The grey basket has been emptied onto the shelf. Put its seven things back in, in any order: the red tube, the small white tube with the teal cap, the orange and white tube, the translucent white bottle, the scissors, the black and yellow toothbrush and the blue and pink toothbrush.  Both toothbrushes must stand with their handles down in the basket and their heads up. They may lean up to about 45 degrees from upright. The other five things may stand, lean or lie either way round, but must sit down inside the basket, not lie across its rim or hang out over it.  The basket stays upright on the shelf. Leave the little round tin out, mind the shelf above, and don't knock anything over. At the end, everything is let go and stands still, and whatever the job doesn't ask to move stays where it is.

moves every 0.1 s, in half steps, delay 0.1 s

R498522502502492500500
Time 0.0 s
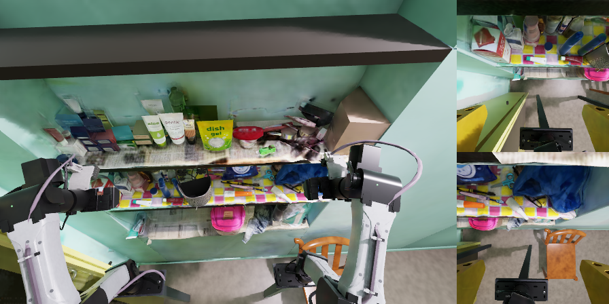C552 R573650331497588547600500507095 L394647322495588548600501507094

R494544504504484502500
R488568503508474502500
R480574503512466503500
R476562501510466505500
R474562504512464505495
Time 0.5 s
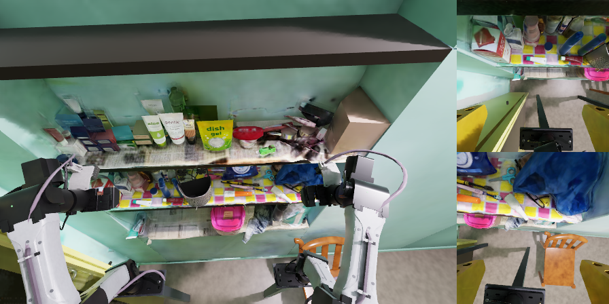C552 R573663332493587548599499516095 L394647322495588548600501507094

R475566511514464505495
R475568509512464505494
R475568517512464505494
R476566527512464507494
R476570531509462509494
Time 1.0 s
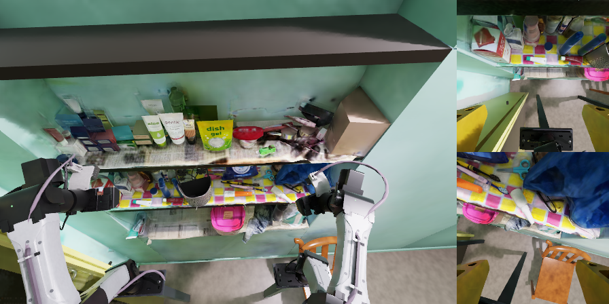C552 R570678334483584551594498535085 L394647322495588548600501507094

R481548523508470508494
R476552525508470508494
R474556532512466507494
R468566536512462507494
R473546520508472508494
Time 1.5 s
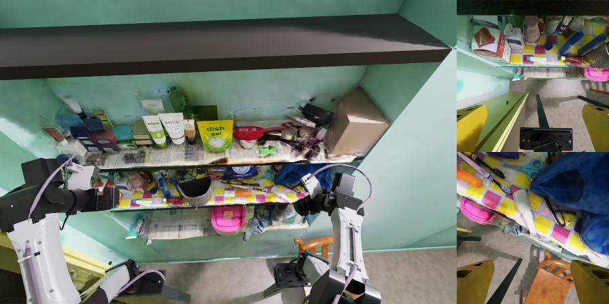C552 R569691341473581551586497550075 L394647322495588548600501507094

R469548518508470508494
R468550526514468507494
R468552524509468509494
R465552514507470510494
R467542516509472509494
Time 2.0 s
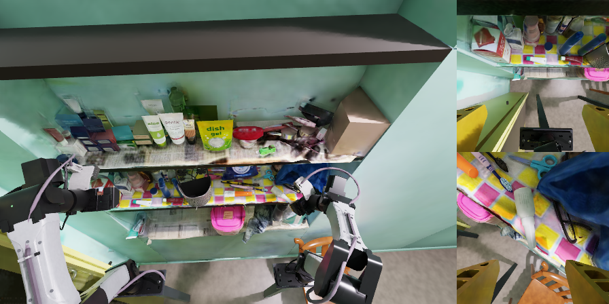C552 R567704347465579550578495563064 L394647322495588548600501507094

R467538512509474509494
R472526506506480508494
R474520504506484506494
R476516505506486506494
R476518503504486508494
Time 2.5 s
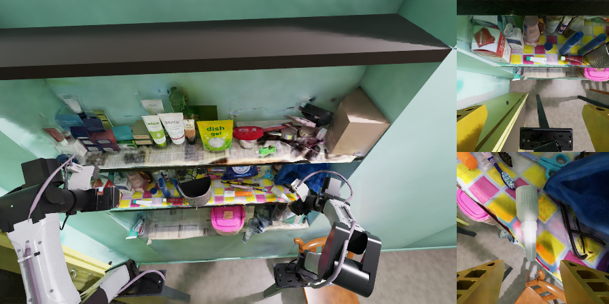C552 R565711349459577550572493570053 L394647322495588548600501507094

R476518503504486508494
R478512503504488506494
R484500503504492506494
R492490508506496504494
R492488508506496504494
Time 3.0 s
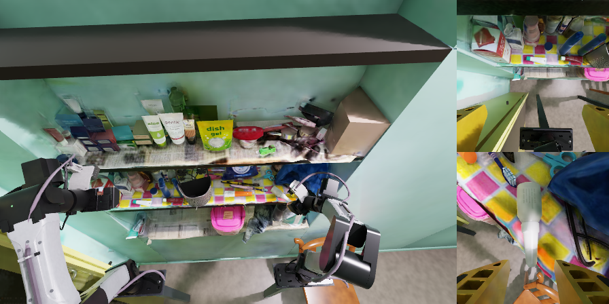C552 R564714350458576549569492572043 L394647322495588548600501507094

R490490505504496504494
R490490505504496504495
R492490506504496504500
R490490505504496504500
R490490505504496504500
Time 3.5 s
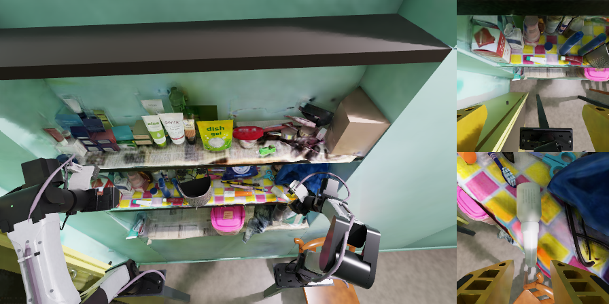C552 R564713350458576549569492572035 L394647322495588548600501507094

R492490506504496504500
R490490505504496504500
R490490505504496504500
R490490505504496504500
R492490506504496504500
R492490506504496504500
R492490506504496504500
R492490506504496504500
R492490506504496504500
R492490506504496504500
R494492506
R494492506
R496492506
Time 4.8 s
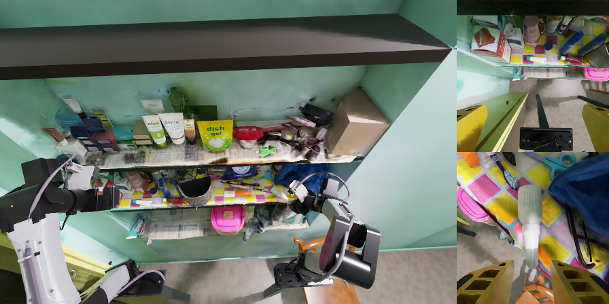C552 R564713350457575549569493572035 L394647322495588548600501507094

R496492506
R496492506
R496492506
R496492506
R498494506
R498494506
R500494506
R500496506
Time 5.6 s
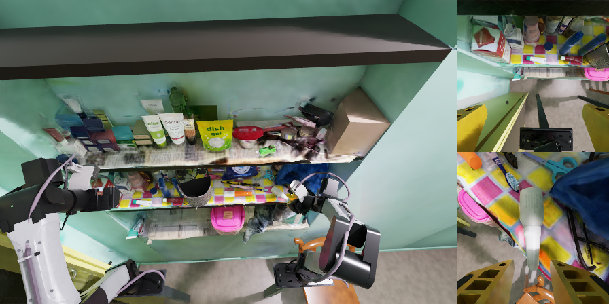C552 R563713350455574550568493573035 L394647322495588548600501507094

R500496506
R497500510504498500500
R493504516506494500500
R489504517506494502500
R487506511504496502500
R494510508
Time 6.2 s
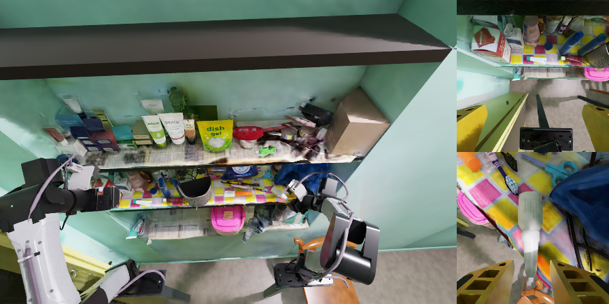C552 R562713352454573550567492574035 L394647322495588548600501507094

R498520504
R500532498494500500500
R500536492492500498500
R501534490492500498500
R501530490494500496500
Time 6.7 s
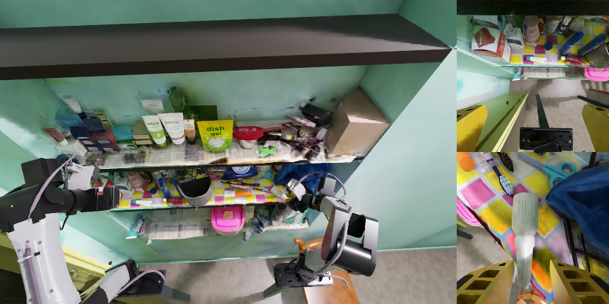C552 R562715354453572551566490574035 L394647322495588548600501507094

R501534488494500496500
R499532488494502496500
R499530486494502496500
R497530486494500500500
R495530488
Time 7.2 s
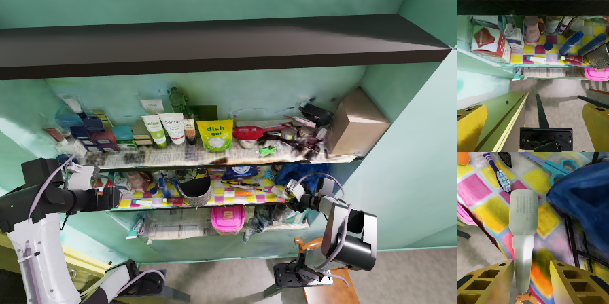C552 R562718355454572552565488575035 L394647322495588548600501507094

R495526486494500502500
R495520484
R495518484
R495516486
R497516486
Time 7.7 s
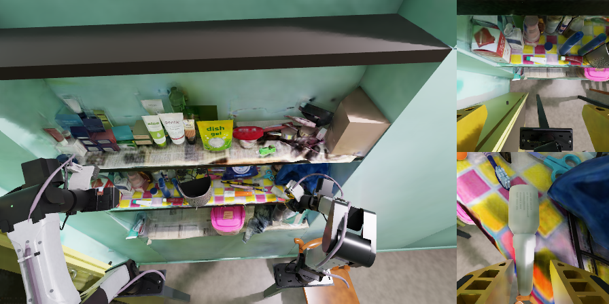C552 R562719355454572551565489575035 L394647322495588548600501507094

R497516486
R497516486
R497514486
R497514486
R497512490
R499510490
R499510490
R499510490
R499510490
R498510492
R498508494
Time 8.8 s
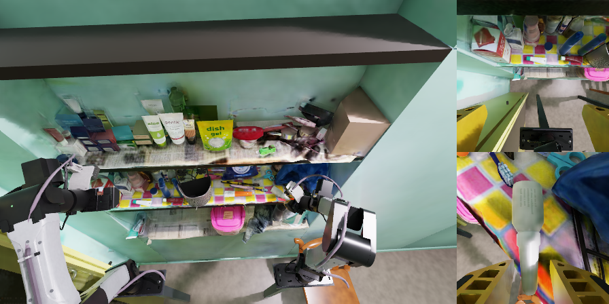C552 R562720354453573550565490575035 L394647322495588548600501507094

R500504496
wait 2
R500502498500500500495
R500502498500500500495
R500502500500500500494
R502502500500500500494
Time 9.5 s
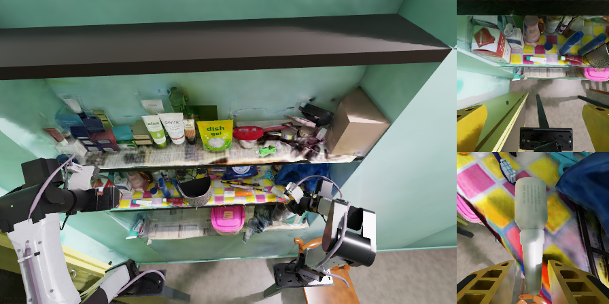C552 R562721353453573550565491575030 L394647322495588548600501507094

R502500500500500500494
R500500500500502500494
R500500500500502500494
R502502500498502500494
R502502500498502500494
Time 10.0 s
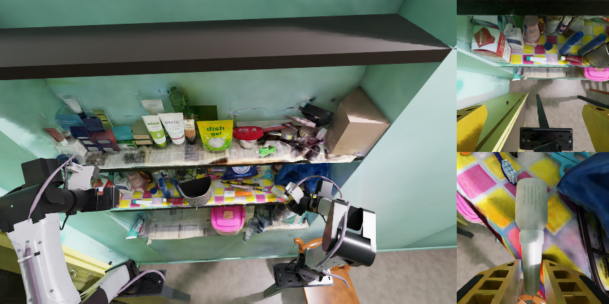C552 R561721353452573550565491576020 L394647322495588548600501507094

R504502502498502498494
R504502502498502498495
R504502502498502498495
R515478509502504494507
R527456516507506488500
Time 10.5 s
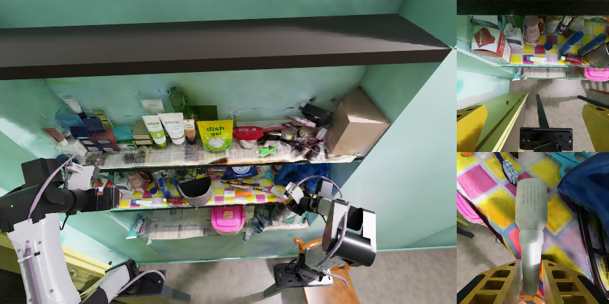C552 R561721353452572550565491576019 L394647322495588548600501507094

R524448505509502483500
R520444501514496475500
R506444496516490469500
R494448492516486463500
R472430506522482459500
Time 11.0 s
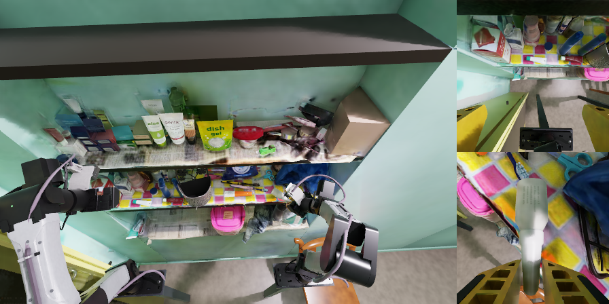C552 R562716349456576548563488577019 L394647322495588548600501507094

R457416519526480460500
R445414521526480460500
R440410524528484462500
R441410522528486464500
R443410521528490464500
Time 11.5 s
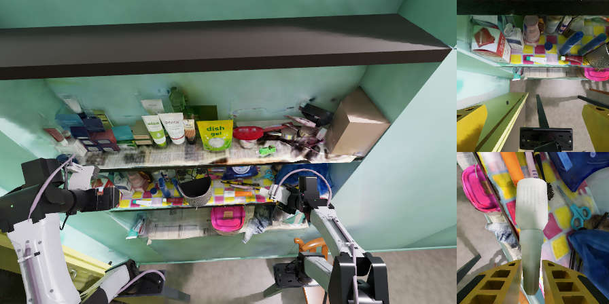C552 R548705347463579549538465585019 L394647322495588548600501507094

R447416523528492466500
R448418525528494466500
R470432524524502473500
R462428526526500474500
R449424523528496472500
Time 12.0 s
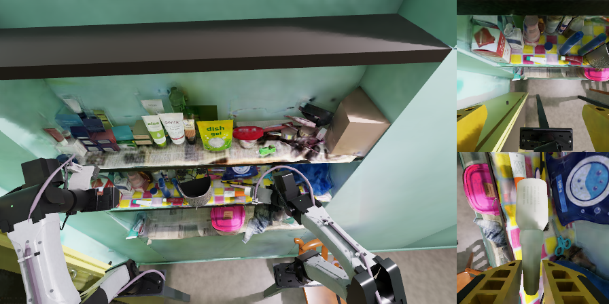C552 R532694347471579553512448585019 L394647322495588548600501507094

R428412524532490468500
R426406524536488468500
R432410524536492468500
R441416522536494470500
R455424523532498476500
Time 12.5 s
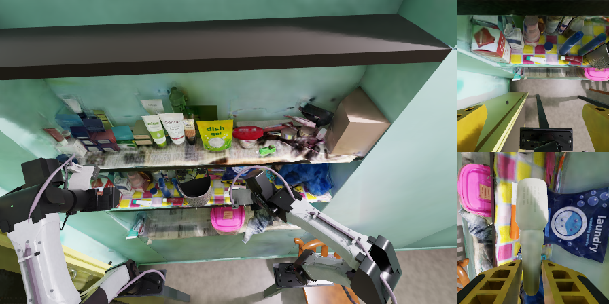C552 R514684346476578558486438577019 L394647322495588548600501507094

R455426521532498476500
R447424519532494476500
R451428517529496480500
R451430517529496480500
R453434517529496482500
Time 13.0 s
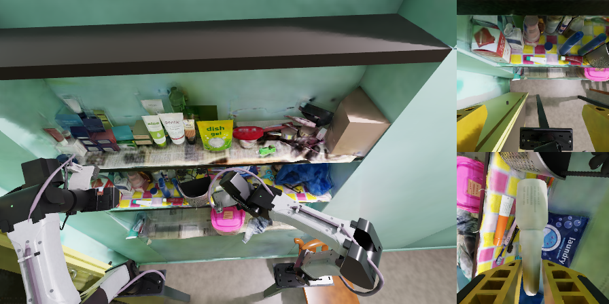C552 R502677346482574565467434567019 L394647322495588548600501507094

R463440516527498486500
R469444516525500487500
R473446516525500487500
R471448516523500489500
R475452515521500489500
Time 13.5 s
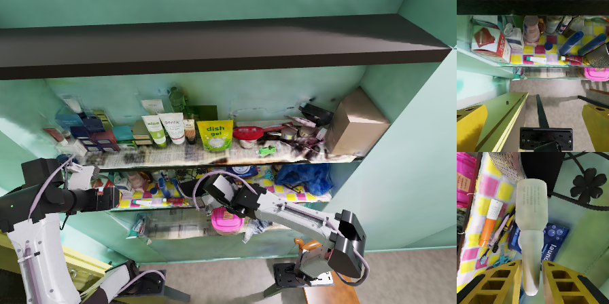C552 R493673347485570569456432559019 L394647322495588548600501507094

R479454515519502491500
R483454515518502495500
R489456513518504497500
R495464512514504499500
R497470510512504501500
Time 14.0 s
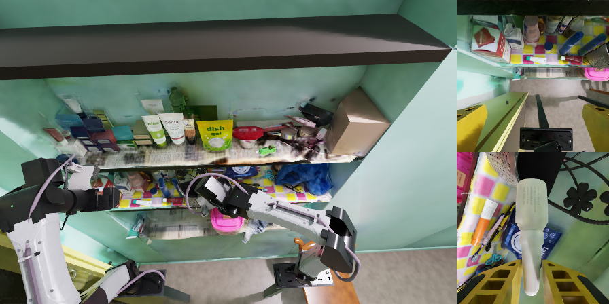C552 R490673347487569571449434555019 L394647322495588548600501507094

R500476508510504503500
R500478508510504503500
R500478508510504503500
R500478508510504501500
R502480506508504500500
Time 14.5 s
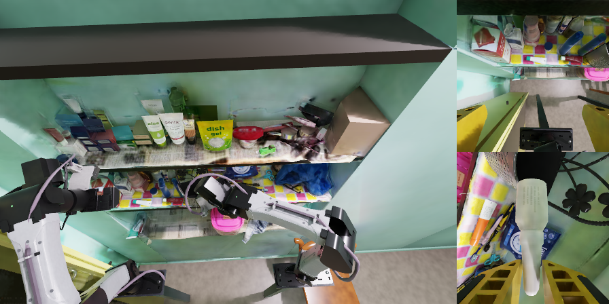C552 R489672347487568572449433554019 L394647322495588548600501507094

R502480506508506500500
R502478506510506501500
R502478508510506501500
R502478508510506501500
R502478508510506501500
R502478508510506501500
R487470511516502499500
R471460514520498495500
R451462519525494487500
R439464520527490480500
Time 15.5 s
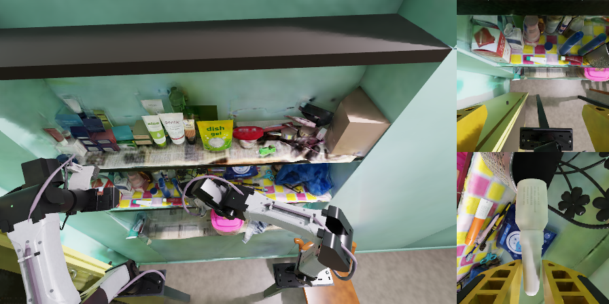C552 R486671347488565575446432550019 L394647322495588548600501507094

R441482522524486467500
R444496525521484457500
R450506525517484455500
R455510523511482453500
R461514522507482452500
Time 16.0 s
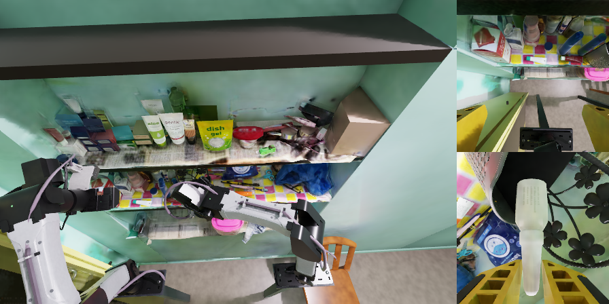C552 R475673351492560579429441538019 L394647322495588548600501507094

R463514522503480454500
R466518524499480456500
R470524524495480456500
R476526529493480457500
R482530531492480459500
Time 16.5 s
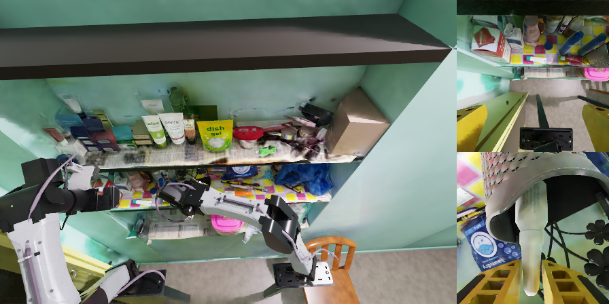C552 R468681354502564577410468529019 L394647322495588548600501507094

R486528527490482465500
R491526523488484467500
R494522526488486473500
R494522526489488477500
R499520522489490481500
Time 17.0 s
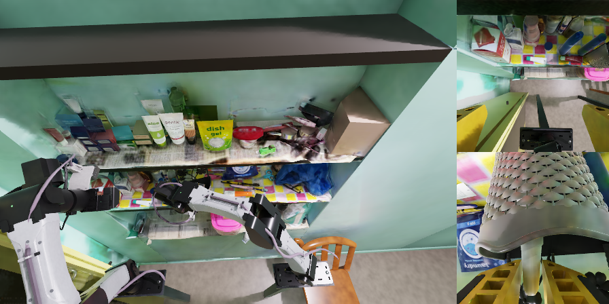C552 R464690356510568572402496518019 L394647322495588548600501507094

R499518520491492483500
R501512518493496488500
R501508518494496492500
R501504510496498496500
R502504502496496496500
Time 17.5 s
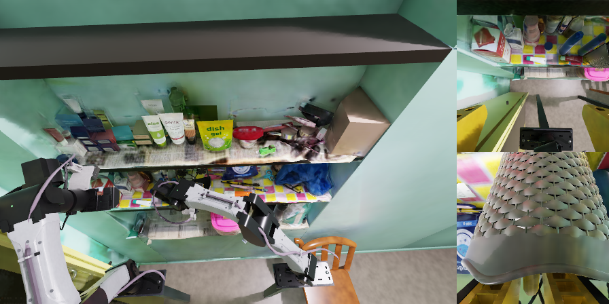C552 R463693357513571569401505513019 L394647322495588548600501507094

R502502502498498498514
R504502504498498498509
R506502506
R508502506
R508502506
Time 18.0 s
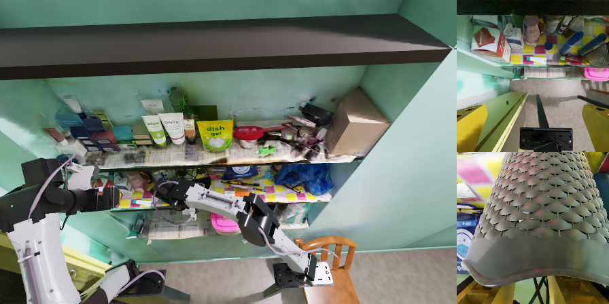C552 R463694357513571569401506512028 L394647322495588548600501507094

R508502506
R508502506
R502484498500502500500
R497466490502504502500
R491444483506504504507
R485434479508504508507
R494436470505508514500
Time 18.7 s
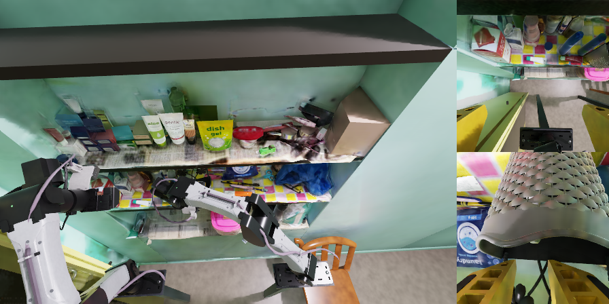C552 R464689357514572568401508512031 L394647322495588548600501507094

R504440468501512520500
R531466480497524524500
R549476491494534530500
R563480488494540536500
R569484482492544540500
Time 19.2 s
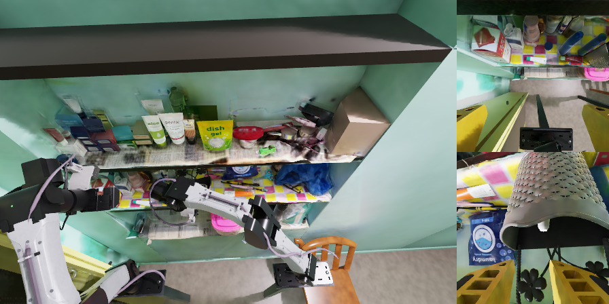C552 R466685351515574566402504519034 L394647322495588548600501507094

R573494482491546542500
R573502480489548543500
R571520480487546543500
R569534482487546543500
R565548484485544541500
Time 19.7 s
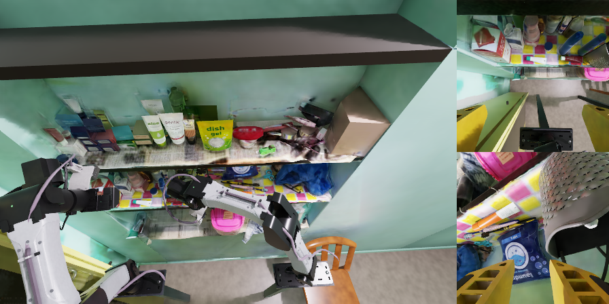C552 R481689347515581556413484546034 L394647322495588548600501507094

R561554486486544539500
R543536487488534529500
R543536489488532529500
R542542495490534535500
R540530494492528530500
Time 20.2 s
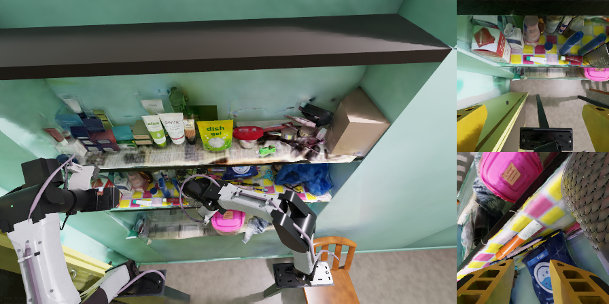C552 R491701346510587548429473565034 L394647322495588548600501507094

R544530499488530529500
R544532505488532533500
R555532511486536539500
R561528516486538539500
R559516518485536541500
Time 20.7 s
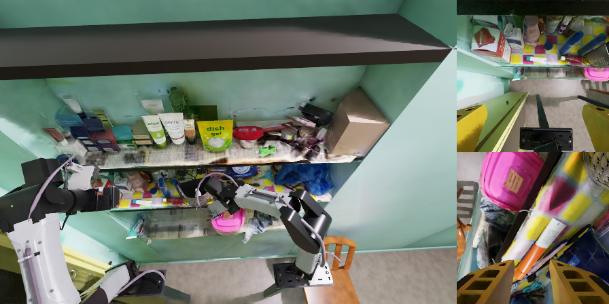C552 R501711349503591541449466579034 L394647322495588548600501507094

R553508519485534543500
R547502515485530543500
R539498510486524539500
R522494501488516531500
R516494501490514527500
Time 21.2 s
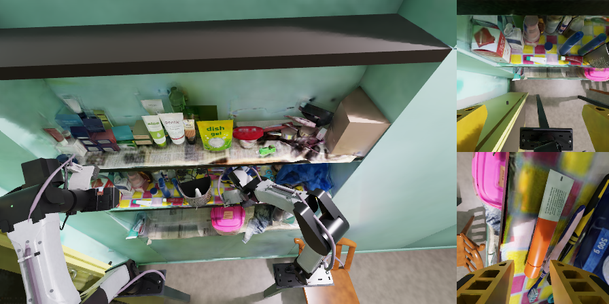C552 R512714355493593536474463589034 L394647322495588548600501507094

R514494501492512526500
R516492501495512524500
R514492501495512522500
R510492501495510520500
R510492501495510518500
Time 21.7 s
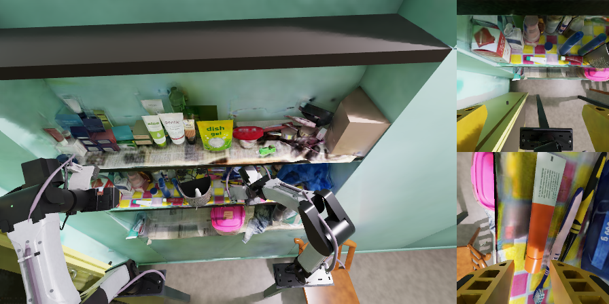C552 R517715357484593533485465592034 L394647322495588548600501507094

R502496494495504514500
R493498490493500510500
R489498487494498508500
R491498489496498508500
R492498492496498506500
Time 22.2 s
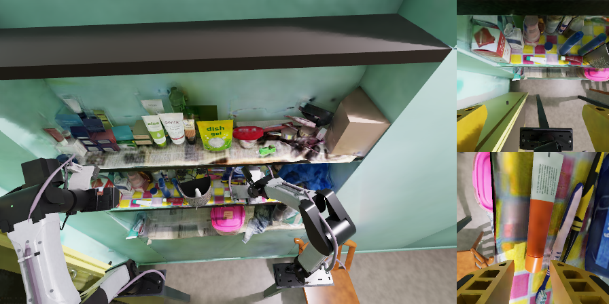C552 R517715357481593531488466593034 L394647322495588548600501507094

R494498494496500506500
R496498494
R496496496
R496496494
R496496494
R494496496
R496496496
R496496496
R494496496
R494496496
R496496496
R496496496
R494496496
R494496496
R496496496
R496496496
R496496496
R494496496
R494496496
R494496496
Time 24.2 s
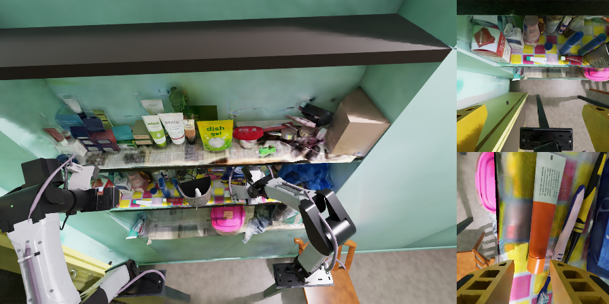C552 R517715356480593530488467594034 L394647322495588548600501507094

R496496498
R496496498
R498496498
R510508505498510502500
R523518509498522500500
R523520517492524506500
R525522520488522507500
R517524521487514511500
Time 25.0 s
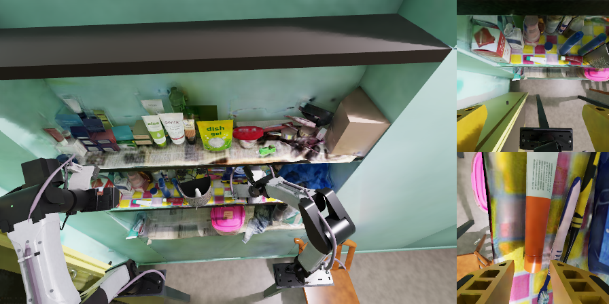C552 R519717358481594530494469595034 L394647322495588548600501507094

R501516522491506515500
R489508521493500520500
R481502519495498522500
R483506509493496520500
R486514497491494515500
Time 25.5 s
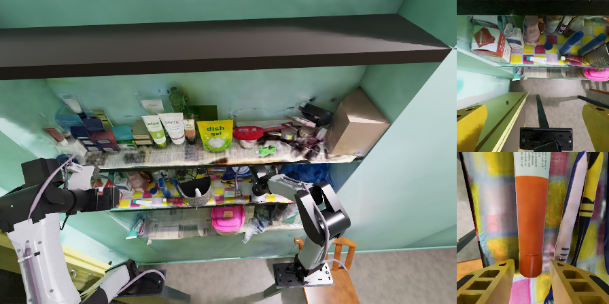C552 R521721360476594525501475597034 L394647322495588548600501507094

R488514495493494512500
R488512501495494510500
R490512507496496508500
R492510506496498506500
R494514504496498504495
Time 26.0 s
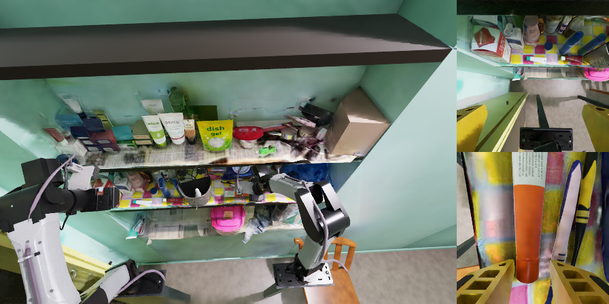C552 R520721361470593523500476597034 L394647322495588548600501507094

R498516500494498502495
R498518498494498502494
R500518496494500500494
R502520494494500500495
R504522494494500500500
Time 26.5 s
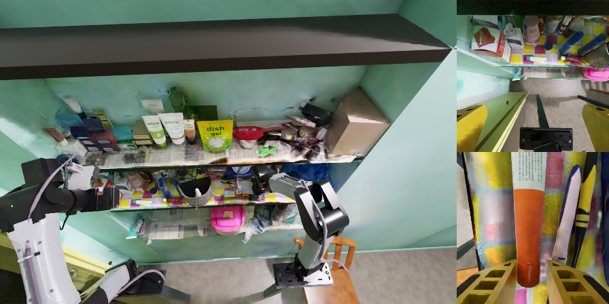C552 R519721361469592522499476597025 L394647322495588548600501507094

R506520492494502498500
R511518489494504496500
R511518489494504498500
R509518489496504498500
R509518489494504496500
R511518489494504496500
R511518489494504496500
R511518489494504496500
R511518489494504496500
R511518489494504496500
R511518489494504496495
R511518489494504496495
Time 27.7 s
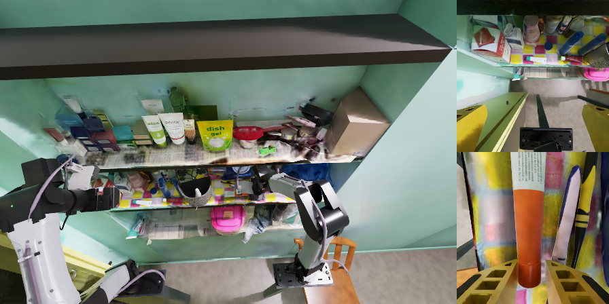C552 R519721361468592522499476597025 L394647322495588548600501507094

R511516491496502498494
R509516491496502498494
R509516491496502496495
R509516491496502496495
R505490482502502496507
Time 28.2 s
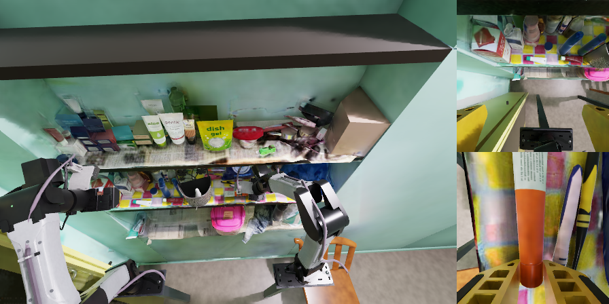C552 R519721360468592522500477597020 L394647322495588548600501507094

R502464474508502494500
R502460468519502491500
R496454470529500488500
R492452469537500486500
R496448470541502482500
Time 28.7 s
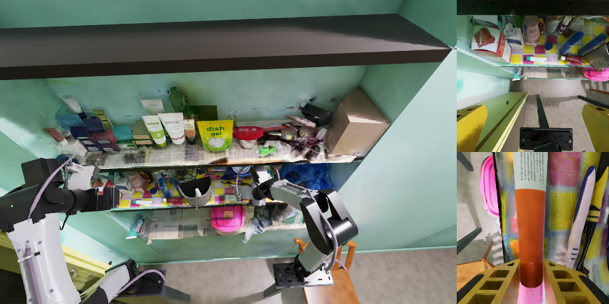C552 R520719354474592528497470595021 L394647322495588548600501507094

R498436474543502479500
R497424482545504477500
R486392501549506477500
R479366515551508479500
R472356524553508481500
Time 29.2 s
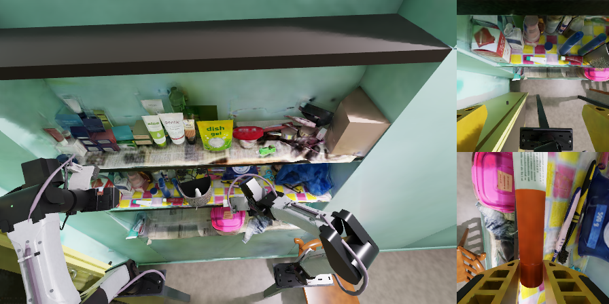C552 R518709346487587548485451586021 L394647322495588548600501507094

R464342530555506487500
R467360520549506485500
R469380516541504482500
R469390514539504486500
R467398512537504486500
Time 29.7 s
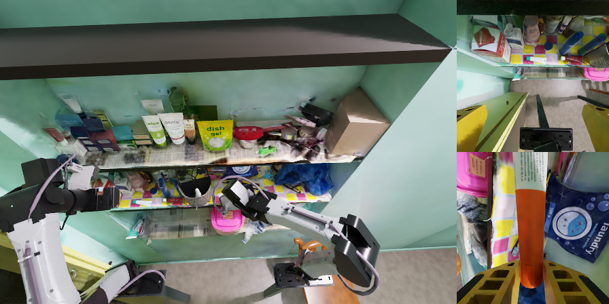C552 R511689347499575567473436572021 L394647322495588548600501507094

R462398504537500484500
R454394501537498482500
R446398503539496482500
R443402507539496480500
R451420509535496482500
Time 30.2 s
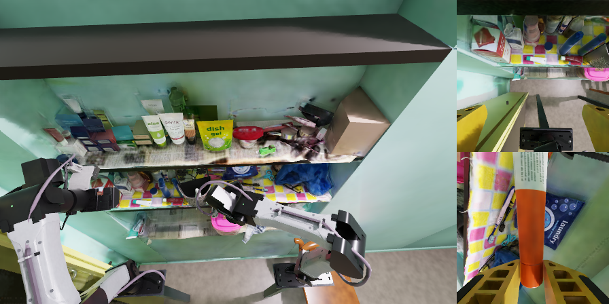C552 R503676346505562578459430558021 L394647322495588548600501507094

R461432512529498484500
R469440510525498487500
R477448509518500493500
R480452507516500495500
R480454507516500497500
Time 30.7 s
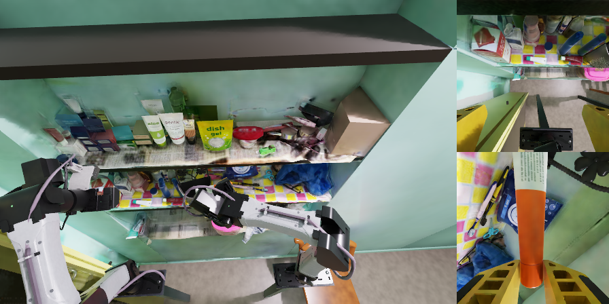C552 R497671347510552585449430550021 L394647322495588548600501507094

R476456507516498497500
R478460505514498497500
R486466507512498501500
R492472508508500502500
R496474506508500502500
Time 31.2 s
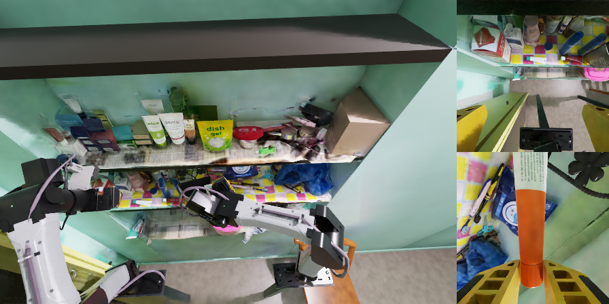C552 R495670348511549586446430547020 L394647322495588548600501507094

R498474506506502502500
R498474506506502502500
R496474506508502504500
R496472506508502504500
R496472506508502504500
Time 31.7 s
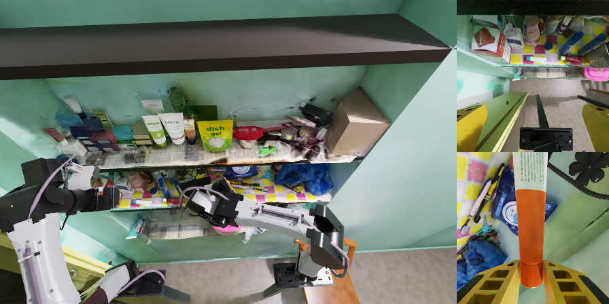C552 R495670348511549586445431547020 L394647322495588548600501507094

R496472506508502504500
R496472506508502504500
R496472506508502504500
R496472506508502504500
R496472506508502504500
R496474506508502504500
R496480504506500504500
R498488502
R498492502
R500492500
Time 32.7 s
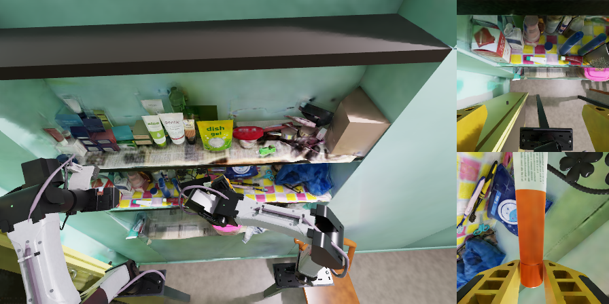C552 R494667349511547587446429545020 L394647322495588548600501507094

R500492500
R500492500
R500492500
R500492500
R500492500
R500492500
R500492500
R500492500
R500494500
R500494500
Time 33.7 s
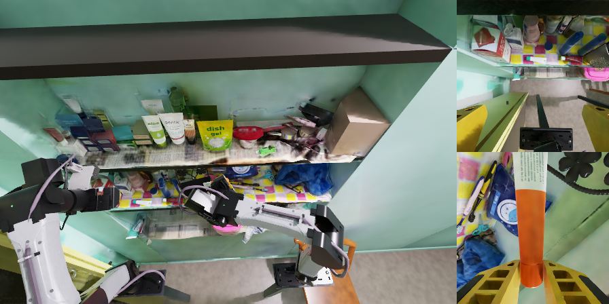C552 R494667349511547588446429545020 L394647322495588548600501507094

R502494500
R502494500
R490490497502500494500
R480486495505498486500
R460484494510494475500
R448494491512492465500
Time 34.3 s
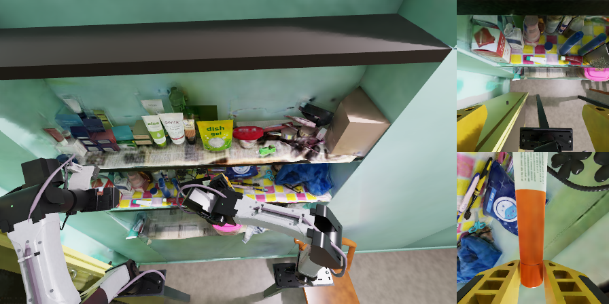C552 R493664349512546588445429544020 L394647322495588548600501507094

R446502495513490455500
R448500499513490451500
R455500507511490449500
R457502511509490448500
R471508522505490446500
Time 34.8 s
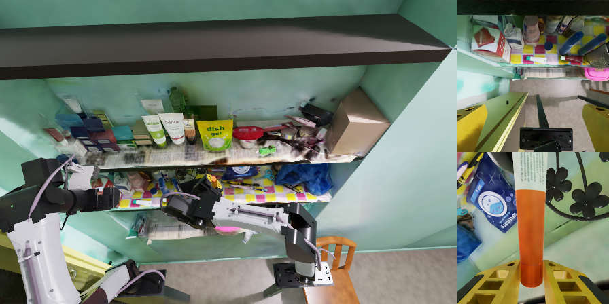C552 R483663349516536592427442535020 L394647322495588548600501507094

R478512529501490446500
R482516531491486451500
R484520531483484457500
R490536535478486463500
R490556535474486468500
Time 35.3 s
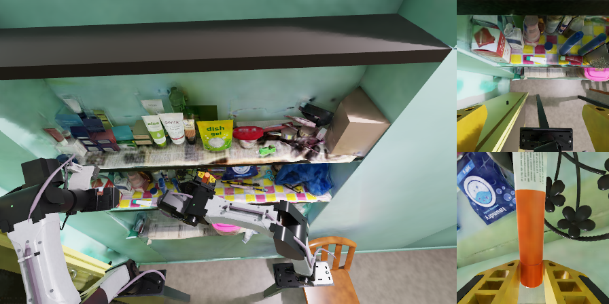C552 R477663354517531593411464528020 L394647322495588548600501507094

R492576530474486474500
R495584524473488478500
R499588518475490480500
R501596514477492483500
R503598512479494485500
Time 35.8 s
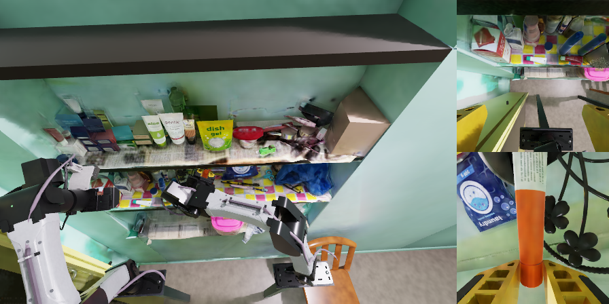C552 R476668359515538591407473526020 L394647322495588548600501507094

R505594510481494487500
R508590508483496489500
R508588506483496489500
R510590507483498491500
R510588505482498493500
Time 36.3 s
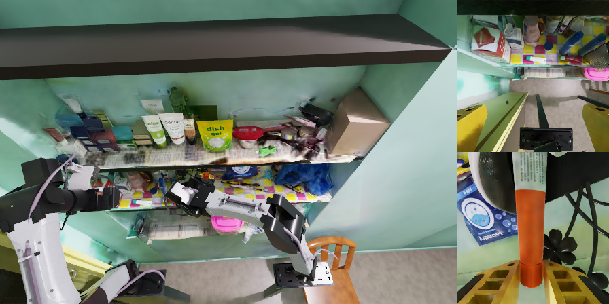C552 R475677362513543590407474526020 L394647322495588548600501507094

R512582503484500493500
R510574501486500493500
R510568499488500493500
R512566499488500495500
R508552496491498491500
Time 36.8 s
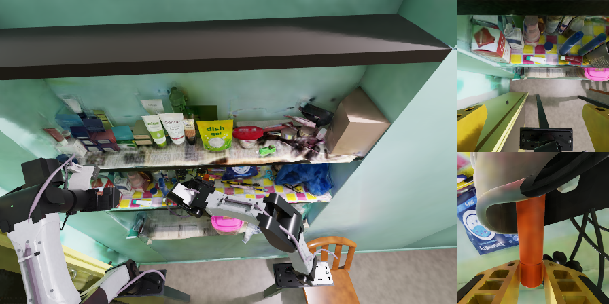C552 R475683362512545589407474526020 L394647322495588548600501507094

R500536494492498492500
R500532494492498492514
R502532496494498492509
R502532498494498494500
R504532498494500494500
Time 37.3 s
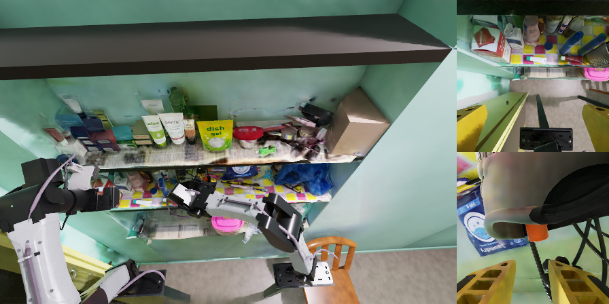C552 R475684362512545588407474526031 L394647322495588548600501507094

R504532498492500492500
R504532498492500492500
R504532498494500494500
R501508490496500500500
R501486480498500504500
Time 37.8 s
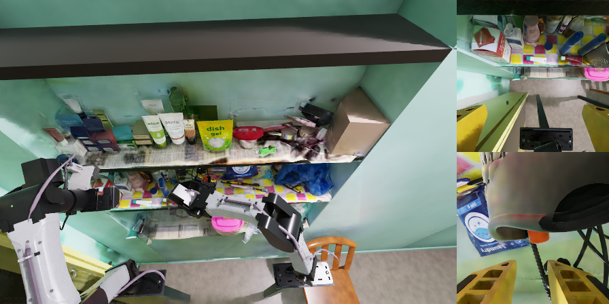C552 R475684362513546588407476526030 L394647322495588548600501507094

R510496471494502508500 L500512500500508504500
R516504465489502511500 L498526500500514506500
R536506474487508521500 L498542500499526512500
R555510483482512529500 L500550500499534516500
R567528486478514535500 L500556498499542520500
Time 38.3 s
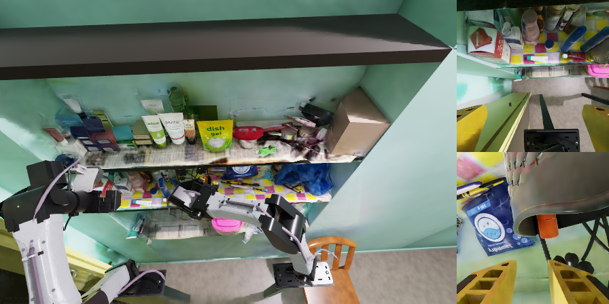C552 R478684359513549586408473529030 L394652322495588547600505501094

R571542488474516540500 L500560498499546522500
R569560490469520542500 L500564498499550524500
R563570488467520544500 L500564498499552524500
R555578485465520544500 L500566500499552524500
R553584481463520542500 L500566504499552524500
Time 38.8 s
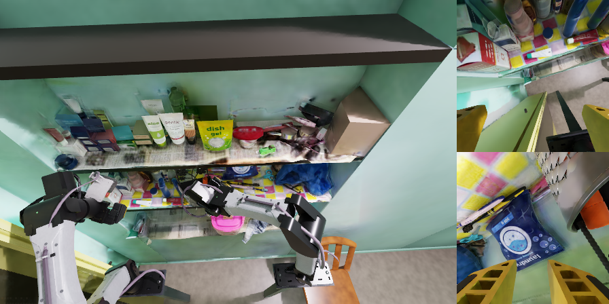C552 R490688358510560580419459542030 L393663323495588547596518477094

R549584481463520542500 L499572512497554522495
R549584479463520544500 L499574518495554522495
R547580479463520544495 L499576522495554522494
R545578479461520542495 L503578524493556522494
R541570480461520542494 L501580522493554522494
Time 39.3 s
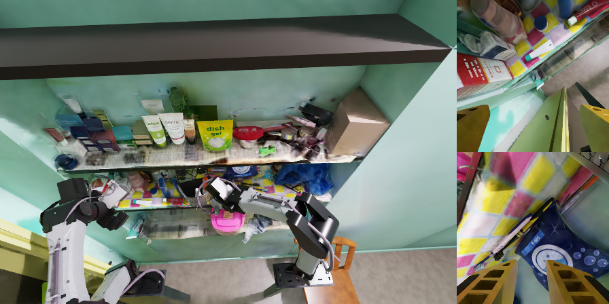C552 R500701359505573568438449560028 L391677327496588548580531449088

R539566480461518544500 L501580522493554524494
R539554482461518546494 L497580520493554524494
R537546482461518546500 L497580520492552526494
R535538484463516546500 L497580518492552526494
R531534484463516548500 L499580516492552526494
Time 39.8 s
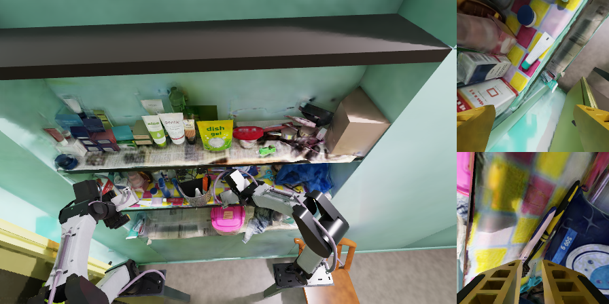C552 R510710361496584554461448576019 L389692334497588547555541427077

R531530482463514548500 L499578516490552525494
R529526480463514548500 L499578516490552525494
R528530476461514548500 L501568520491548523494
R526534474461514548500 L501560520491546521494
R520534469461512544500 L500538528495538520494
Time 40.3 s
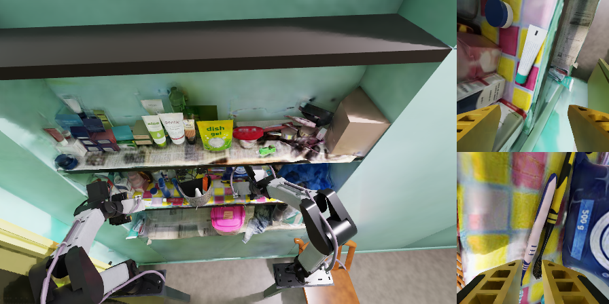C552 R520713364480589542487456589019 L387707341497589546521545413065

R512532467464510538500 L498522532497532518494
R504530464468506534500 L496508532499524516494
R500526470472506530500 L494502532501520514494
R499522476474504528500 L492496534503516512494
R497520478476504525500 L492498530501514510494
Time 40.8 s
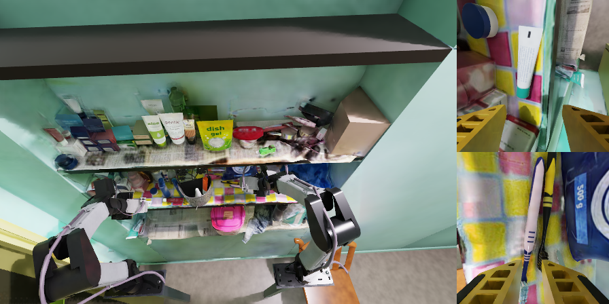C552 R525713366468588535502463593019 L387712346497590544502544410054

R495518480479502523500 L494498526500512508494
R495514484481504523500 L497496516502508504494
R497512488481504523500 L500496508502504502494
R495510488481504521500 L500496504502502500494
R487510485485498515500 L500496504502500500494
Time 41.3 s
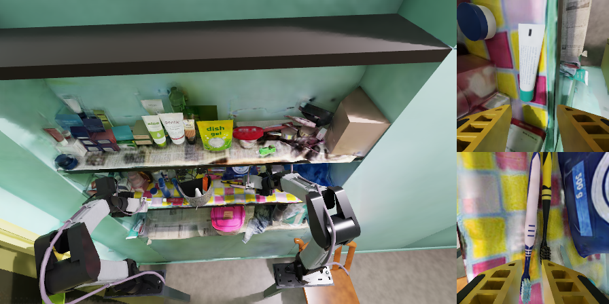C552 R527714366463587531507469595019 L387713348497590543497543410043

R481510485491494511500 L500496504502500500494
R483512483491494509500 L500496504502502500494
R485512483491496509500 L500496504502502500494
R487512485491496509500 L502496504502502500494
R487512485491496509500 L502496504502502500494
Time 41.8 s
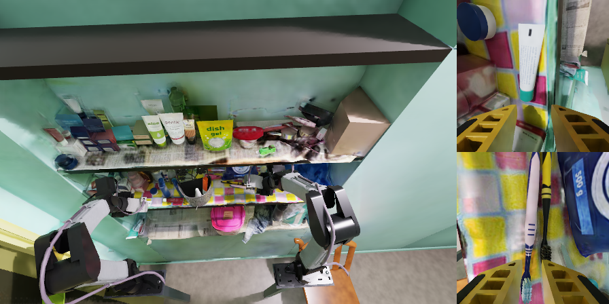C552 R527714366462587531508470595019 L387713348497590543497543410032

R487512483489496509500 L502496504
R487512483489496509500 L500496504
R487512485491496509500 L500496504
R487512485491496509500 L500496504
R487512483489496509500 L502496504
R487512483489496509500 L502496504
R487512485491496509500 L500496504
R487512485491496509500 L500496504
R487512483489496509500 L502496504
R487512483489496509500 L502496504
R487512485491496509500 L500496504
R487512485491496509500 L500496504
R487512483489496509500 L502496504
R487512483489496509500 L502496504
R487512483491496509500 L500496504
R487512483491496509500 L500496504
R487512483489496509500 L502496504
R487512483489496509500 L502496504
R487512483489496509500 L500496504
R487512483491496509500 L500496504
R487512483489496509500 L500496504
R487512483489496509500 L497500510496506508500
R487512483489496509500 L493504516489512513500
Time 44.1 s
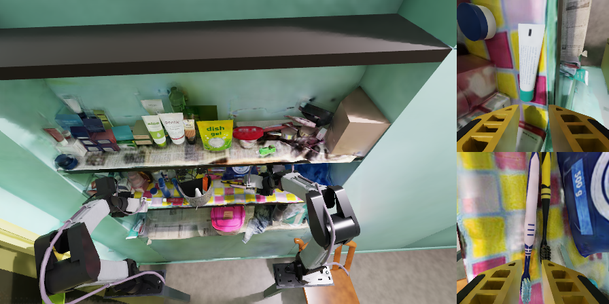C552 R527714366462587531508470595019 L387713348497590543497543410027

R487512483489496509500 L491500517489514519500
R487512483491496509500 L491498513491514521500
R487512483491496509500 L496490504495510520500
R487512483489496509500 L500490496495504518500
R487512483489496509500 L500508496495500514500
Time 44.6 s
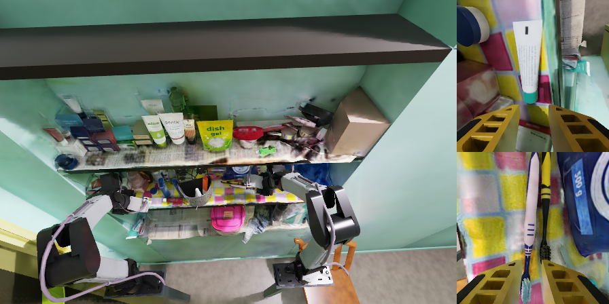C552 R527714366462587531508470595019 L387714349492592539486537408027

R487512483489496509500 L498526502497496512500
R487512483489496509500 L494534504499494510500
R487512483489496509500 L496550494494494508500
R489510485491496509500 L499548490492494502500
R493506490494498508500 L500540492494496496500
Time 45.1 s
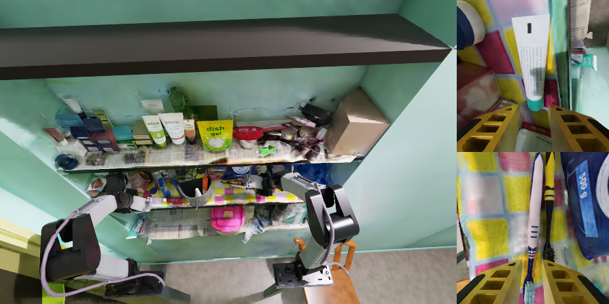C552 R526715365460587529508472596019 L387716352486590541483538409027

R494504492 L498522498496498494500
R496504494 L496508502497500490500
R498506494 L498506502497502490500
R500506494 L498506504499502488500
R500504494 L502508502499502490500
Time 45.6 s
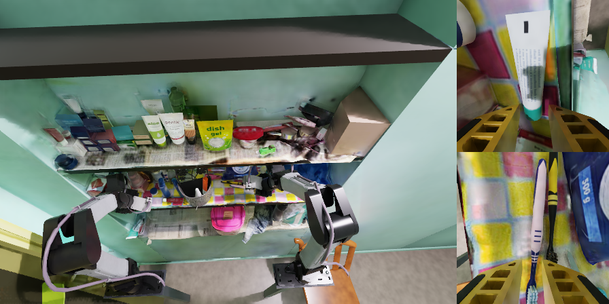C552 R525715364458586527507473596019 L386719353488591540484538409027

R498504494 L502508502497502490500
R498504494 L504510500496502492495
R500504494 L504512500496502494495
R500504494 L504514498496502496494
R500504496 L502516496496500496494
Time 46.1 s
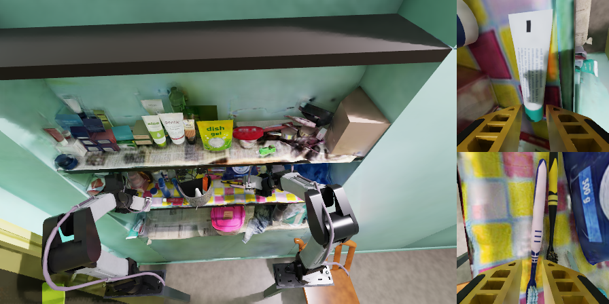C552 R525715364458586527507473596019 L386719353491591540485538409022

R498504494 L504518494
R498504494 L504518492496500496500
R500504494 L504514496496502498500
R500504496 L504508500498502500500
R500504494 L504508500
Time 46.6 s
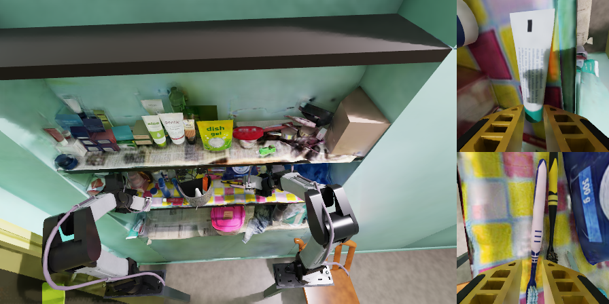C552 R525715364458586527507473596019 L386719353491591540485539409017

R500504494 L502510500
R500504494 L502510498
R498504494 L502510498
R498504494 L502510498
R500504494 L502510498
R500504496 L502510498
R500504496 L502510498
R500504496 L502510496
R500504496 L502508496
R500504496 L502508496
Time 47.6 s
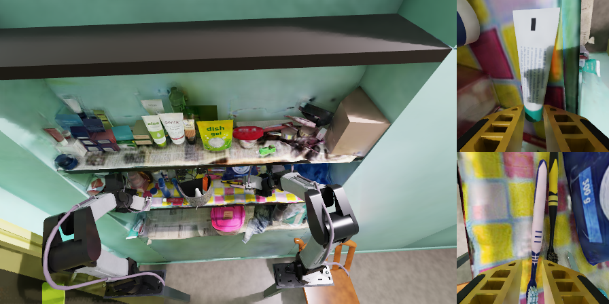C552 R525715364457586527507473596019 L386719354490591541484539409017

R500504496 L502508496
R500504496 L502508496
R500502496 L502508496
R500504496 L502508496
R500504496 L502508496
R500504496 L502508496
R500504496 L502508496
R500504496 L502508496
R502504498 L502508496
R502502498 L502508496
R502502496 L502508496
R500502496 L502508496
L502508496
R500502498 L502508496
L502508496496500500495
R502502498 L502508496496500500495
R502502498 L502508496496500500494
L502508496496500500495
R500502496 L502508496496500500495
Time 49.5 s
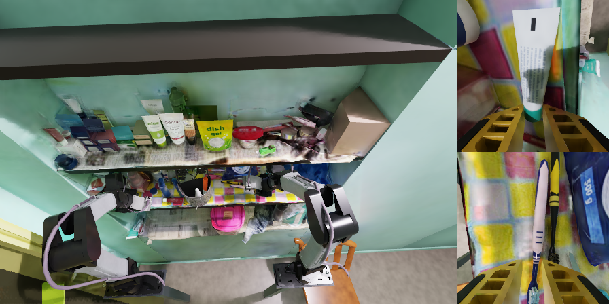C552 R525716364457586526507474596019 L386719354490591541484539409016

L504476502502500504507
L508446508510500507500
L522440499515502513500
L530436494523502519500
L545440483526502528500
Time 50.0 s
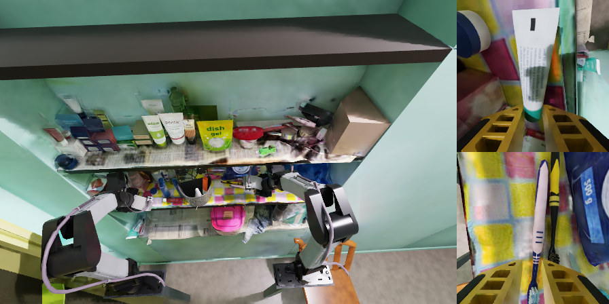C552 R525716364457586526507474596019 L389715354489589543480541411016

L552450473524500532500
L553440477526498538500
L547428483528496540500
L540404494532494538500
L536388500534492536500
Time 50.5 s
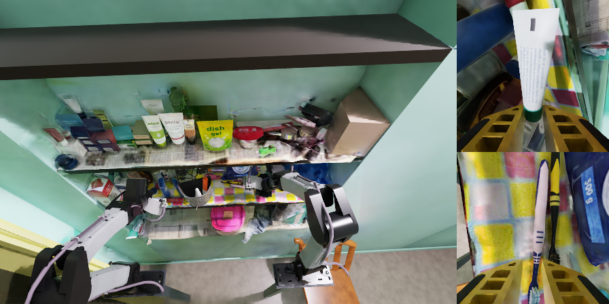C552 R525716364457586526507474596019 L405704352478578559461548422016

L532384502532492534500
L532378508534492530500
L532384506532494530500
L532392504528494530500
L536390502528496530500
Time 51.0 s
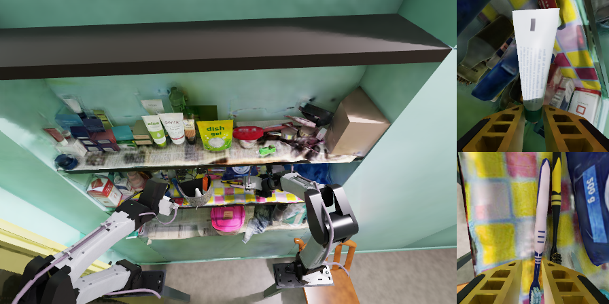C552 R525716364457587526507475596019 L418688350467564569444546431016

L542386503528496530500
L544394501526498530500
L544400501526498528500
L548410501526498528500
L556418503526498528500
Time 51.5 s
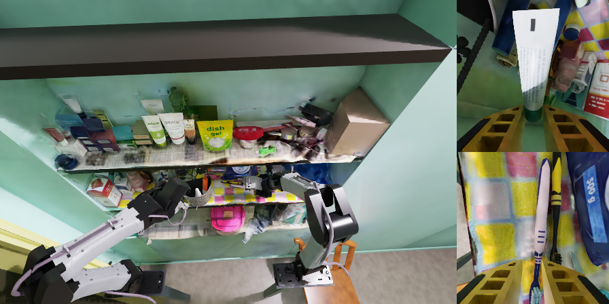C552 R525716364457587526507475596019 L431673349461551577430538440016

L542434505525496522500
L540444508523496517500
L536450508521496515500
L537456510519496513500
L531462510517496511500
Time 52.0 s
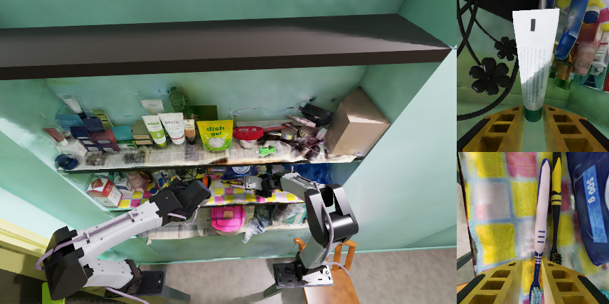C552 R525716364457587526507475596019 L443667350457540581421528445016

L525466510517496509500
L519466509516496507500
L516468507514496507500
L508468506514496503500
L500474504512496501500
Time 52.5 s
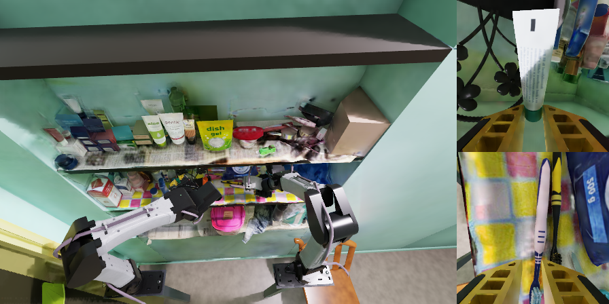C552 R525716364457587526507475596019 L449667352455535582419523446016

L492480504510496501500
L488486503508496500500
L486490503506496502500
L486490499506496504500
L486490499506496504500
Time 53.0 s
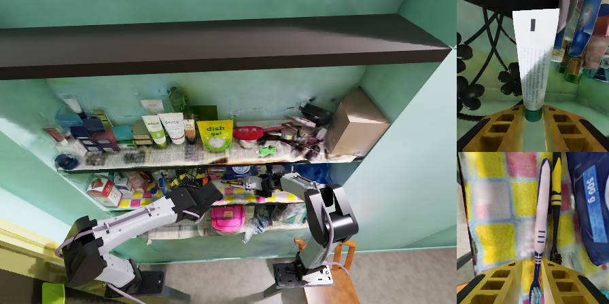C552 R525716364457587526507475596019 L450667352455534583419524446016

L486492499506496504500
L486490499506496504500
L486492499506496504500
L486490499506496504500
L486492499506496504500
L486490499506496504500
L486492499506496504500
L486490499506496504500
L486492499506496504500
L486490499506496504500
L486490499506496504500
L486492499506496504500
L486492499506496504500
L486490499506496504500
L486492499506496504500
L486492499506496504500
L486492499506496504500
L486490499506496504500
L486490499506496504500
L486492499506496504500
L488492499504496504500
L488492499504496504500
L488492499504496502500
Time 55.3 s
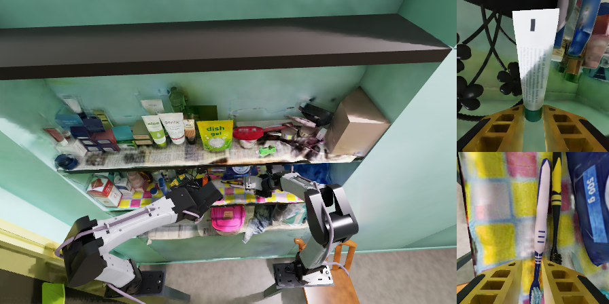C552 R525716364457587526507475596019 L449667352455534583419523446016

L490490499506496502500
L488490499506496502500
L500492506505496510500
L509496511507496518500
L523496515508496527500
L533486520513496525500
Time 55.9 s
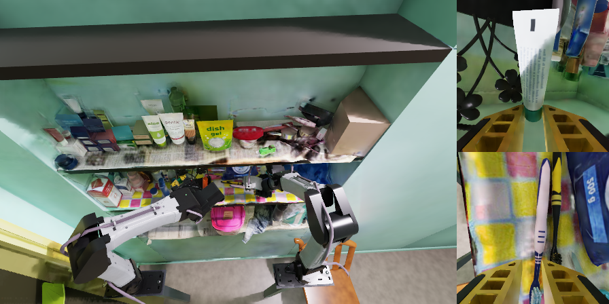C552 R525716364457587526507475596019 L450669353452532582418516445016

L531482514515498521500
L524486505515500519500
L504510502509496517500
L490534503505492516500
L486536505505492512500
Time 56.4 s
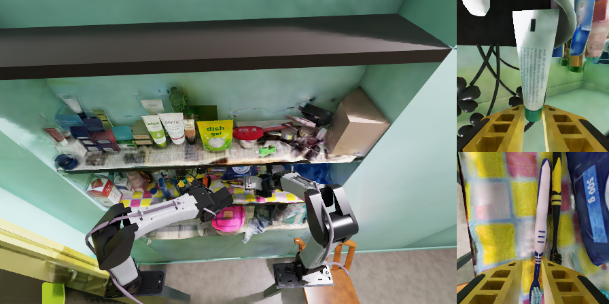C552 R525716364457587526507475596019 L453675354446523581417500445016

L493534510504490500500
L495534512498488494500
L495530514497488490500
L497524512495488488500
L498508508495486486500
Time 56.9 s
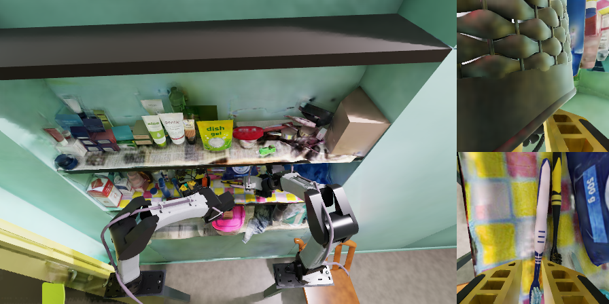C552 R525716364457587526507475596019 L453684355441525577420495441016

L498502508495486486500
L498502506499486486500
L498502506501488490500
L500502508504490496500
L499502510506492498500
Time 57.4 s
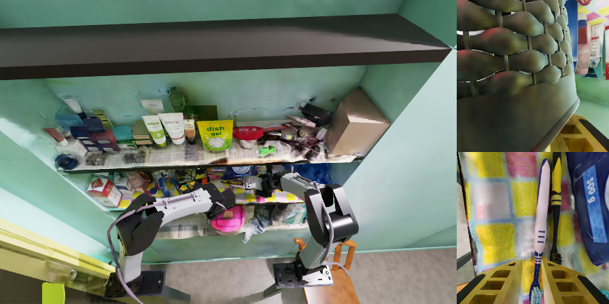C552 R525716364457587526507475596019 L452686356437530572424494436016

L506502506506496496500
L512498501504498494500
L510494501504500494514
L508494502504500496509
L506494502
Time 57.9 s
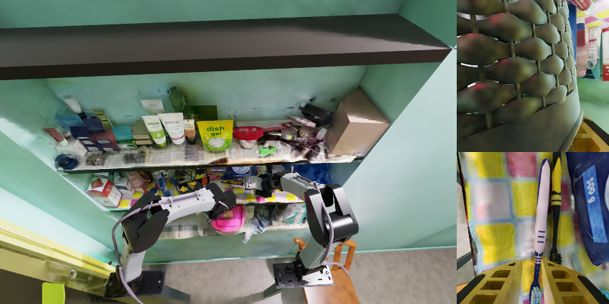C552 R525716364457587526507475596019 L452687356436530570425494434024

L506494502
L506494502
L506494502
L506494502
L512486497
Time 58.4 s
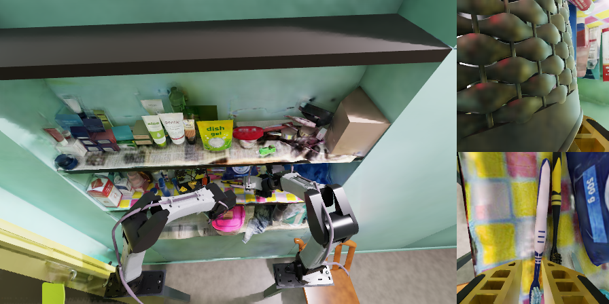C552 R525716364457587526507475596019 L452687356436530571425494434025

L517478491
L525470483502500496507
L529468480502500494507
L519466477505496482500
L505466478508492472500
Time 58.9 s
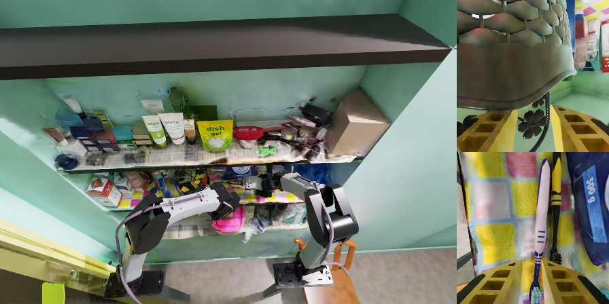C552 R525716364457587526507475596019 L456682353436529571424494435031

L479484479504484466500
L459494478502480460500
L451498475501480454500
L444502473497478454500
L444508473493478453500
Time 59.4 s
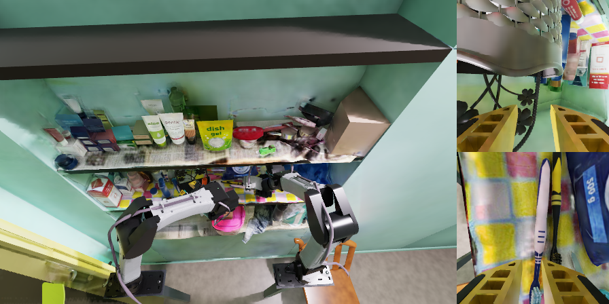C552 R525716364457587526507475596019 L454681350438539568429509430031

L446512473493480451500
L448516473493482451500
L450516473493482451500
L452520473491484453500
L454524473491486453500
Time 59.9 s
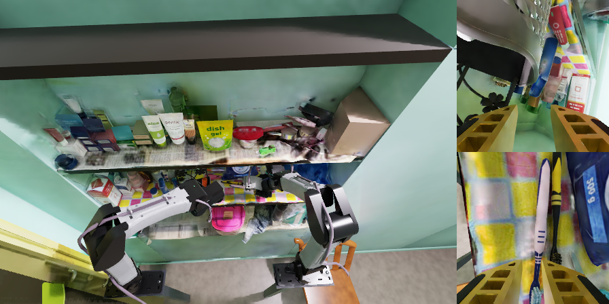C552 R525716364457587526507475596019 L445683347445558560446531422031

L458528473491486453500
L462530474493486451500
L465536476493488451500
L467538476493488451500
L469540478493490451500
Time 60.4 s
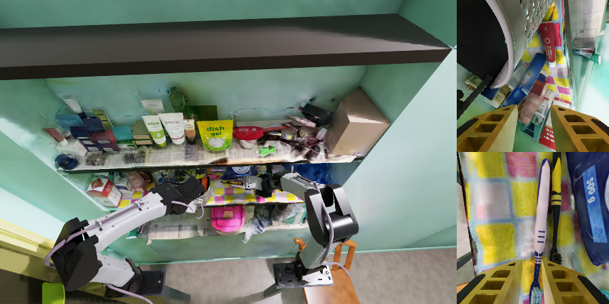C552 R525716364457587526507475596019 L436689345462575555471547416031

L473542478493490449500
L477544481493492449500
L481544481493492449500
L485544481495494450500
L487544483495494448500
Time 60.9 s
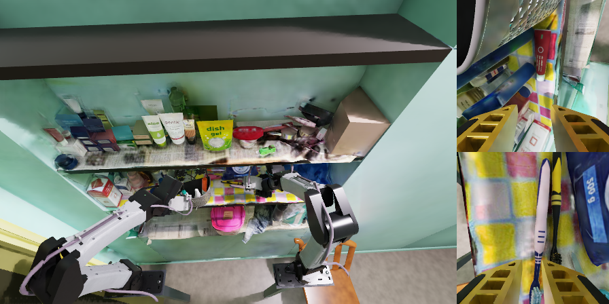C552 R525716364457587526507475596019 L430696344479583552495552415031

L487542483495494448500
L491542485497494446500
L495538486497494444500
L495538486497494444500
L497540486497492444500
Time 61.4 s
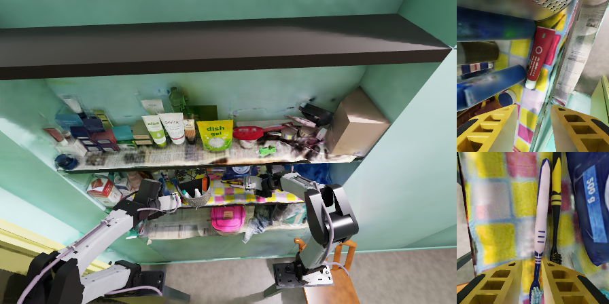C552 R525716364457587526507475596019 L423705345502585552525550417031

L499542484498494442500
L503538484498494442500
L503534484498494440500
L507532484498494440500
L507530484500494440500
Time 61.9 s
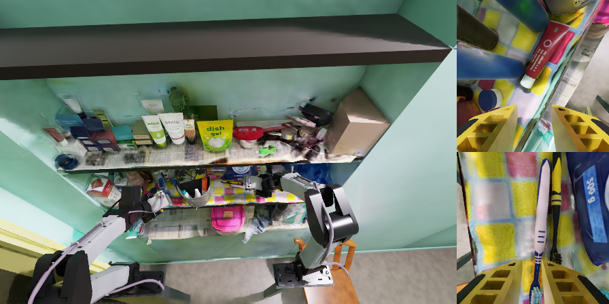C552 R525716364457587526507475596019 L417712346522580556549541423031

L511522489500494442500
L513516491499496446500
L514510493499498450500
L514506493501498454500
L517506491500498460500
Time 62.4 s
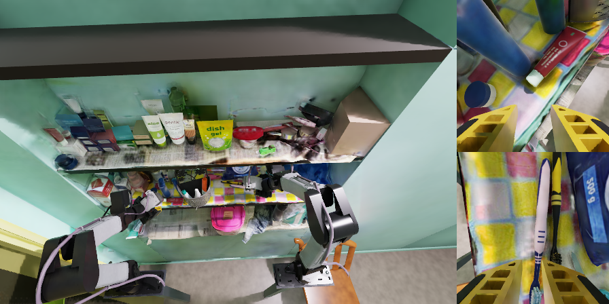C552 R525716364457587526507475596019 L415716348539570561565526429031

L519504489498500466500
L520496493500504474500
L522486501501508482500
L518484503505508488500
L512484503505506490500
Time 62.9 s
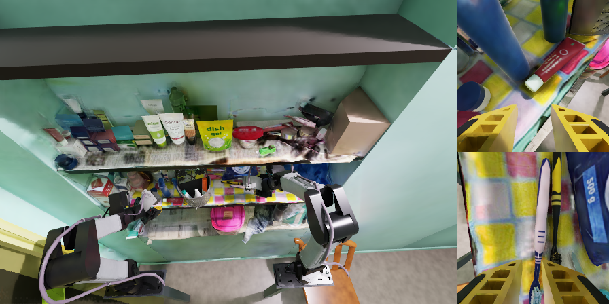C552 R525716364457587526507475596019 L416718349547564561569516430031

L510484503504504492500
L510484503504504494500
L508486502504504494500
L506484504506504494500
L508484504506504494500
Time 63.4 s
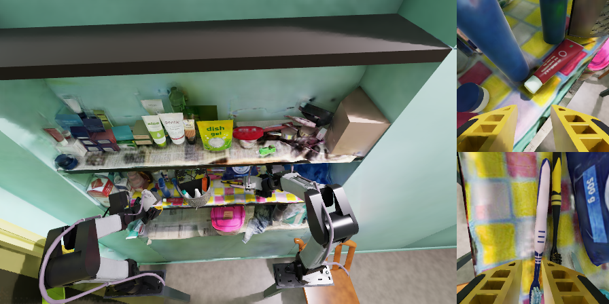C552 R525716364457587526507475596019 L416717349547564561569515430031

L508486502506504494500
L508486502504504494500
L508486502504504494500
L508486502504506494500
L508486502504506494500
L508486502506506494500
L508486502506506494500
L508486502504506494500
L508486502504506496500
L508486502506506496500
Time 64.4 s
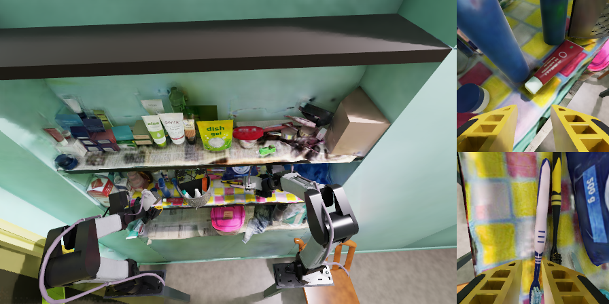C552 R525716364457587526507475596019 L416717349548564560570515430031

L508486502506506496500
L506486502506504496500
L506486502506504496500
L506486502506504496500
L506486502506504496500
L506486502506504496500
L506488502506504496500
L506488502506504496500
L504492500
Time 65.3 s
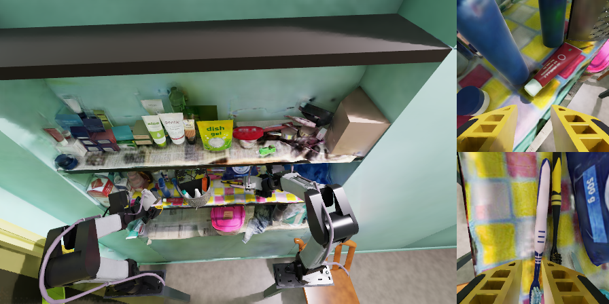C552 R525716364457587526507475596019 L417717349549563561569515429032

L504494498
L502496498
L502496498
L502496498
L504498502502502494500
L508500504503500488500
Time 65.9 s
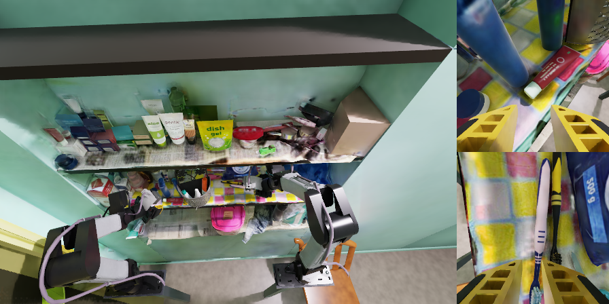C552 R525716364457587526507475596019 L417716349550562561569515429032

L510506505499500482500
L512514499493500478500
L512516495493500478500
L512512495495498478500
L512514493493498478500
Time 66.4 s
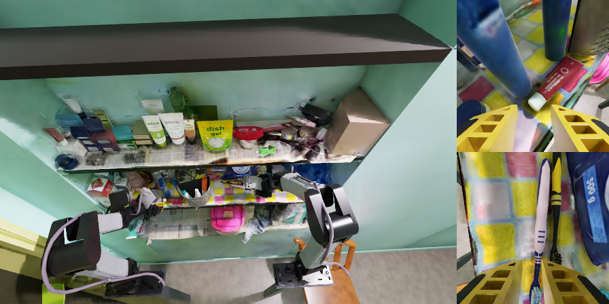C552 R525716364457587526507475596019 L419716353555554563569512429032

L515520487489498477500
L519522487489500481500
L523520491489502485500
L521518489489502489500
L516514495492502494500
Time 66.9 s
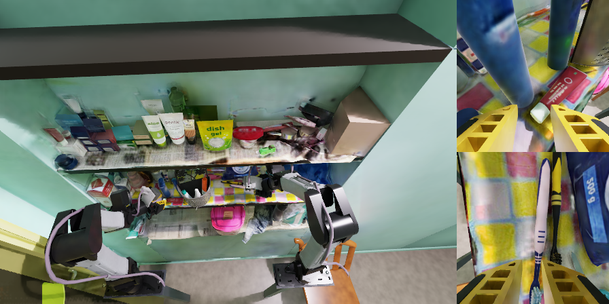C552 R525716364457587526507475596019 L420717355560549563570506429032

L512508503
L510508503496500498500
L504512498494498500500
L498514494494496500500
L497516490492496500500
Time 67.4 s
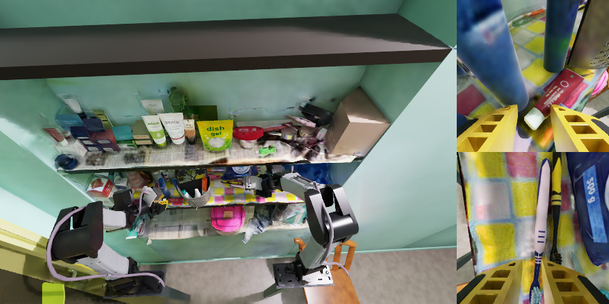C552 R525716364457587526507475596018 L422717355561549562570504429032

L497516490494496500500
L497516490494496500500
L499518490492496500500
L501518488492498500500
L501518488492498500500
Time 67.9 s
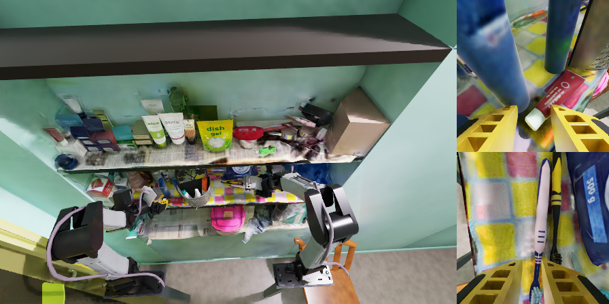C552 R525716364457587526507475596018 L422717355561548563570504429032

L499518488492498500500
L499518488492498500500
L499518488492498500500
L501518488492498500500
L501518488492498500500
L501518488492498500500
L499518488492498500500
L499518488492498500500
L501514490494498500500
L501514490494498502500
L499514490494498502500
L499514490494498502500
L499514490494498502500
L499512490
L499512490
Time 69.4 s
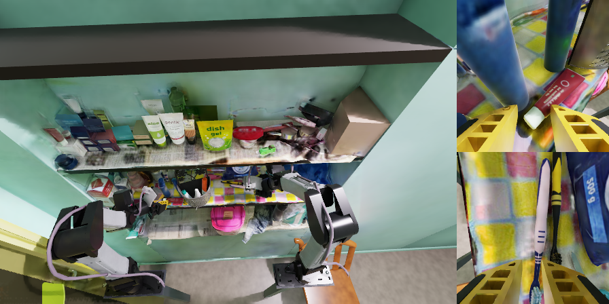C552 R525716364457587526507475596018 L422718355561549562570503429032

L498512492
L498510492
L498512492
L498510492
L498512492
L501518484494498500500
L505526478490498499500
L504526472490498503500
L500524472490500505500
L495506486498504508500
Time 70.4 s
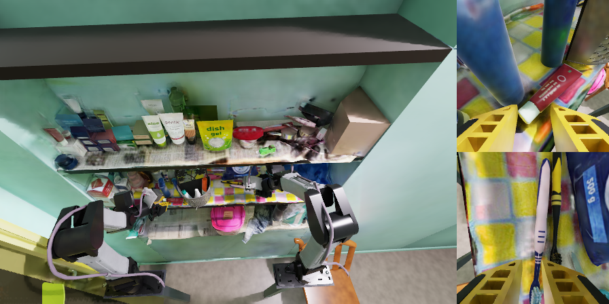C552 R525716364457587526507475596018 L422720353561551561571500429032

L490490501506506508500
L492488502508508508500
L492488500508510508500
L492490496507512510500
L492488496507514512500
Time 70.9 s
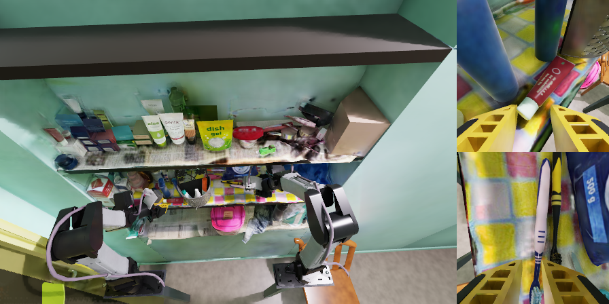C552 R525716364457587526507475596018 L422720351562554557568500426032

L494488496509514513500
L494488498511516513500
L494488498511516513500
L494488496511518515500
L492488496511518517500
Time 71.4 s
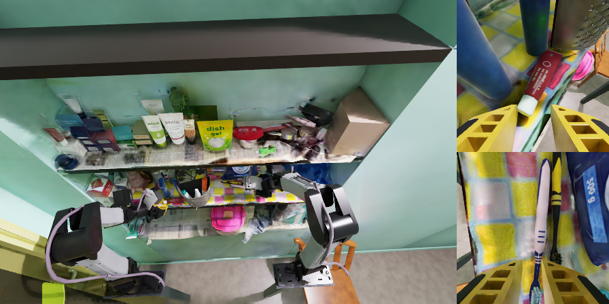C552 R525716364457587526507475596018 L422720349565557551561501421032

L492488498513520517500
L490488499513520519500
L488488499513520521500
L492494502513522521500
L496496504513522519500
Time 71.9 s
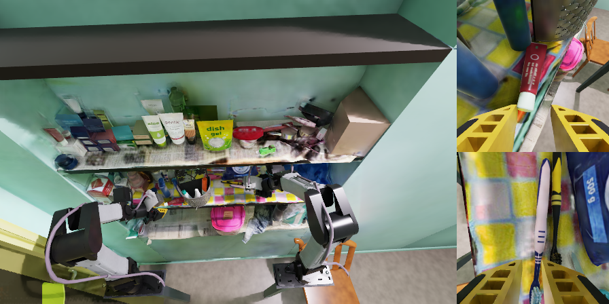C552 R525716364457587526507475596018 L423720346566561542552503415032

L500498504513520517500
L502500508513520517500
L503500510513522517500
L503500514511522515500
L501502512509520515500
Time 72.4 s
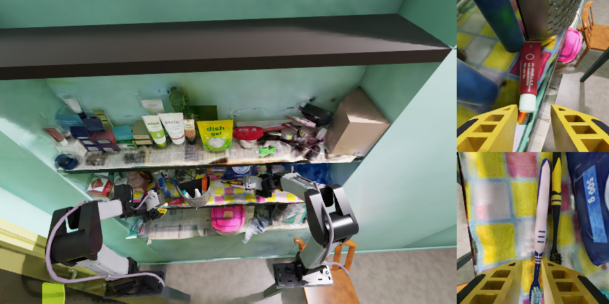C552 R525716364457587526507475596018 L423720347566565538540512409032

L502502508508514508500
L502498504508508504500
L502498502506506502500
hold
hold
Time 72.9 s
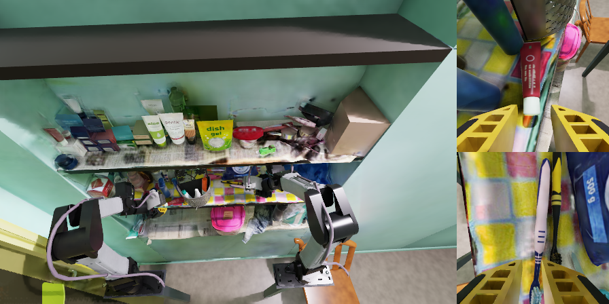C552 R525716364457587526507475596018 L423720348565567536535516408032

hold
hold
hold
L504500506500500500500
L507500510
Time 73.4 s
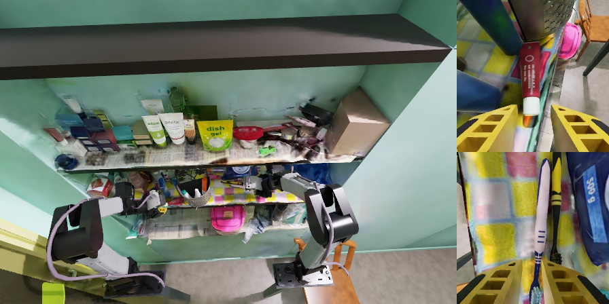C552 R525716364457587526507475596018 L423720348565567536533517407032

L509500511
L508500508
L504502502496496500500
L500502498496496500500
L498502500496494500495
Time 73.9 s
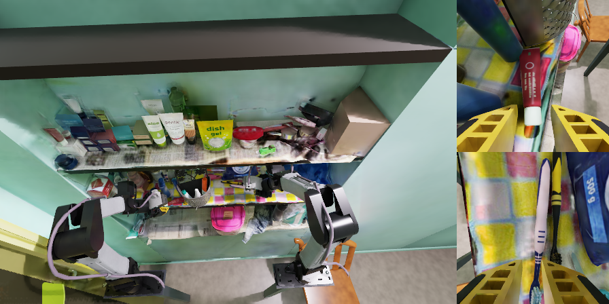C552 R525716364457587526507475596018 L425719349566566536532519407032

L498502500496496500495
L498502498496496500494
L498502498496496500494
L498502498496496500494
L498502498496496500494
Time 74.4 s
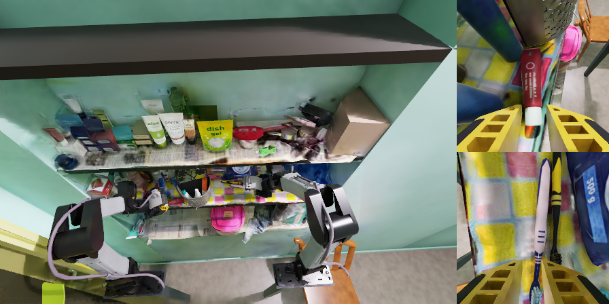C552 R525716364457587526507475596018 L425719349566566536532519407022

L498502498496496500494
L498502498496496500494
L498502498496496500494
L498502498498496500495
L498502498498498500495
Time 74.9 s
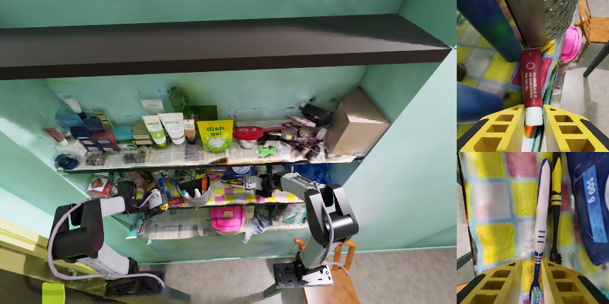C552 R525716364457587526507475596018 L425719349566566536533518407017

L492494502502498502507
L486486505506498504500
L484484505506498504500
L484482503506500504500
L484482505508500506500
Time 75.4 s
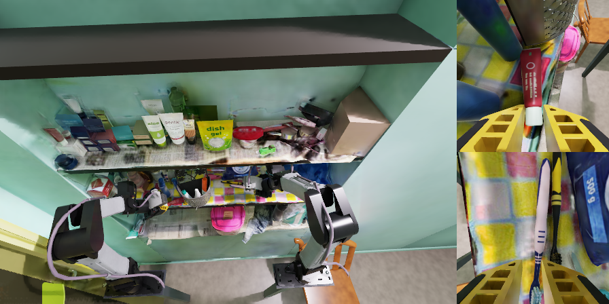C552 R525716364457587526507475596018 L425719348566567535534516407017

L484480505510500507500
L486482493509502509500
L487486481508504508500
L496484474511508515500
L502486468513512521500
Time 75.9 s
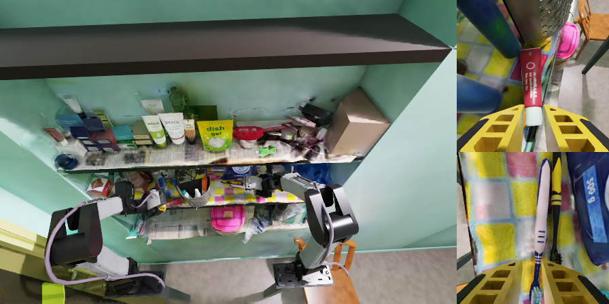C552 R525716364457587526507475596018 L423718347564568535533517407017

L496478472518514529500
L489472479524514536500
L480456497530512540500
L473446508533508544500
L473442508533508546500
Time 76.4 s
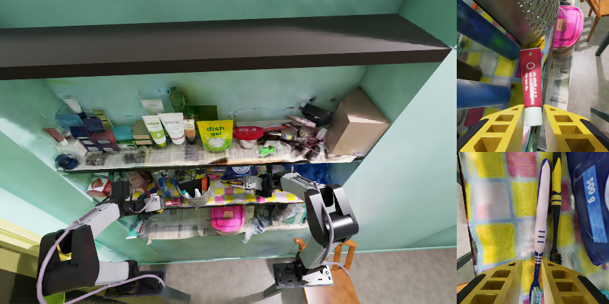C552 R525716364457587526507475596018 L422710345552574542522536409017

L474438504533508548500
L478436501531508550500
L480432501531510550500
L484428501529510550500
L486424501529510550500
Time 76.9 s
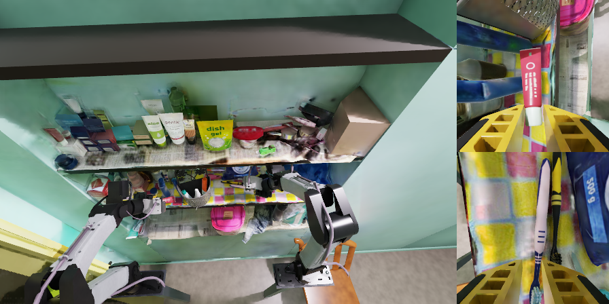C552 R525716364457587526507475596018 L420700343536577552506554416017

L490420503527510548500
L492418504523512547500
L496420506521512545500
L498424506519512543500
L500434506516510541500
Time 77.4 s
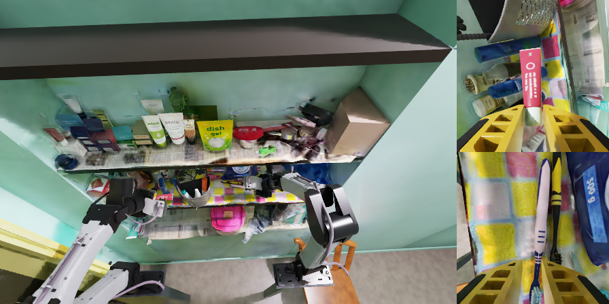C552 R525716364457587526507475596018 L422686342521578559481562424017

L502440508514510539500
L506444508512510537500
L508446508512510537500
L514446505512512539500
L518444505512514541500
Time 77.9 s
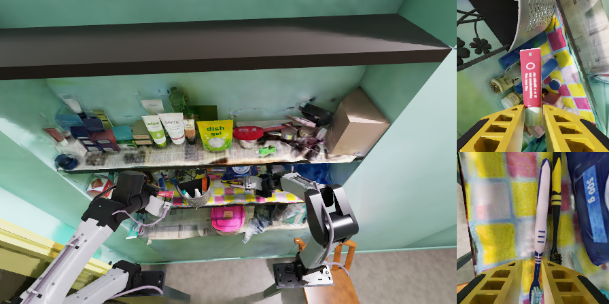C552 R525716364457587526507475596018 L427675341510578561457559432017

L528446508513516545500
L534448508513516547500
L539456510513516549500
L541460513515516547500
L521468515514508535500
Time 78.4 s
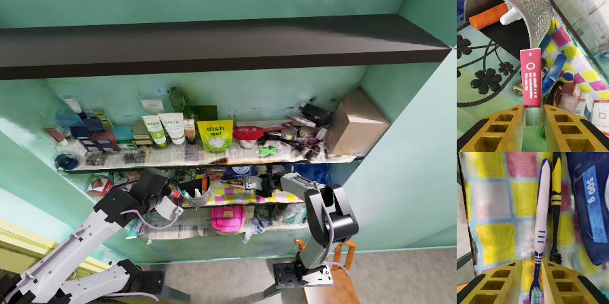C552 R525716364457587526507475596018 L439667340501578563432547443017

L515472515514506531500
L517474515514506531500
L521476513512508527500
L517482515511506525500
L511480515509506523500
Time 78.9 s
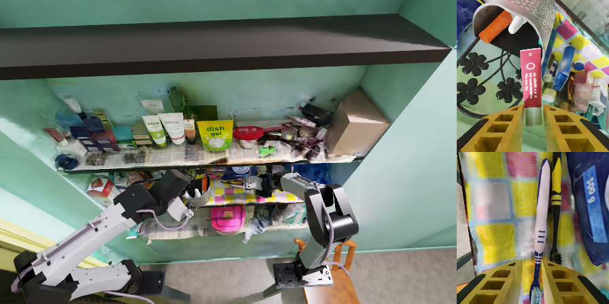C552 R525716364457587526507475596018 L447666341494575566421536451017

L511482515509506521500
L507484512509504519500
L505484512509504517500
L505484514507502516500
L507486516507502518500
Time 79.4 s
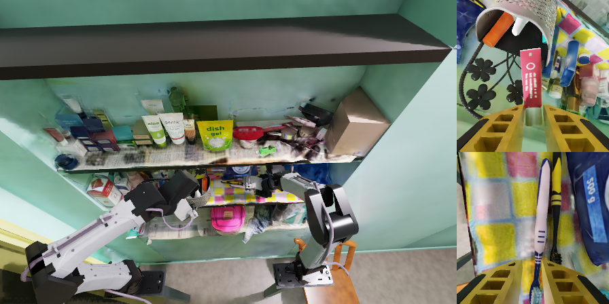C552 R525716364457587526507475596018 L451665342490573567416530455017

L503488514507502512500
L495490510506500508500
L492488508506498504500
L492488508506498504500
L492488508506498504500
L492488508506498504500
L492488508506498504500
L492488508506498504500
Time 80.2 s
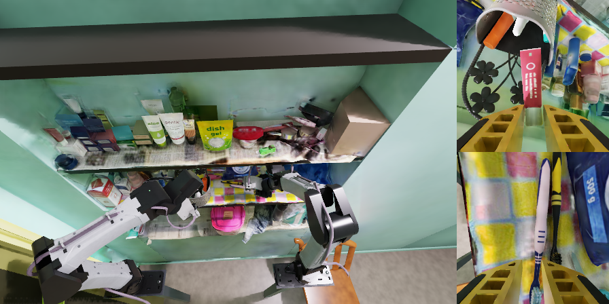C552 R525716364457587526507475596018 L452665343488573568414526456017

L494490506506498504500
L496490504
L498492504
L498494504
L500494502
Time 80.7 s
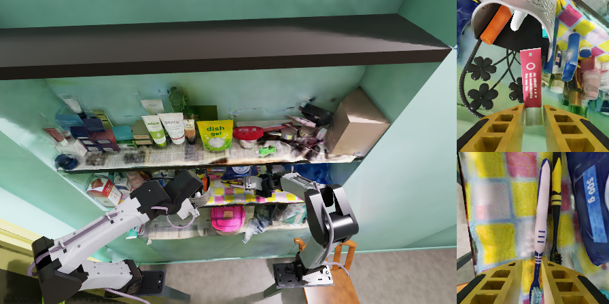C552 R525716364457587526507475596018 L451665344486571569414526456017

L500494502
L500494502
L500496502
L500496502
L500496502
L500496502
L500496502
L502496502
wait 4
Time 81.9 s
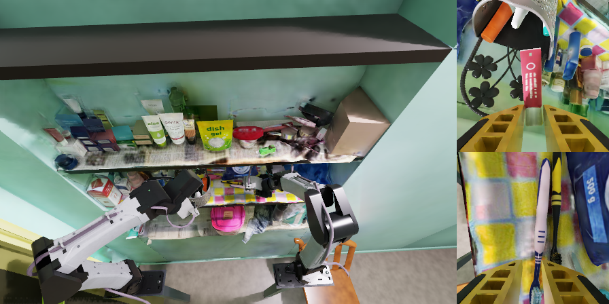C552 R525716364457587526507475596018 L451664344486570569414526456017

L514510507502504506500
L527518514503506512500
L533528518500508526500
L533530516498510538500
L521522515498510540500
L511516515498510538500
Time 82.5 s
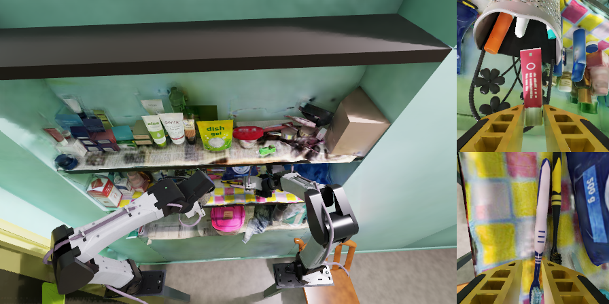C552 R525716364457587526507475596018 L457669347480569570409514460017

L493514522494504532500
L482518527490500529500
L483546519485500521500
L485572511481500515500
L490576501479502511500
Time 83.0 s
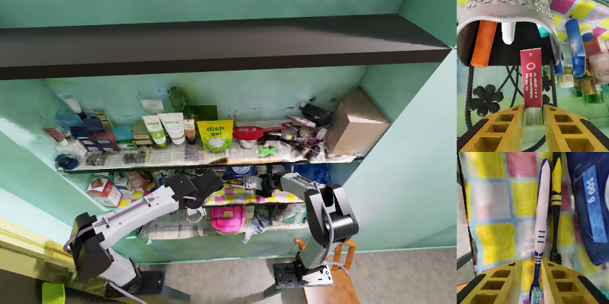C552 R525716364457587526507475596018 L457673351469567567408496462017

L491590489475502509500
L493596486474500506500
L493590484474500504500
L493582484476500503500
L491566485480500501500
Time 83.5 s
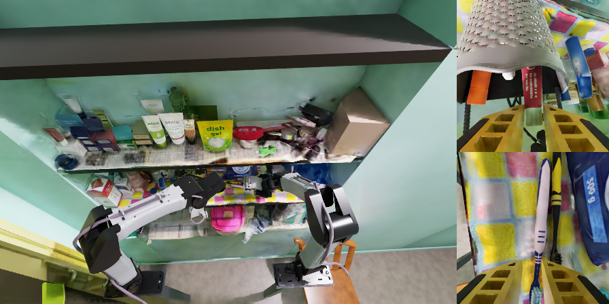C552 R525716364457587526507475596018 L458685351468573561408489463017

L489554487484500501500
L493534490490500503500
L499516490494502504500
L499512490494502504514
L498512492496500504509
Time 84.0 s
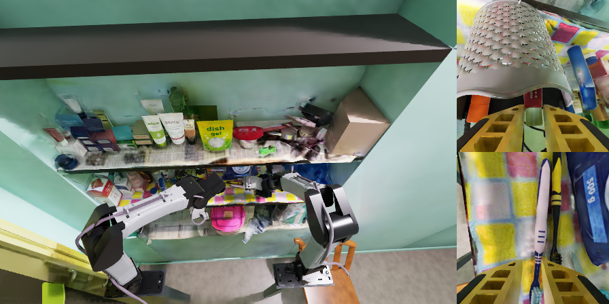C552 R525716364457587526507475596018 L458689351469575559407489464017

L496512494
L496512494
L496512494
L496512494
L496512494
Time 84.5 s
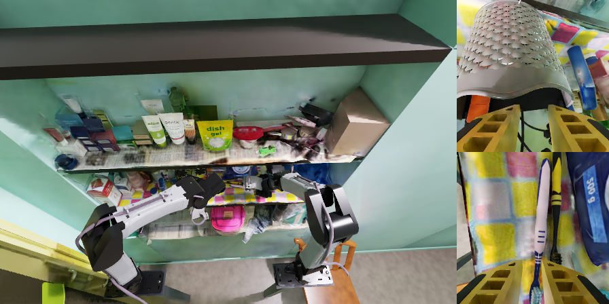C552 R525716364457587526507475596018 L458689351469575559407489464026

L501498486496500500500
L507484480496498496500
L515464477498498494507
L521450477503498490507
L503450478503492486500
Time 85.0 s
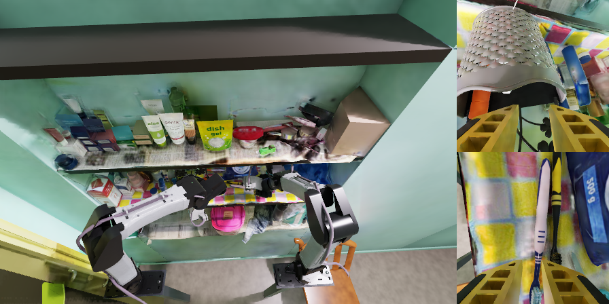C552 R525716364457587526507475596018 L458686349467575557408486465031

L481456481503484482500
R508506504498504500500 L453468477501476480500
R518510507496508502500 L436476472501472476500
R519512509494508502500 L432488472499472480500
R522514507492510504500 L420500465497470482500
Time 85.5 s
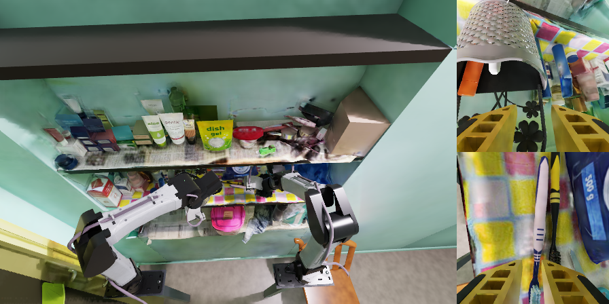C552 R526716364458587527509475596018 L453679345466577554411492456033

R518518505490510505500 L418506463495468480500
R516520503488508505500 L418504465497468478500
R510520501486508507500 L418502463499468476500
R504518502485506509500 L416506459497466478500
R500512506487506509500 L424508459497468480500
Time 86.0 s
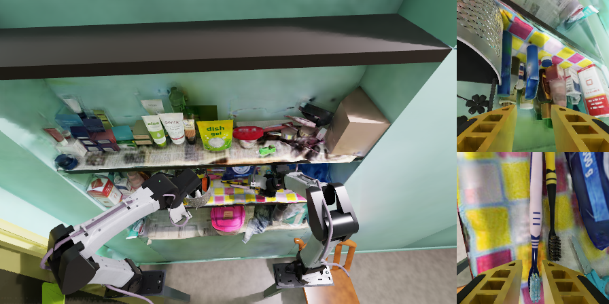C552 R530718364458587525514479597018 L438678342464580549419500441033

R499508510489504511500 L426510459497468478500
R499504514493500514500 L425512455499466478500
R499502514495500514500 L432512458497470480500
R497512510495500512500 L435512456499468478500
R496520506493500512500 L431516456497466478500
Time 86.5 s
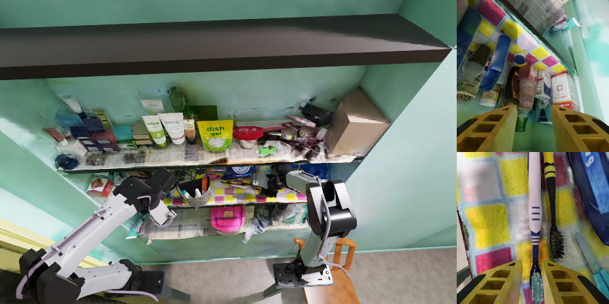C552 R531719364453586521517486597018 L420677336462583541436509424033

R496522506495500510500 L442516460497472480500
R498518508494500508500 L442516460497470480500
R498516508492502504500 L439520456497468478500
R500514508492502504500 L454520463497478484500
R502514506492500504500 L460518466499480482500
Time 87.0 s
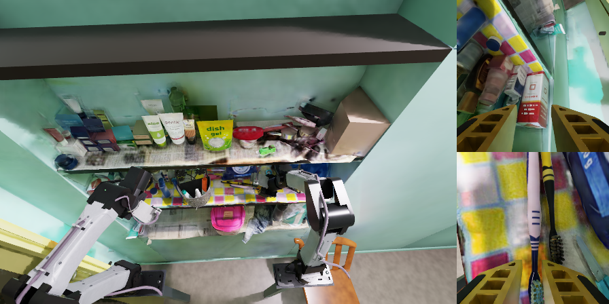C552 R530720365449584520518488598018 L404677330461586534458516411033

R502516502492498504500 L464520468499480482500
R502516502494498502500 L470520472499482484500
R502516502494498502500 L477518475501486486500
R504518502494498502500 L481518479501486486500
R504518502494498502500 L481516479503486486500
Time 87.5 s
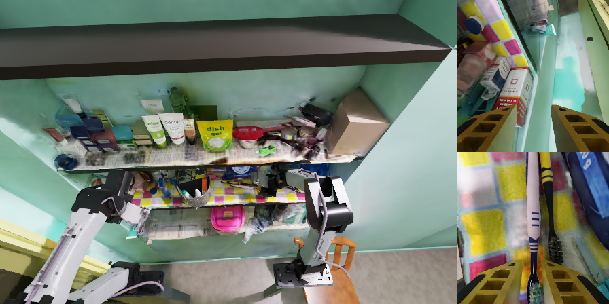C552 R530721366447583519518489598018 L396677326462588529472519406033

R504516502 L485516481503490486500
R504516502 L491516481501492488500
R504516500 L495516484501494488500
R504516500494502498500 L499516486501496490500
R504516500494502498500 L501510490500498492500
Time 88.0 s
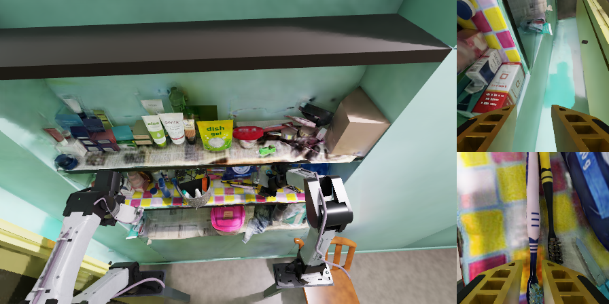C552 R529721366446582518517490598018 L391677324462589527483522404033

R504516500494502498500 L504504496500502496500
R504516500494500498500 L506502498
R504516500494500498500 L506502498
R504516500 L508502498
R504516500 L508502498
R504516500 L508504498
R504516500 L506504498
R504516500 L506504498
R504514500 L506504498
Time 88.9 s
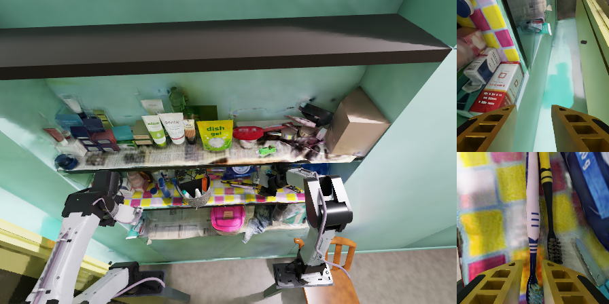C552 R529721366446583518517491598018 L390677323463589526484522404033

R504514498 L508502498
R504514496 L508504498
R504514496 L508502498
R504514496 L508502498
R504514496 L506502498
R504514496 L506502498
R504514496 L508502498
R504514496 L508504498
R504514496 L508504498
R504514496 L506504498
R504514496 L506502498
R504514496 L506504498
R504514496 L508504498
R504514496 L508504498
R504514496 L508504498
R504514496 L506502498
R504514496 L506504498
R504514496 L506502498
R504514496496502498495 L506502498
R504514496496502498495 L506502498
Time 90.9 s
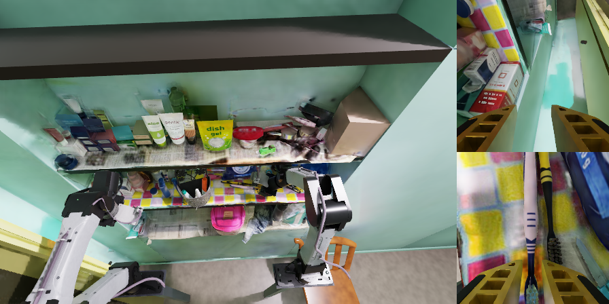C552 R529721366446582517517492598017 L390677323463589526483522404033

R504514496496502498494 L506502498
R504514496498500496495 L506502498
R504514496498500496495 L506502498
R504514496498500496495 L504502498
R504512496498502496507
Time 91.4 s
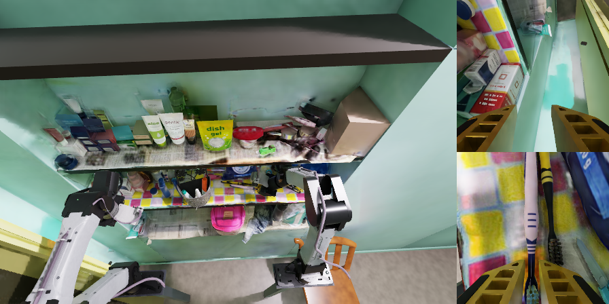C552 R529721366446582516517492598013 L391678323464589527483522404033

R497486490504500496500
R489460483510498495500
R483456479521498489500
R473452476533498486500
R464456470539498484500
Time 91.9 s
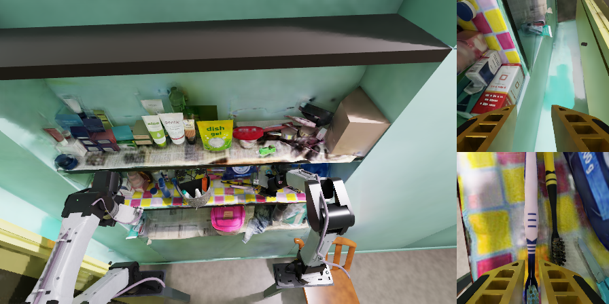C552 R529718364449583520516486598013 L391678323464589527483522404033

R464462460539500480500
R467464456538500476500
R470460458540502472500
R478456463538502470500
R484452463538504470500
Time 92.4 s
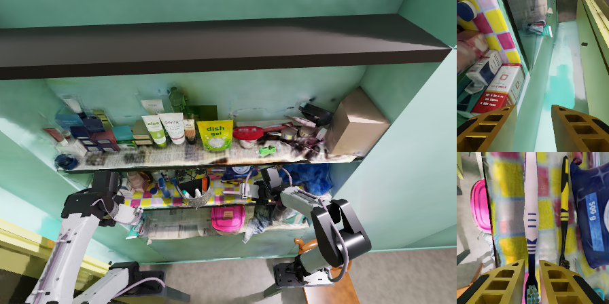C552 R519712356458582538505460591013 L391677323464589527483522404033

R485430479540502470500
R485410491542502472500
R488404501540502474500
R485394511541502476500
R485394511539500478500
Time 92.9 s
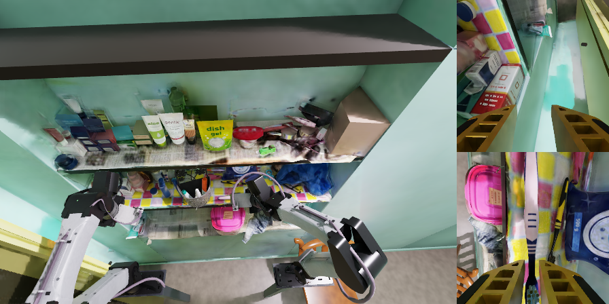C552 R515703349473581551490445583013 L391678323464589527483522404033

R488396507537500480500
R490398505535500482500
R490398505535498484500
R488400505533498484500
R488402503533498484500
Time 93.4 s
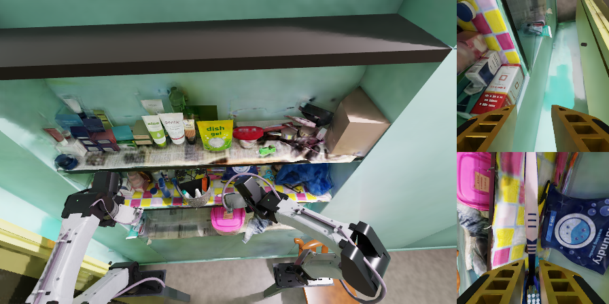C552 R513693348483578561478437574013 L391678323464589527483522404033

R488408501531498484500
R488414499529498484500
R488416499527498484500
R486416499527498484500
R484418497527498484500
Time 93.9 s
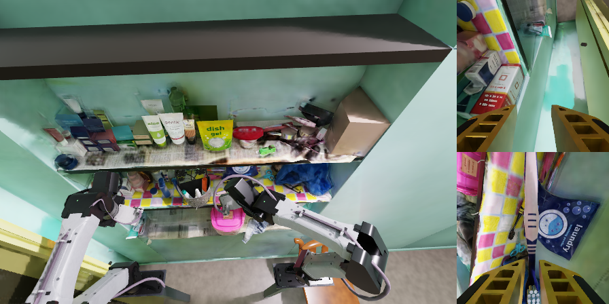C552 R510680347491571570464433564013 L391678323464589527483522404033

R482418495529498484500
R474414494531498480500
R468410492531496478500
R456414493534496476500
R450418495536494476500
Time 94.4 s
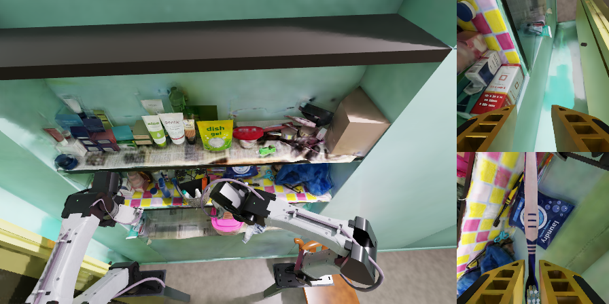C552 R506671344498565576450433555013 L391678323464589527483522404033

R452430499533496478500
R462442500527498482500
R472448502525500487500
R484454503520500495500
R486458501516500497500
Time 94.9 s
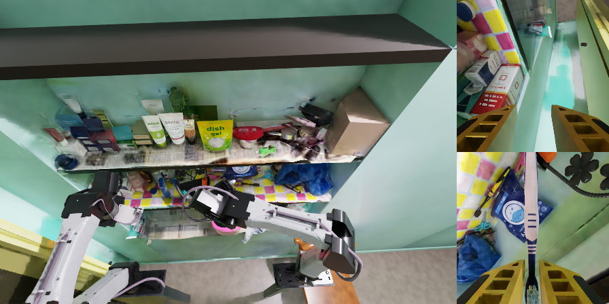C552 R495664344504554584436437544013 L391678323464589527483522404033

R484462501514500497500
R480464501514500497500
R482468499514498497500
R492472502512500497500
R502474504510502499500
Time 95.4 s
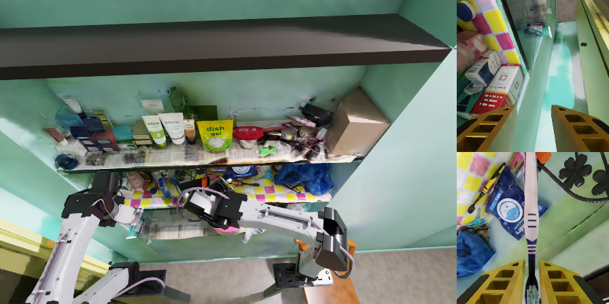C552 R493663344506551586433439541013 L391678323464589527483522404033

R504474506510504503500
R504472504508502502500
R504472504508502502500
R504472504508502502500
R502472504510502505500
R502472504510502505500
R504474502508502504500
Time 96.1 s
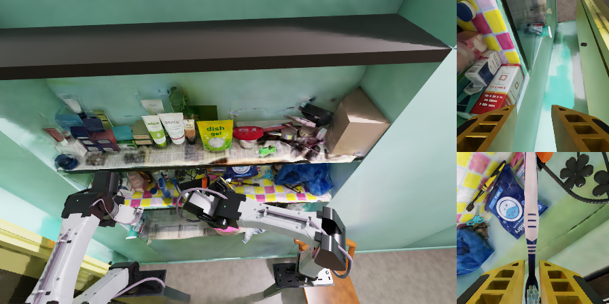C552 R493663344507550586431440541013 L391678323464589527483522404033

R502476502508502504500
R502476502508502504500
R506482506505500510500
R509488509503498514500
R512492507503496516500
R516496503503494512500
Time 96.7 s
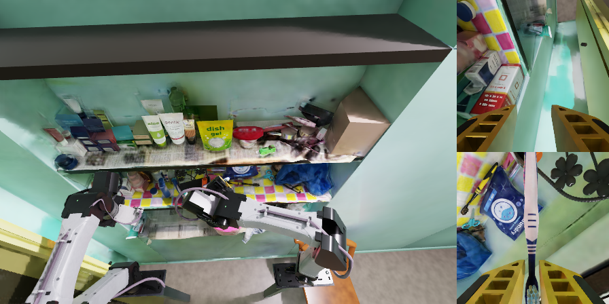C552 R491662346504548587434435539013 L391678323464589527483522404033

R510492503503492514500
R506492502503490512500
R496494506503488512500
R485496509503484512500
R465502516502480504500
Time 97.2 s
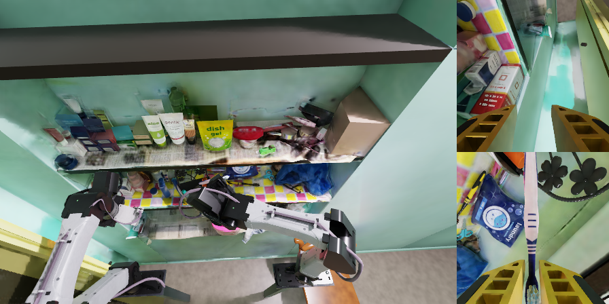C552 R488661348495545589440427533013 L391678323464589527483522404033

R449506521500478494500
R451510519499480490500
R451522523495480484500
R456514525495478486500
R462508526495480486500
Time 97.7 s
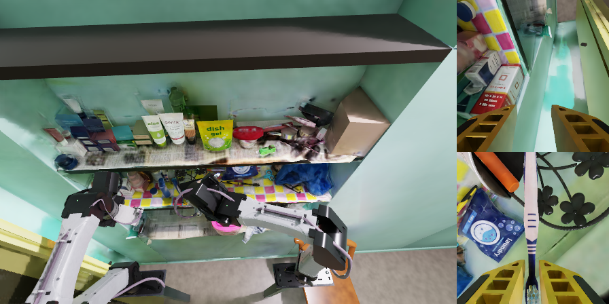C552 R480666352487547588433431527013 L391678323464589527483522404033

R469512520493480482500
R469514518493482482500
R469516516493482480500
R467518518493482478500
R467522518495482476500
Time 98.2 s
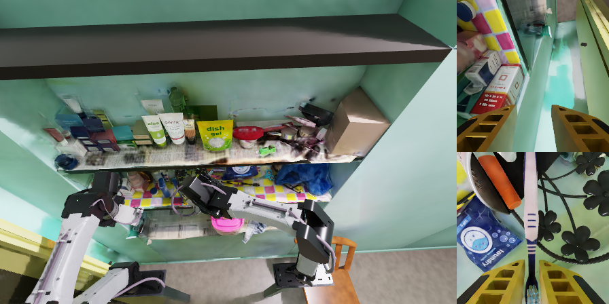C552 R475672357486553584421444523013 L391678323464589527483522404033

R467528518495482476500
R469536518496482474500
R471536516495484478500
R473532514497486482500
R479524513499490488500
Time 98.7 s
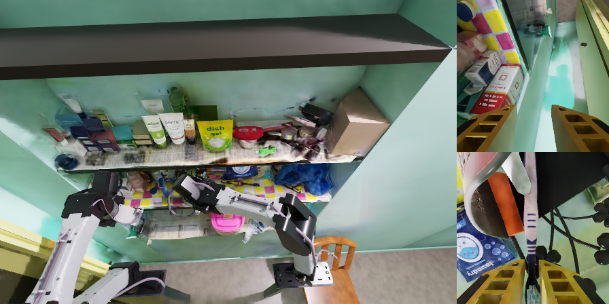C552 R469681360489559580410460517013 L391678323464589527483522404033

R481514511500492492500
R483504511500494496500
R485498509
R490498499500494500500
R494504492498494498500
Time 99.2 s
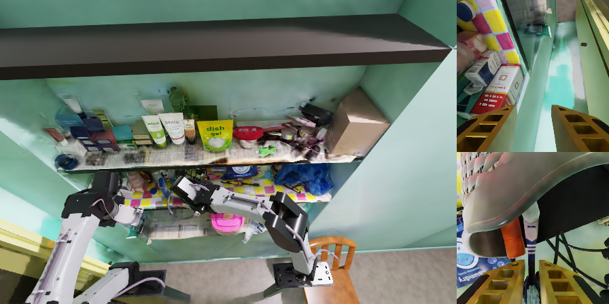C552 R467686361491561579406468514013 L391678323464589527483522404033

R494502492498496500514
R496502494498496500509
R496502496
R496502496
R496500496
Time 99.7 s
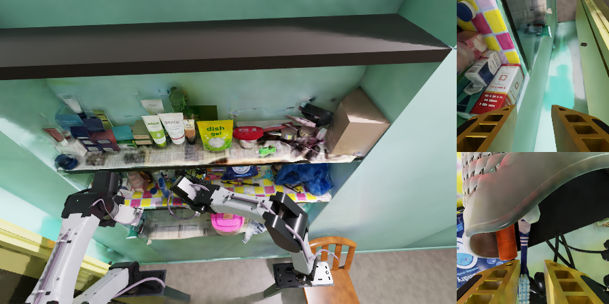C552 R467686361490561579406468513023 L391678323464589527483522404033

R496500496
R496500496
R501464486502500506510
R505428478505502512510
R510406469507502514513
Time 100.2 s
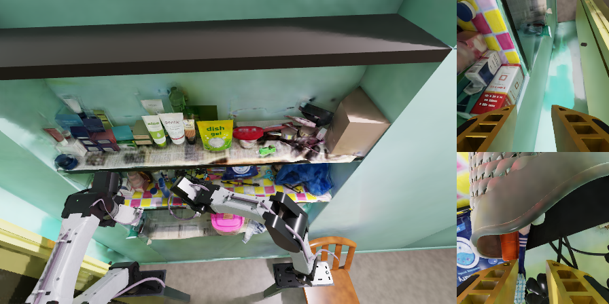C552 R468687360491562578406470513027 L391678323464589527483522404033

R508384460509502521508
R509372456511502521500
R511378457511504521500
R524418465503506520500
R534454472497510522500
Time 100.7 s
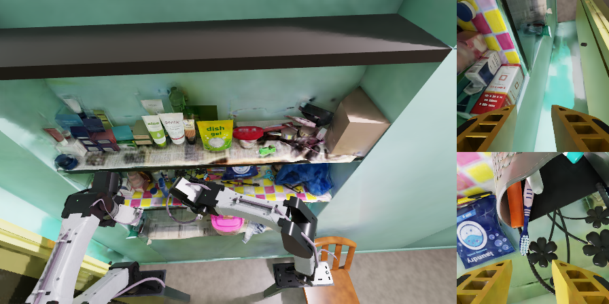C552 R471676353491563577405471512039 L391678323464589527483522404033

R543476481490514531500
R553496485484516537500
R557516483477518543500
R559524488473522546500
R557538485469522548500
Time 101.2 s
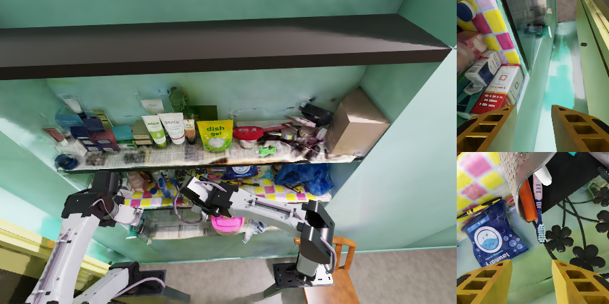C552 R479674350487567573412458523039 L391678323464589527483522404033

R551544485469522548500
R545554485467522548500
R541558484467522548500
R537564486467520548495
R533566488467520546495
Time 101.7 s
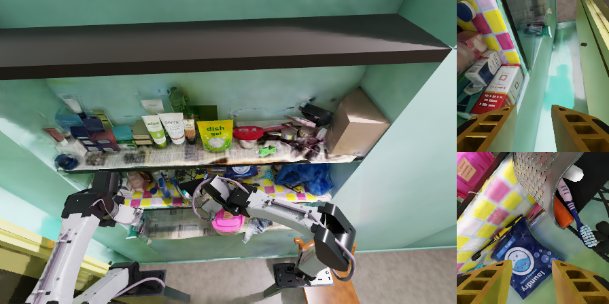C552 R488685350480574564428444542039 L391678323464589527483522404033

R531566488465520546494
R531566488465520546500
R529570486463520544494
R527570486463518542500
R517550483470512532500
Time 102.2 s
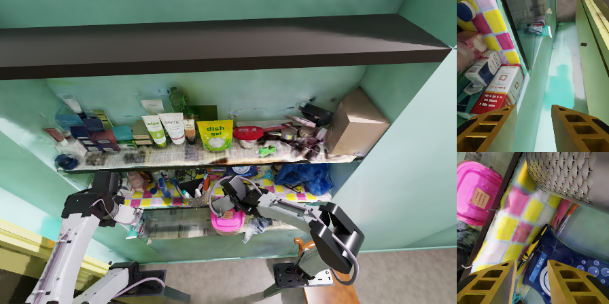C552 R497701351469579553454439564029 L391678323464589527483522404033

R519546487470514532500
R520548495468516536500
R530550506464518538500
R531550510460518540500
R523524523463516544500
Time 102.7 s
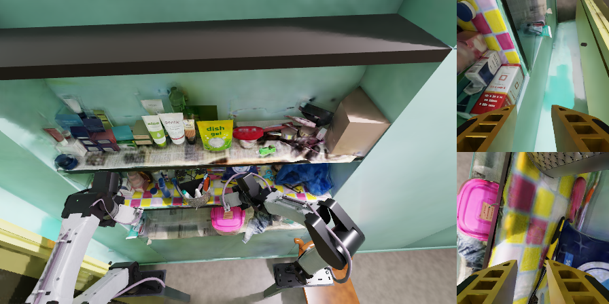C552 R503710355460580545475443578028 L391678323464589527483522404033

R516502537467514546500
R516498537465512546500
R514490541465512548500
R512484537469512546500
R510484529473510544500
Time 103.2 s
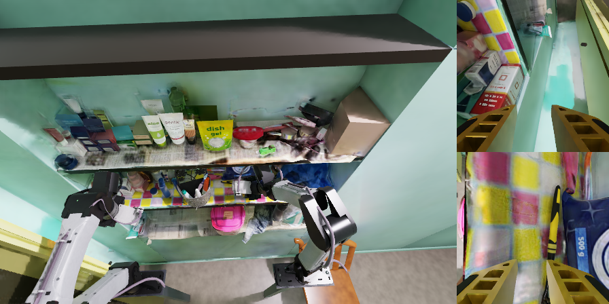C552 R512714365448578535499459591028 L391678323464589527483522404033

R499482516482504535500
R497482514484502531500
R497482516484502527500
R499484516486504525500
R499486514489504523500
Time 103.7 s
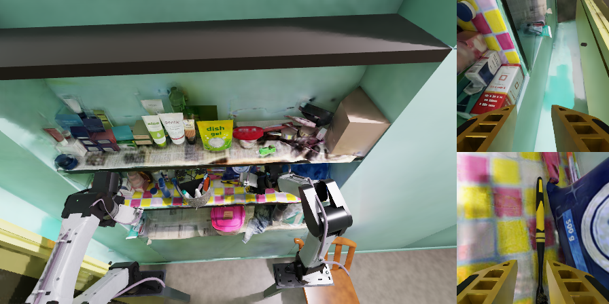C552 R515715369438573529510471595028 L391678323464589527483522404033

R497488510489502521500
R497486512491502519500
R492488504493498514500
R486490493495496512500
R485492489497494510500
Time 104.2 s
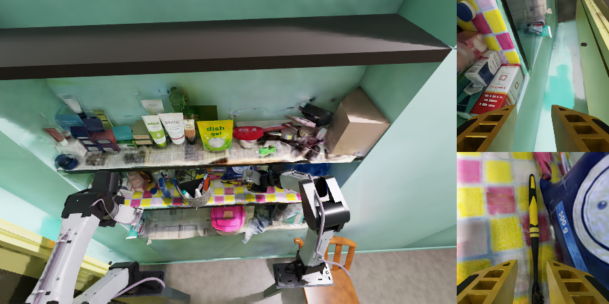C552 R517715371435571526514477596028 L391678323464589527483522404033

R485492491498494508500
R487492491500496508500
R488492493500496508500
R490492493500496508500
R490492493500496508500
R490492493500496506500
R490492493500496506500
R490492493500496506500
R492492494500498506500
R492492494500498506500
R492492494500496506500
R492492494500496506500
R490492493500496506500
R490492493500498506500
R492492496500498506500
R492492494500496506500
R492492494500496506500
R490492493500496506500
R490492493500498506500
R492492496500498506500
R492492494500496506500
R492492494500496506500
R490492493500496506500
R490492493500498506500
R492492494500498506500
R498498502493498510500
R505504510489500511500
R502502508491500511500
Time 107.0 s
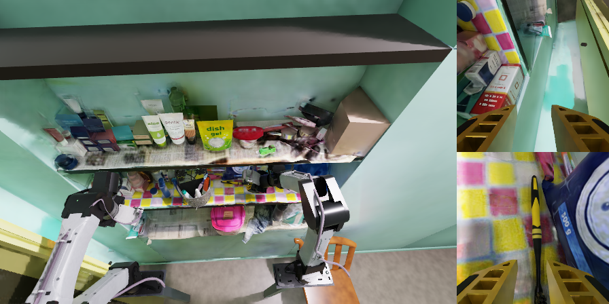C552 R516716370434571524513479597028 L391678323464589527483522404033

R499498512495500514500
R491494511495498516500
R491500509493496514500
R492500508495494514500
R492498504497494512500
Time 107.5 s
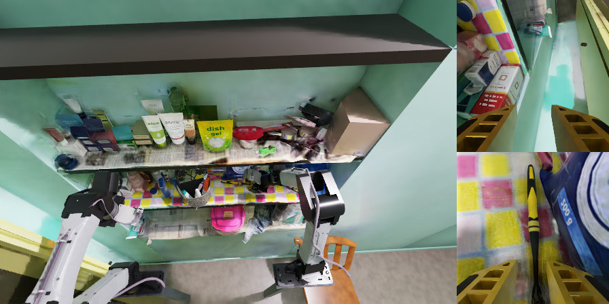C552 R518720372432570521515486598028 L391678323464589527483522404033

R494496504495494512500
R494498502491496511500
R494498502489498513500
R494498500487500513500
R496500498489500509500
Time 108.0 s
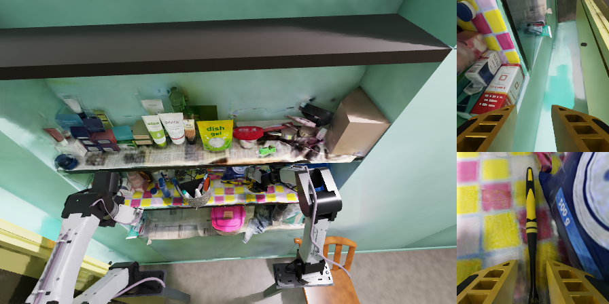C552 R517720373428567516514491599028 L391678323464589527483522404033

R498504498494498508500
R498504498496500504500
R500506498496502502500
R500506498
R500506498
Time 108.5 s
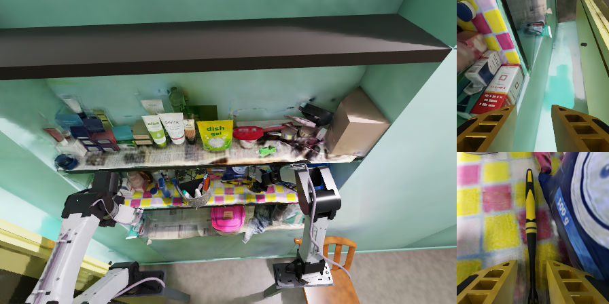C552 R517720373427566515514494599028 L391678323464589527483522404033

R500506498
R500506498
R500506498
R500506498
R500506498
R500506498
R500506498498500500495
R500506498500500500495
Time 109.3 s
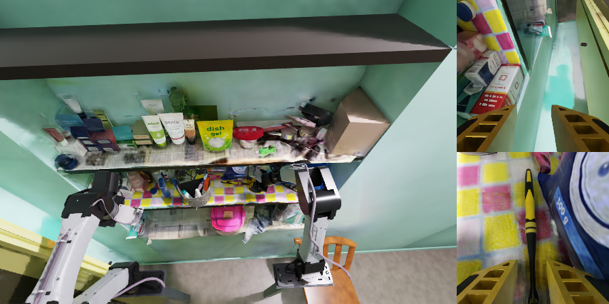C552 R517720373426566514515495599027 L391678323464589527483522404033

R500504498500500498494
R502506498500500498494
R502504498500500498494
R502504498500500498494
R502504498500500496494
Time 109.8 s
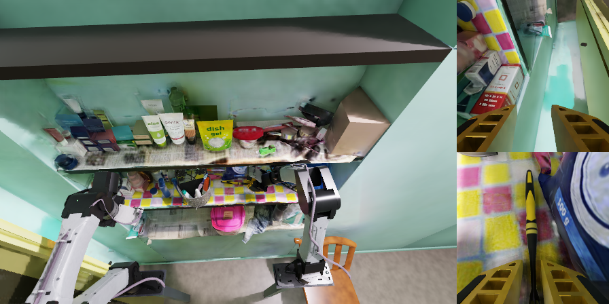C552 R517720373426566514515496599017 L391678323464589527483522404033

R502504498500500496495
R502504500500500496495
R504504500500500496495
R504504500500500496495
R502504500500500496495
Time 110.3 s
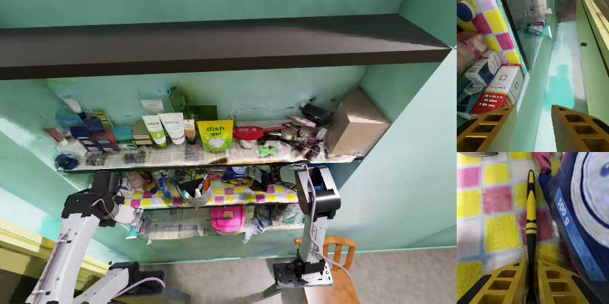C552 R517720373426566514515496599010 L391678323464589527483522404033

R502504500500500496495
R502478502508498500507
R500452502514498503500
R495450488516496501500
R489450475518494497500
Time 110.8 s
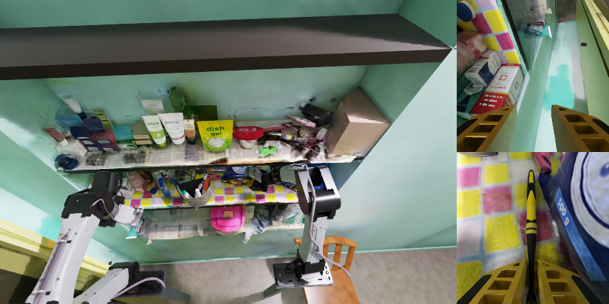C552 R517720373426566514515495599010 L391678323464589527483522404033

R491450453522496493500
R490454439527498490500
R487452421533496484500
R487452415537498480500
R489450421540496474500
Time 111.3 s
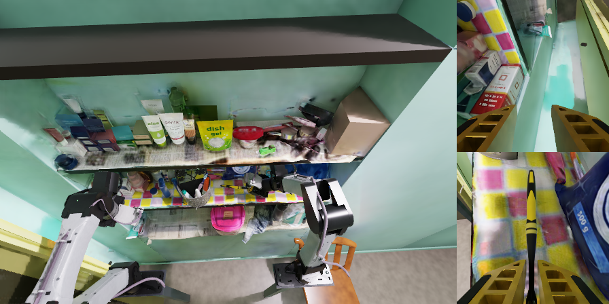C552 R516714363431568523513480597010 L391678323464589527483522404033

R492452429538496470500
R495450448540496468500
R499452454540498466500
R496436472542498468500
R495422486544498471500
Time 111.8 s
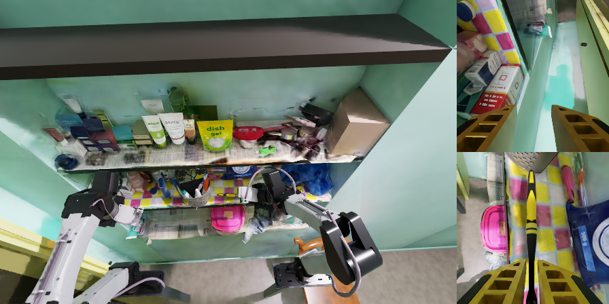C552 R513705350442573537503456590010 L391678323464589527483522404033

R496420494542498472500
R496414500542498474500
R494406506539496478500
R494404506537496480500
R492404506535494482500
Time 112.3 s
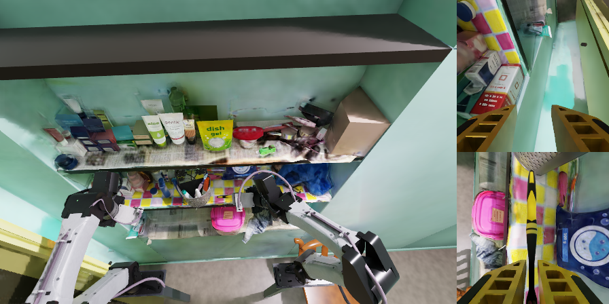C552 R512695346455576548490443581010 L391678323464589527483522404033

R492406502533494482500
R492406500531494484500
R492406500531494486500
R490410499531494486500
R490416497529492486500
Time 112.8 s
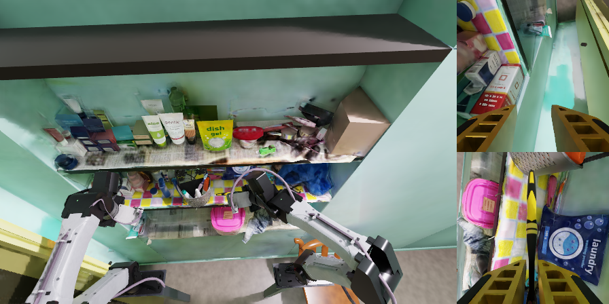C552 R510686345462576553478437575010 L391678323464589527483522404033

R488418495527492484500
R486420495525492483500
R478416495527490482500
R474414492527490480500
R459410489530488474500
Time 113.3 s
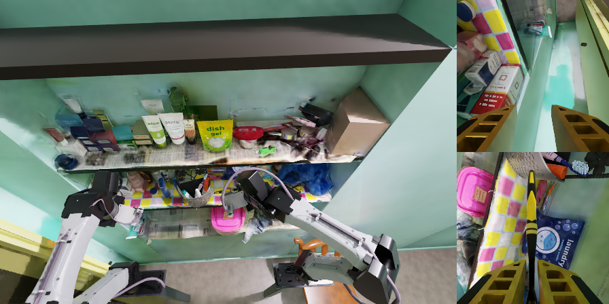C552 R506674343469574559464433565010 L391678323464589527483522404033

R444406491534486472500
R436418496534486472500
R444432499532490474500
R464448502525494481500
R472454502523496485500
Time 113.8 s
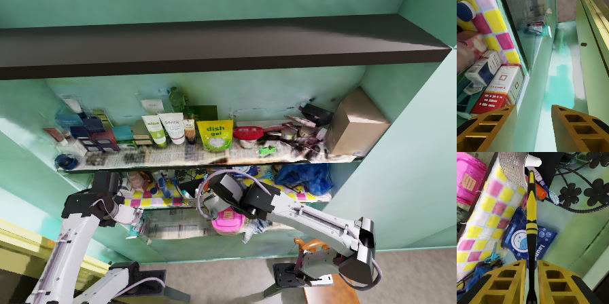C552 R493664340476571566444434551010 L391678323464589527483522404033

R474456502521496487500
R470458500519494489500
R482466499514496493500
R488468499512496493500
R488468497512496495500
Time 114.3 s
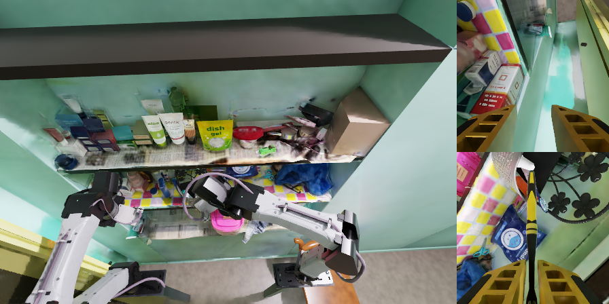C552 R488662341481569570438437545010 L391678323464589527483522404033

R482468497512494495500
R484470497510494495500
R496474502510498497500
R506478504508500498500
R510480505508502498500
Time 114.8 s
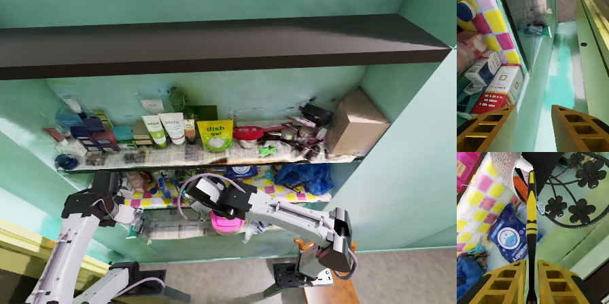C552 R485661341483568571434439543010 L391678323464589527483522404033

R508480502508502500500
R508480502506502500500
R508480502506500500500
R506480502506500500500
R506480502506500500500
R506480500506500502500
R506478502506500502500
R508478502506500502500
R488476503512496499500
R468474506516494497500
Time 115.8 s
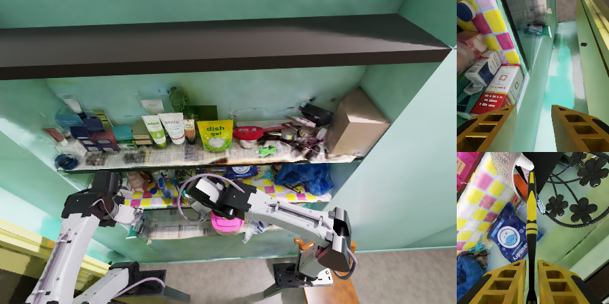C552 R485662342484568572433439543010 L391678323464589527483522404033

R445476513521488487500
R433476514523482479500
R439488520516478471500
R448500527508476462500
R456508529502474460500
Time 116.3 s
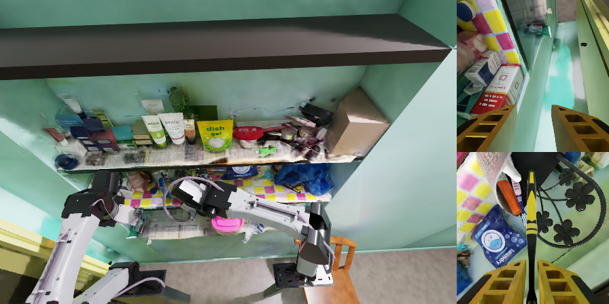C552 R473664346486565575423446533010 L391678323464589527483522404033

R460514532498472460500
R464518528494472464500
R466522526492474465500
R469524522490474469500
R471526520490476473500
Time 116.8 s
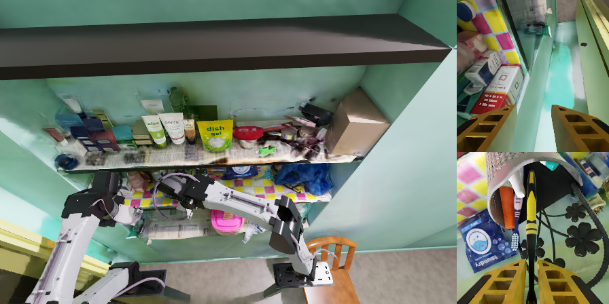C552 R465673351494572570407471523010 L391678323464589527483522404033

R475524519489478477500
R477520517489480479500
R479514513491482483500
R481512511491484487500
R485506509493486490500
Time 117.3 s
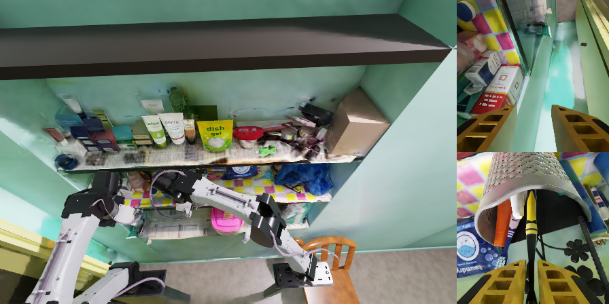C552 R461681354500578563402488514010 L391678323464589527483522404033

R489502509494488492500
R492498508496490494500
R494496508496492496500
R494492506498494498500
R496492506498494498500
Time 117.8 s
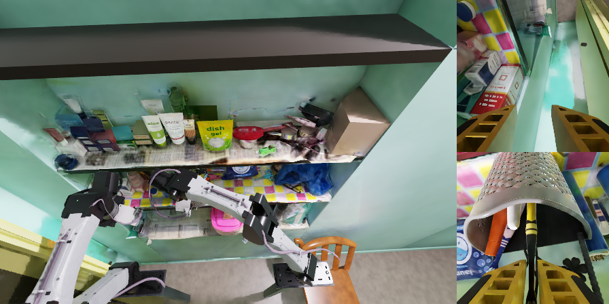C552 R459685355502580560401495510010 L391678323464589527483522404033

R496490498
R494492494
R494488494500496502514
R496488496500496502509
R496486498
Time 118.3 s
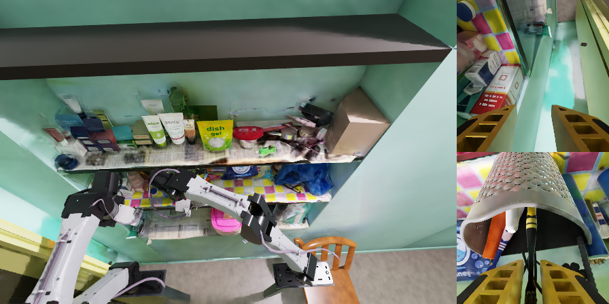C552 R458686355503581559401496510018 L391678323464589527483522404033

R498486498
R498486498
R498486496
R498488496
R503464484508498502509
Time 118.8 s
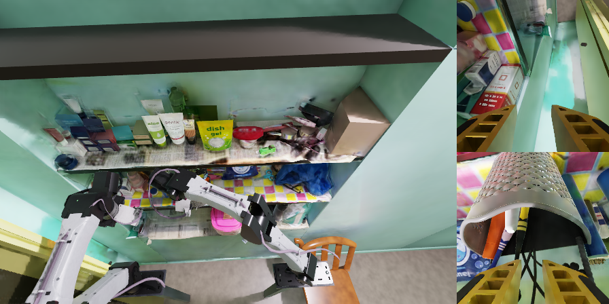C552 R458686355503581559401496510020 L391678323464589527483522404033

R510438471514498503509
R511424457520500501513
R511408443526500502509
R505384442531500510505
R505370448533502516500
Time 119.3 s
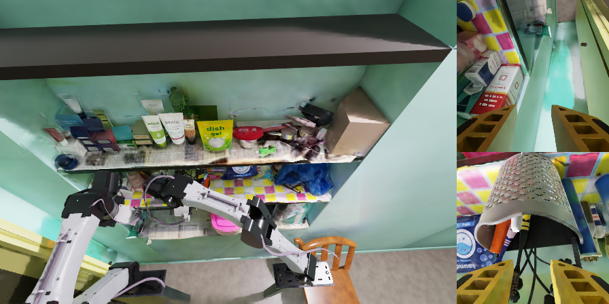C552 R458684351505578562400499509036 L391678323464589527483522404033

R518398461523508515500
R526426472511512517500
R535440492506522528500
R544444505504530536500
R554450505502536540500
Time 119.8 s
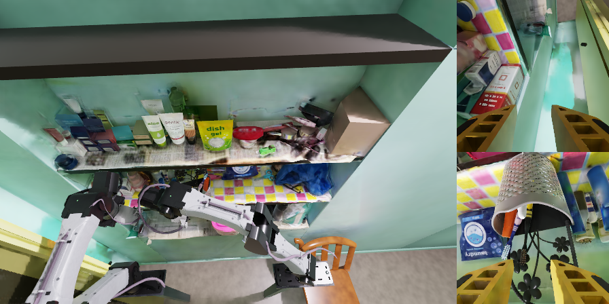C552 R459676343504573568401493514036 L391678323464589527483522404033

R556456503497538544500
R560466504495538546500
R558472500493538546500
R560474496493538546500
R558478496493538546500
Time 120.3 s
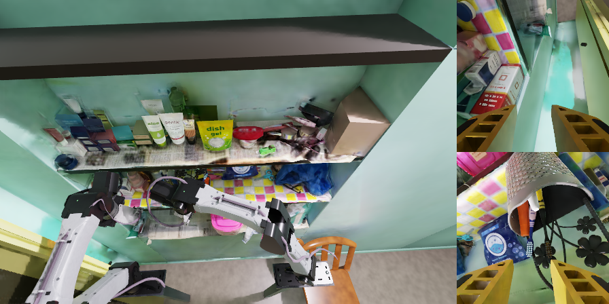C552 R468675344503576565411473536036 L391678323464589527483522404033

R558484496491538548500
R558488498491538546500
R556494497491538546509
R554498497491538546508
R554504497491538546512
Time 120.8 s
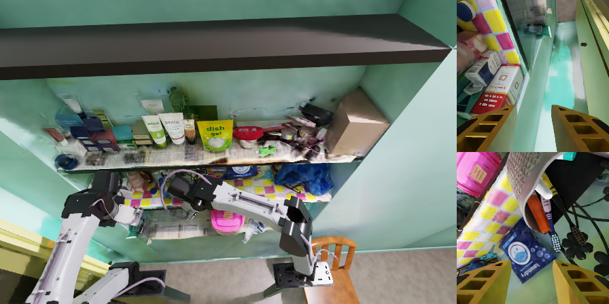C552 R477677345500579561431455557043 L391678323464589527483522404033

R554508497491538544508
R552512499491536544512
R550518499491536544509
R550522499491536544512
R548524499491536544508
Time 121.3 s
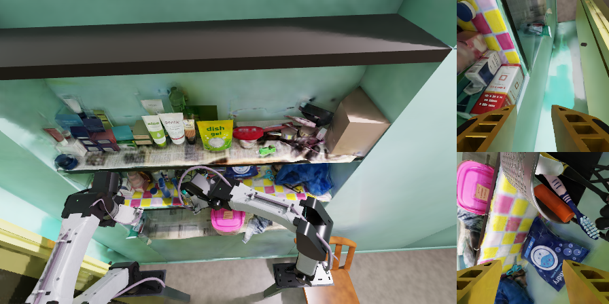C552 R486685347495581558460445573062 L391678323464589527483522404033

R546526499489536543512
R546526499489536543509
R546528499489536543512
R544530499489536543508
R544532499489534543507
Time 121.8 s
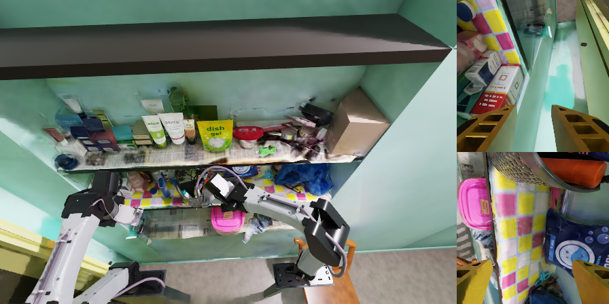C552 R495694350489582556493443582081 L391678323464589527483522404033

R542534499491534544500
R542534501489534543500
R540534502489534543500
R540532508487534543500
R540530508487534541500
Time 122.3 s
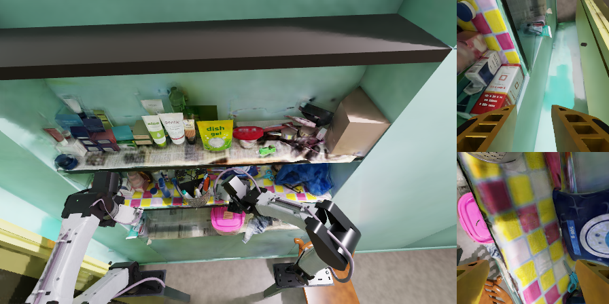C552 R502704353483581556523448582086 L391678323464589527483522404033

R539530514485534541500
R539532518486532539500
R541526524484532539500
R540526526482530539500
R534512538485528541500
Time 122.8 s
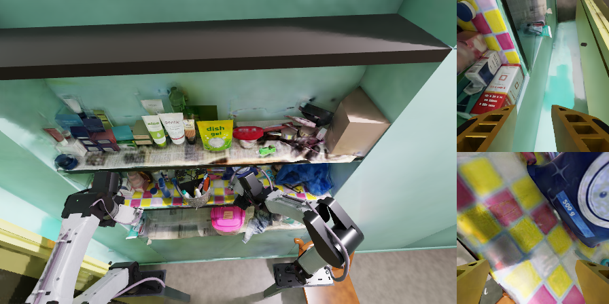C552 R513711361477580555557465574086 L391678323464589527483522404033

R527494550491526544500
R512490533494516534500
R512488531494514532500
R516486537494516534500
R510484533496512528500
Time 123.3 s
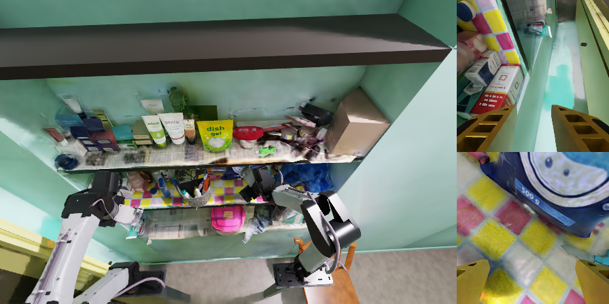C552 R520714370471579555575483564086 L391678323464589527483522404033

R508480537498510526500
R504476538501508524500
R504474536503508522500
R504476532503506520500
R500476528503504516500
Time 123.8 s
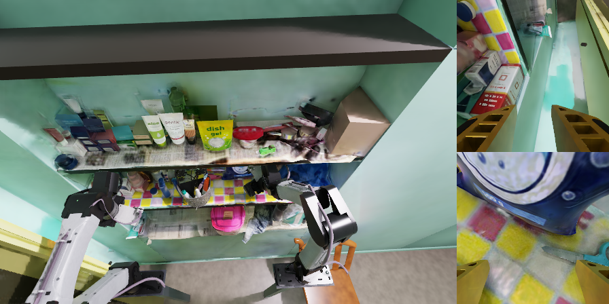C552 R525715375468578554582495557086 L391678323464589527483522404033

R500476530505502516500
R498474528505502514500
R493478518503500510500
R488482507504498506500
R486484501504496504500
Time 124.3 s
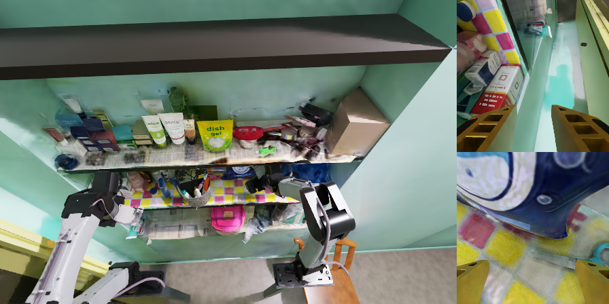C552 R527716378466577554584500554086 L391678323464589527483522404033

R486486499502496504500
R490486501504496504500
R490484501504496504500
R490484501504496504500
R490484501504496504500
R490484501504496504500
R490484501504496504500
R490484501504496504500
R492484502504496504500
R492486502
R494486504
R496486504
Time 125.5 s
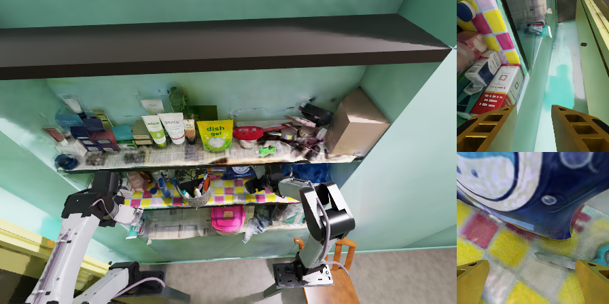C552 R526716378464577553584501555086 L391678323464589527483522404033

R496486504
R498486504
R498486504
R498486504
R498486504
R498486504
R498486504
R498488504
R498488504
R498488504
R498488504
R498488504
R498488504
R498490502
R498494502
R498496502
hold
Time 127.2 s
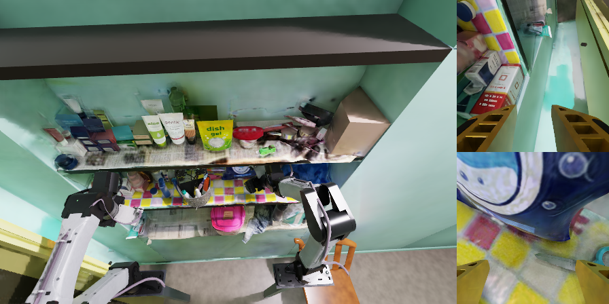C552 R526715378464576554583501555086 L391678323464589527483522404033

hold
R500498508
R501500514500502502500
R503504524
R506512528498502504500
R507526524
R511542517492502500500
R512554501490502497500
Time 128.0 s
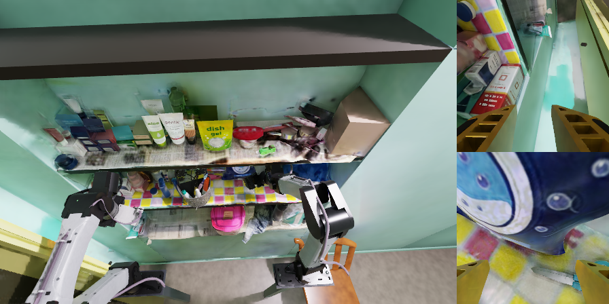C552 R525712382461573556583501555086 L391678323464589527483522404033

R513556491490502497500
R513556483488502497500
R516558475484502495500
R516564473484502495500
R518566473484500495500
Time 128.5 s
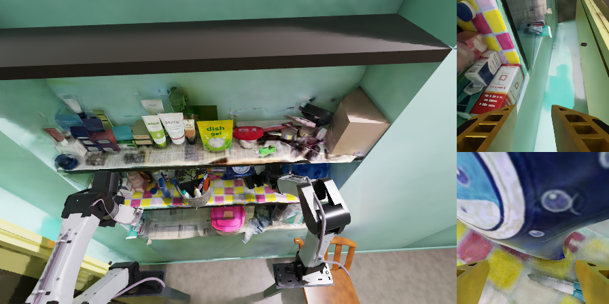C552 R525715384461573556583502555086 L391678323464589527483522404033

R515554483486502497500
R513540491490502497500
R510534493492502498500
R511534491490502497500
R511536489490502497500
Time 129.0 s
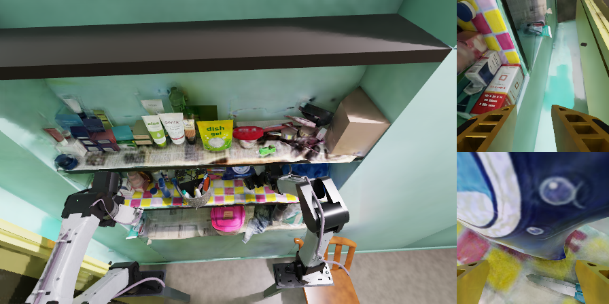C552 R525717384461573556583502555086 L391678323464589527483522404033

R511536491490502497500
R511536491490502497500
R511536489490502497500
R511536489490502497500
R511536491490502497500
R511536491490502497500
R511536489490502497500
R511536489490502497500
R511536489490502497500
R511536489490502497500
R511536491490502497500
R511530491492502498500
R506522492494502498500
R506514492
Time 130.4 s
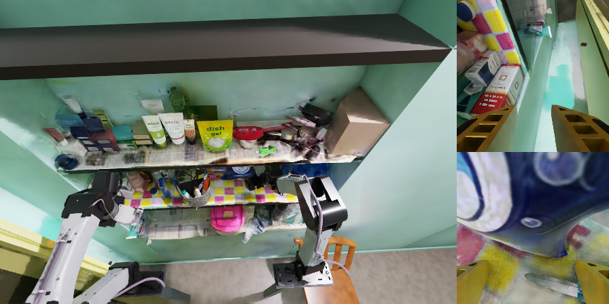C552 R526719384462575555584502555086 L391678323464589527483522404033

R506514492
R504514492
R506514492
R506514492
R504514492
R504514492
R506514492
R504514492
R508520492
R510524493
R512530493
R513536489494500498500
R511534485492500498500
R509530483492500498500
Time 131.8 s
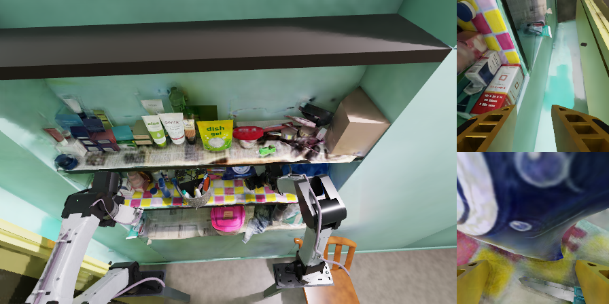C552 R526720385462574556584502554086 L391678323464589527483522404033

R507526482492500498500
R507524482492500498500
R507524482492500498500
R507524482492500498500
R507524482492500498500
R507524482492500498500
R507522486494500498500
R505520486494500500500
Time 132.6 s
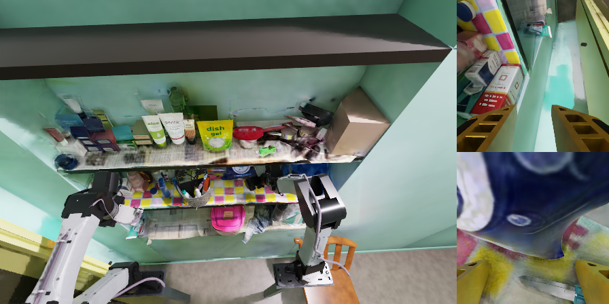C552 R527721385462574556584502555086 L391678323464589527483522404033

R505520486494500500500
R505520486494500500500
R505520486492500500500
R505520486492502500500
R505520488492502500500
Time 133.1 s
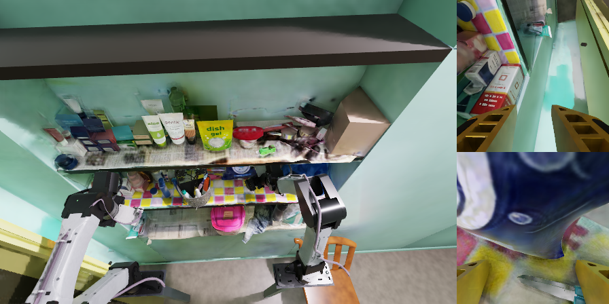C552 R527721385462574556583502555086 L391678323464589527483522404033

R505520488492502498500
R503518482492502498500
R499514476492502498500
R498512468492504498500
R498510460492504498500
R499510452492506498500
R495508450492506498500
R491508449492506498500
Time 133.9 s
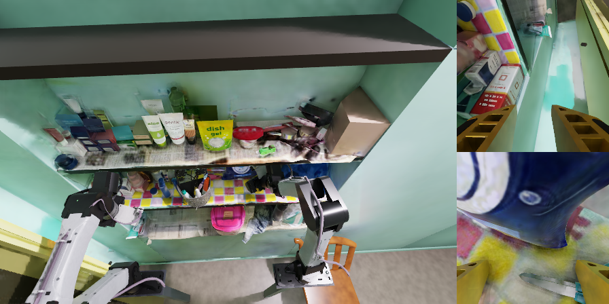C552 R527721382462574556583502555086 L391678323464589527483522404033

R489508451494506500500
R489508451494504500500
R489508451494504500500
R487506451494504500500
R485506451494504500500
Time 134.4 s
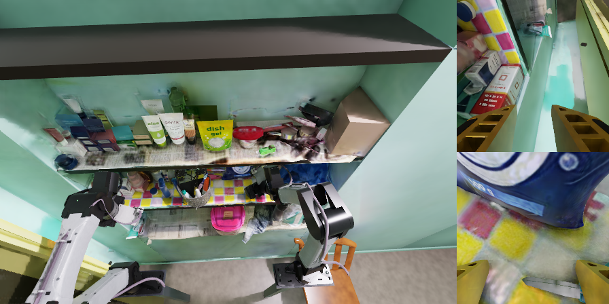C552 R526721374463574555583501555086 L391678323464589527483522404033

R485506451494506500500
R487506453494506500500
R487506455494506500500
R488504459494504500500
R492504467496504500500
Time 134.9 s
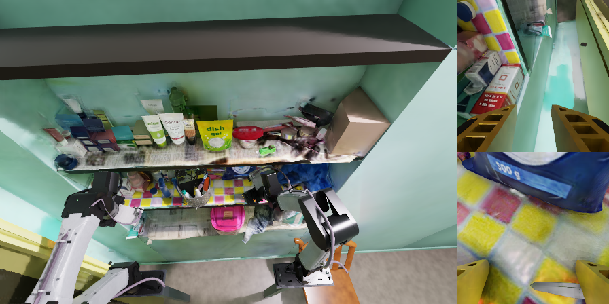C552 R523721367463575555584501555086 L391678323464589527483522404033

R494504470496504502500
R494504470496504502500
R494504472496504500500
R492504471496504500500
R492504473496504500500
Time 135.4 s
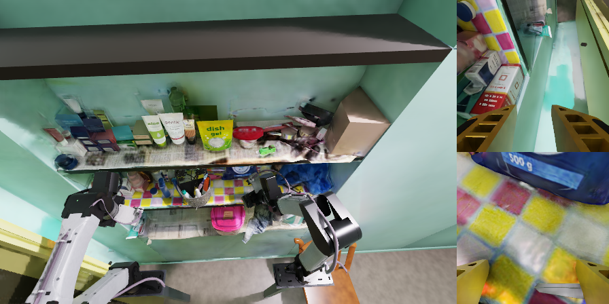C552 R522721364463575555584501555086 L391678323464589527483522404033

R492504473496504502500
R493504476
R495504478
R495504482
R497504484
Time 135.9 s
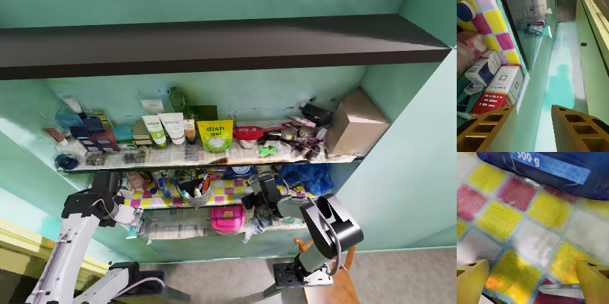C552 R521721362463575555584501555086 L391678323464589527483522404033

R497504484
R497504484
R497504484
R497504484
R497504484
R497504488
R498504492
R500504494
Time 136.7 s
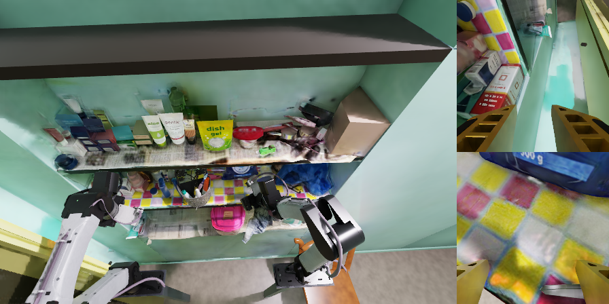C552 R521721361463575555584502554086 L391678323464589527483522404033

R500504494
R500504494
R500504494
R500504496
R500504498
R500504498
R500504498
R500504498
R500504498
R500504498
hold
R495476512504500502500
R492448526510500505500
R492438530510500505500
R494430536514500505500
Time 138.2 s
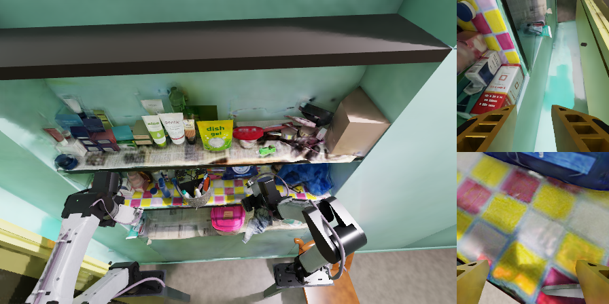C552 R522721359465577553585503553086 L391678323464589527483522404033

R514436537518496507500
R536442536521490509500
R546444541527486512500
R546454535528482508500
R544462531530476508495
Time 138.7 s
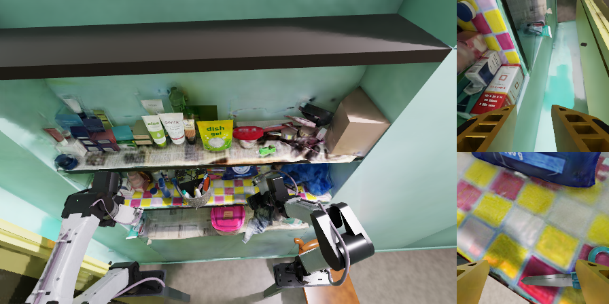C552 R528718359462576553585505553086 L391678323464589527483522404033

R546464531530476508495
R532462526528478504494
R525466524526478504494
R523468523526480504494
R525470526526482502494
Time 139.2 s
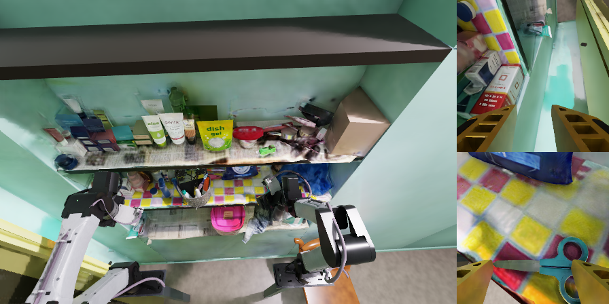C552 R536718360456572554581506558078 L391678323464589527483522404033

R521474523524484501494
R519476521522486501494
R519478519520488501494
R519478521520488499494
R521478521520488499494
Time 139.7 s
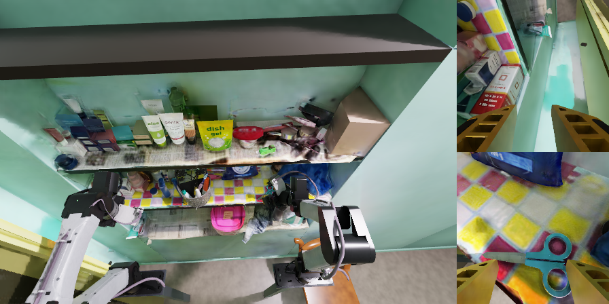C552 R541717361451567555578506563066 L391678323464589527483522404033

R519478521520490499494
R511476521518492499494
R505478520516492497494
R505478520514494497494
R505478520514496497494
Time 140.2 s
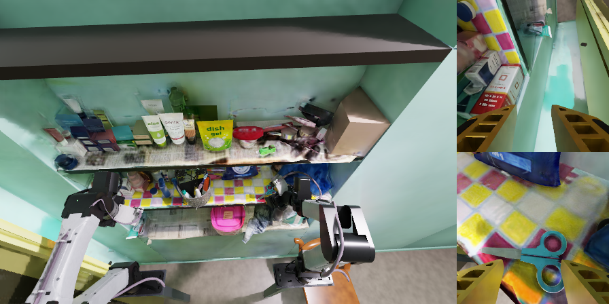C552 R542717361449566555576505564057 L391678323464589527483522404033

R505478522514496497494
R507478522514496497494
R509478523514496497500
R507478522514496497500
R507478522514496497500
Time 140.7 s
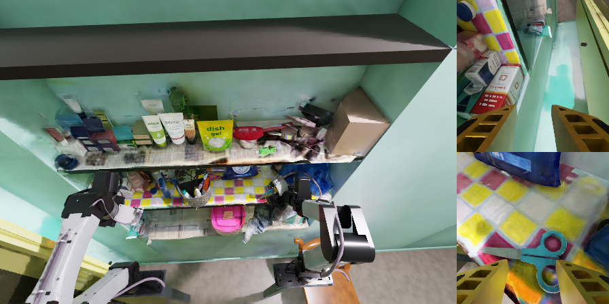C552 R542717361449566555576505565047 L391678323464589527483522404033

R507478522514496497500
R507478522514496497500
R507478522514496497500
R507478522514496497500
R505478520514496497500
R505480520512498499500
R505484516508498498500
R503484514506500500500
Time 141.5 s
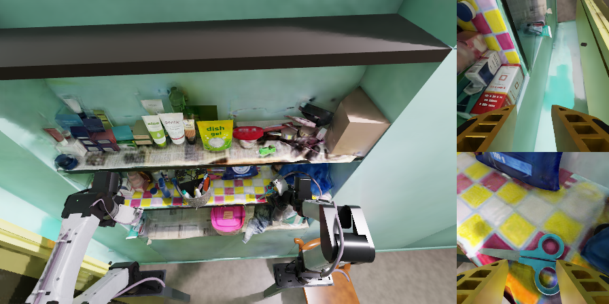C552 R543716361448564556575502566047 L391678323464589527483522404033

R503484514506500500500
R503486514
R503486514
R503486514
R503486514
R505486514
R503486514
R501488512
R501488512
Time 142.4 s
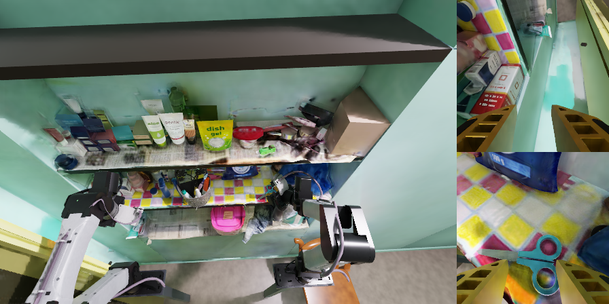C552 R543715362448564557575502566047 L391678323464589527483522404033

R501490510
R503484516506490498500
R505482520508480498500
R505482520512472499500
R501488512512470499500
R500492506512468501500
R498494504512470501500
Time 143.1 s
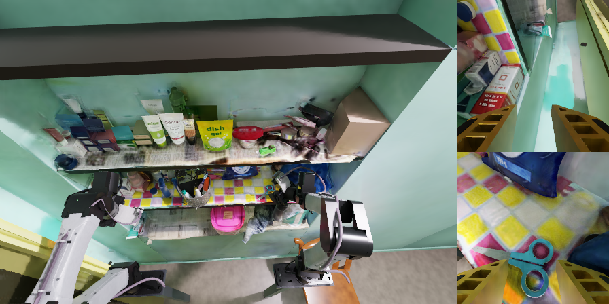C552 R545714364443563553568501573047 L391678323464589527483522404033

R502498506514470501500
R504502506514470501500
R508510508514474501500
R508514508516476501500
R504512504512480503500
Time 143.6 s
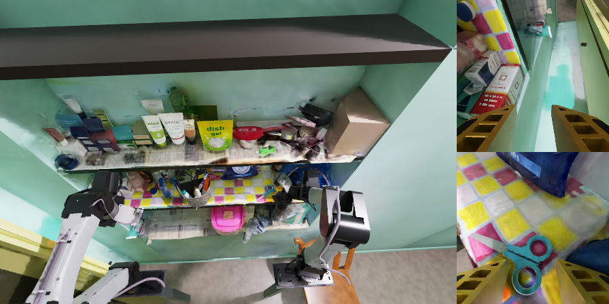C552 R546717364434560545555498584047 L391678323464589527483522404033

R502510502510484503500
R498504502506486504500
R498502504502488504500
R498502504502490506500
R498502506504490508500
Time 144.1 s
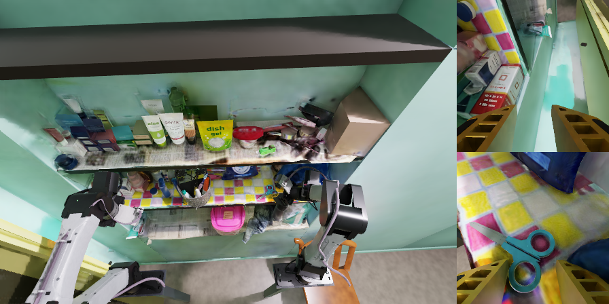C552 R547720364429559540547497588047 L391678323464589527483522404033

R498504504502492508500
R498506502502492506500
R498510496500496502500
R497512490498498500500
R495516484494498500500
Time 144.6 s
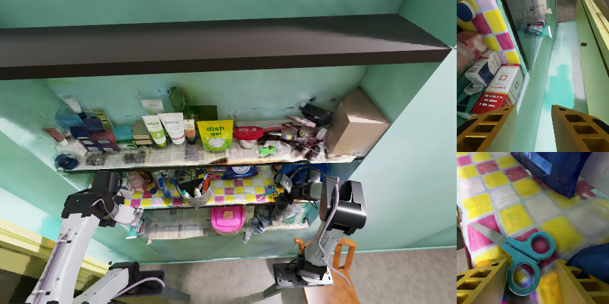C552 R547720364425555538544498590047 L391678323464589527483522404033

R495518482494500500500
R495518482494500500500
R495518482494500500500
R495518482492500500500
R495518482492500500500
R495518482492500500500
R495518482492500500500
R495518482492500500500
R495518482492500500500
R497518482492500500500
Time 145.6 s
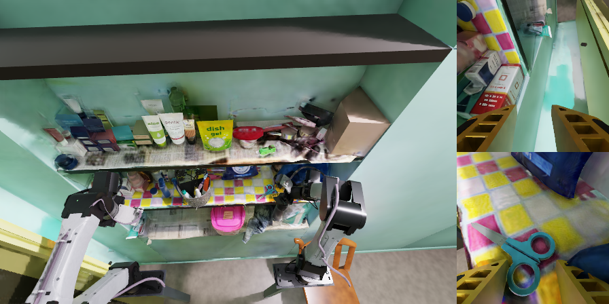C552 R546720364425554538544497590047 L391678323464589527483522404033

R499518484492500500500
R499518486494500498500
R499516486494500498500
R499518486492500498500
R499516488494500498500
R501516488494500498500
R501518488494500498500
R501518488494500498500
R499518488494500498500
R499516488494500498500
R501518488494500498500
R499518482494500496500
R497518476494500496500
R499518476494500496500
R501518480492502496500
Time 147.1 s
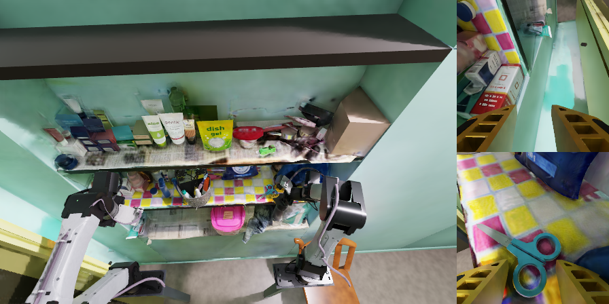C552 R546720363423553537543499590047 L391678323464589527483522404033

R503516484494502494500
R505516486494502492495
R505516486494502492495
R505516488494502492492
R507516490495502490492
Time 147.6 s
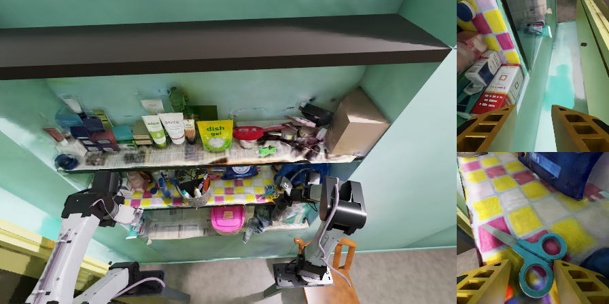C552 R545720362422552537543500590042 L391678323464589527483522404033

R509516491495502490492
R508516492497504490492
R508516494497504488492
R508516492495504490492
R508516492495504490495
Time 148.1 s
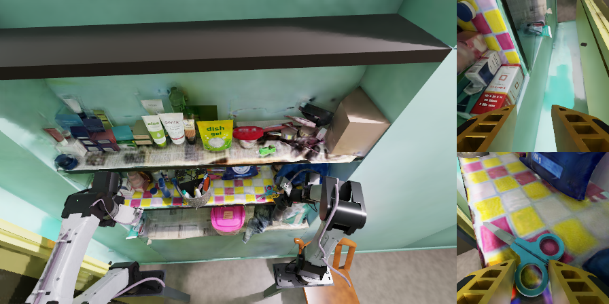C552 R545720362422551536542500591032 L391678323464589527483522404033

R510516495495504488495
R508516494495504488506
R508516494495504488500
R510516495495504490500
R510516495497504490500
R510516495495504490500
R508516492495504490500
R508516494495504490500
R508516492495504490500
R508516494495504490500
R508516494495504488500
R508516492495504488500
R510516495495504488500
R510516495495504490500
R510516495495504490500
R510516495495504490500
R510516495495504490500
R508516494495504490500
R508516494495504490500
R508516492495504490500
R508516492495504490500
R508516492495504490500
R508516492495504488500
R508516492495504488500
R510516495495504490500
R510516495495504490500
R495488488499500490500
R481462483502498492500
R469440484515494485500
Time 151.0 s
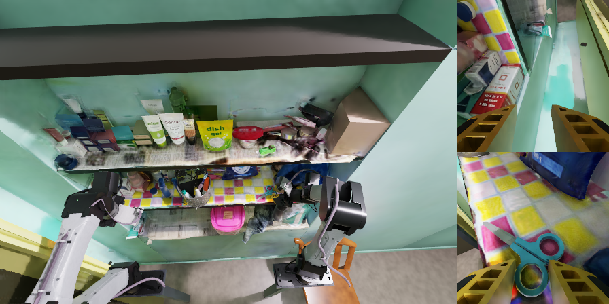C552 R545720361422551536542500591032 L391678323464589527483522404033

R453426489529488482500
R445430489533484478500
R443440487536484474500
R443450487538484472500
R445454487540484472500
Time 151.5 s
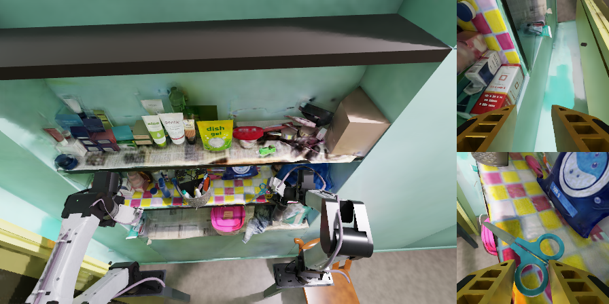C552 R534707357425555538531477593032 L391678323464589527483522404033

R447458487538486472500
R449462487540486470500
R449462487542486472500
R451462487544488473500
R451460487544488473500
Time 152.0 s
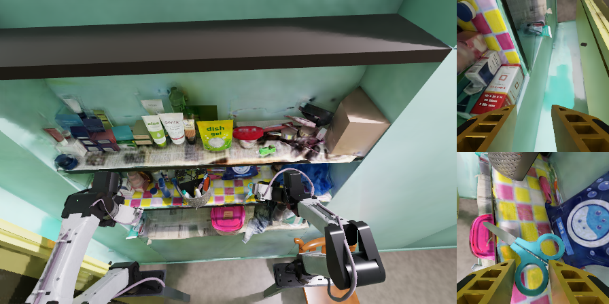C552 R523700354428556541514453587032 L391678323464589527483522404033

R451456489544490473500
R450438499550492475500
R447422509553492479500
R445416511553492477500
R441408510551492477500
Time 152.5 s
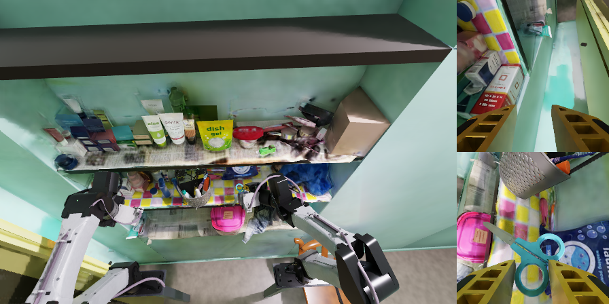C552 R509693349431555547492430571032 L391678323464589527483522404033

R437404510551490477500
R439406510551490477500
R437406508551492477500
R436404506551492477500
R436408502551492477500
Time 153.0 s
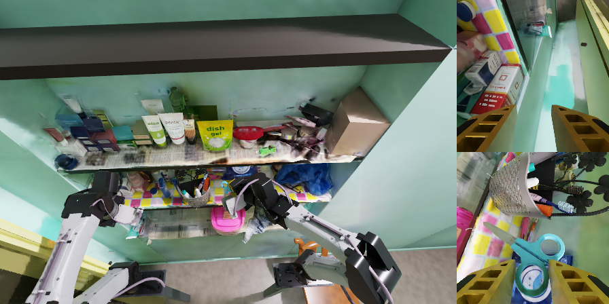C552 R495681347433552553472416547032 L391678323464589527483522404033

R438410500551492477500
R440416498547492479500
R444420497545494479500
R452430499539496482500
R460440504533498486500
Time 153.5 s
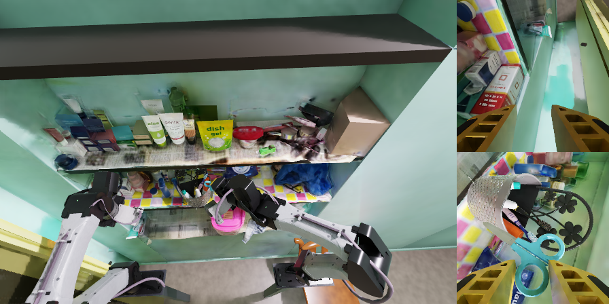C552 R482672343433549557456413523032 L391678323464589527483522404033

R471448508527500490500
R475454511522500493500
R475456511518500495500
R475458509516500497500
R480458507514502499500
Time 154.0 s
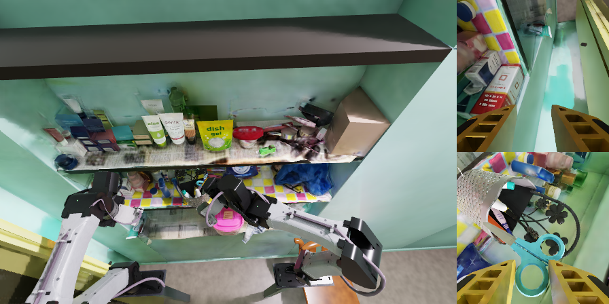C552 R476669343436548559447416510032 L391678323464589527483522404033

R490466505510502503500
R498472506508504504500
R500476506506504504500
R500478506506504504500
R500478506506504504500
R500478506506504504500
R502478506506504504500
R502478506506504504500
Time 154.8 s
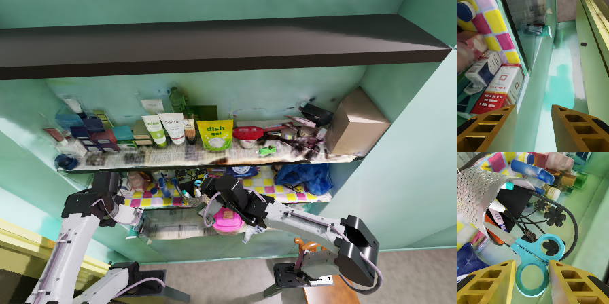C552 R474668344436548560445417508032 L391678323464589527483522404033

R502480504504502504500
R502482504
R502482504504502502500
R502482504
R486474507512500501500
R471468510518498497500
R459478518521496491500
R451486519521492487500
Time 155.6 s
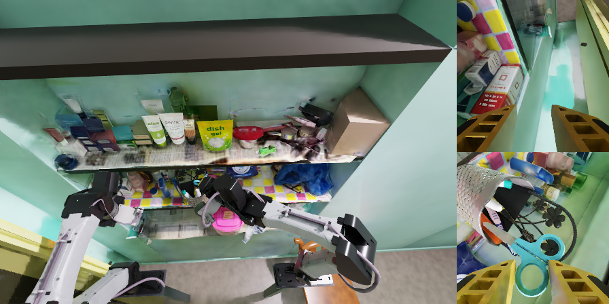C552 R472669345436548561443418504032 L391678323464589527483522404033

R464510526513492481500
R478530529506492474500
R489516521503496482500
R489514517503496486500
R491510519503498490500
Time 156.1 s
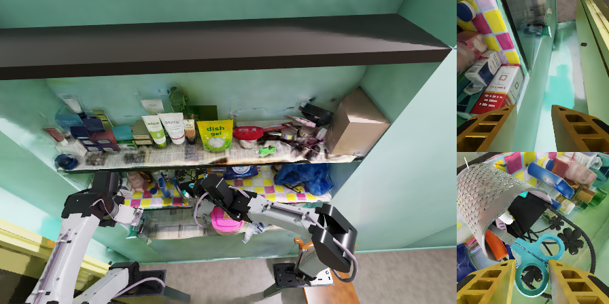C552 R468678347441556558430429498032 L391678323464589527483522404033

R491512519501500490500
R491514515500500492500
R489506511500500494500
R489504509
R490500507500500498500
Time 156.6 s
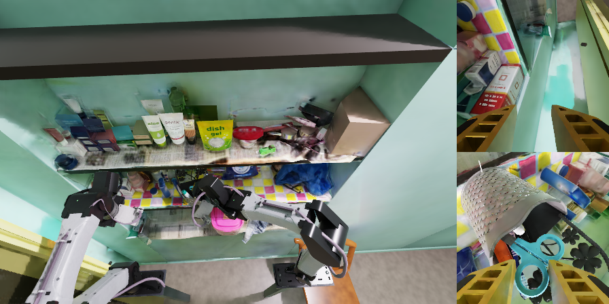C552 R467685349445562556425434498032 L391678323464589527483522404033

R490498505
R488498505502500498500
R488496505
R492496504500502498500
R494496502
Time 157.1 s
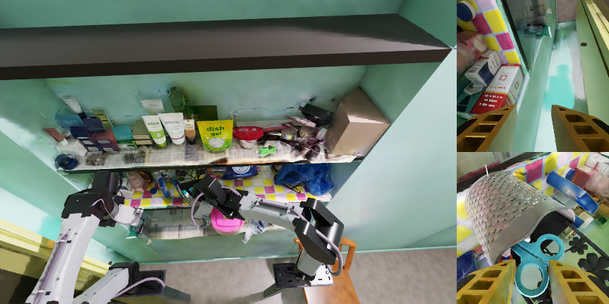C552 R466688349447564556423436499032 L391678323464589527483522404033

R494490502
R494492502
R494490502
R494490502
R494490502
R494492502
R494490502
R496490502
R492490500
R490490499
R490490499502500500514
R492490500502500500508
R490486499
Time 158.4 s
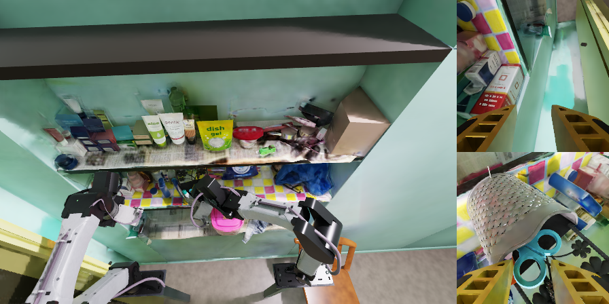C552 R466689349447565555422437499040 L391678323464589527483522404033

R492488500
R492488502
R492486502
R492486502
R492486502
R492486502
R505482490502502502500
R517480479500504502500
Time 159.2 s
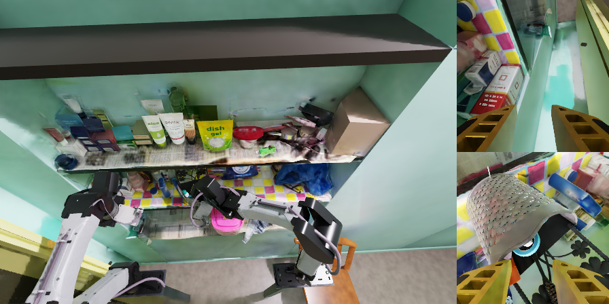C552 R466689349448565555422438499040 L391678323464589527483522404033

R526472468500504504507
R532460462500504506507
R539456454500504506500
R543462453
R555470455500506502500
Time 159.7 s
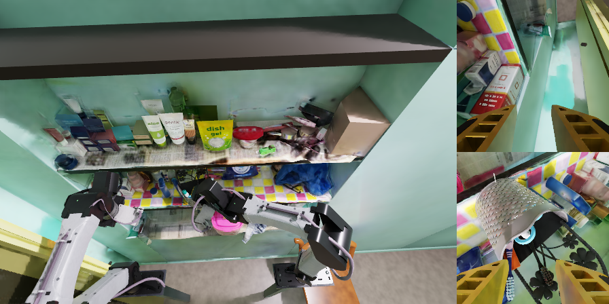C552 R469683343447565555422437499046 L391678323464589527483522404033

R564476462500508502500
R582486477500514502500
R591492485500518502500
R601500492498520502500
R574502500498518502500
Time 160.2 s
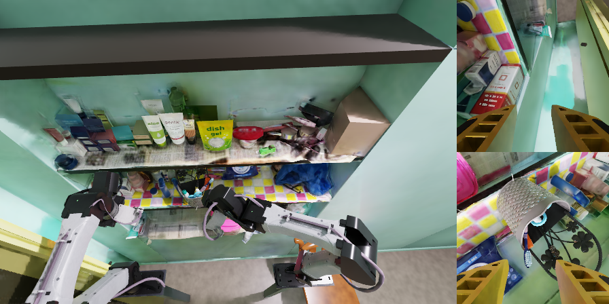C552 R480679336449565556422437501046 L391678323464589527483522404033

R576504501500518502500
R586510497498518500500
R595514494498518500500
R586506495500518502500
R576510495500518502500
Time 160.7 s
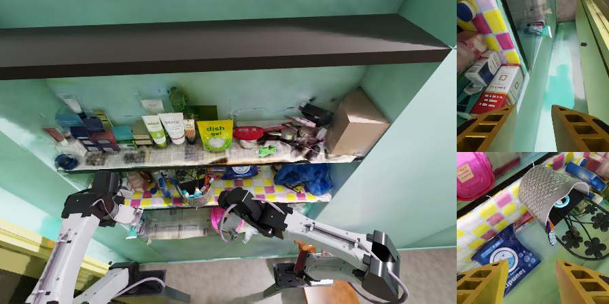C552 R496678334454565561423437508046 L391678323464589527483522404033

R570516494500516500500
R552516497500514500500
R546516497498512500500
R544518499498512500500
R544518499498512500500
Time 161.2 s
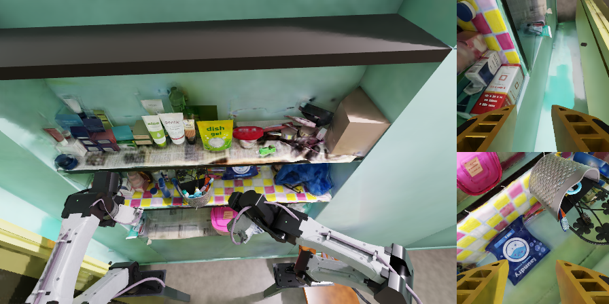C552 R505678333457564564424437512046 L391678323464589527483522404033

R538516498498510500500
R536516498498510500500
R524514497498506500500
R512512499500502500500
R506510498
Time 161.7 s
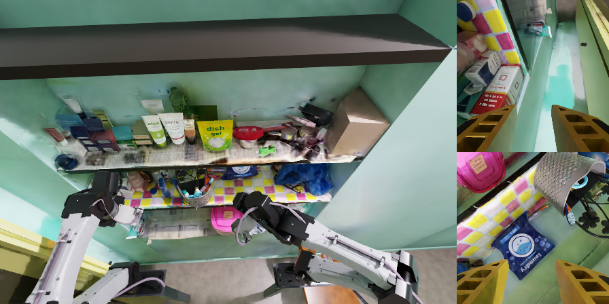C552 R508677333458564565424436514046 L391678323464589527483522404033

R508512498
R508512500
R510512501
R510512501
R510510501
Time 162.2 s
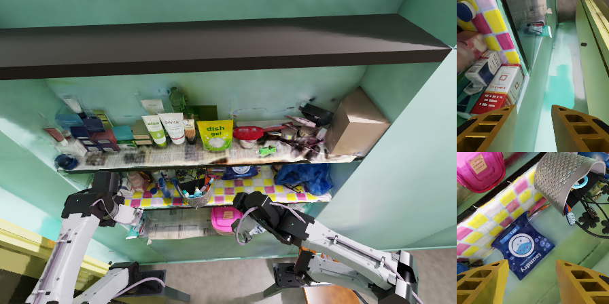C552 R508677333458564565424436514046 L391678323464589527483522404033

R510512501
R510510501
R510510501
R510510501
R510512501
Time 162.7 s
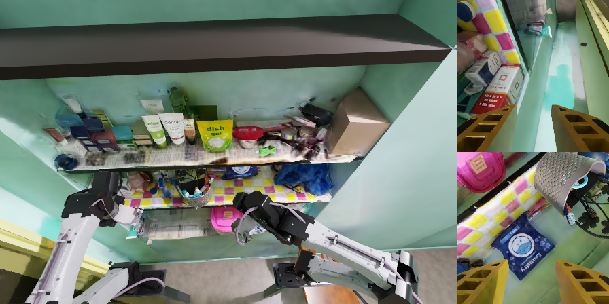C552 R508677333458564565424436514046 L391678323464589527483522404033

R510510501
R510512501
R510510501
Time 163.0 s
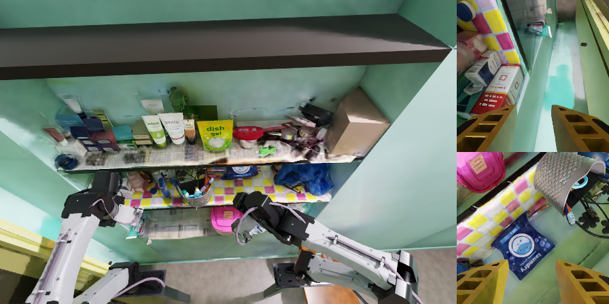C552 R508677333458564565424436514046 L391678323464589527483522404033

R510512501
R508512500
R508512500
R508510500
R508510500
done
